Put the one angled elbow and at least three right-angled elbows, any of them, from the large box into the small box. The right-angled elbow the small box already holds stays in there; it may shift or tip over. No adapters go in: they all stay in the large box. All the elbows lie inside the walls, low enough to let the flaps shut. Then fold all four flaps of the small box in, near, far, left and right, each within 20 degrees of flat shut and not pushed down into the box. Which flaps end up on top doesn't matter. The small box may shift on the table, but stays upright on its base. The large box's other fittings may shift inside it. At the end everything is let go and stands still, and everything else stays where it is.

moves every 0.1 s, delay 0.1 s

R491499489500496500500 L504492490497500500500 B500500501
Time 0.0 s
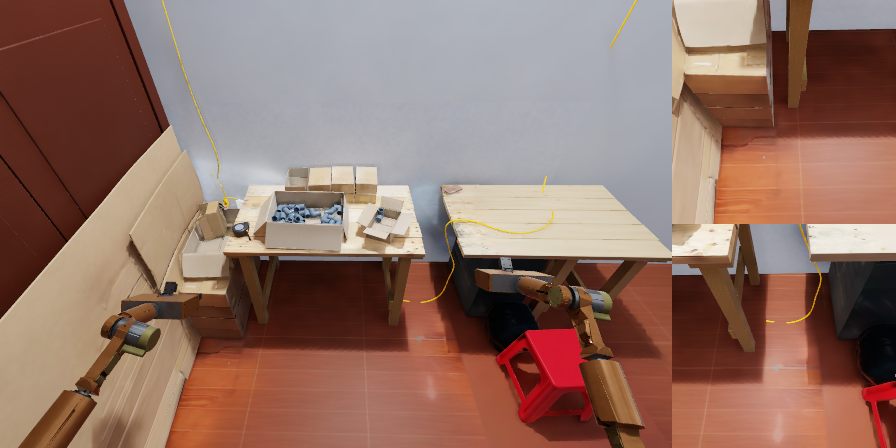C541 R608683403501565576600503496084e609651264 L384694394501566575600502497084e377652255 E500541

R482497479501492500500 L511486481493500499500
R471496466501487500500 L517478471489500499500
R464495457501484500500 L520472464486501499500e492498504
R461496453502483500500 L522467460485501499500e491498509
R460496452502483500500 L521466459485501500500
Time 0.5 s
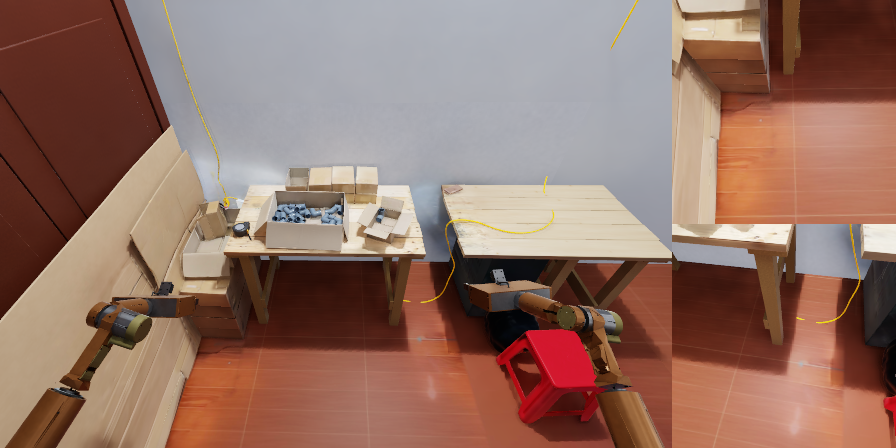C541 R593680389485563576599504516084e614652251 L388683379500578562600501497084e377652255 E500541

R460495451501483500500 L522466459485501500500
R460495451501482500500 L522465459485500500500
R460496451502482500500 L522467462486500499500
R460495452502483500500 L521469465487501499500e506496530
R460495451501482501500 L516476473490501499500e502496525
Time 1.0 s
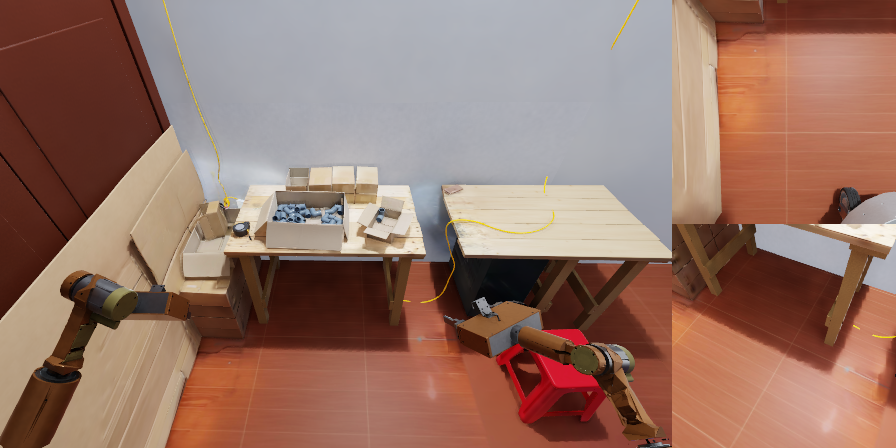C541 R571676364461559570589504546084e623650234 L397666357500592539600501498084e380651265 E500541

R459495451501482501500 L511483481493501500500
R460496451502483500500 L507492491496501500500
R459495451502482500500 L505498499
R460496450501482500500 L503501501
R460495451502482500500 L503501500
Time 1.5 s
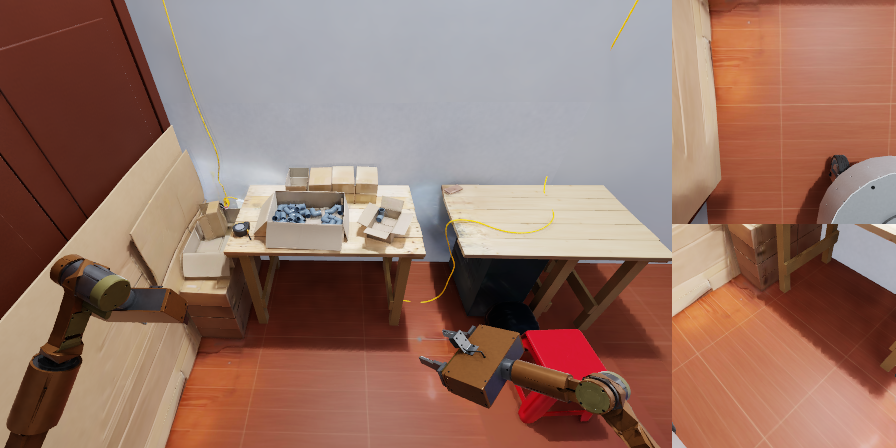C541 R548672340439556556569503572084e631647226 L400659350500595531600501497084e381650272 E500541

R462496453502483500500 L503501500e494499501
R464496456501484500500 Le492499501
R473498466501488500500
R482499476501491500500
R491500488500495499500
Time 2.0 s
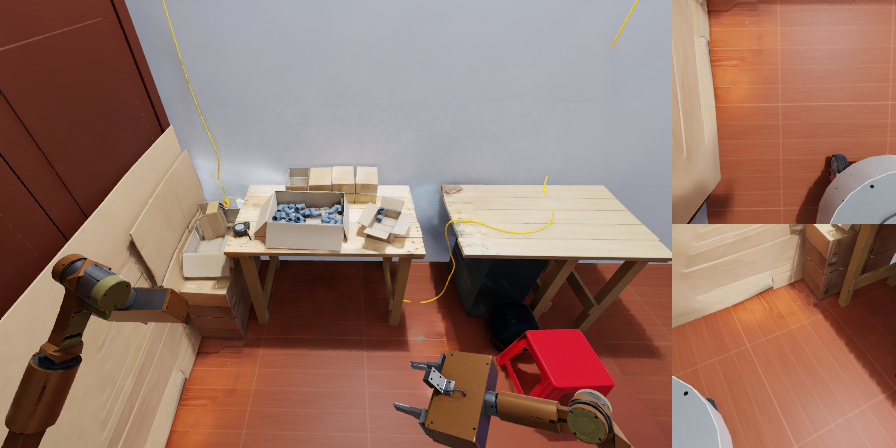C541 R529669319426554540548501588084e634646225 L401659350501595531600501497084e380650272 E500541

R498501496
R500502499
R501502499
R501502499
R501502499
hold
B505498500
B509496500
B514495500
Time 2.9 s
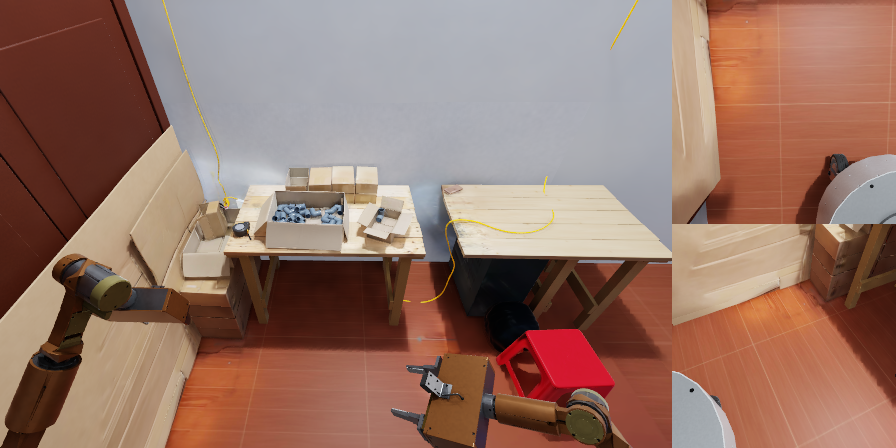C541 R528669318425554538545501589084e635646226 L401659350501595531600501496084e380650273 E500541

B517493500
B518493500
B518492500
B518492500
B518492500
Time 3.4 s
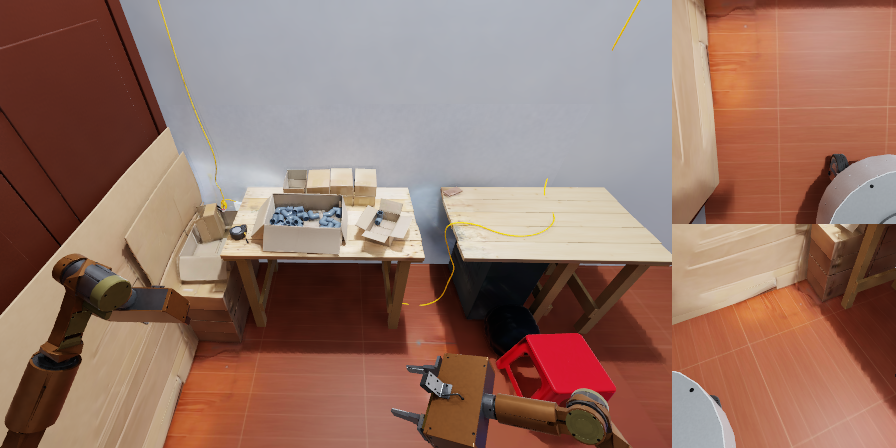C541 R531668316425554539546501589084e637645223 L405658351501595531600501495084e382649273 E500541

B518492500
B518492500
B518493500
B518493500
B518493500
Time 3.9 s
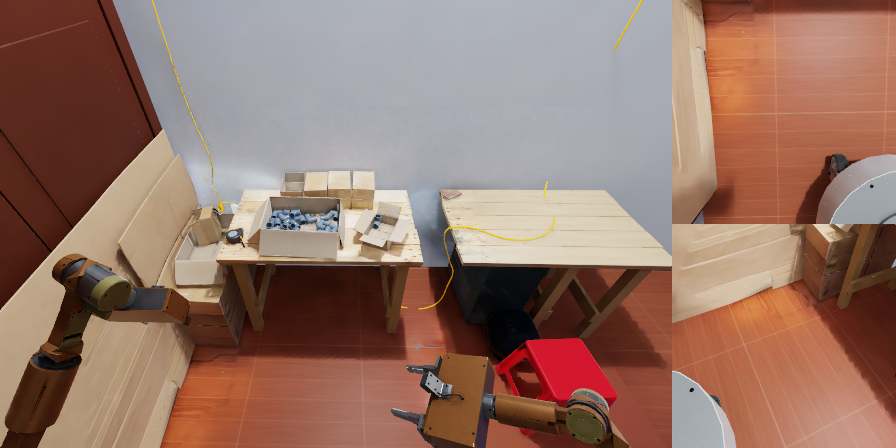C541 R533666313425554538546501589084e639643220 L407656347501595531600501496084e384647270 E500541

B518492500
B518492500
B518492500
B518492500
B518492500
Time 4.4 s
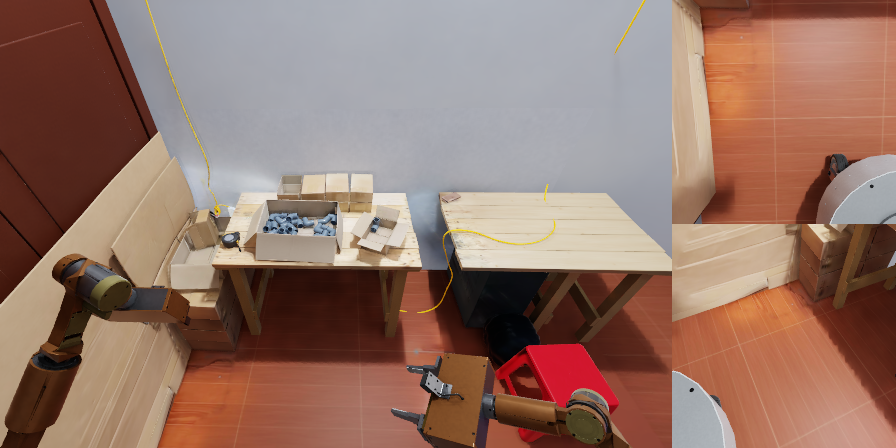C541 R531669317425554538546501589084e638646225 L404659350501595531600501496084e383650272 E500541

B518492500
B518492500
B518493500
B518493500
B518493500
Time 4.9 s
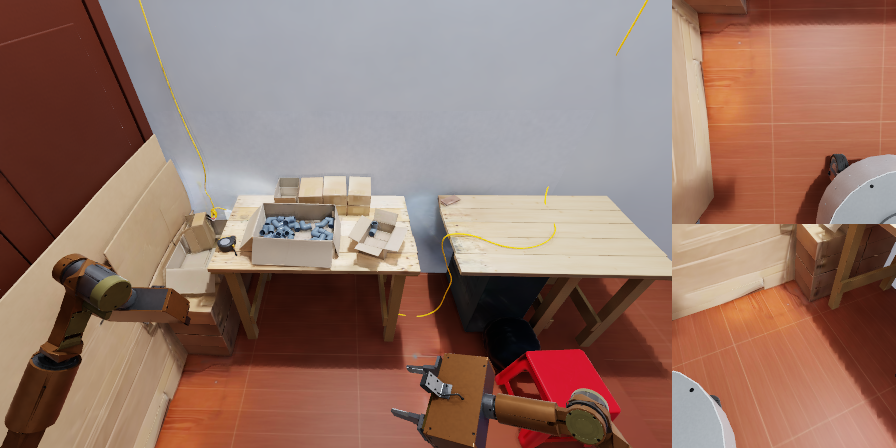C541 R529666316425554537545501589084e637643225 L402657348500595531600501497084e381647270 E500541

B518492500
B518492500
B518492500
B518492500
B518492500
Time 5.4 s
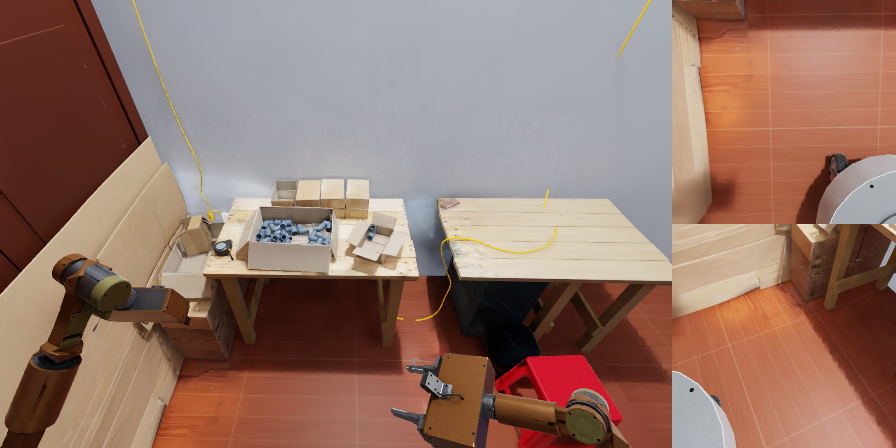C540 R529666317426554539547501588084e634643224 L403656352501595531600501495084e380646274 E500541

B518492500
B518493500
B518493500
B518493500
B518492500
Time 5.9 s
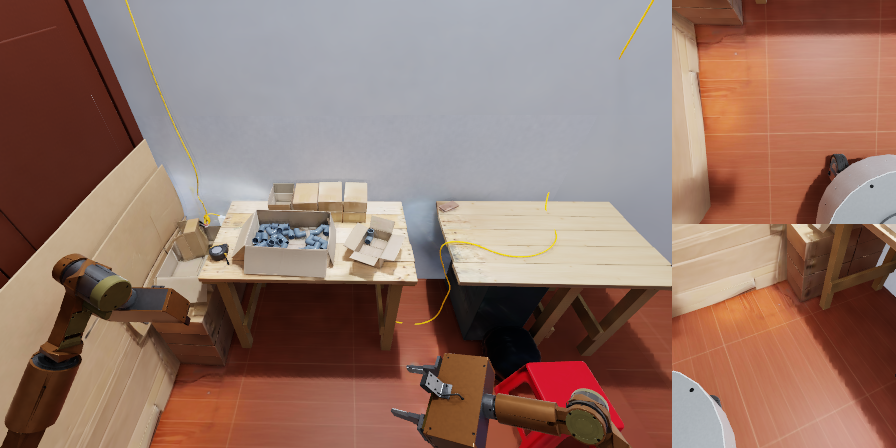C541 R530667317425554538546501589084e637644224 L403657350501595531600501496084e382648272 E500541

B518492500
B518492500
B518492500
B518492500
B518492500
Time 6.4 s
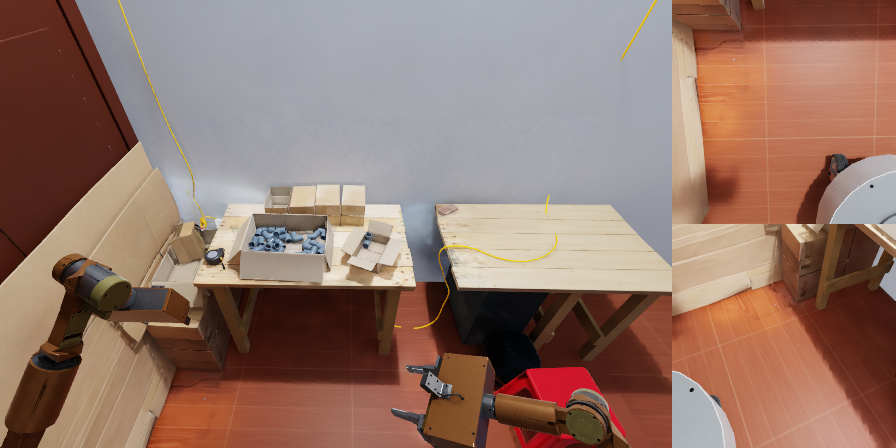C542 R532671316426554539547501588084e637648222 L406661350501595531600501495084e383652273 E500541

B518493500
B518493500
B518493500
B518492500
B518492500
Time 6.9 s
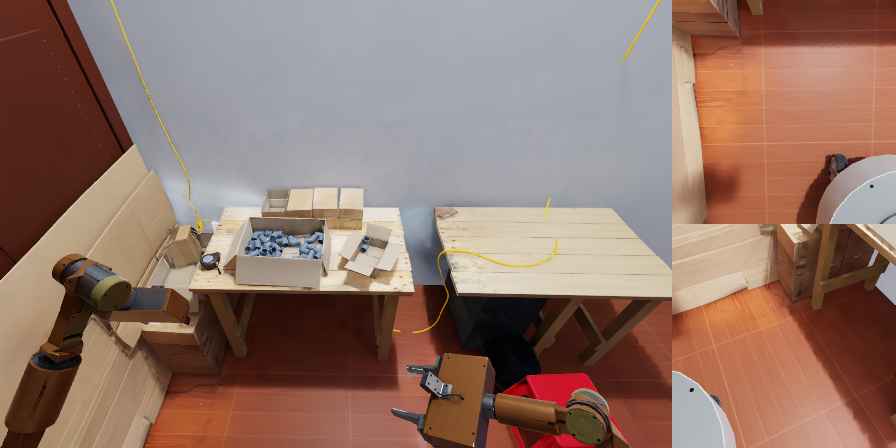C541 R529668317425554538546501589084e635645224 L402658351501595531600501496084e380649273 E500541

B518492500
B518492500
B518492500
B518492500
B518492500
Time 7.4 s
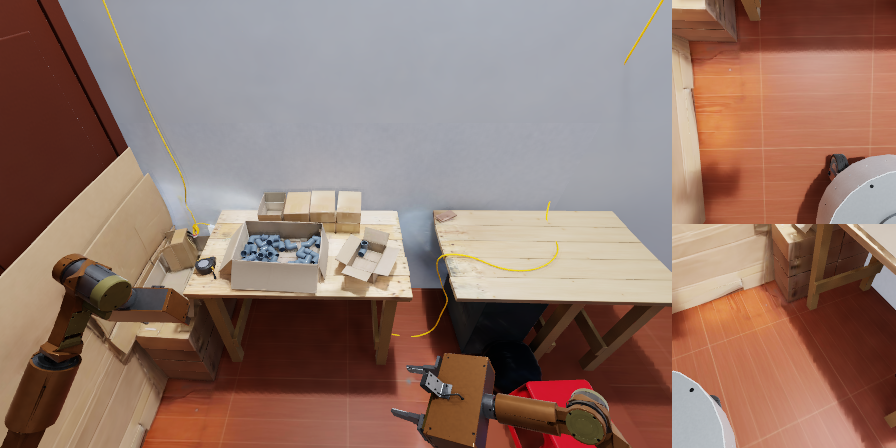C541 R531671315425554538546501589084e638648222 L404661348501595531600501496084e383651270 E500541

B518493500
B518493500
B518493500
B518492500
B518492500
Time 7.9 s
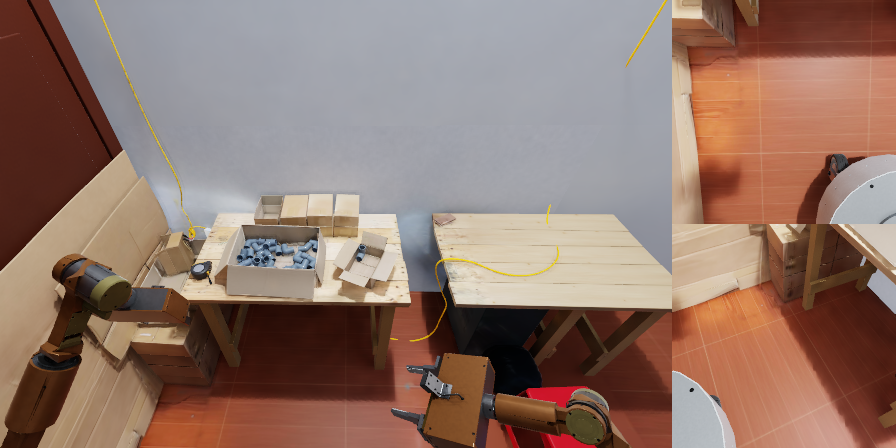C541 R535667315425554538545501589084e642644223 L408657347501595531600501497084e386647270 E500541

B518492500
B518492500
B518492500
B518492500
B518492500
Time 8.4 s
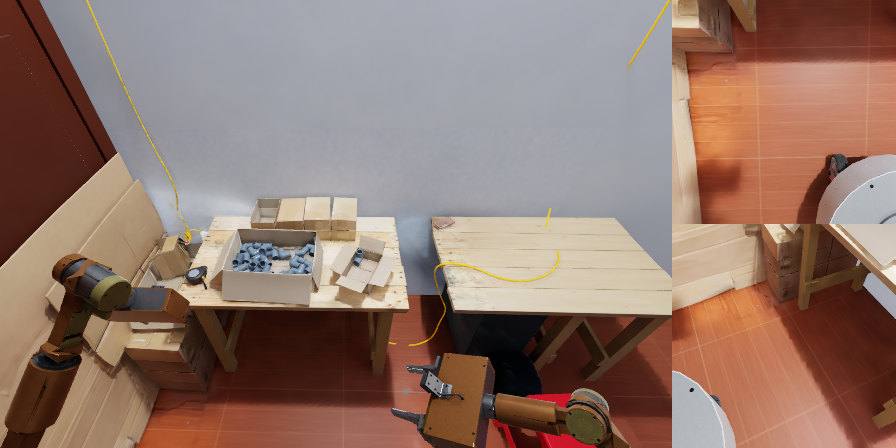C541 R530668317425554538546501589084e636645224 L403659350501595531600501496084e381649272 E500541

B518493500
B518493500
B518493500
B518492500
B518492500
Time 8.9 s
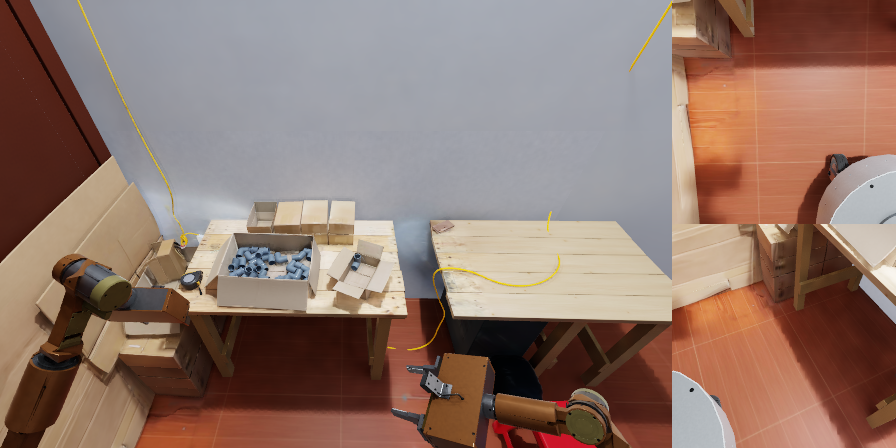C541 R531664318426554539547501588084e635641224 L404654353501595531600501494084e381644276 E500541

B518492500
B518492500
B518492500
B518492500
B518493500
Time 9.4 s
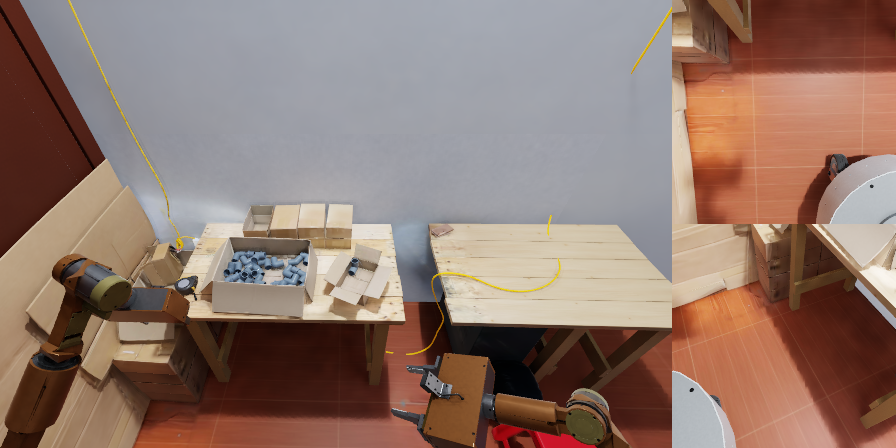C541 R530670319425554538546501589084e636647226 L403660352501595531600501496084e381651274 E500541

B518493500
B518493500
B518492500
B518492500
B518492500
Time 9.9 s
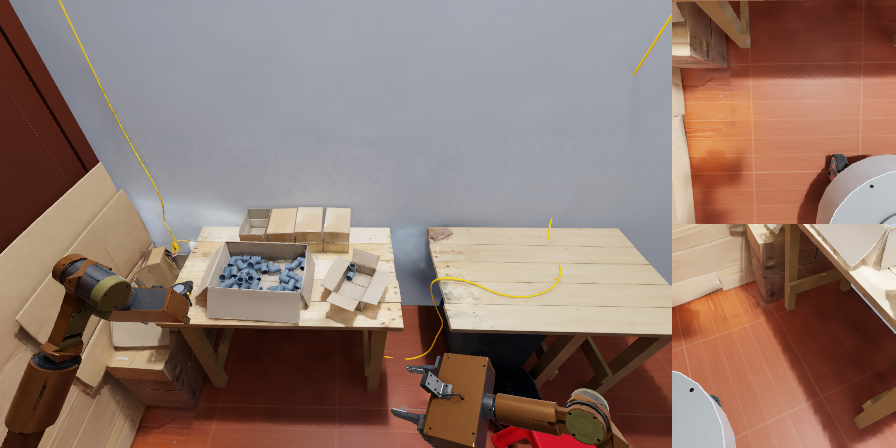C541 R534666319425554538545501589084e641643227 L407656351501595531600501497084e385647274 E500541

B518492500
B518492500
B518492500
B518492500
B518493500
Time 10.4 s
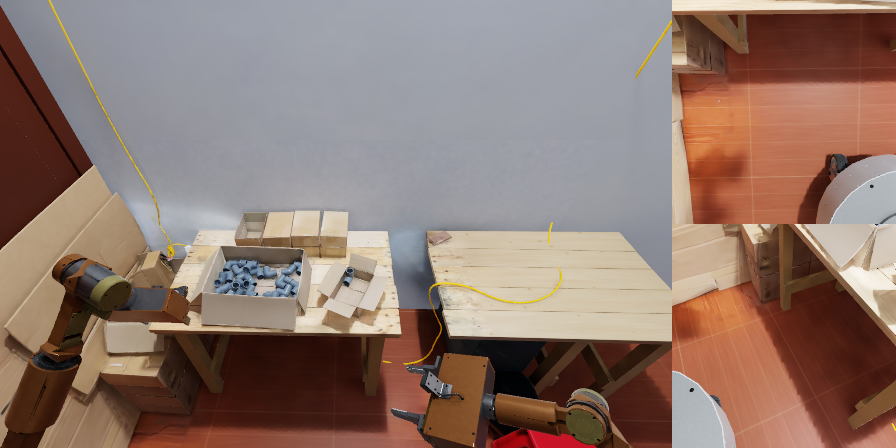C540 R530667319426554539547501588084e635644226 L404657354501595531600501495084e381648277 E500541

B518493500
B518493500
B518492500
B518492500
B518492500
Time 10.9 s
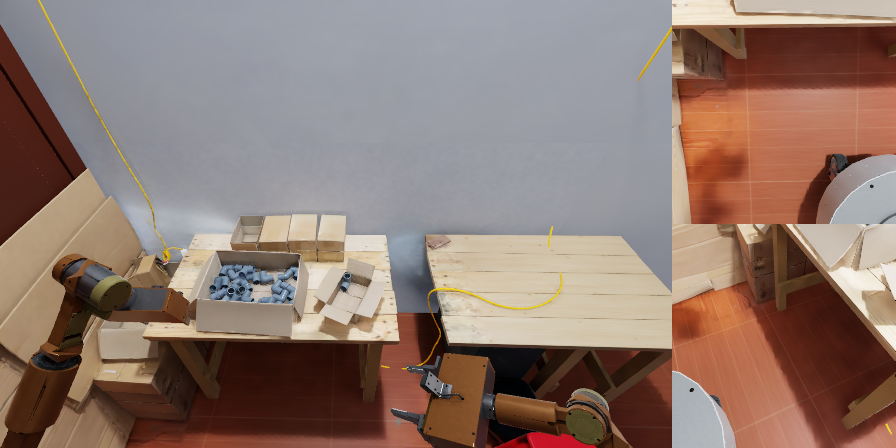C541 R531667317426554539547501588084e637644223 L405657351501595531600501495084e382647274 E500541

B518492500
B518492500
B518492500
B518493500
B518493500
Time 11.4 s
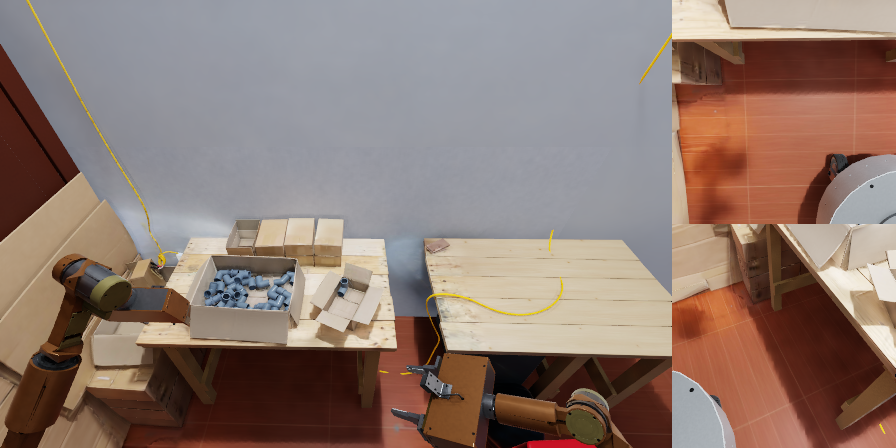C541 R530665317425554538546501589084e637642224 L404655350501595531600501496084e382645272 E500541

B518493500
B518492500
B518492500
B518492500
B518492500
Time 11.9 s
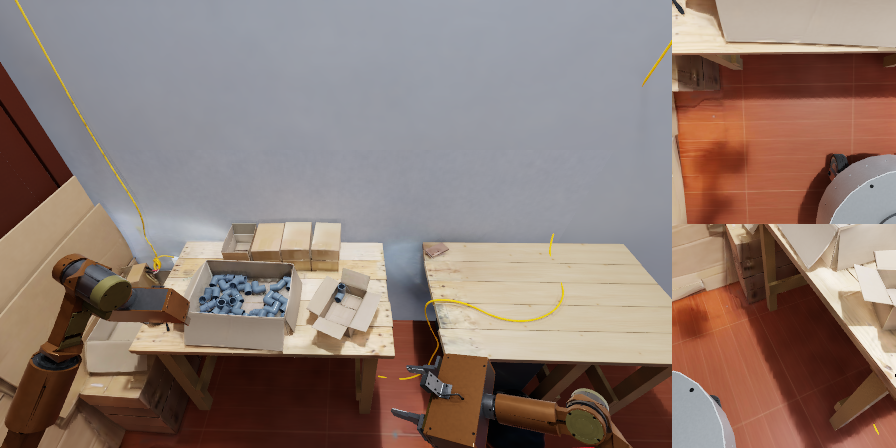C541 R530666320425554537545501589084e637643228 L403656352500595531600501497084e381647274 E500541

B518492500
B518492500
B518492500
B518493500
B518493500
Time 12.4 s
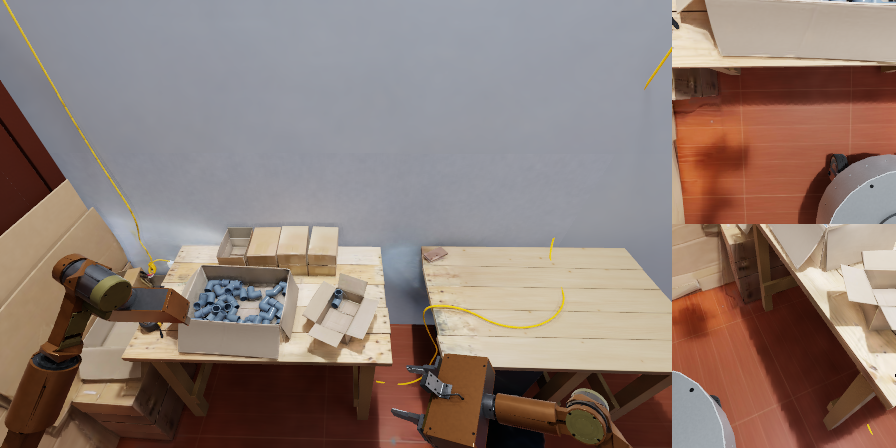C541 R531669317425554539546501589084e637646224 L405659352501595531600501495084e382650274 E500541

B518493500
B518492500
B518492500
B518492500
B518492500
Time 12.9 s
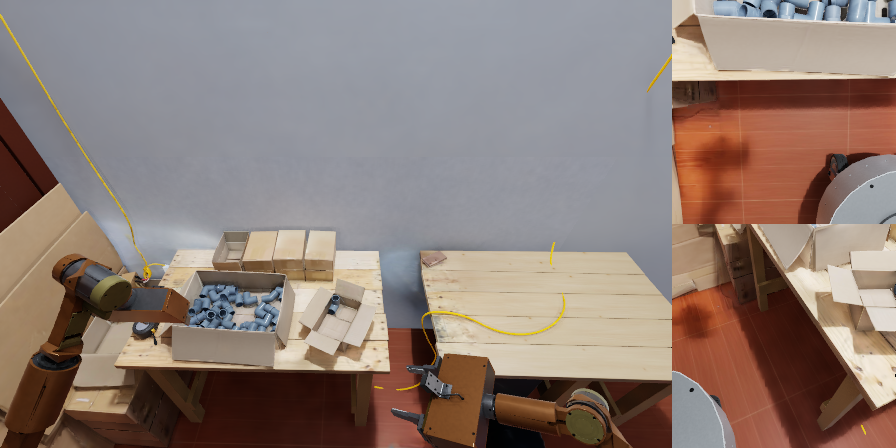C541 R533670319425554538546501589084e639647226 L406660353501595531600501496084e384651275 E500541

B518492500
B518492500
B518493500
B518493500
B518493500
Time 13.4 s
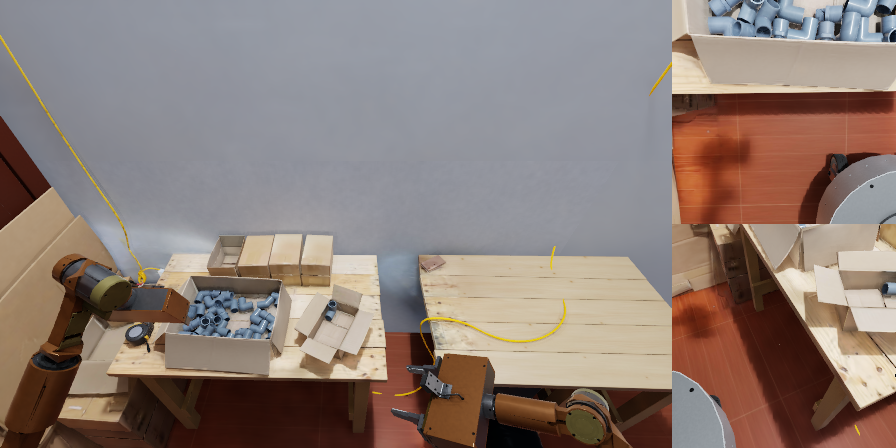C541 R530668318425554538546501589084e637645226 L404658352501595531600501496084e382648274 E500541

B518492500
B518492500
B518492500
B518492500
B518492500
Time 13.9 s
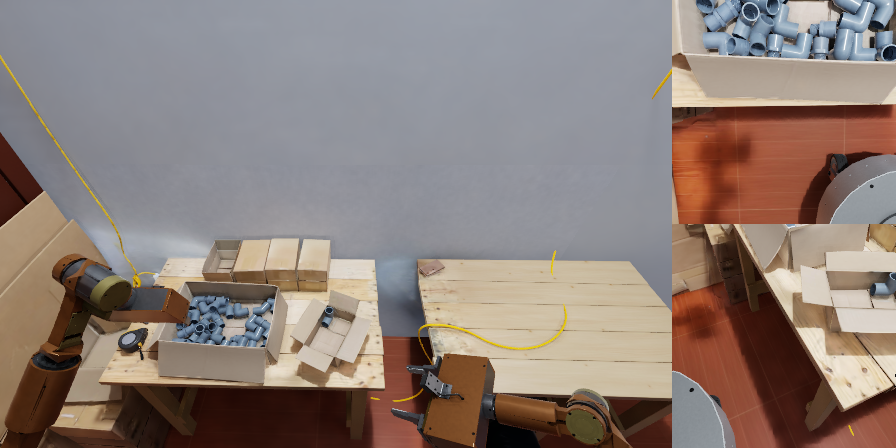C540 R533665321425554538546501589084e639642228 L406656354501595531600501496084e384646277 E500541

B518492500
B518493500
B518493500
B518493500
B518492500
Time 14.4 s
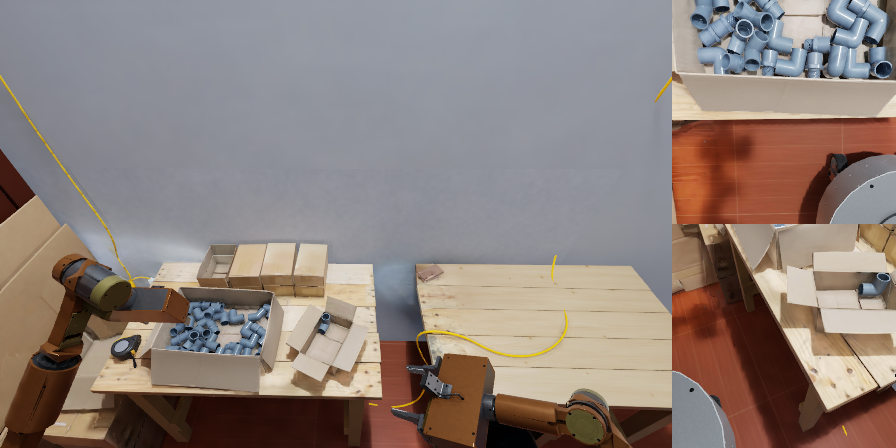C541 R530667317425554538546501589084e636644225 L403658351501595531600501496084e381648273 E500541

B518492500
B518492500
B518492500
B518492500
B518492500
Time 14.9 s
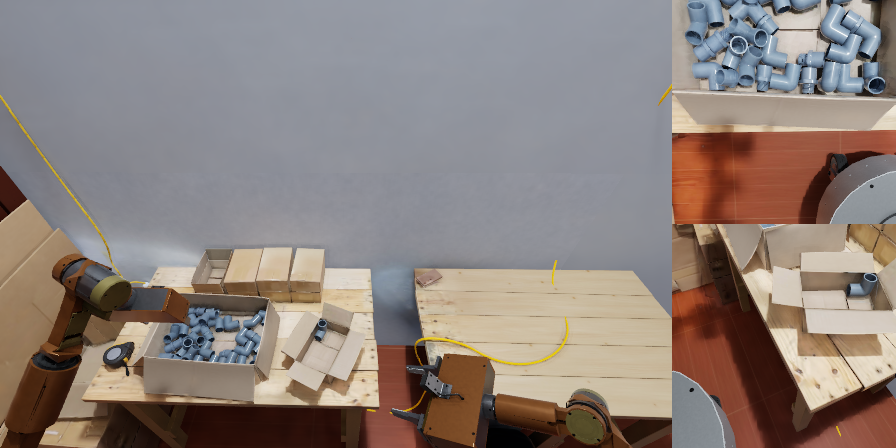C541 R530667317425554538546501589084e637644225 L404657351501595531600501496084e382648273 E500541

B518492500
B518493500
B518493500
B518493500
B518492500
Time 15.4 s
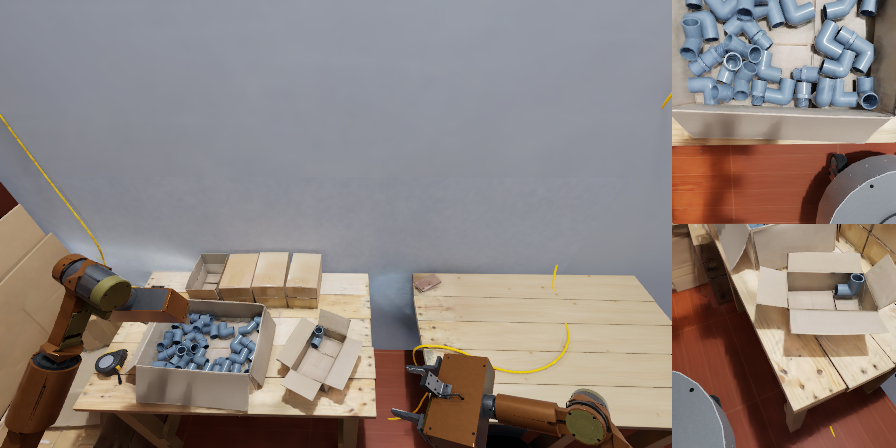C540 R531665316425554538546501589084e637642223 L405655349501595531600501496084e382646272 E500541

B518492500
B518492500
B518492500
B518492500
B518492500
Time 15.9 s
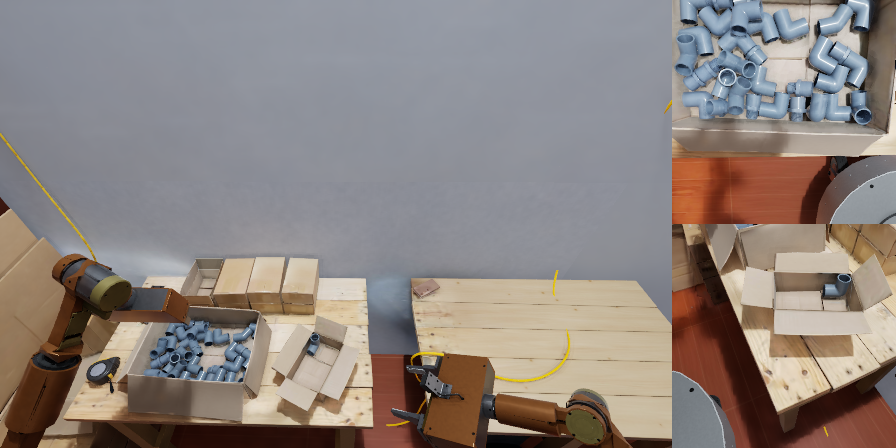C541 R531668317425554538545501589084e638645225 L404658350501595531600501497084e382649272 E500541

B518493500
B518493500
B518493500
B518492500
B518492500
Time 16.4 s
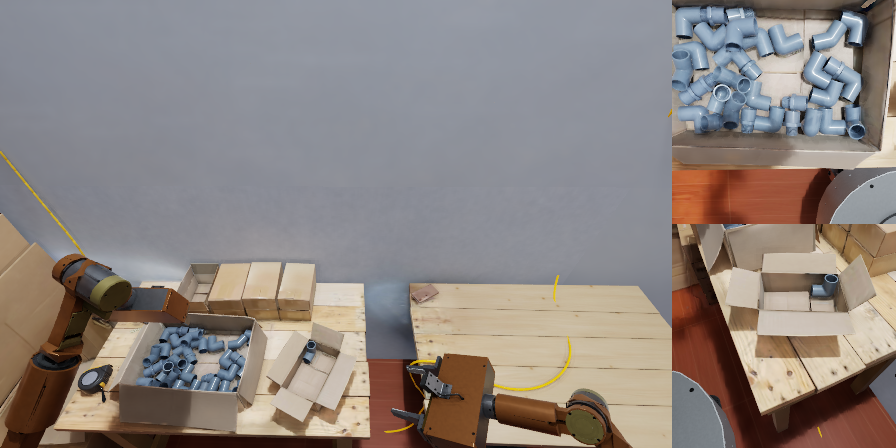C540 R530666318425554539546501589084e636643225 L404656353501595531600501495084e381647275 E500541

B518492500
B518492500
B518492500
B518492500
B518493500
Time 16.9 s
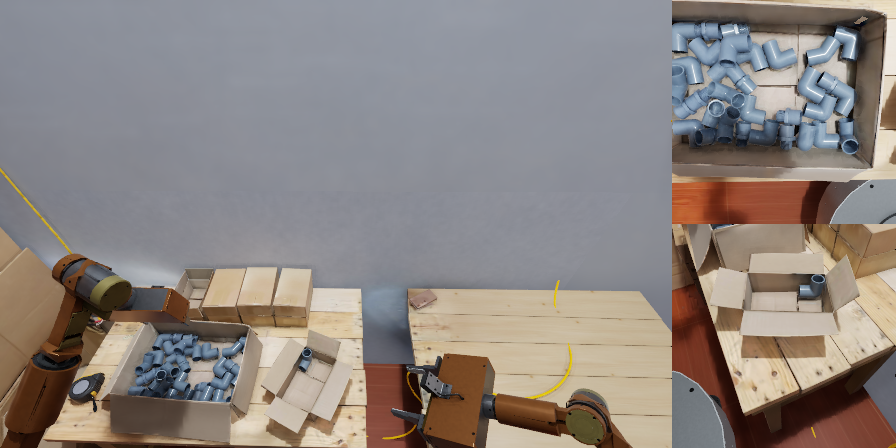C541 R534668313425554539546501589084e640645219 L408658347501595531600501495084e385649269 E500541

B518493500
B518493500
B518492500
B518492500
B518492500
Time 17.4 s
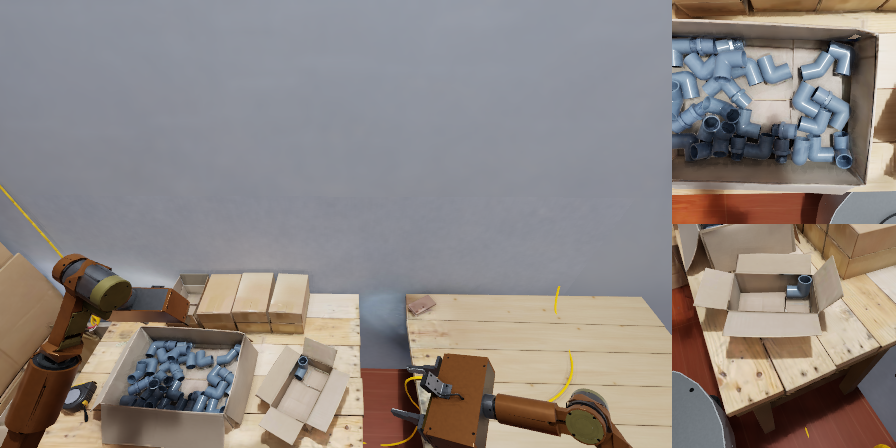C540 R530669315425554538545501589084e637646223 L403659347501595531600501496084e381649270 E500541

B518492500
B518492500
B513494500
B509496500
hold
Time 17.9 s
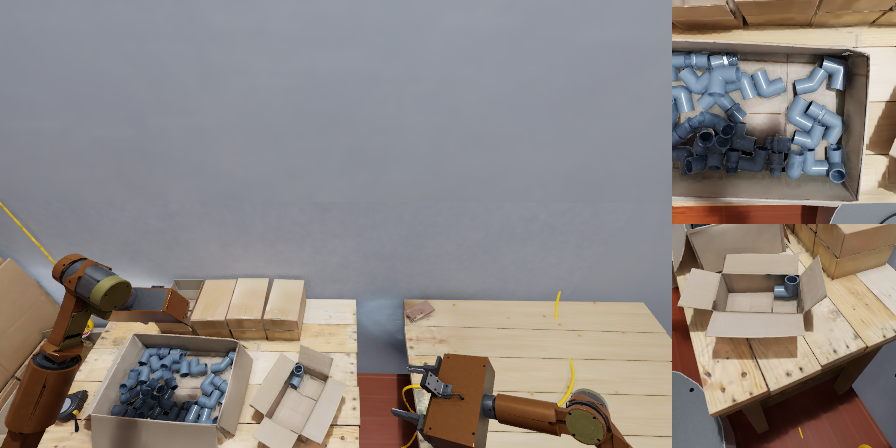C541 R530666318425554538545501589084e636643226 L403657350501595531600501497084e381647272 E500541

hold
hold
hold
hold
L490511501497500499460
L480522502494501498460
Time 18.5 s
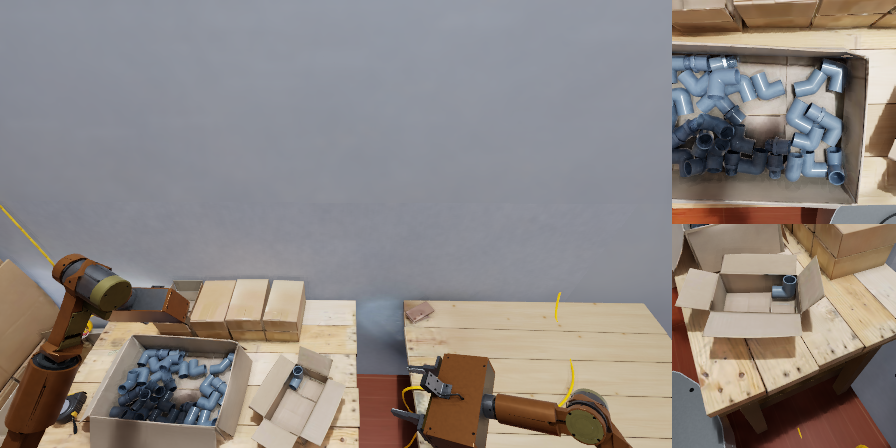C541 R529666318425554538545501589084e636643226 L402657350501595530600500496074e380647272 E500541

L469535502490502497473
L463543503488502497489
L460547503487501497495
L460548503486502496500
L466550502487502497500
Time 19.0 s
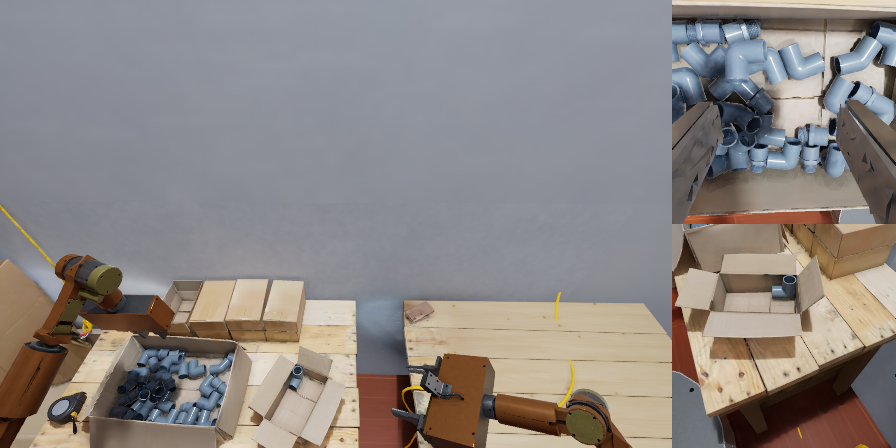C541 R529666318425554538545501589084e636643226 L385678352506599510600494493039e371646271 E500541

L472551502489502497500
L484552501494501498500
L493552500
L500542498
L502532497
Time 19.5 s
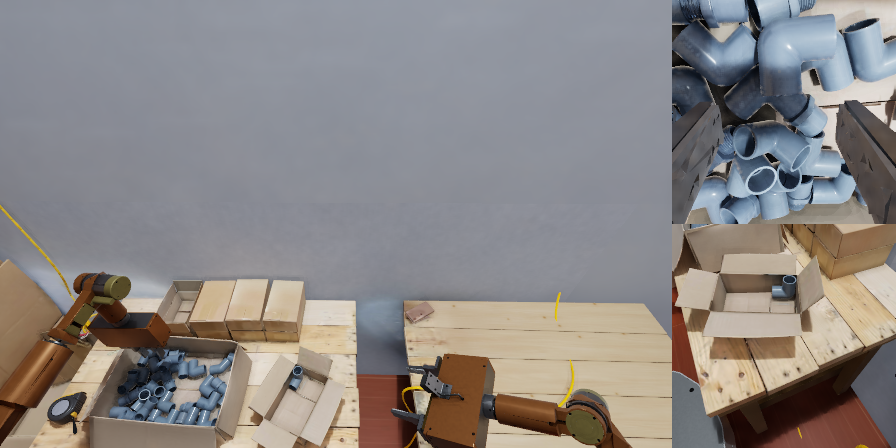C541 R529666318425554538545501589084e636643226 L376704353510599497599490492038e366644272 E500541

L502516499
L501504500
hold
hold
L502508499500499500500
L504515498499498500500
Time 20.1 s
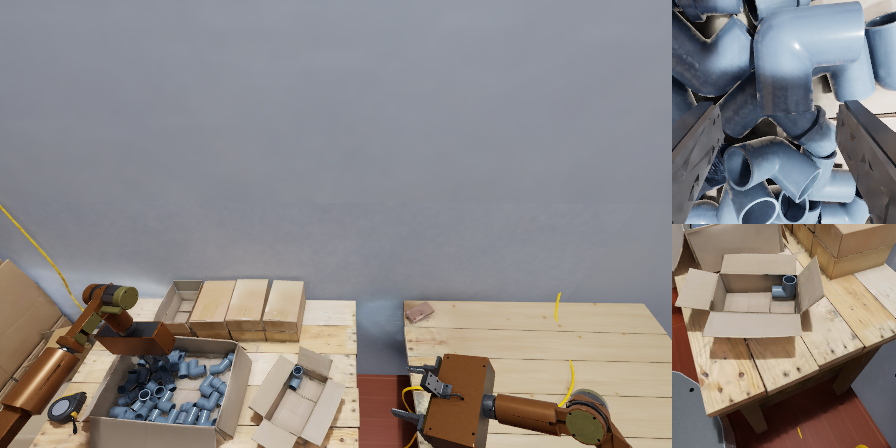C541 R529666318425554538545501589084e636643226 L376711353510599497599490492038e367645271 E500541

L503517498
L502516499
L502512499
L501509499
L500505500500500500479
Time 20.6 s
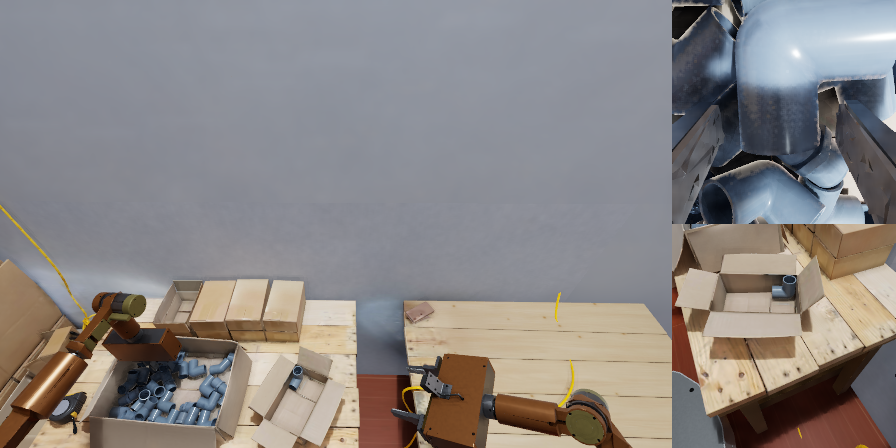C541 R529666318425554538545501589084e636643226 L377718352510599497599490494038e369645270 E500541

L500502500500500500479
L501500500500500500492
L501500500500500500493
L500500500500500500493
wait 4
L500486500
L500471500
L501456500
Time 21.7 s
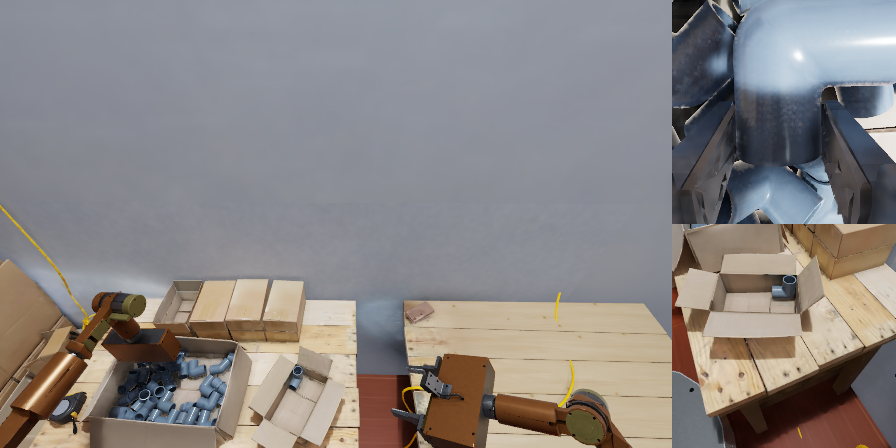C541 R529666318425554538545501589084e636643226 L377715352510599496599490494025e369646270 E500541

L501445500
L520448495502496501490
L539456490504491502490
L556477485504489502490
L563494483505487503490
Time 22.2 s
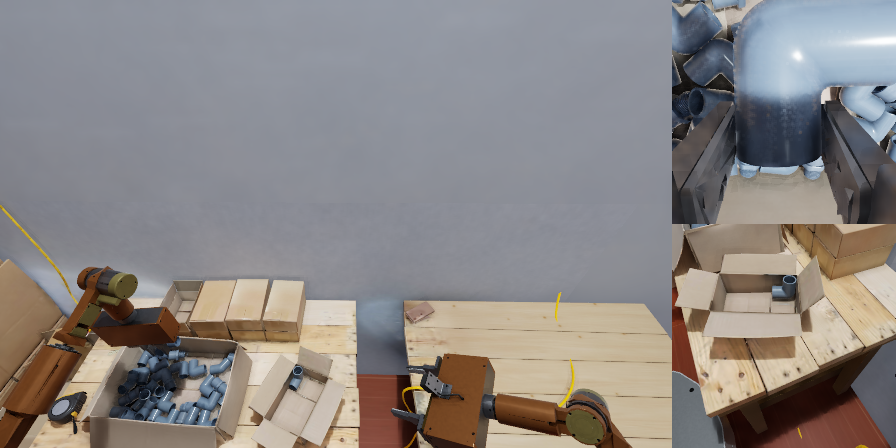C541 R529666318425554538545501589084e636643226 L388691349508600501600492503025e374647269 E500541

L567500481505487503490
L567500481504487503490
L567500481504487503490e532502482
L567500481505487503490e526500485
L564501481504487504490
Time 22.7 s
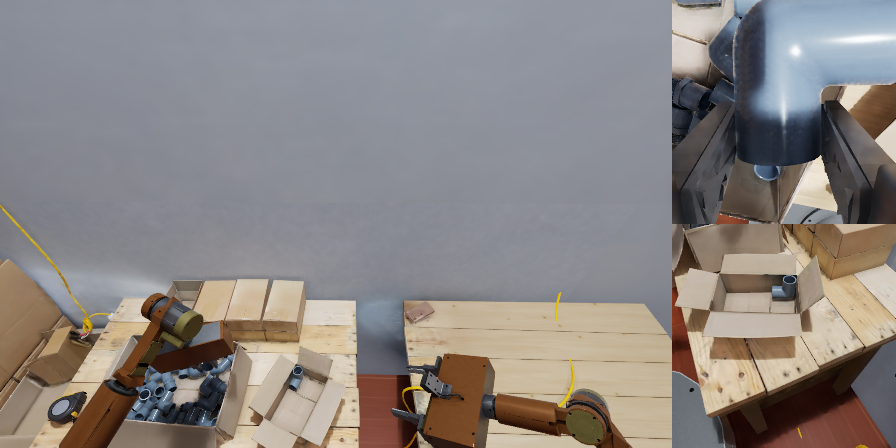C541 R529666318425554538545501589084e636643226 L423690339500599511596497529025e397650258 E500541

L566501481503487505490
L567500481503487505490e538495497
L568499481504487504490e520495513
L557514484503489504490
L548527488503490504490
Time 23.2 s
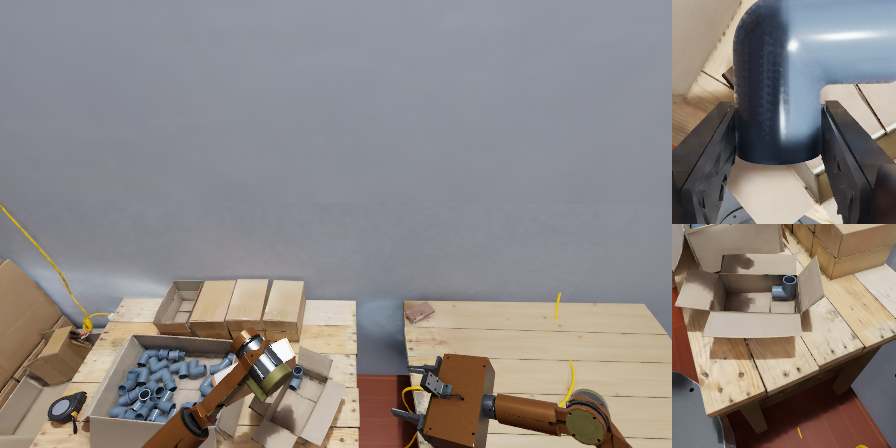C541 R529666318425554538545501589084e636643226 L457692328489598516585501552025e412648256 E500541

L528531493502494502490e498498517
L510531498e487501515
L500518501
L500505500
hold
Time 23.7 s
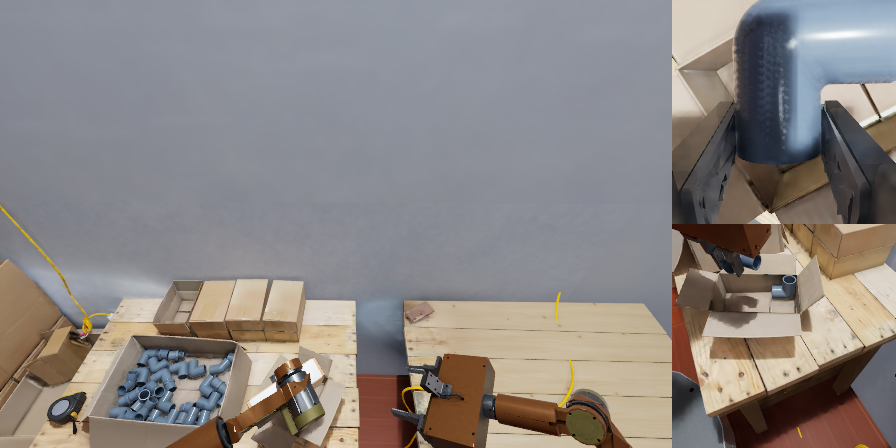C541 R529666318425554538545501589084e636643226 L466704325485597517581502558025e412648261 E500541

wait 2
L498513502499503502490
L497527503499505504490
L497532502500503503490
L499532501e486499518
L499529500e484499522
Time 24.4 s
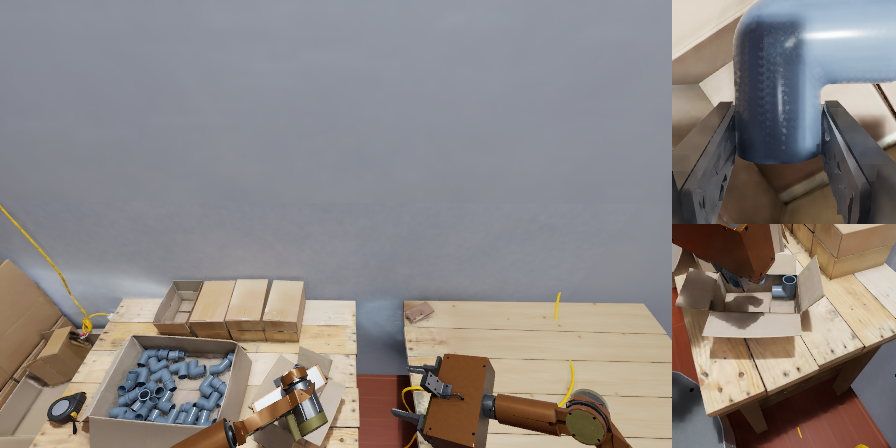C541 R529666318425554538545501589084e636643226 L467715326483597518584505555025e411647263 E500541

L497524503
L499519502
L499515502
L498509505e491497520
L497504508e489496525
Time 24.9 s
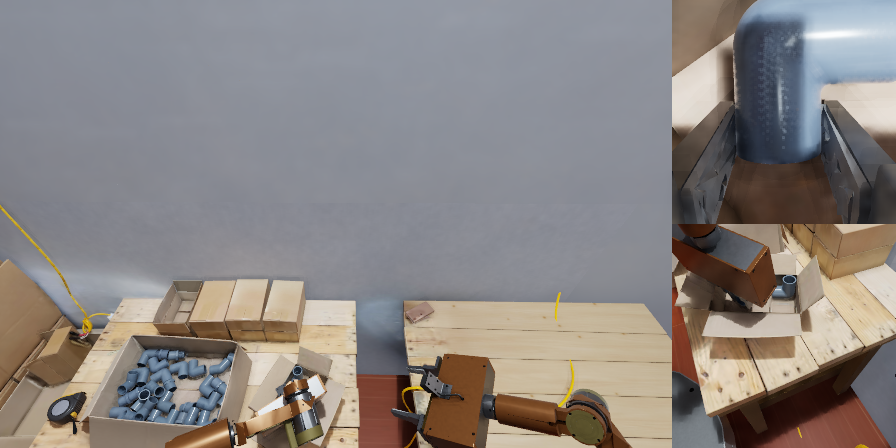C541 R529666318425554538545501589084e636643226 L466726326483597517584505554025e407647269 E500541

L496501508
L499500503
hold
hold
L500500500500500501514
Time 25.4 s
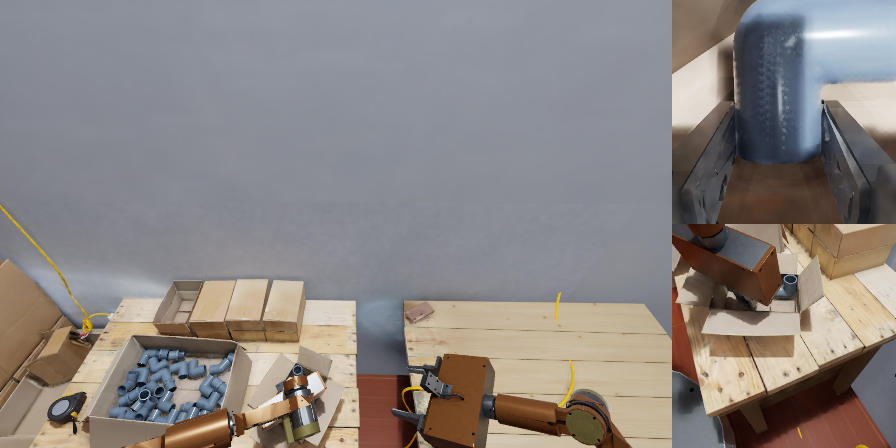C541 R529666318425554538545501589084e636643226 L465726329483597518584505554025e405646274 E500541

L500500500500500501508
hold
hold
hold
hold
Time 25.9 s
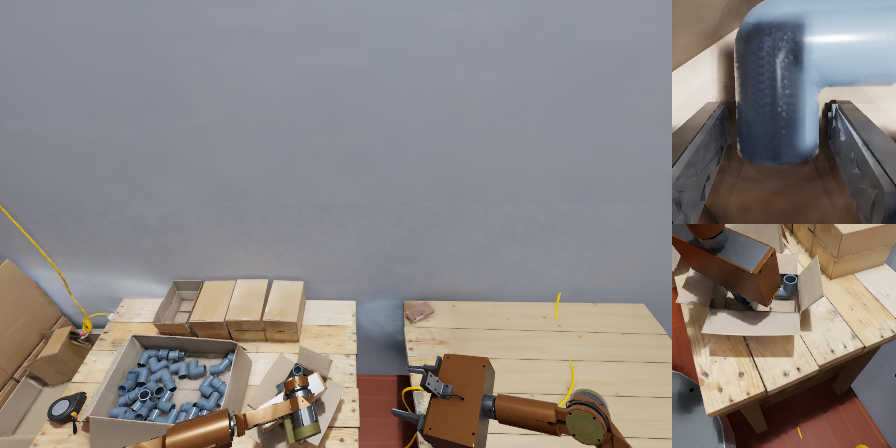C541 R529666318425554538545501589084e636643226 L465726329482597518584505554033e405646275 E500541

hold
L500485500
L499469500
L500451500500507499500
L499440501500514500500e482496519
L489442503500529500508e463493528
L479448506500544501508
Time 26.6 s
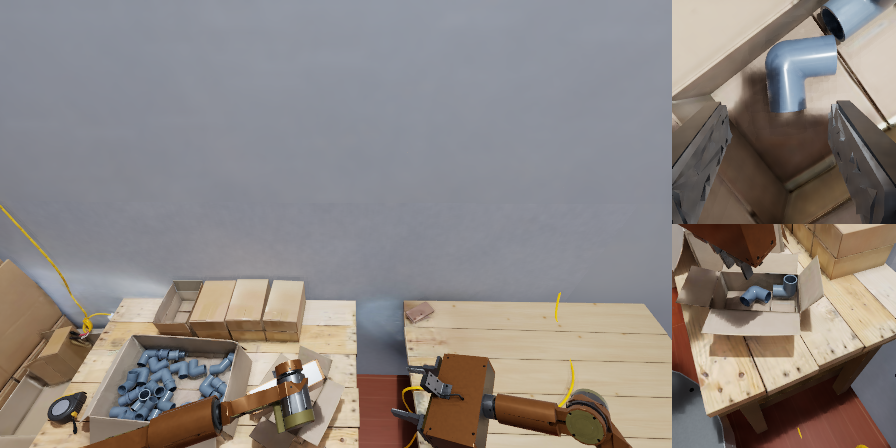C541 R529666318425554538545501589084e636643226 L465704329486597521592505539036e398644279 E500541

L457466508500545505500
L442480510501542508500
L434491512501539509494
L433498512501536508494e422472503
L432500512503535507500e420467492
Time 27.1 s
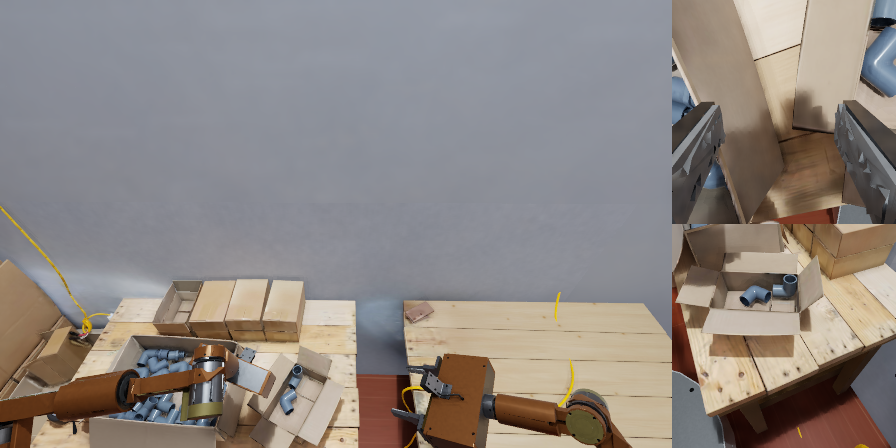C541 R529666318425554538545501589084e636643226 L440690334495596529591516461037e363634292 E500541

L431501510504535507500
L431502511505536507500
L432504512505537507500
L445520516504529505500e451459482
L458535520503520504500e475479485
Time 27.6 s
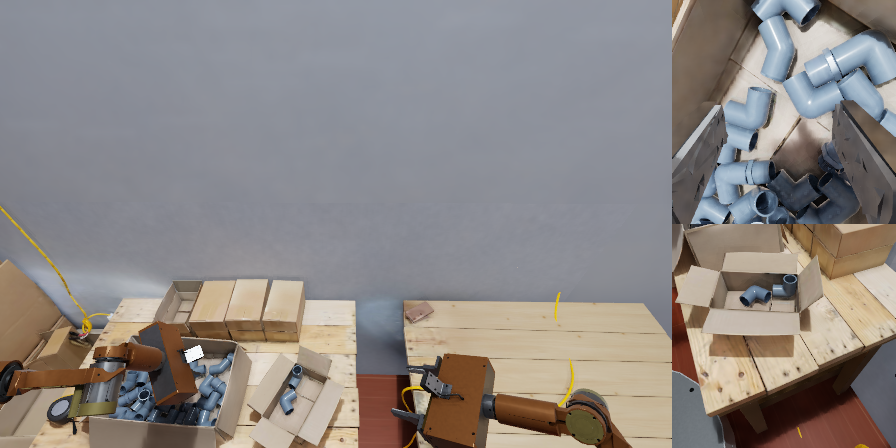C541 R529666318425554538545501589084e636643226 L408692342507593537545530416036e326612289 E500541

L480546519501509502500
L496550520
L505541516
L504531512
L502516506
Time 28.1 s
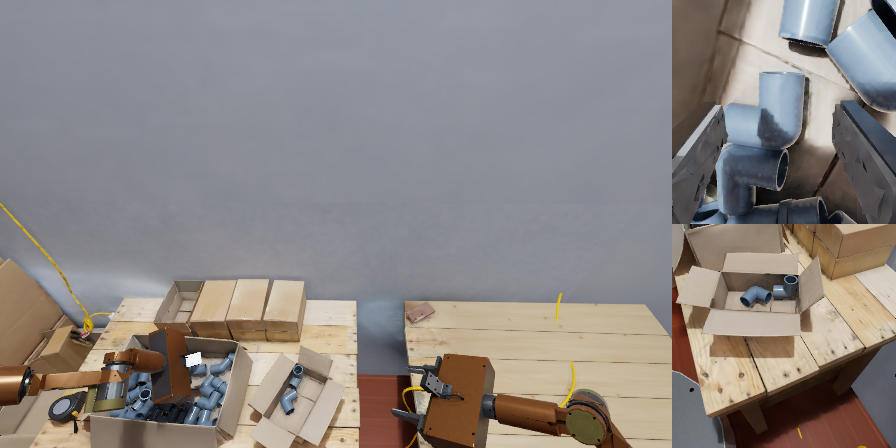C541 R529666318425554538545501589084e636643226 L401714351509593537534532411036e325612287 E500541

L501505502
hold
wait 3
L501501501
L501503502
L501503502500499499500
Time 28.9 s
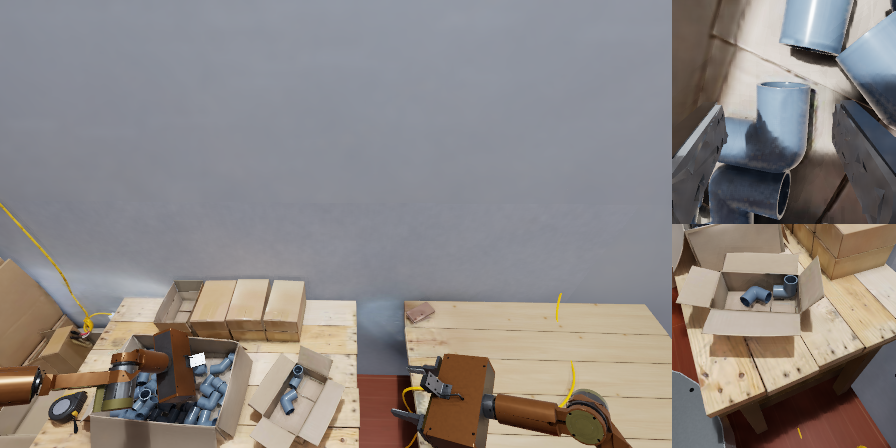C541 R529666318425554538545501589084e636643226 L401717352509593537533532411036e327614288 E500541

L501504502
L501504502500498499500
L501504502
L501504502
L500504502500499500500
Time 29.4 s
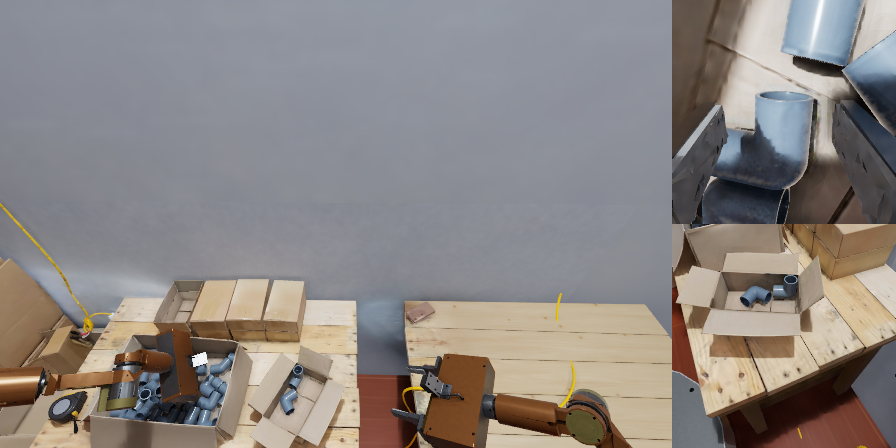C541 R529666318425554538545501589084e636643226 L402719353510592537535532412036e329615288 E500541

L501504502500498499500
L501503501
L501503501
L501504501
L500504502
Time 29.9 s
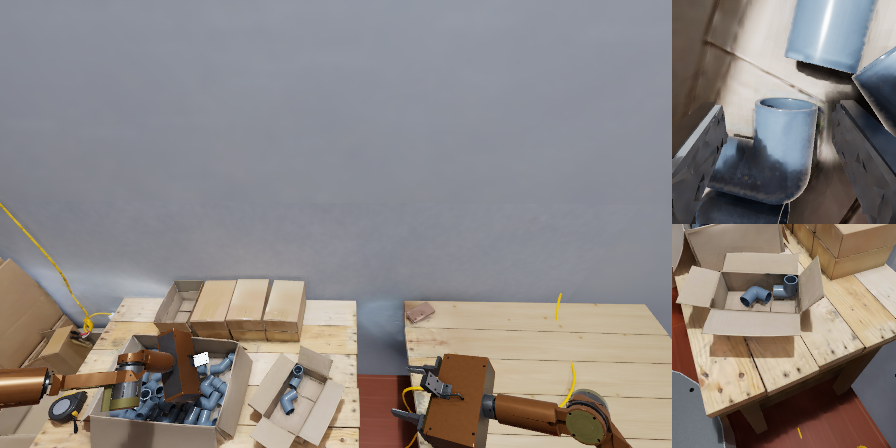C541 R529666318425554538545501589084e636643226 L402721354510592537537531413036e330616288 E500541

L500504502
L501504501
L501504501
L501504502
L501504502
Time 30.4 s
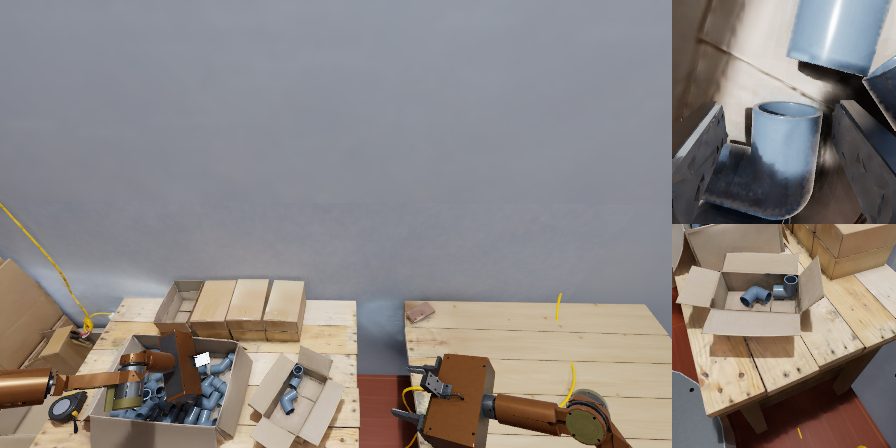C541 R529666318425554538545501589084e636643226 L402723355510592537538531413036e331617288 E500541

L501504501
L500504501
L501504501
L501504502
L500500500
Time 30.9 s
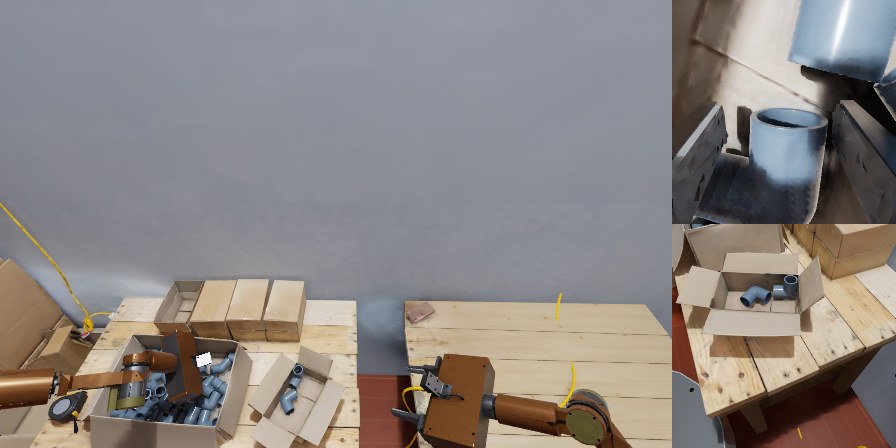C541 R529666318425554538545501589084e636643226 L402724355510592537537531413036e332618288 E500541

L500500500
hold
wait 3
L501501500500500500482
L500501500500500500482
L500500500500500500493
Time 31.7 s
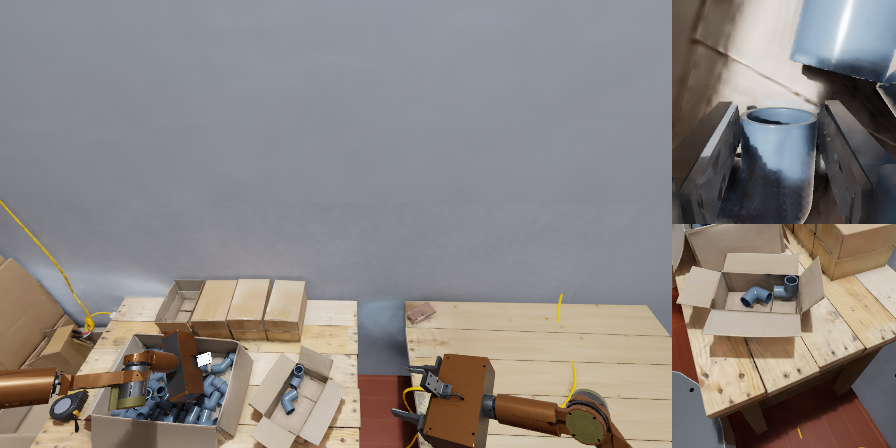C541 R529666318425554538545501589084e636643226 L403724356510592537537531413025e332618288 E500541

L501500501500500500493
L501501500500500500493
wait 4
L500487501
L500473500
L500460500
L500451501
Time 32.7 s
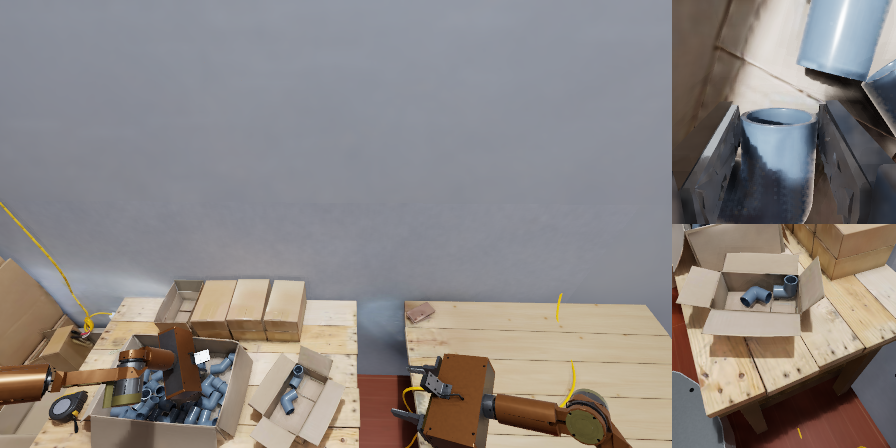C541 R529666318425554538545501589084e636643226 L403717355510592537537531413025e329615289 E500541

L505444500
L511441499
L533457496500509500490
L551475492500517500490e519510517
L561489489500518500504e530520517
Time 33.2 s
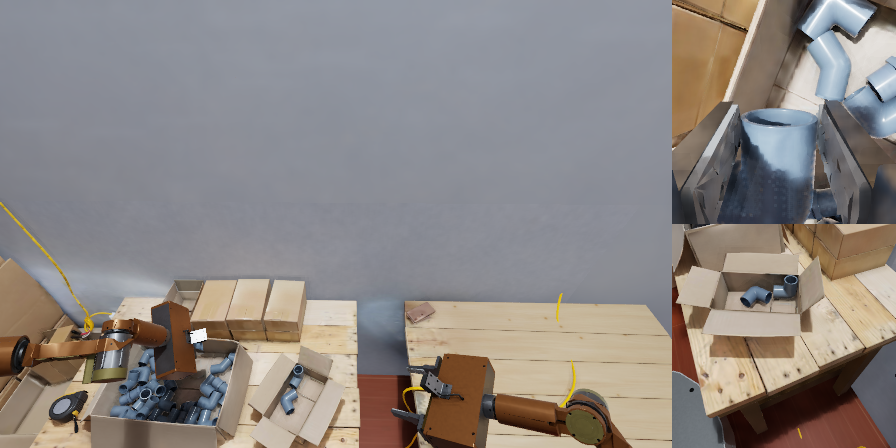C541 R529666318425554538545501589084e636643226 L412692354512592537530532410025e327608295 E500541

L564497488500517500500
L566499489500518500490
L565499489500517500490
L564499489500517500504e544518520
L565499488500517500500e546516518
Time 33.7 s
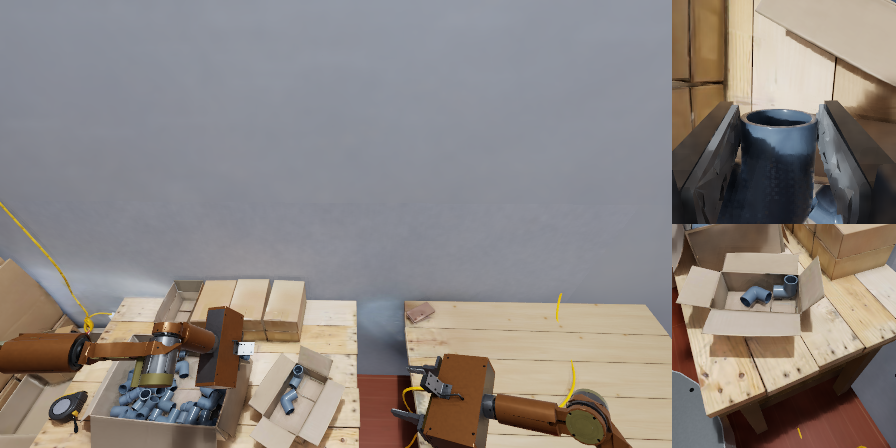C541 R529666318425554538545501589084e636643226 L445690347523592531499532405025e346617306 E500541

L566499487500517500490
L565499488500517500490
L558511490500516500504
L551522491501515500500
L529527494500508500490
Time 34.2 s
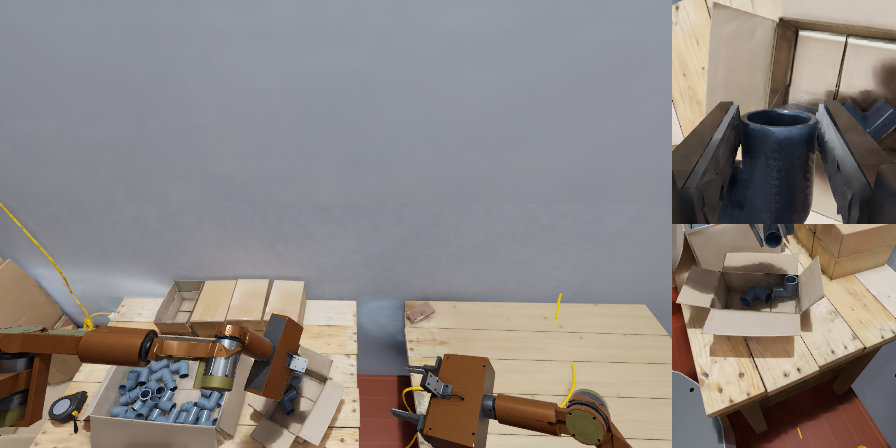C541 R529666318425554538545501589084e636643226 L476693340531592523471532410025e368622314 E500541

L512528497
L502517499500500500504e505509491
L501505499e502506494
L501501499500500500490
hold
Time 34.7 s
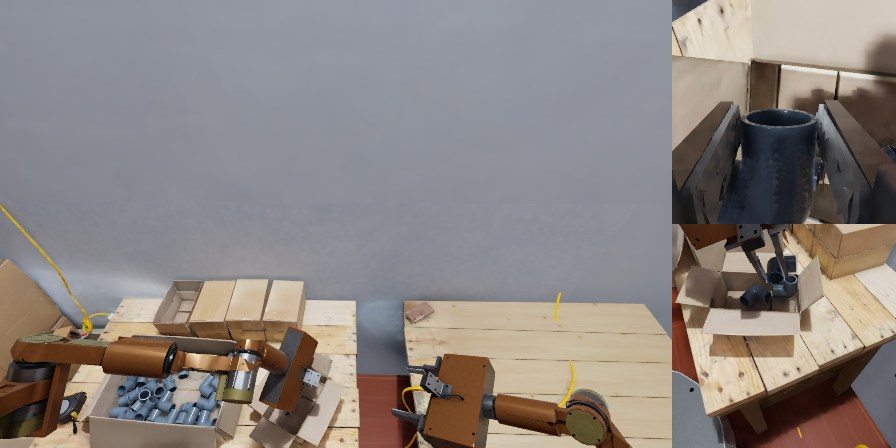C541 R529666318425554538545501589084e636643226 L481702338532593521467531411025e375625313 E500541

L500500500500500500504
hold
L499512500500500500490
L498525500
L498531499500500500504
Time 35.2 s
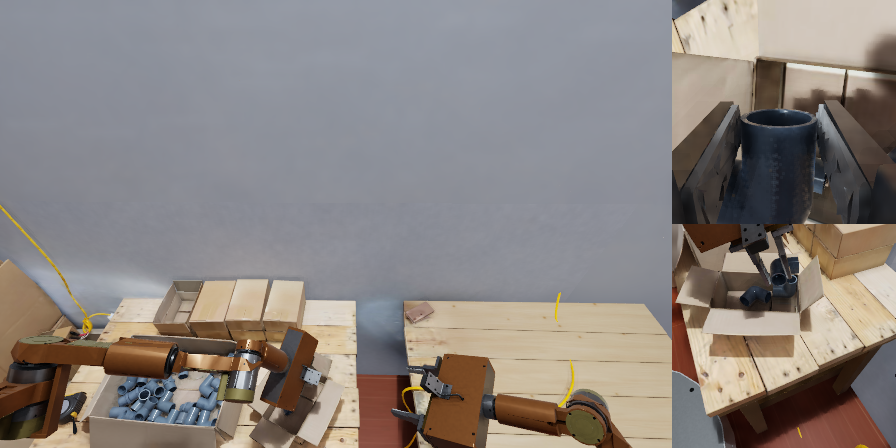C541 R529666318425554538545501589084e636643226 L481705339532592522467532411025e375626312 E500541

L499532499
L499529499500500501490
L499525499
L500521499500500500504
L500518500
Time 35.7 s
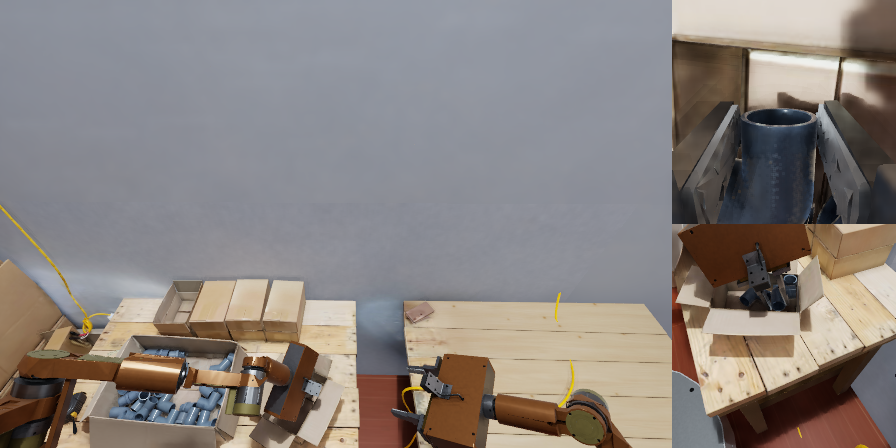C541 R529666318425554538545501589084e636643226 L481720339531593522467532411025e378629308 E500541

L499512503500500500490
L499506506
L499502504500500500504
hold
L500500500500500500490
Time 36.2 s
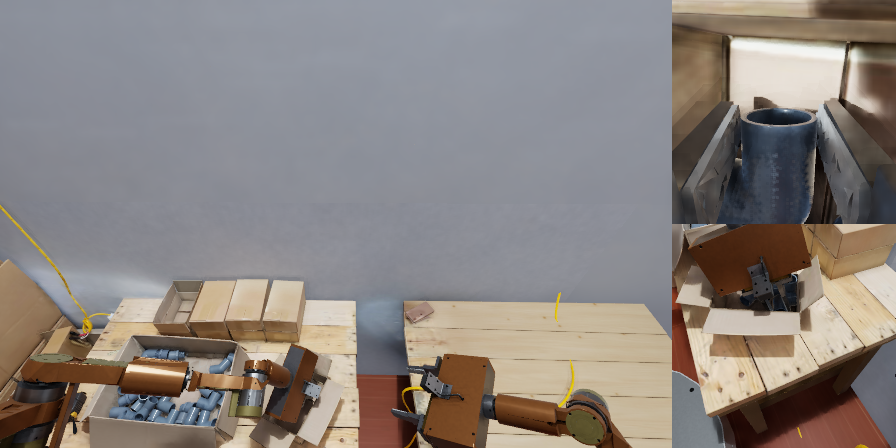C541 R529666318425554538545501589084e636643226 L480724340531593522467532411025e379630307 E500541

hold
L500501500500500500514
L500501500500500500508
hold
hold
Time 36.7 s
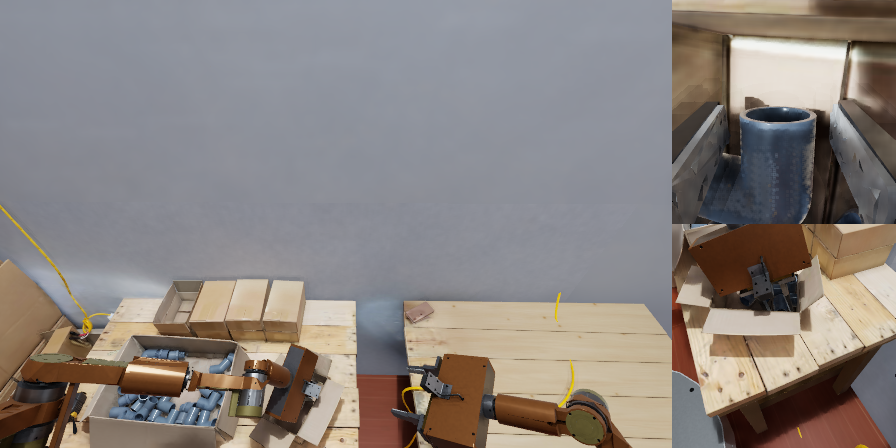C541 R529666318425554538545501589084e636643226 L480724340531593522467532411034e379630307 E500541

hold
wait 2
L500485500
L500470500
L499453501500496500500
L498442501500492500500
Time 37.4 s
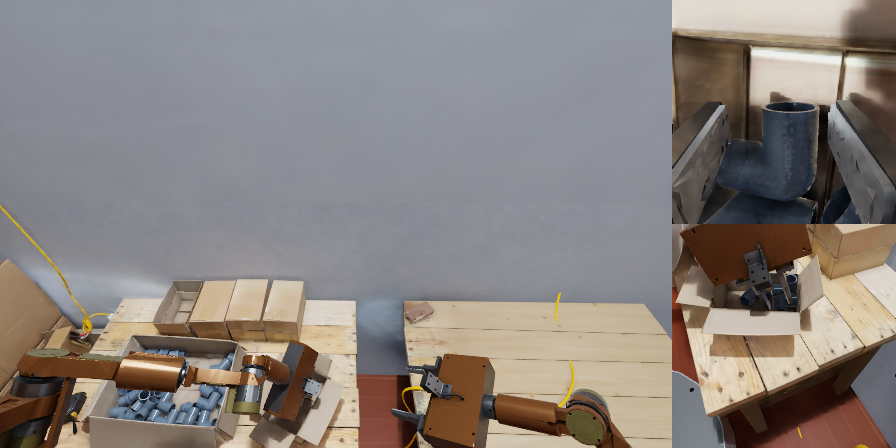C541 R529666318425554538545501589084e636643226 L480716340531593522467532411033e376629308 E500541

L486442501499483499510
L473446502499475499510
L454466502498477498500
L442484501498480497500e456505470
L433496501497481498494e451503463
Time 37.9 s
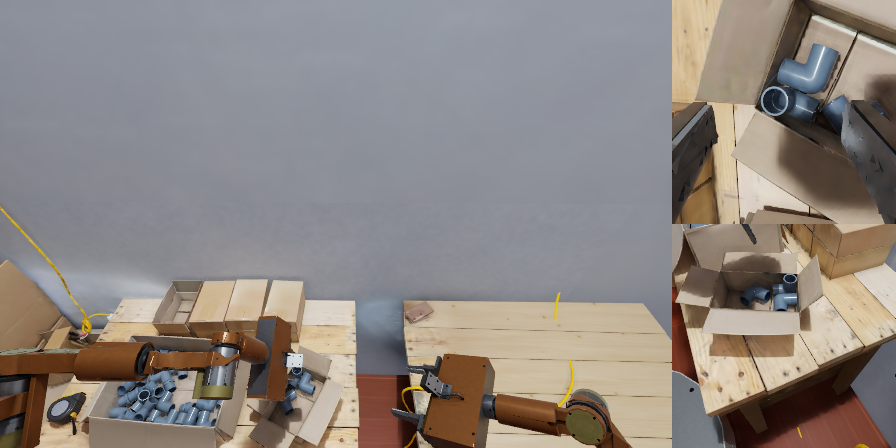C541 R529666318425554538545501589084e636643226 L466691342524592529501530405043e365627306 E500541

L434501499497482498494
L433502501497482497500
L434501501498483497500
L434502501498483497500
L434504501498482497500e461489458
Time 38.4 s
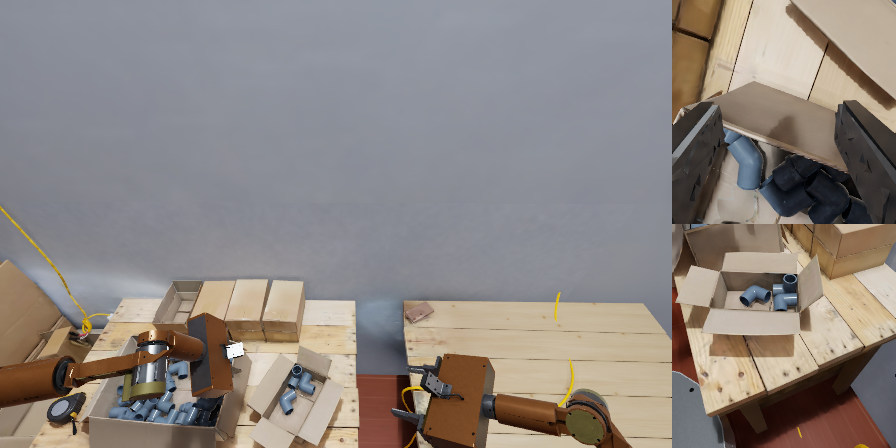C541 R529666318425554538545501589084e636643226 L432690344519593532533525409038e341624289 E500541

L446519507498484497500e476496463
L459535511498488498500
L480544515500494499500
L498549517
L506540514
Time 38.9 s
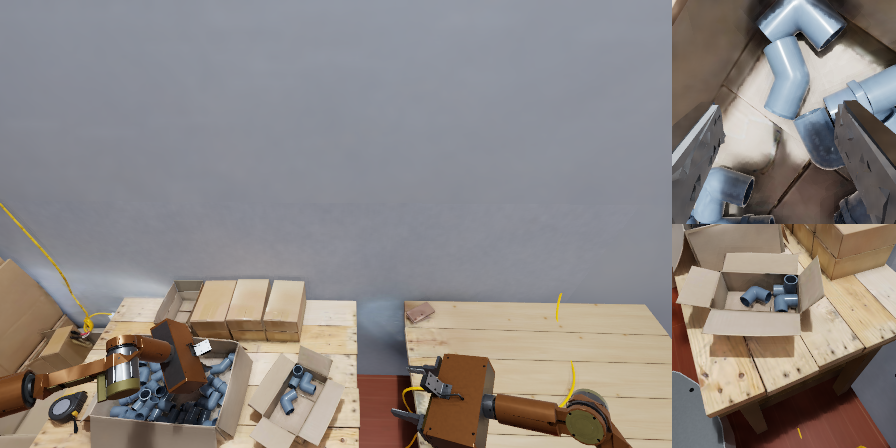C541 R529666318425554538545501589084e636643226 L412705350516593534553521418038e332623277 E500541

L506530511
L503515505
L501504501
hold
hold
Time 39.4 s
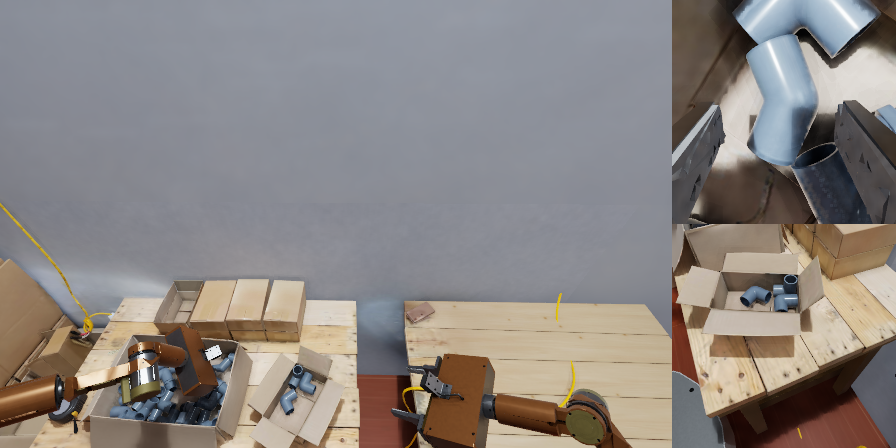C541 R529666318425554538545501589084e636643226 L414715353516593534553521418038e337627278 E500541

L501501501
L501503501
L501504502
L502504502
L502503502
L501503502
L501504502
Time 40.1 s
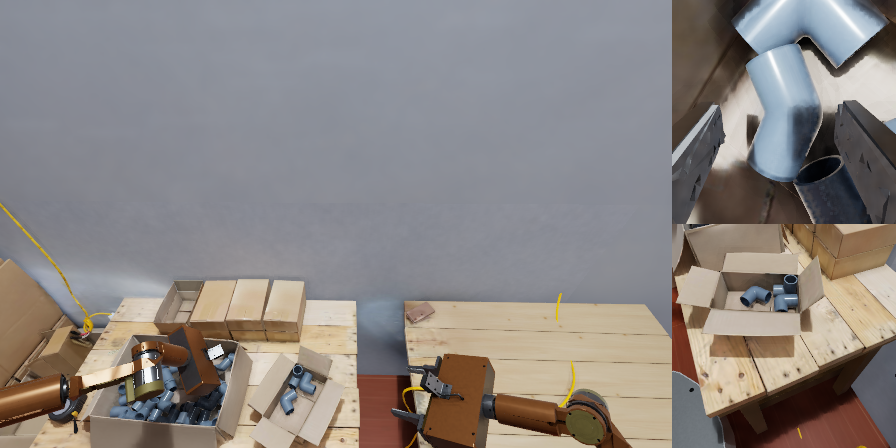C541 R529666318425554538545501589084e636643226 L414717355516593534553521418038e338628279 E500541

L502504501
L502503501
L501503501
L501504501
L501504502
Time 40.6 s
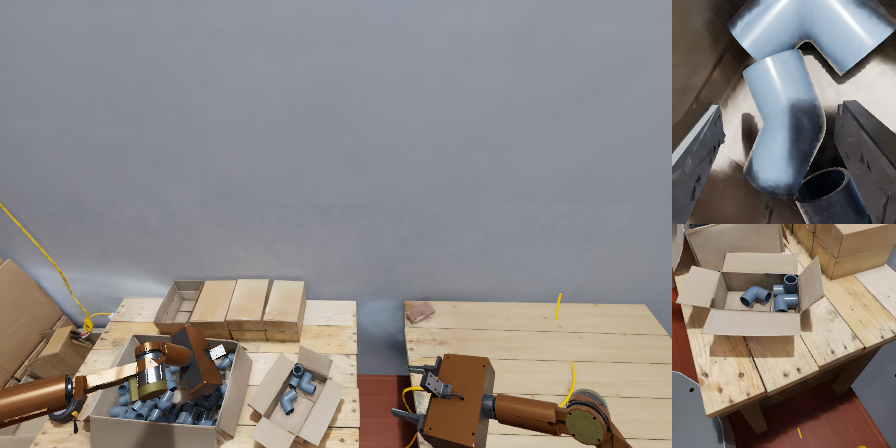C541 R529666318425554538545501589084e636643226 L415719355516593534553521418038e340628279 E500541

L501504502
L501504501
L500504501
L501504501
L501504502
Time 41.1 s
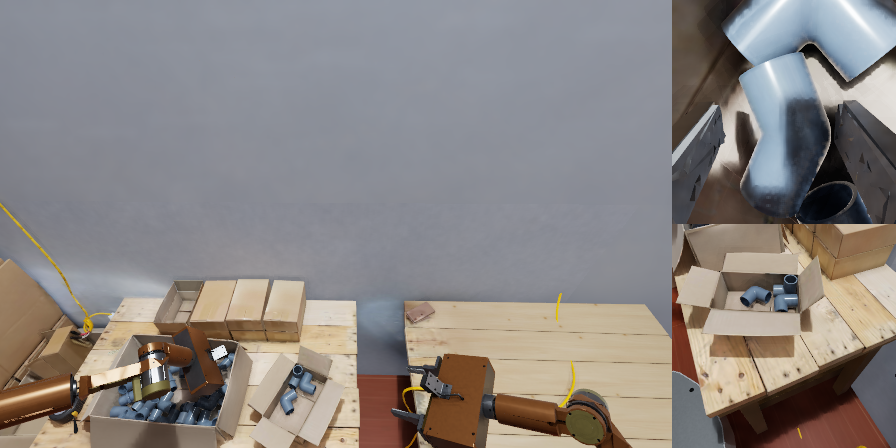C541 R529666318425554538545501589084e636643226 L415721356516593534553521418038e341629279 E500541

L501503501
L500503501
L501504501
L501504501
L501504501
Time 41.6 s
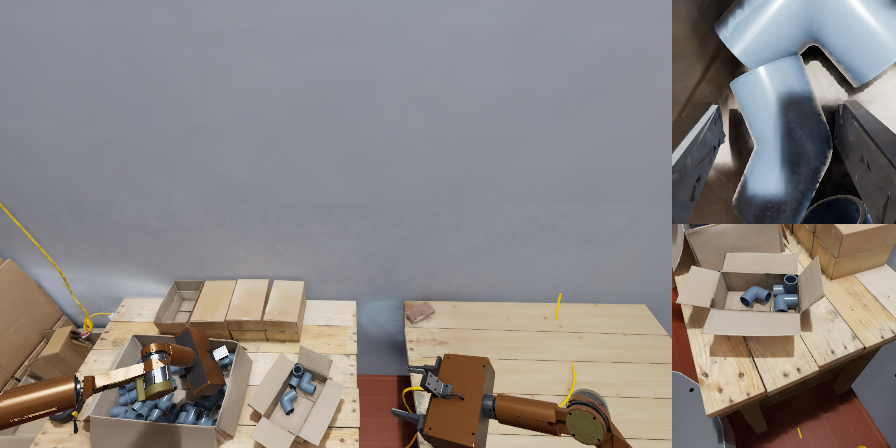C541 R529666318425554538545501589084e636643226 L416722357516593534553521418038e342629280 E500541

L500503501
L500501500499500500484
L500500500499500500484
L500500501500500500494
hold
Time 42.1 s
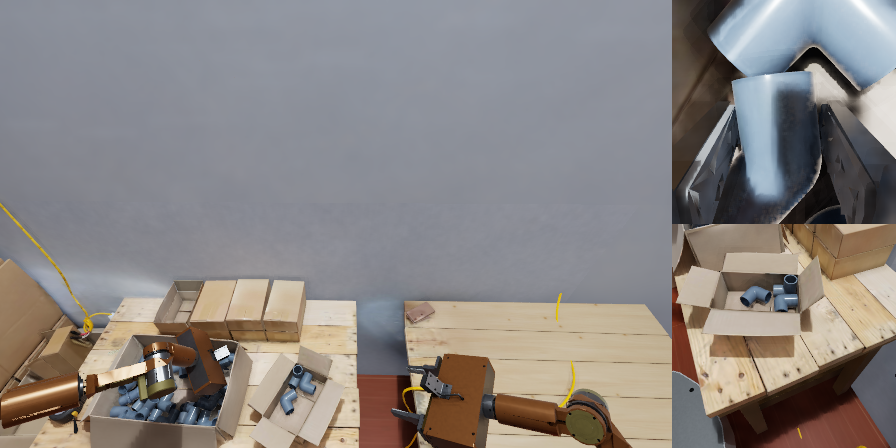C541 R529666318425554538545501589084e636643226 L416723357516593534553521418026e342629280 E500541

hold
hold
L500500500500500500506
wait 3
L500487500
L500474499
L500461500
L500451501
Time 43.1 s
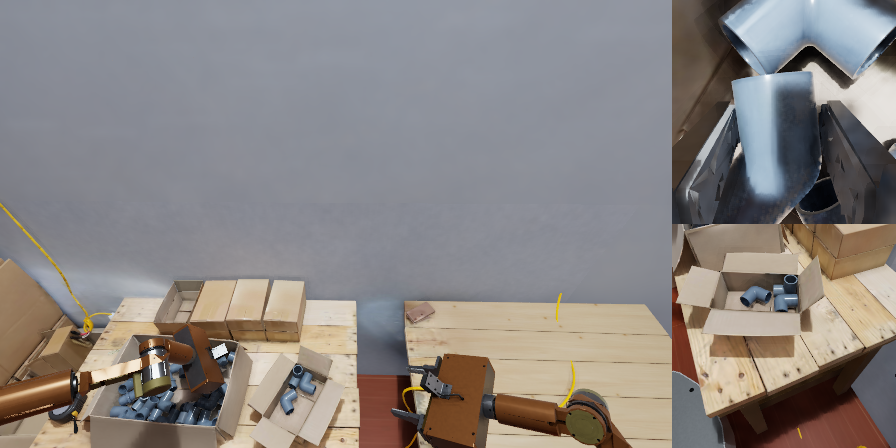C541 R529666318425554538545501589084e636643226 L416716356516593533552520417026e340628281 E500541

L506446499
L512444495
L531459487500518501500
L546477481501537501500e502490524
L554490477500540500500e510494525
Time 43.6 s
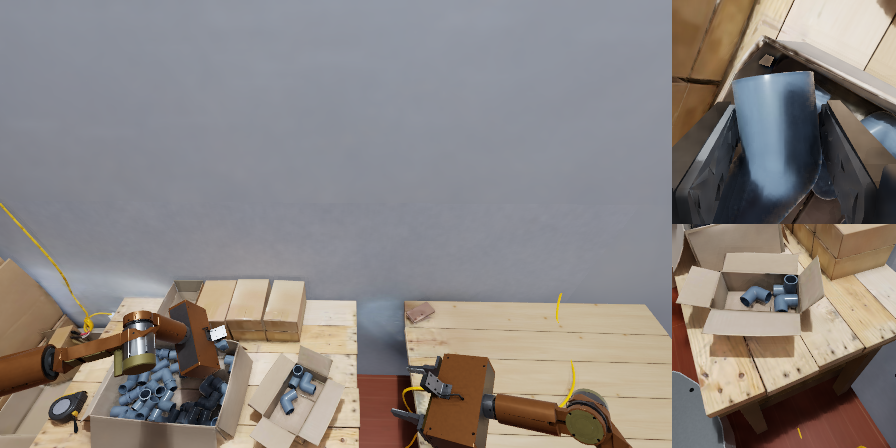C541 R529666318425554538545501589084e636643226 L425692353521593530536522409026e337622289 E500541

L557496476500538500500
L558499475500537500500
L558499475501537500500
L559499475501537499500
L559499476500538499500
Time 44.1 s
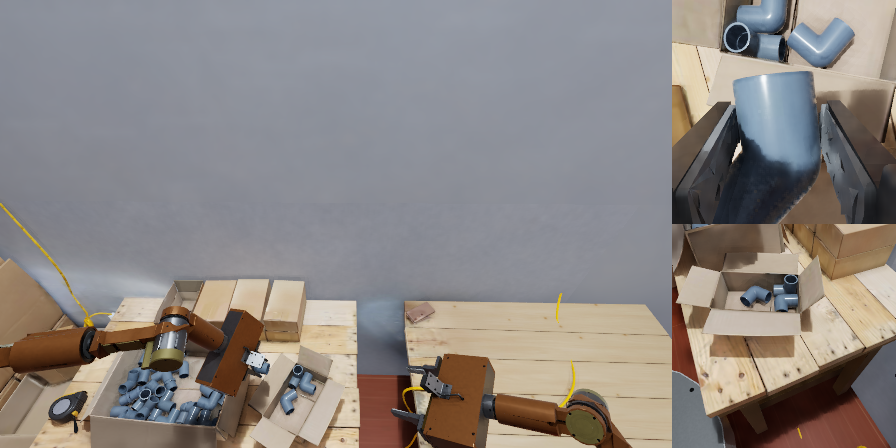C541 R529666318425554538545501589084e636643226 L455691338536593510466522408026e348620304 E500541

L550512480500533500500
L542524483501527500500e543505519
L524529489500514500500e528510503
L510528495499503500500
L502516499
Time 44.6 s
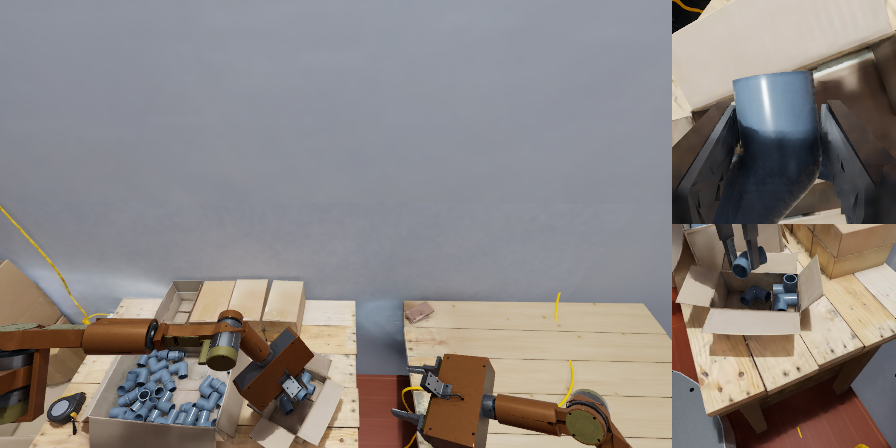C541 R529666318425554538545501589084e636643226 L475700329537593493430523433026e366621315 E500541

L501504499
hold
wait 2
L500512497503493500500
L500524495506485501500
L500531492504487501500
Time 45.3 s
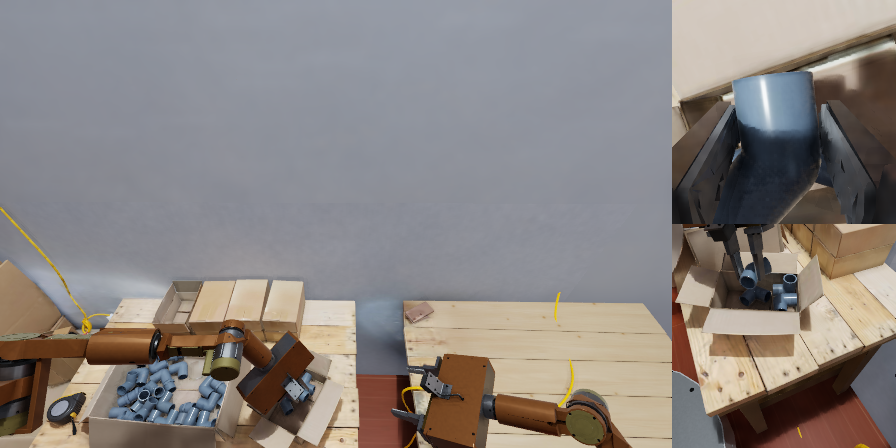C541 R529666318425554538545501589084e636643226 L475706330537593499435525428026e367624311 E500541

L501532494503491501500
L500529497501496500500
L501525497
L500513499
L500503499
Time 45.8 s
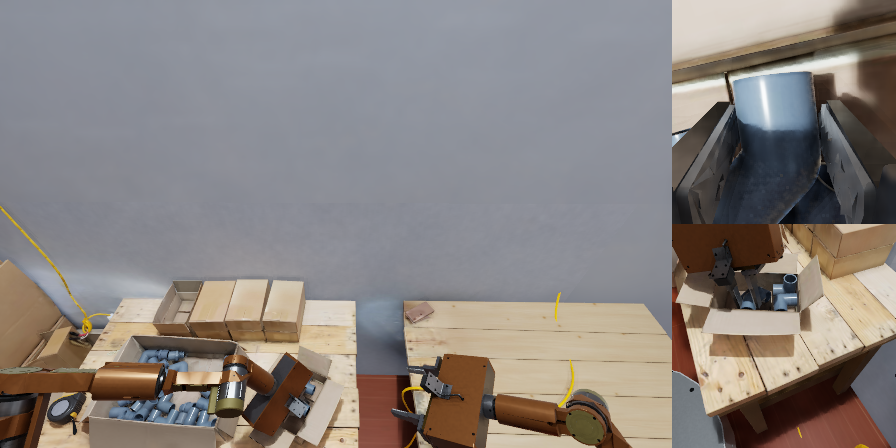C541 R529666318425554538545501589084e636643226 L475720327536593506443527422026e369631302 E500541

hold
hold
L501502500
L501504500
L500504500
L500504500
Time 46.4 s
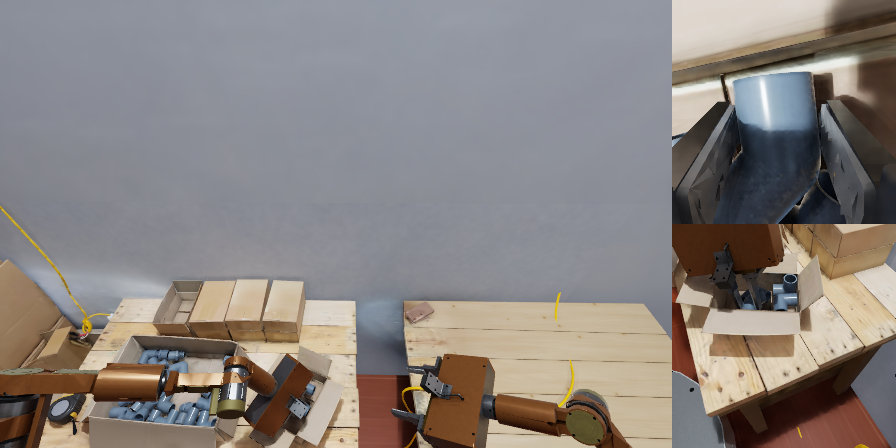C541 R529666318425554538545501589084e636643226 L475721327536593506443527422026e370632302 E500541

L500504500
L500504499
L500504499
L501505499
L501504501
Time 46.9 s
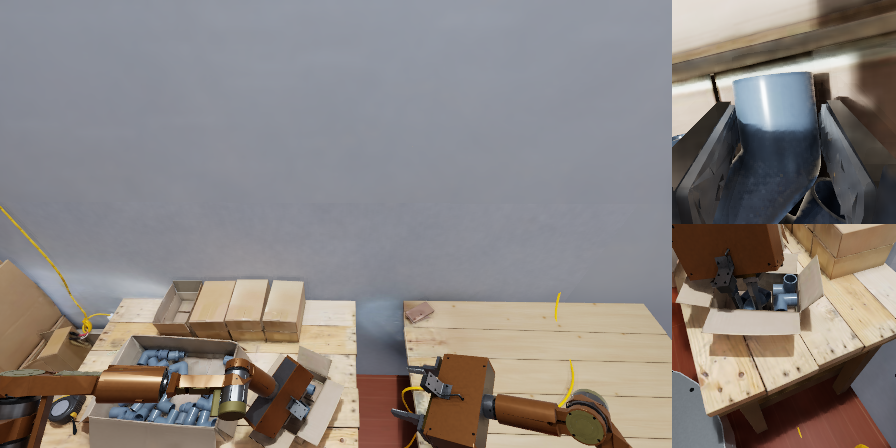C541 R529666318425554538545501589084e636643226 L475723327536593506443527422026e370632301 E500541

L502503502
L502503502
L502503502
L501502502
L501501502
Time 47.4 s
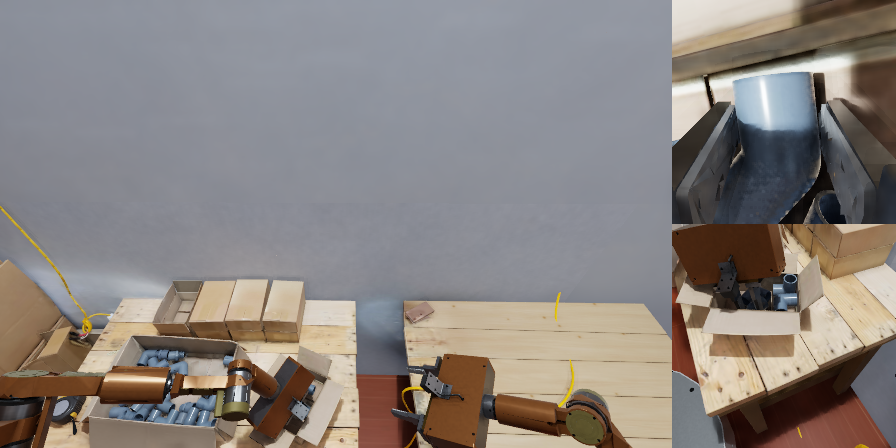C541 R529666318425554538545501589084e636643226 L476725328536593506443527422026e372632301 E500541

L502501502
L503501503
L503501504
L502501503
hold
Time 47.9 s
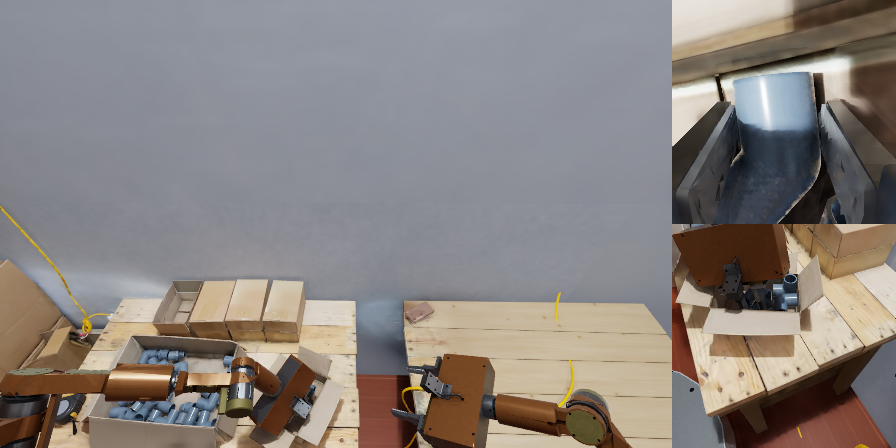C541 R529666318425554538545501589084e636643226 L477725329536593506443527422026e373632302 E500541

hold
hold
hold
L500500500500500500514
L500500499500500500507
hold
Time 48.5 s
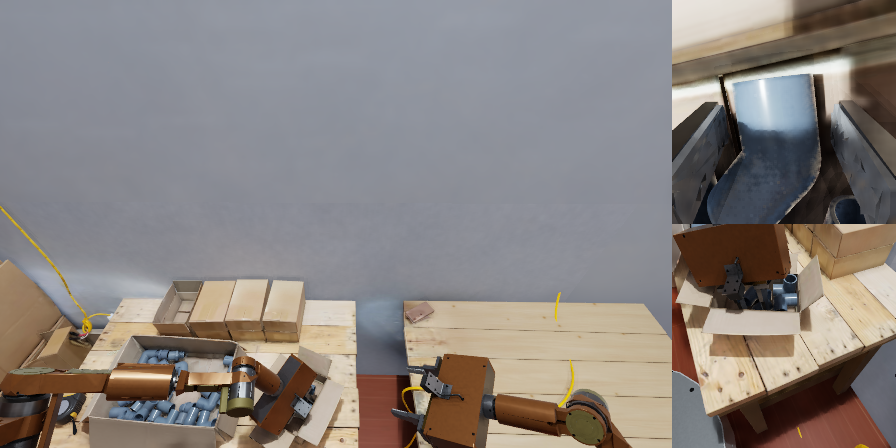C541 R529666318425554538545501589084e636643226 L477725330536593506443527422035e373632302 E500541

hold
hold
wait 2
L499485500
L499470500
L500453501
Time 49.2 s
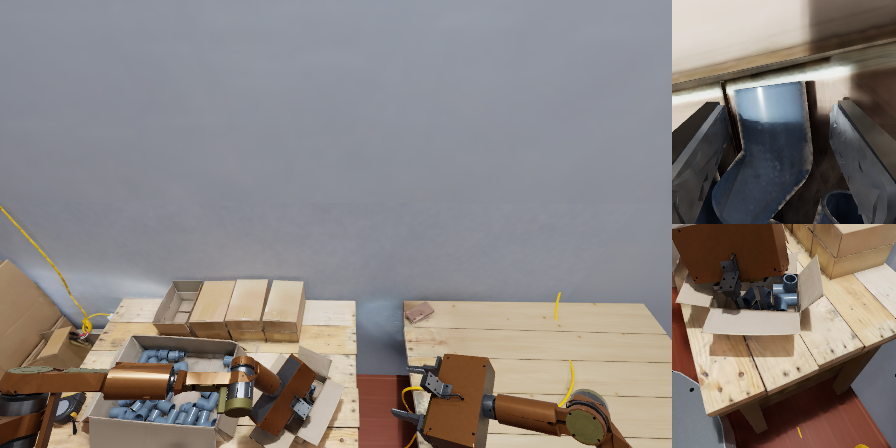C541 R529666318425554538545501589084e636643226 L477722328536593505443527423034e372631303 E500541

L500441501500499500500
L487440504501498501521
L475444505501497502521
L456463508500497506506
L443480509500498509500
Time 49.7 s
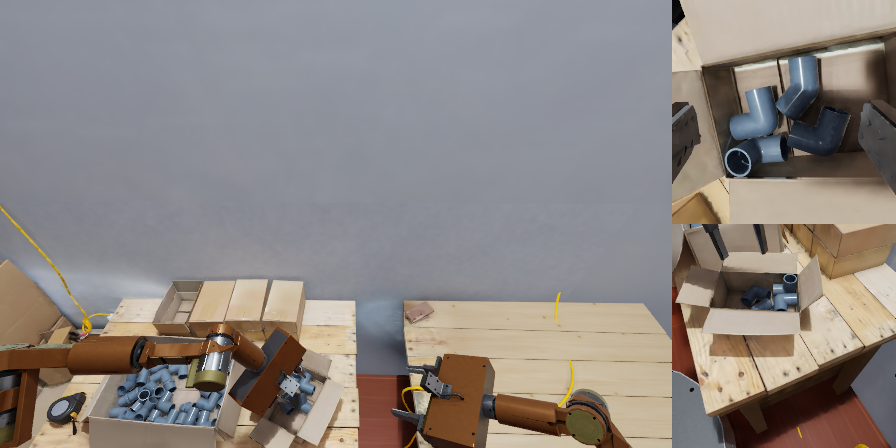C541 R529666318425554538545501589084e636643226 L470694330533594507444526421055e362624308 E500541

L436493510500498510500e465486494
L435499509500498510500e465488489
L434501508499498510500
L435500509499499509500
L434501510500498509500
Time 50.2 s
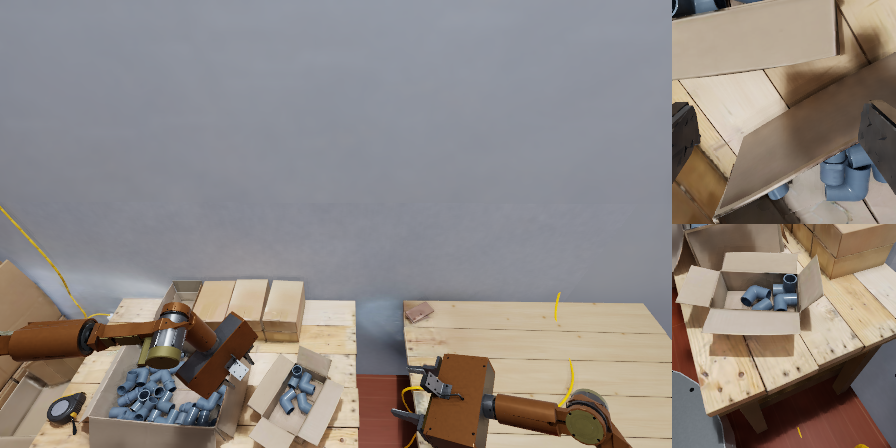C541 R529666318425554538545501589084e636643226 L437690336516598508443516419055e345616307 E500541

L434502509500498509500
L444517508500499508500e478492484
L453532508500499507500e488501484
L474545505499499504500
L490551504
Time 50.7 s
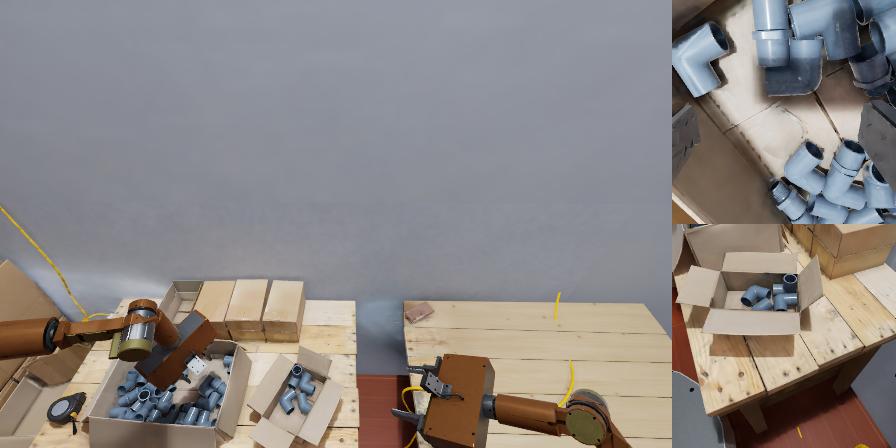C541 R529666318425554538545501589084e636643226 L409699342502600509444508418055e333610301 E500541

L499543502
L499533500
L501517500
L500505500
hold
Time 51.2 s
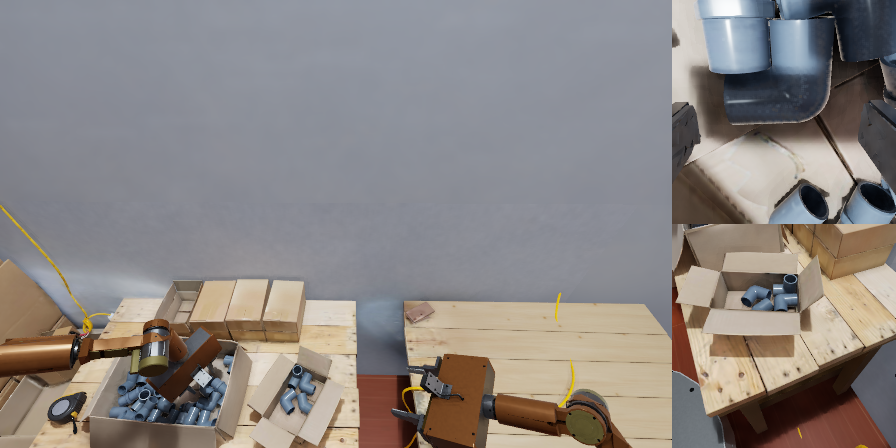C541 R529666318425554538545501589084e636643226 L408716343501600508444507418055e337615299 E500541

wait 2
L501502500
L501503501500499500500
L500504501500498499500
L500504500
L500505500501499500500
L500505501
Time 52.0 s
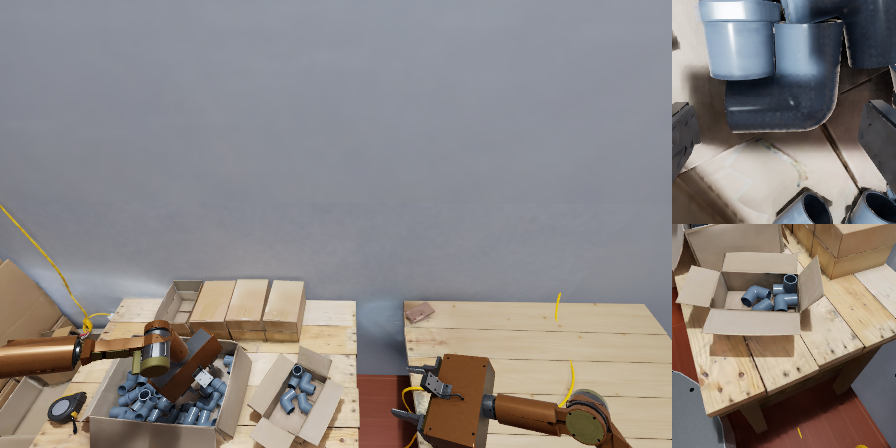C541 R529666318425554538545501589084e636643226 L408718343502600508445508417055e337616299 E500541

L500504501500499500500
L500504501500498499500
L500504500
L500504499
L500504500
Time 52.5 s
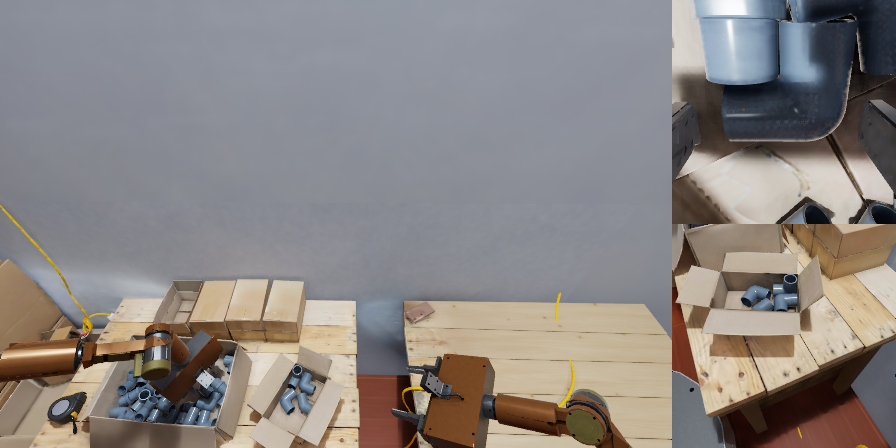C541 R529666318425554538545501589084e636643226 L408720344503600509446509416055e338617298 E500541

L500504501
L500504501
L500504500
L500504500
L501504500
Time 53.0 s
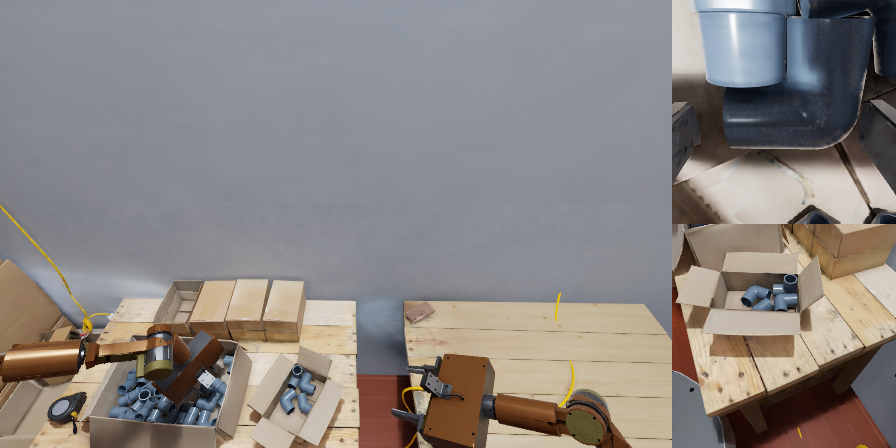C541 R529666318425554538545501589084e636643226 L408721345503600509447509416055e339617298 E500541

L500505500
L500505500
L500504500
L500504500
L500505500
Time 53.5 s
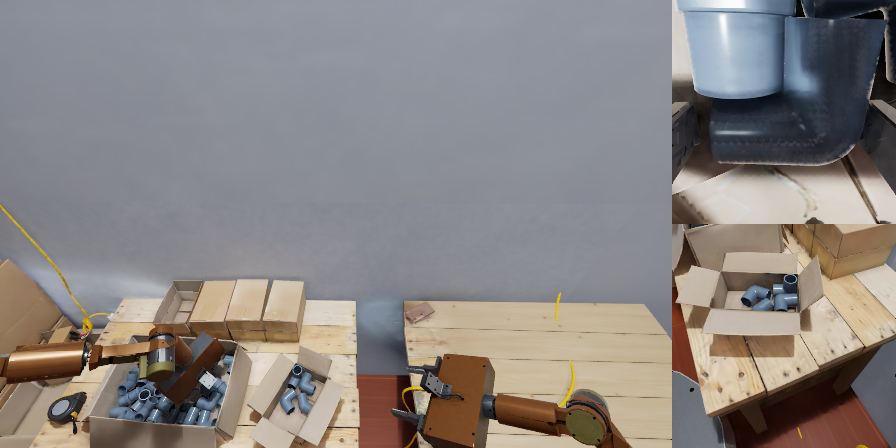C541 R529666318425554538545501589084e636643226 L408724345503600509447509416055e339618298 E500541

L500503500500500500483
L500501499500500500483
L500500499500500500492
L500500500500500500492
L500500500500500500492
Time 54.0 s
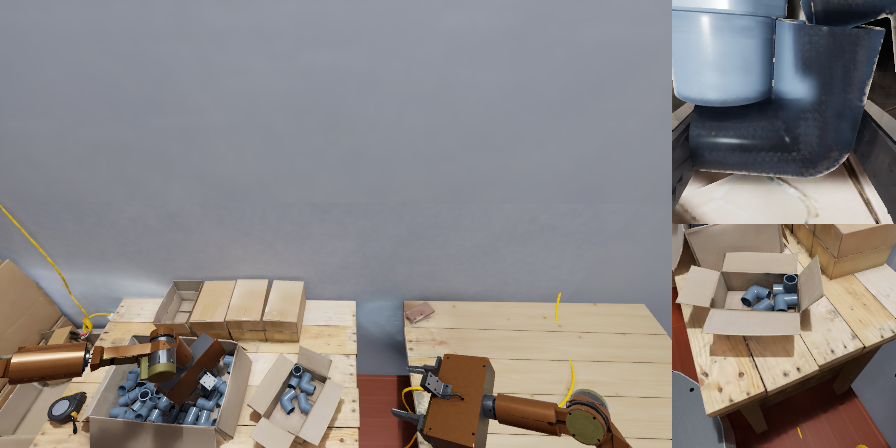C541 R529666318425554538545501589084e636643226 L408725345503600509447509416046e339618298 E500541

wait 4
L500486500
L500473500
L499458500
L499448501
L505443499
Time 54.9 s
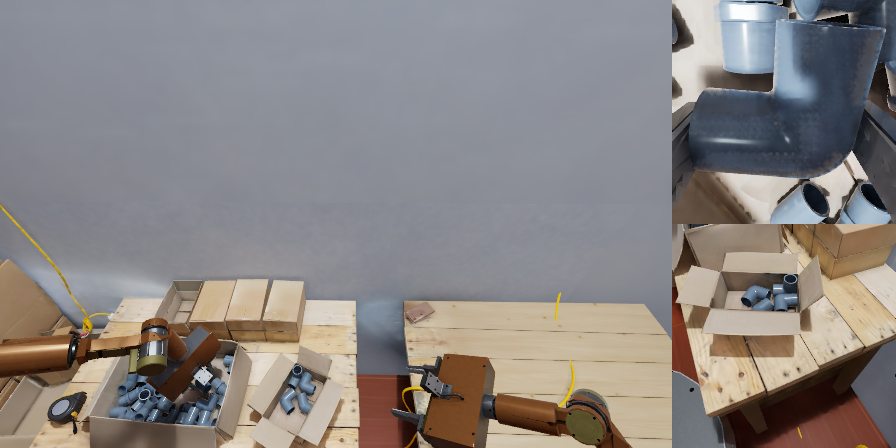C541 R529666318425554538545501589084e636643226 L408712344502600509446509416046e337615299 E500541

L511443497
L527459491500480500490
L539476486500460500490e538535498
L554490479500454500490e557549492
L560498474500453500490
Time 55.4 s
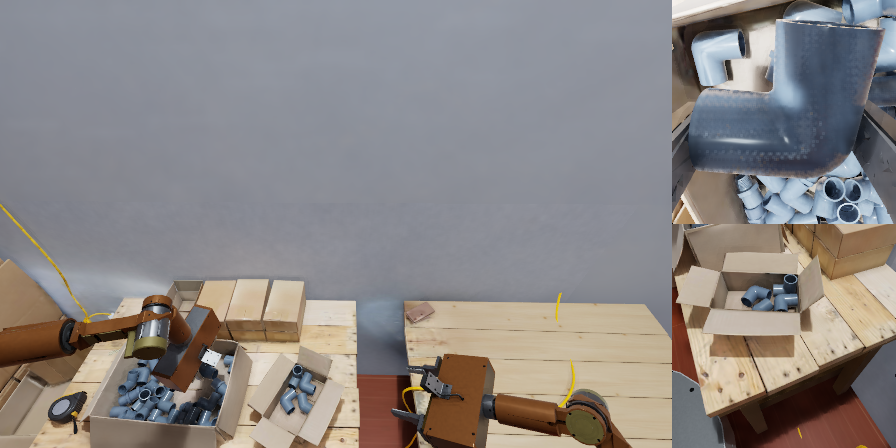C541 R529666318425554538545501589084e636643226 L420691339498600509484509402046e344618301 E500541

L564500473500453499490
L563500474500453499490
L562501474500453499490
L562502475500453499490
L551514479499462500490
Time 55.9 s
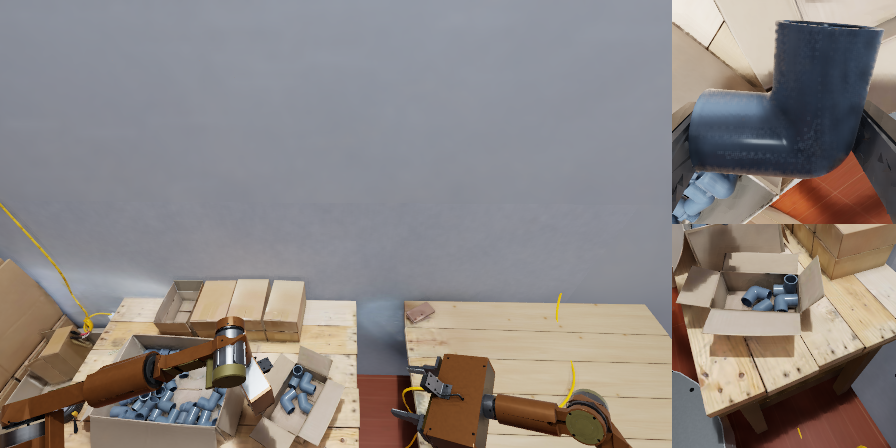C541 R529666318425554538545501589084e636643226 L451691325492600505568509427046e379639293 E500541

L540526483499471500490
L521530490500485500490
L509530495500497499490
L501518499
L500505499
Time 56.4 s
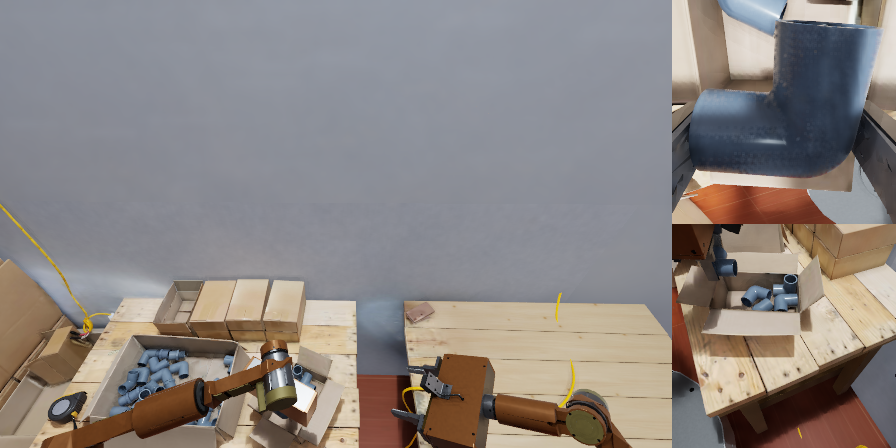C541 R529666318425554538545501589084e636643226 L465703319492600501589508455046e396644283 E500541

hold
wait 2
L499511502501501502490
L498523504502503503490
L498529504502503502490
L499530503
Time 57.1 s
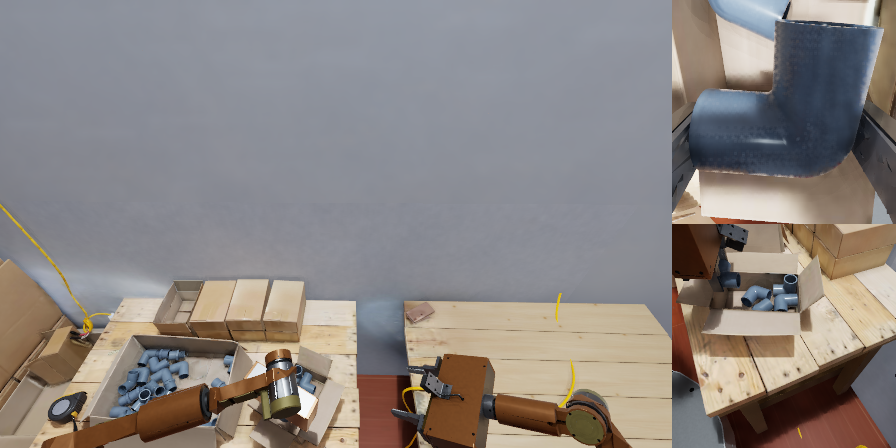C541 R529666318425554538545501589084e636643226 L465710320489599503588511453046e396644283 E500541

L499527501e499498505
L499523500e499498506
L499513500
L500503500
hold
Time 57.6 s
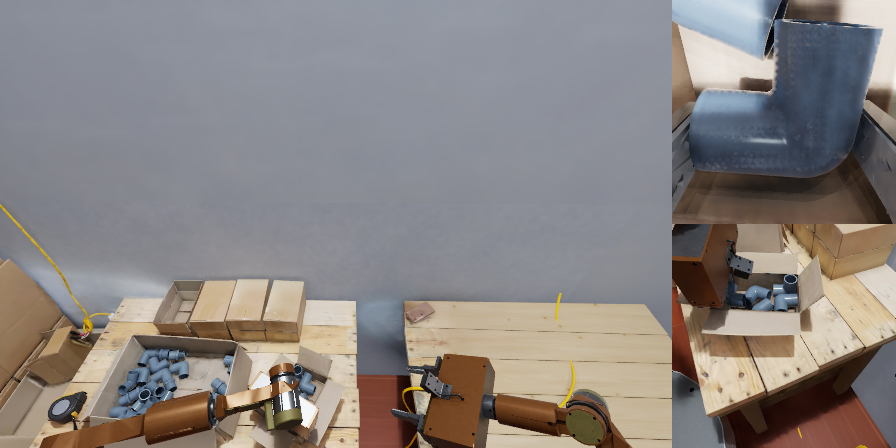C541 R529666318425554538545501589084e636643226 L464721321489599504587512452046e395644283 E500541

hold
L500502500
L500504500
L500504500
L500504500
L500504499e499497508
L500504499e499497509
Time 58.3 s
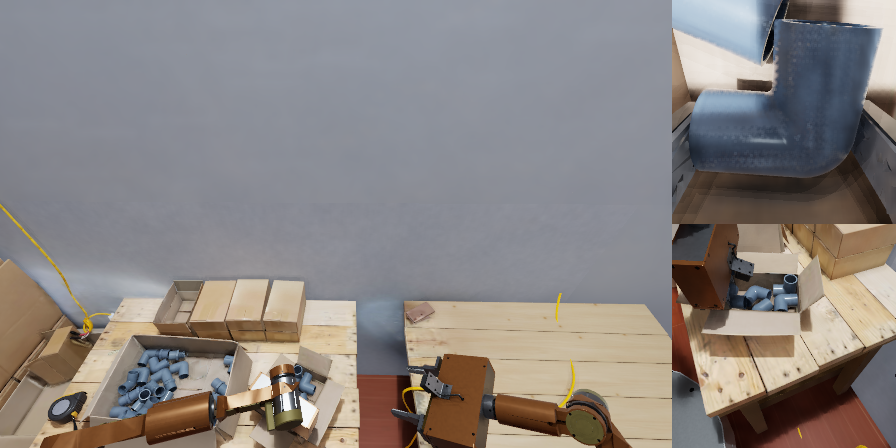C541 R529666318425554538545501589084e636643226 L464723321489599504587512453046e395644284 E500541

L499504501
L500503501
L500503500
L500503500
L500504500e500497506
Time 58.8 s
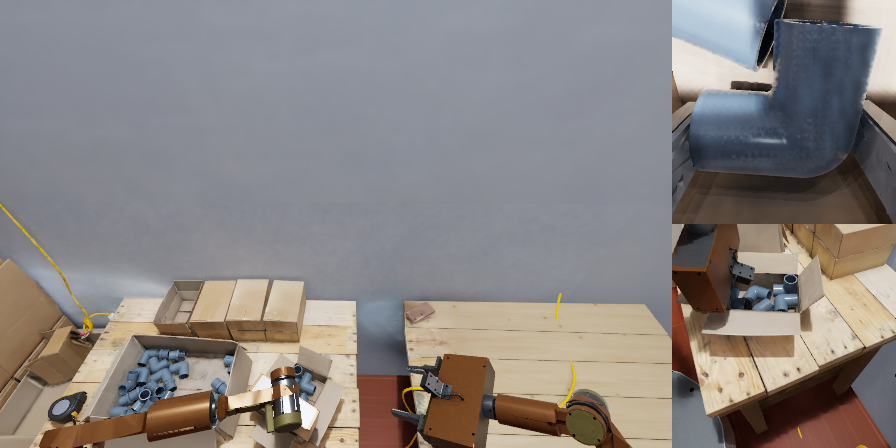C541 R529666318425554538545501589084e636643226 L464724321489599504587512452046e394643285 E500541

L500504500e500497507
L500504501
L500503500
hold
hold
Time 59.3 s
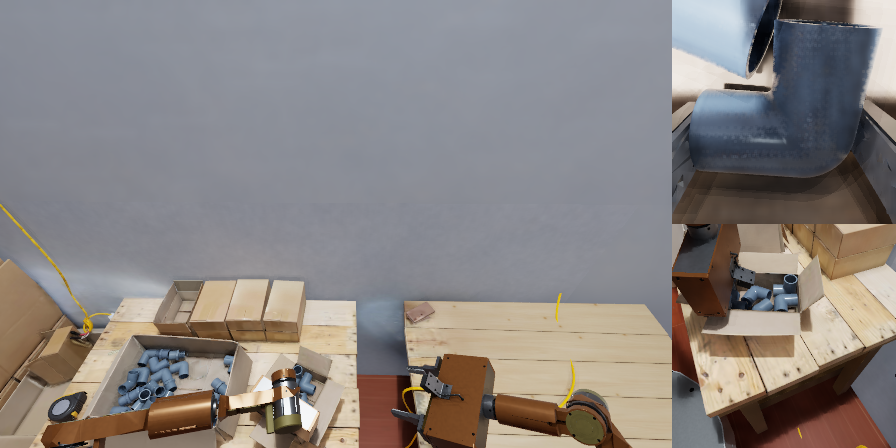C541 R529666318425554538545501589084e636643226 L464726321489599504587512452046e394642287 E500541

hold
hold
L500500500500500501514
L500501500500500501507
hold
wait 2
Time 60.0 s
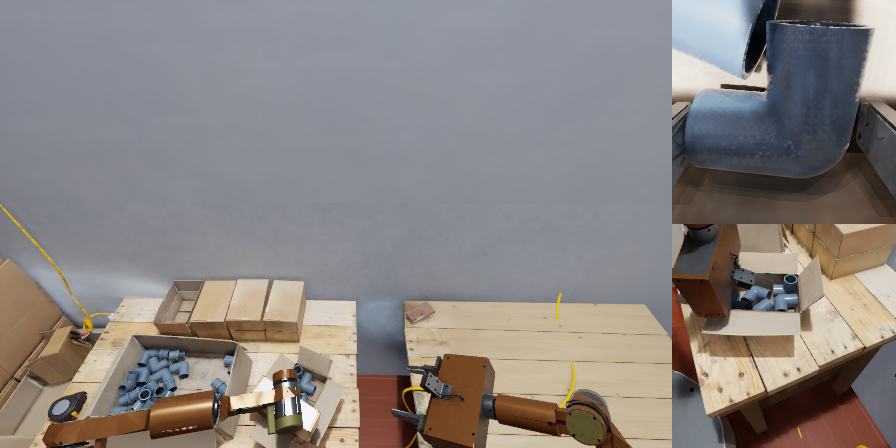C541 R529666318425554538545501589084e636643226 L464726321488599504587512452053e395642287 E500541

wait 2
L500485500
L500471500
L500456500
L499446499
L492451484507499494460
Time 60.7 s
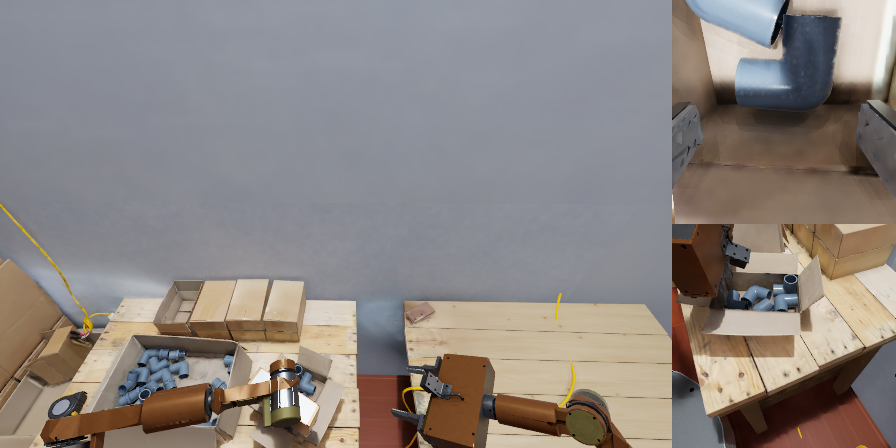C541 R529666318425554538545501589084e636643226 L464712320488599504587513452053e391642287 E500541

L486461468514499489460
L476482452518499486476
L474496446521499484492
L474513450520500485500
L479521460519501486500e439484427
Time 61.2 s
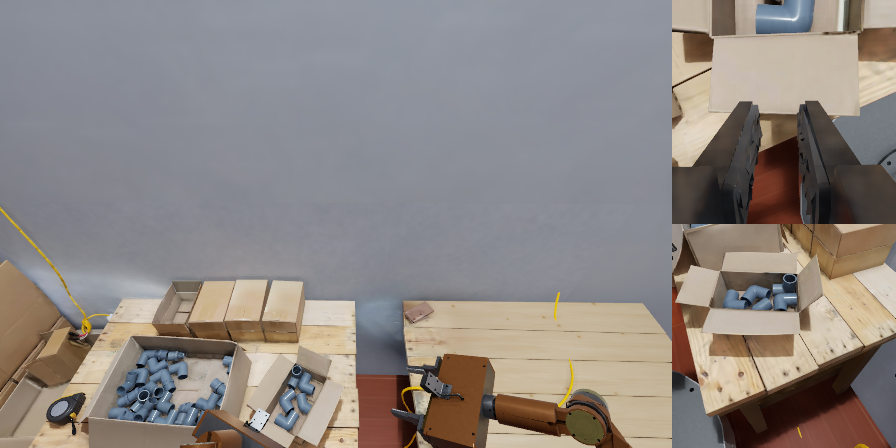C541 R529666318425554538545501589084e636643226 L456699303512593534590504457011e367643267 E500541

L489525482510501493500e471491457
L499527498
L502514507
L501503503
hold
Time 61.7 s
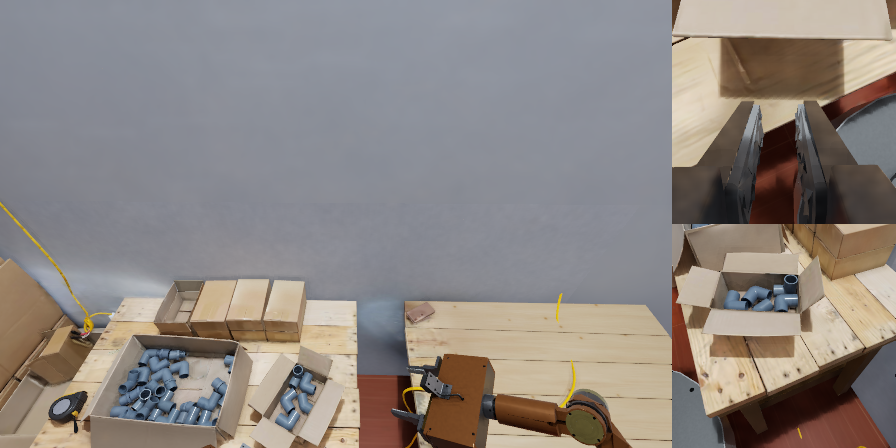C541 R529666318425554538545501589084e636643226 L452709297521587545590501456011e354640253 E500541

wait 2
L503512506
L507524513
L508525515501499500500
L508522514
L506500513
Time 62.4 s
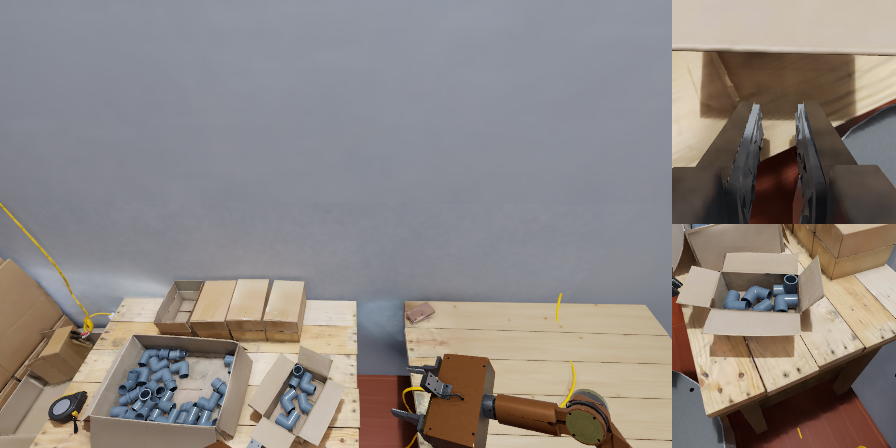C541 R529666318425554538545501589084e636643226 L455717301521587545590501457011e357642255 E500541

L505476515
L506474516
L506481516e506502506
L506486516499500500500e508502507
L507489515498500500500
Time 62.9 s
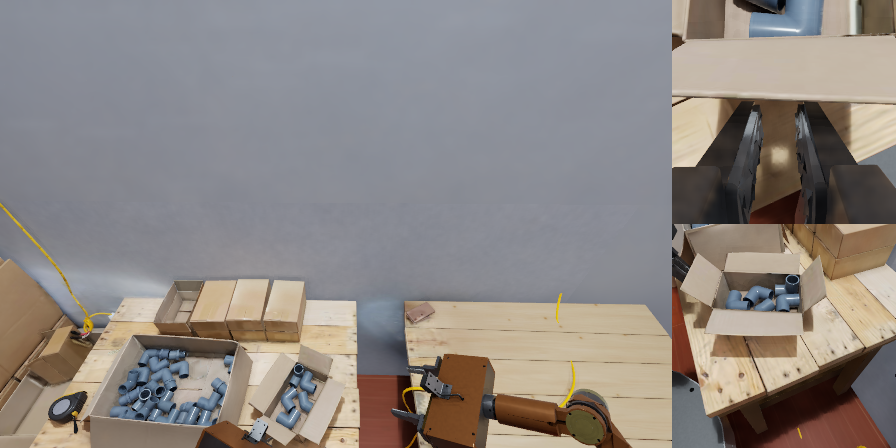C541 R529666318425554538545501589084e636643226 L458709309520587545590501457011e360642260 E500541

L507493516498500501500
L508495516
L509499517498500500500
L508502517
L507505518498500501500
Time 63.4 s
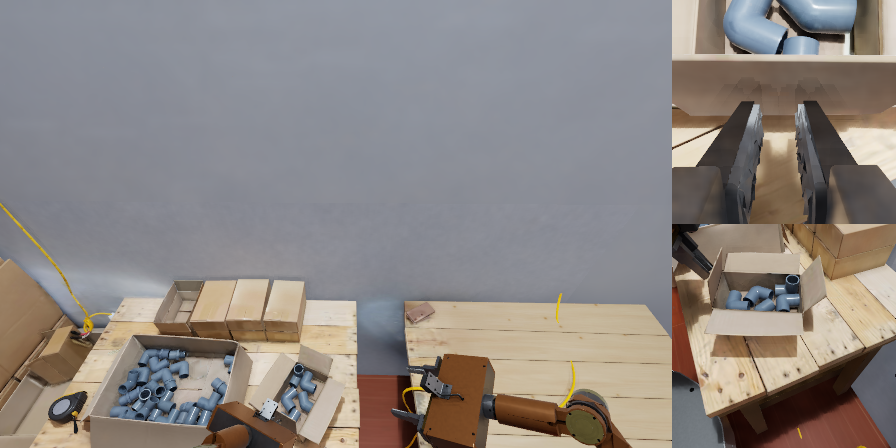C541 R529666318425554538545501589084e636643226 L462707317520589542590500457011e365643267 E500541

L508507517
L508508516498500501500
L507511515
L506509512499500501500
L505507509
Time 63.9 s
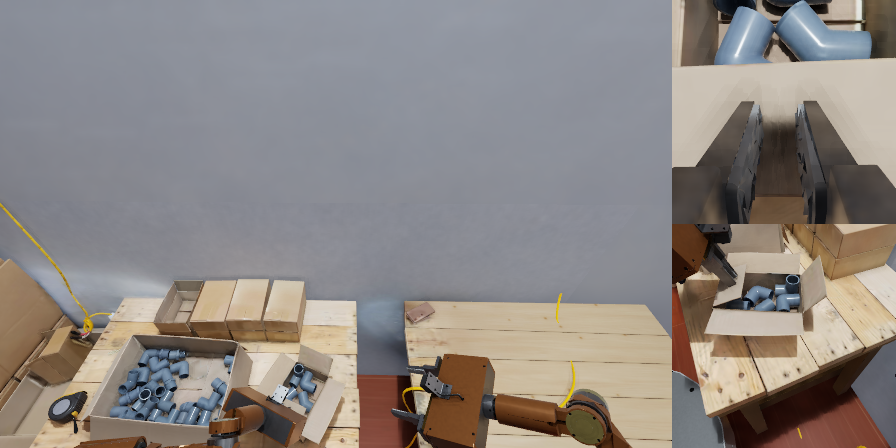C541 R529666318425554538545501589084e636643226 L465712325518590539590501457011e371643274 E500541

L503488505
L501470503
L510465520494500502500e519498522
L518468537489500504500e538494542
L528478551488500504500
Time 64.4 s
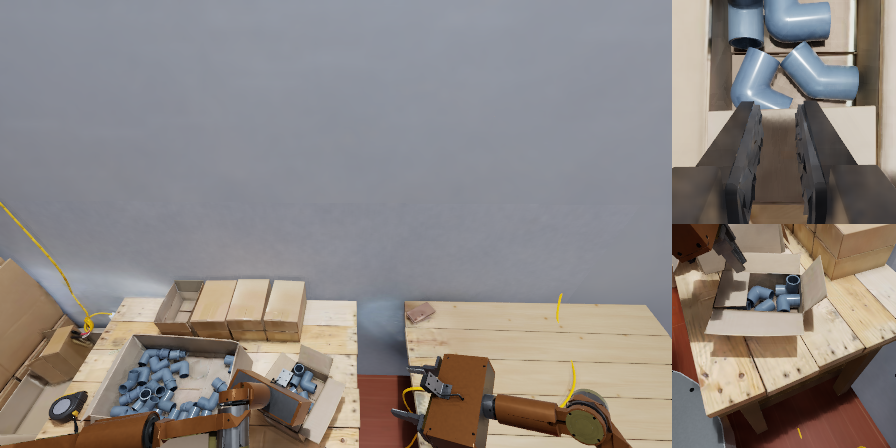C541 R529666318425554538545501589084e636643226 L468702331515593533590501457011e378642282 E500541

L529491557487500505500
L529494558486500506500
L529495556486500506500
L522502541490500504500
L515509527495500502500
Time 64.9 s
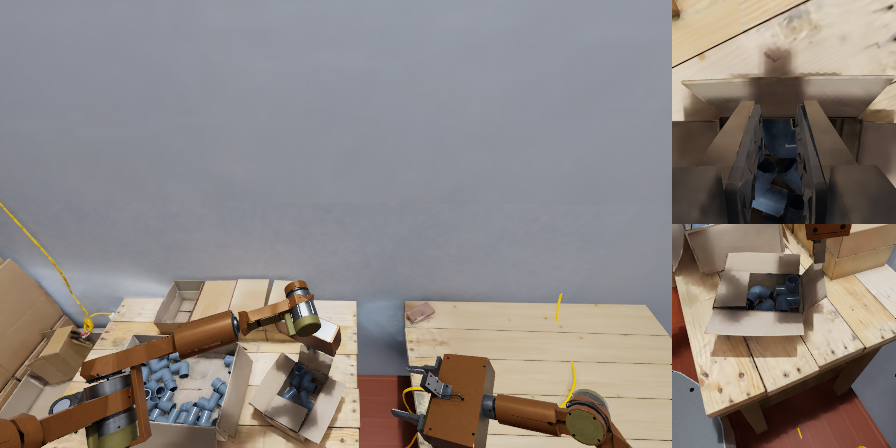C541 R530666318425554538545501589084e636643226 L482699359504599510590501457010e405630309 E500541

L507507512
L503501503
hold
hold
hold
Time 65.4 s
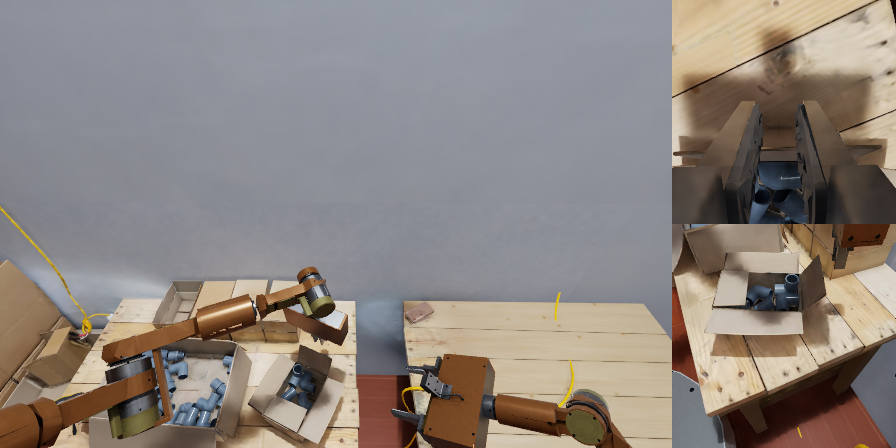C541 R529666318425554538545501589084e636643226 L485702363503600507590500457010e412626313 E500541

L499511501
L499523502
L499525502
L500523501
L495505489500500499500e485504499
L489487476501500499500e468509496
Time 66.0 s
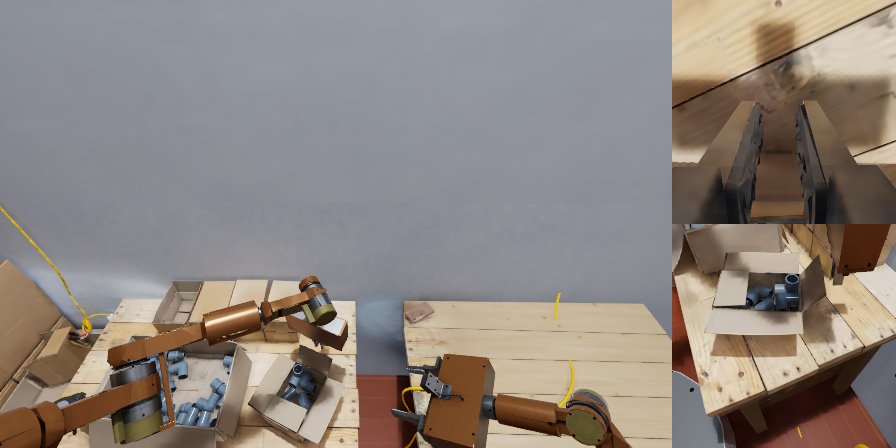C541 R529666318425554538545501589084e636643226 L485710364503600507590500457010e413627311 E500541

L486489475502500499500
L488496477502500499500
L489499479502500499500
Re496500495 L490501480502500499500
Re496500495 L491506482502500499500
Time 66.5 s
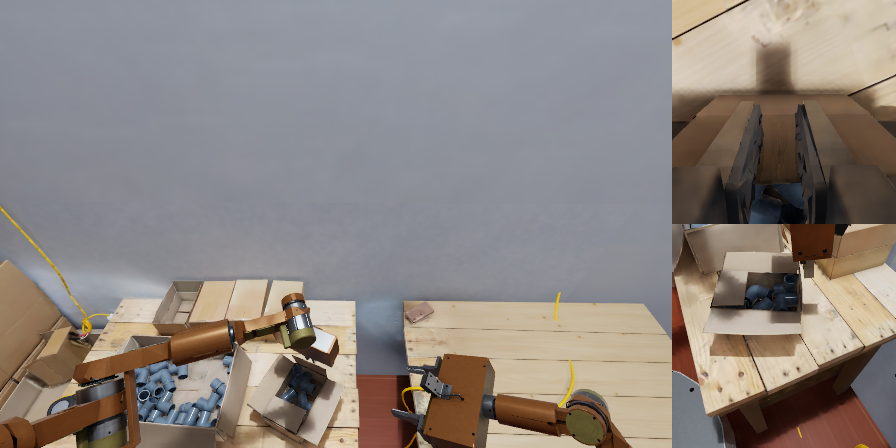C541 R529666318425554538545501589084e636643226 L479706352506599510590499457010e400632306 E500541

L493510484503500499500
L494514486
L495517488502500499500
L496515493
L497513495501500500500
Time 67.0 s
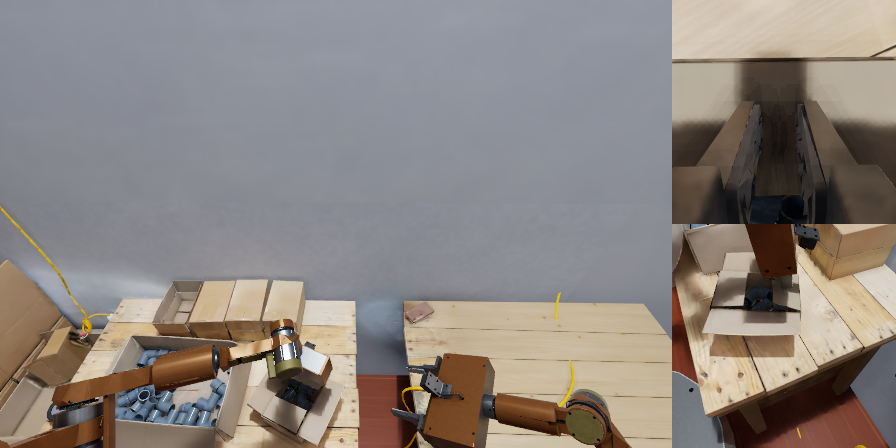C541 R529666318425554538545501589084e635644226 L476712345508599514590499457010e394636300 E500541

R492513499499500496460 L499492498501503500500
R484525499497500492460 L499472499501507500500
R474537498494500489460 L487465503501520498500
R469546499493500486461 L475464508502532497500
R465549498493500484476 L456479514505539496500
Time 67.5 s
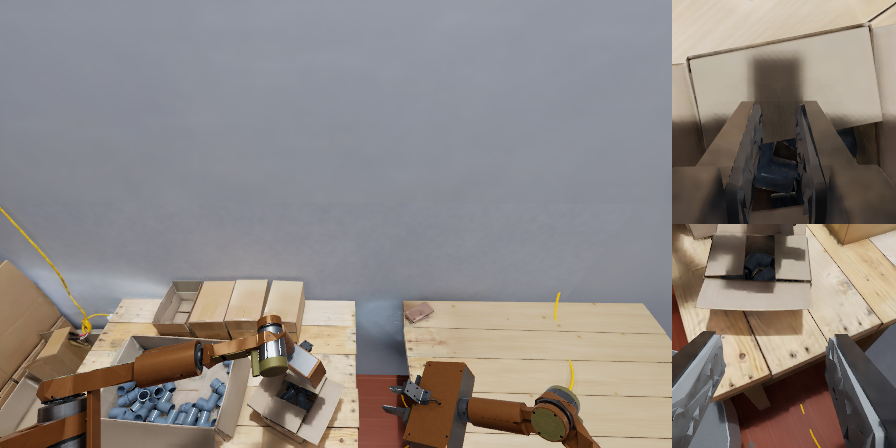C541 R522680317433567534546501589026e623647229 L473703344513598514578499437010e384634302 E500541

R464549498493500484492 L445492516507543494500
R465547499493500485500 L437499517505543493500
R467546500493500485500 L438500517502543491500
R474536502497500492500 L454513514501533493500
R481525504e492501518 L471524512501524495500
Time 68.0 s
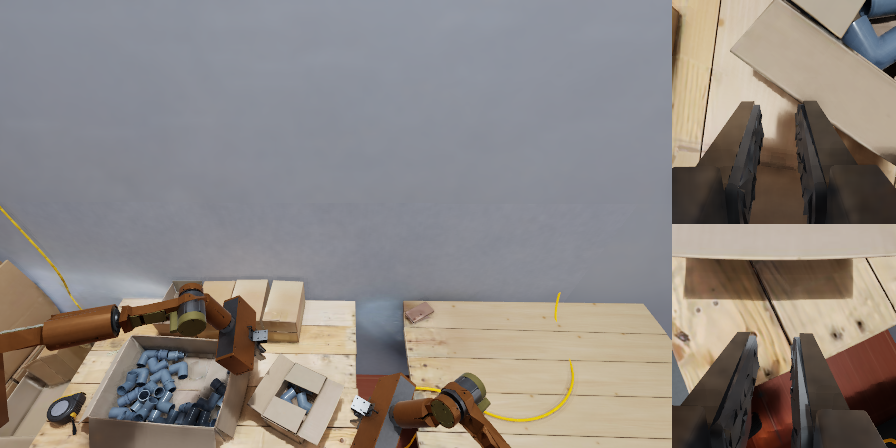C541 R505705317454586523546500589010e599651239 L446700353534594503509500400010e351619308 E500541

R492513503e504501516 L493528505500512497500
R499503502 L506527502e515513496
L507515499e511511495
L503504498
hold
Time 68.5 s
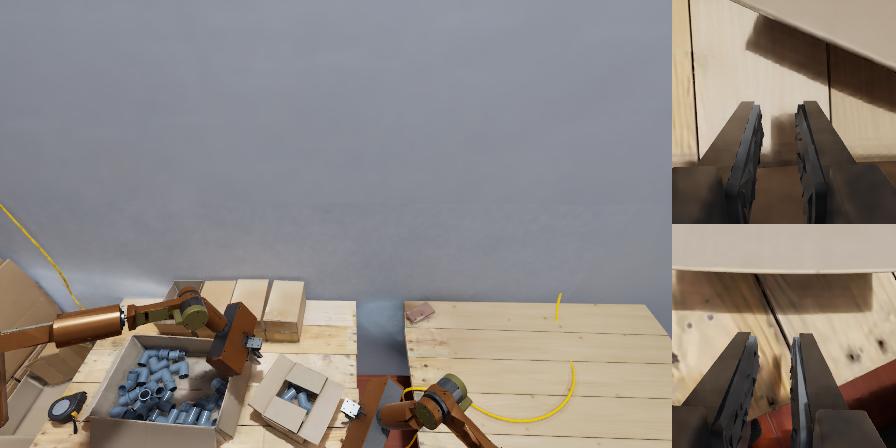C541 R502710317455586523546500589010e598651243 L444711355537593497493499400010e352619308 E500541

hold
hold
L506513499
L513526499501499500500
L515528498
Re506500510 L514527497
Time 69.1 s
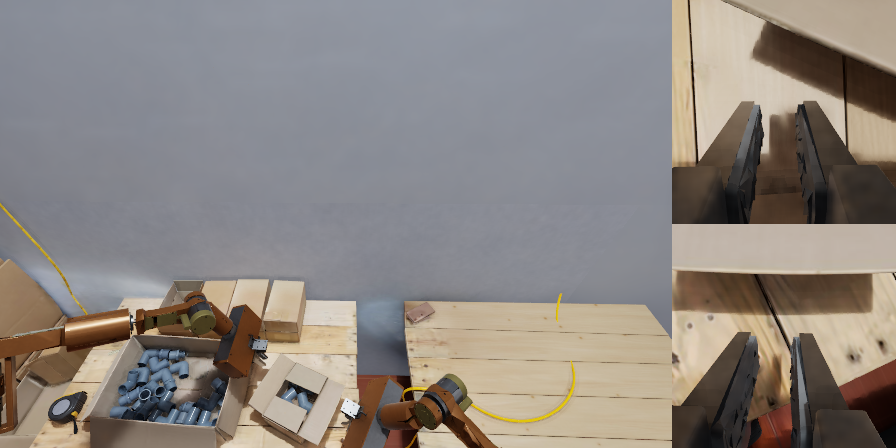C541 R502710317455586523546500589010e598651244 L447717356538593499494501400010e355621308 E500541

Re508500512 L514500497
L515473497
R493512503499499499500 L514472497
R487523506 L514479496500501500500
R485525508 L516486494500506500500
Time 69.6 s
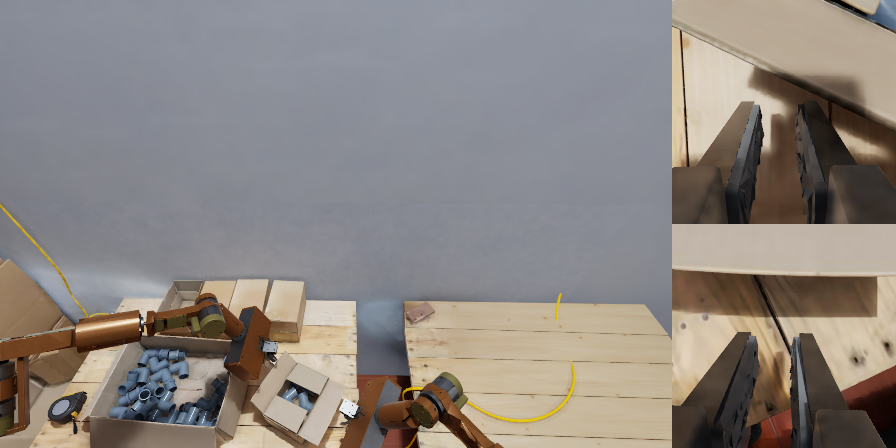C541 R501714318455587522545500589010e598651247 L454713353537593498494500400010e359622309 E500541

R486523507e495499521 L517489494500510499500
R488498507e498499522 L517492494500511499500e512501506
R489474508 L517495494500511499500e514502505
R487472509 L518500493500511499500
R486479509 L518502494500511499500
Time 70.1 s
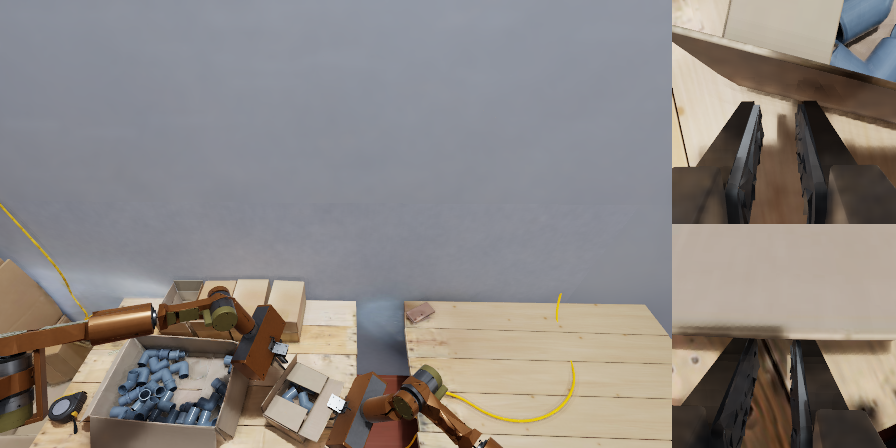C541 R494714322455587522545500589010e594650255 L462709350538592492476501403010e365622313 E500541

R485484509499500499500e492496524 L518504493499510498500
R484488509e491495528 L519506493499510498500
R484492509499500498500 L518509492500511499500
R484495509 L518510492500511499500
R483498509500500498500 L514509494499506499500
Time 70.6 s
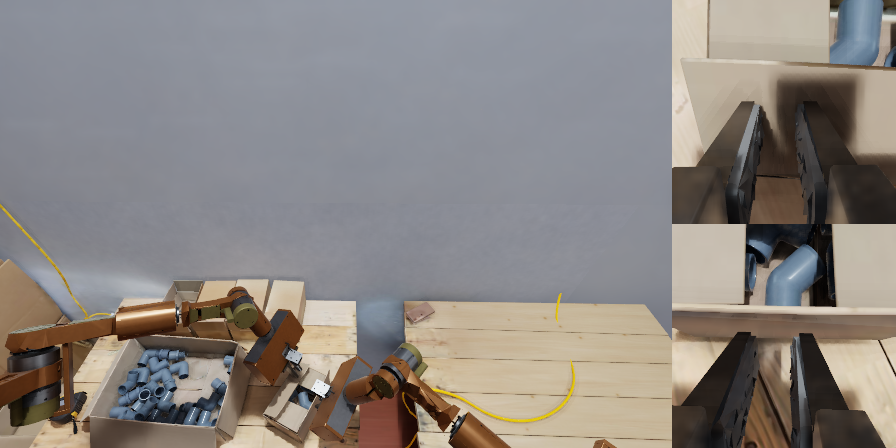C541 R486707326456588520545501590010e587648264 L472712346538591484457502410010e374622316 E500541

R483502509500500498500e488492526 L510507495
R482505509499500498500e489491529 L502487499
R484508510499500498500 L498468502
R485510509500501498500 L481457509496500492540
R486512508500501498500 L468450516493500484540
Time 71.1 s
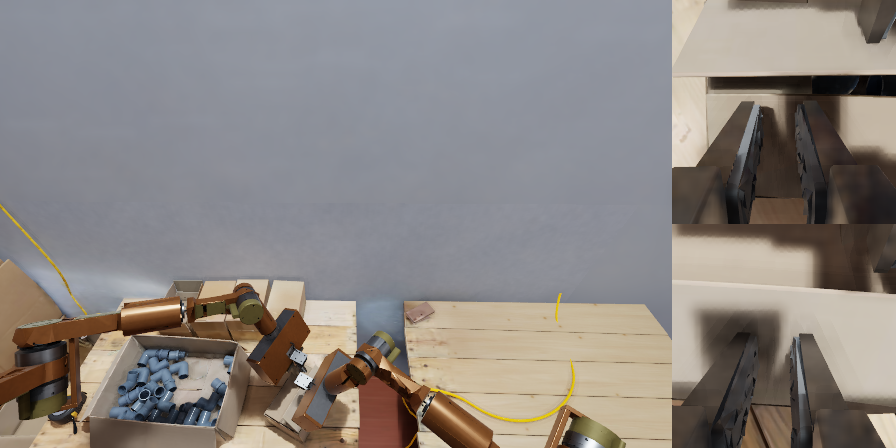C541 R477710330459590519545502590010e579644273 L474705344540589480453501412020e374621317 E500541

R490510507499500498500e492491521 L456454522491499482540e455493488
R493507506e496492522 L454460521490499481534e465496486
R500487505 L463470516492498484520
R506469502 L473478512494499489500
R521456495504501507540 L487489506497500495500
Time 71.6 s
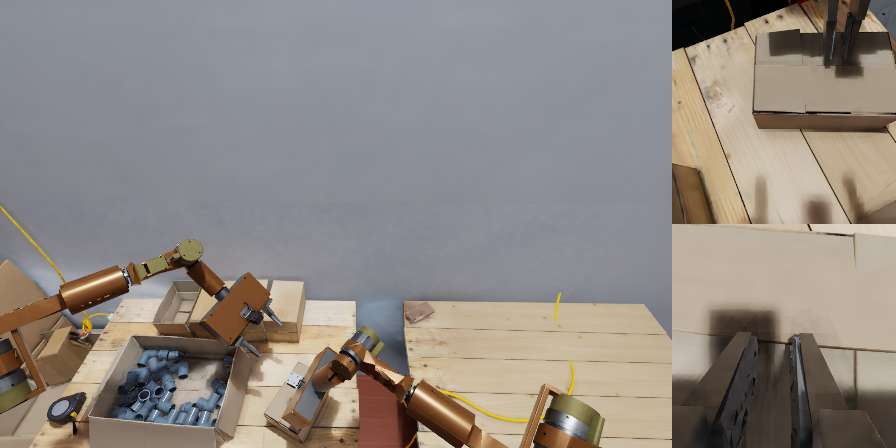C541 R472709331461590517544502590010e578642278 L454684355564570468454501411084e356617314 E500541

R535452488508501515540e570519484 L497497502
R548460482509501518540e586519472
R550464479509501519534
R541474482506501515519
R531482486504500510500
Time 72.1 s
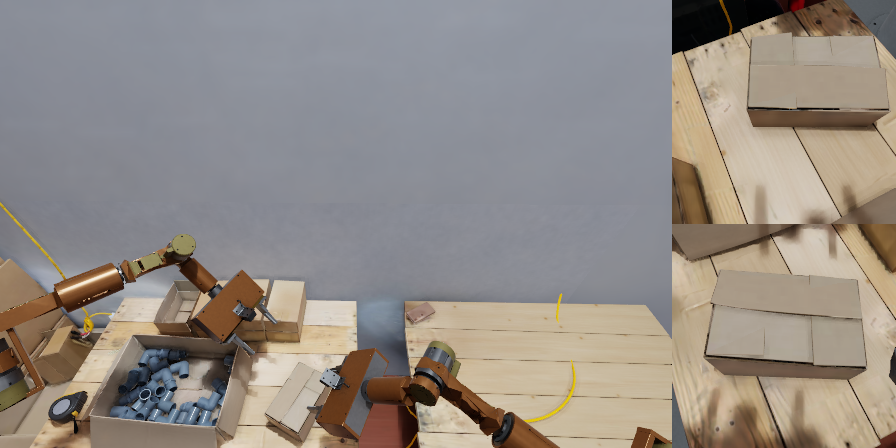C541 R490685324438572531545501589081e607649266 L452683355565568467454501411084e355617314 E500541

R516492492502500505500
R506500496
R501502497
R500502498
R500502498
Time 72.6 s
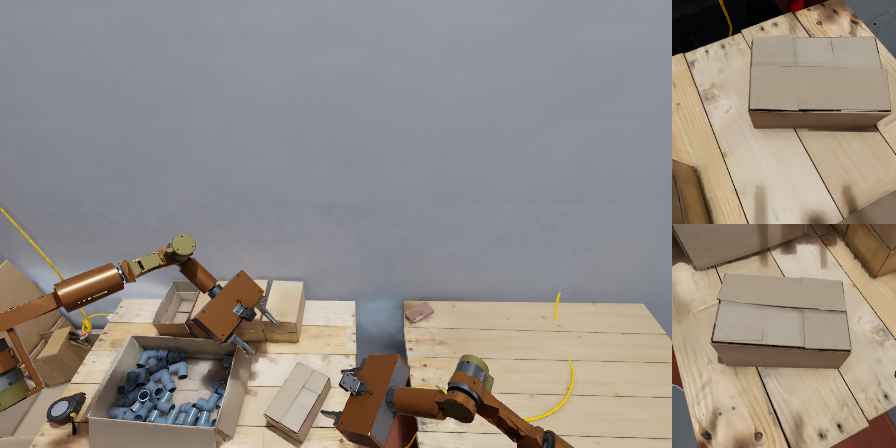C541 R495681322433567533545501589083e618649260 L452683355565568467454501411084e355617314 E500541

R501501498
hold
hold
hold
hold
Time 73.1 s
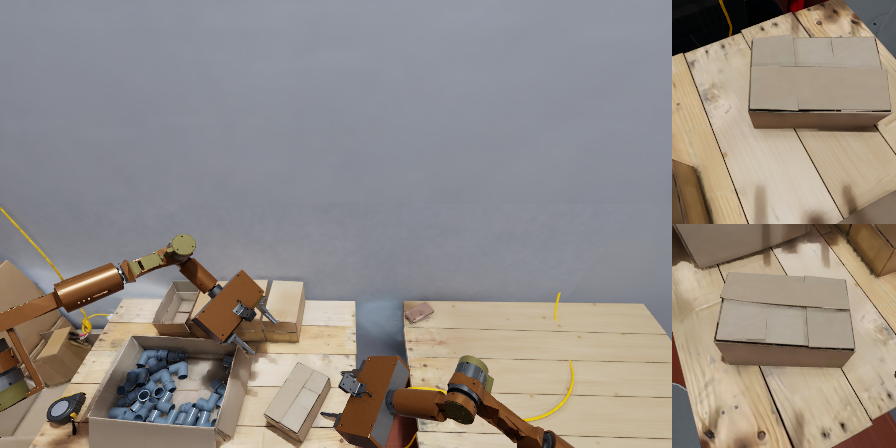C541 R495681321433567533545501589083e618649260 L452683355565568467454501411084e355617314 E500541

hold
hold
hold
hold
hold
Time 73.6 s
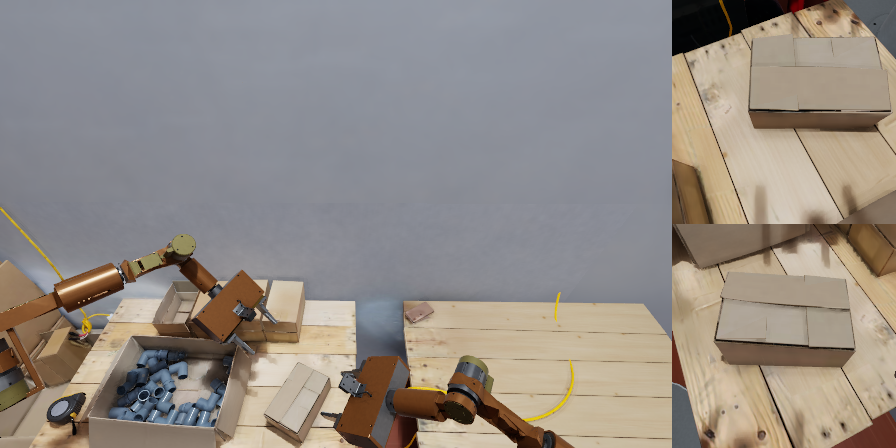C541 R495681321433567533545501589083e618649260 L452683355565568467454501411084e355617314 E500541

hold
hold
hold
hold
hold
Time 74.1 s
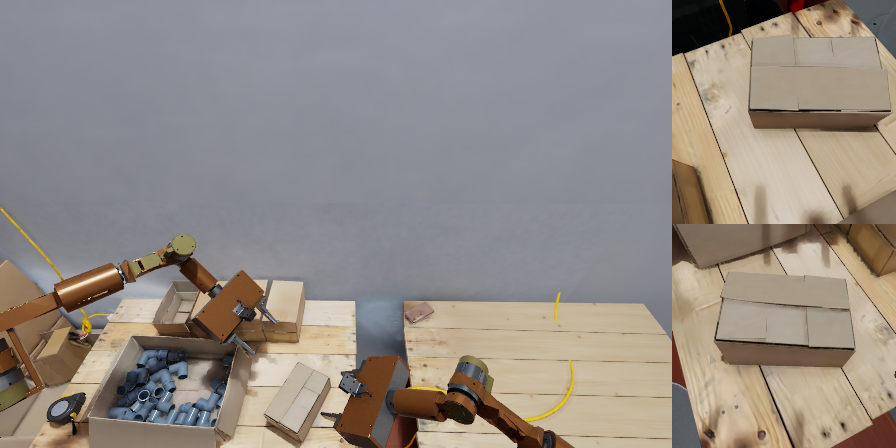C541 R495681321433567533545501589083e618649260 L452683355565568467454501411084e355617314 E500541

done
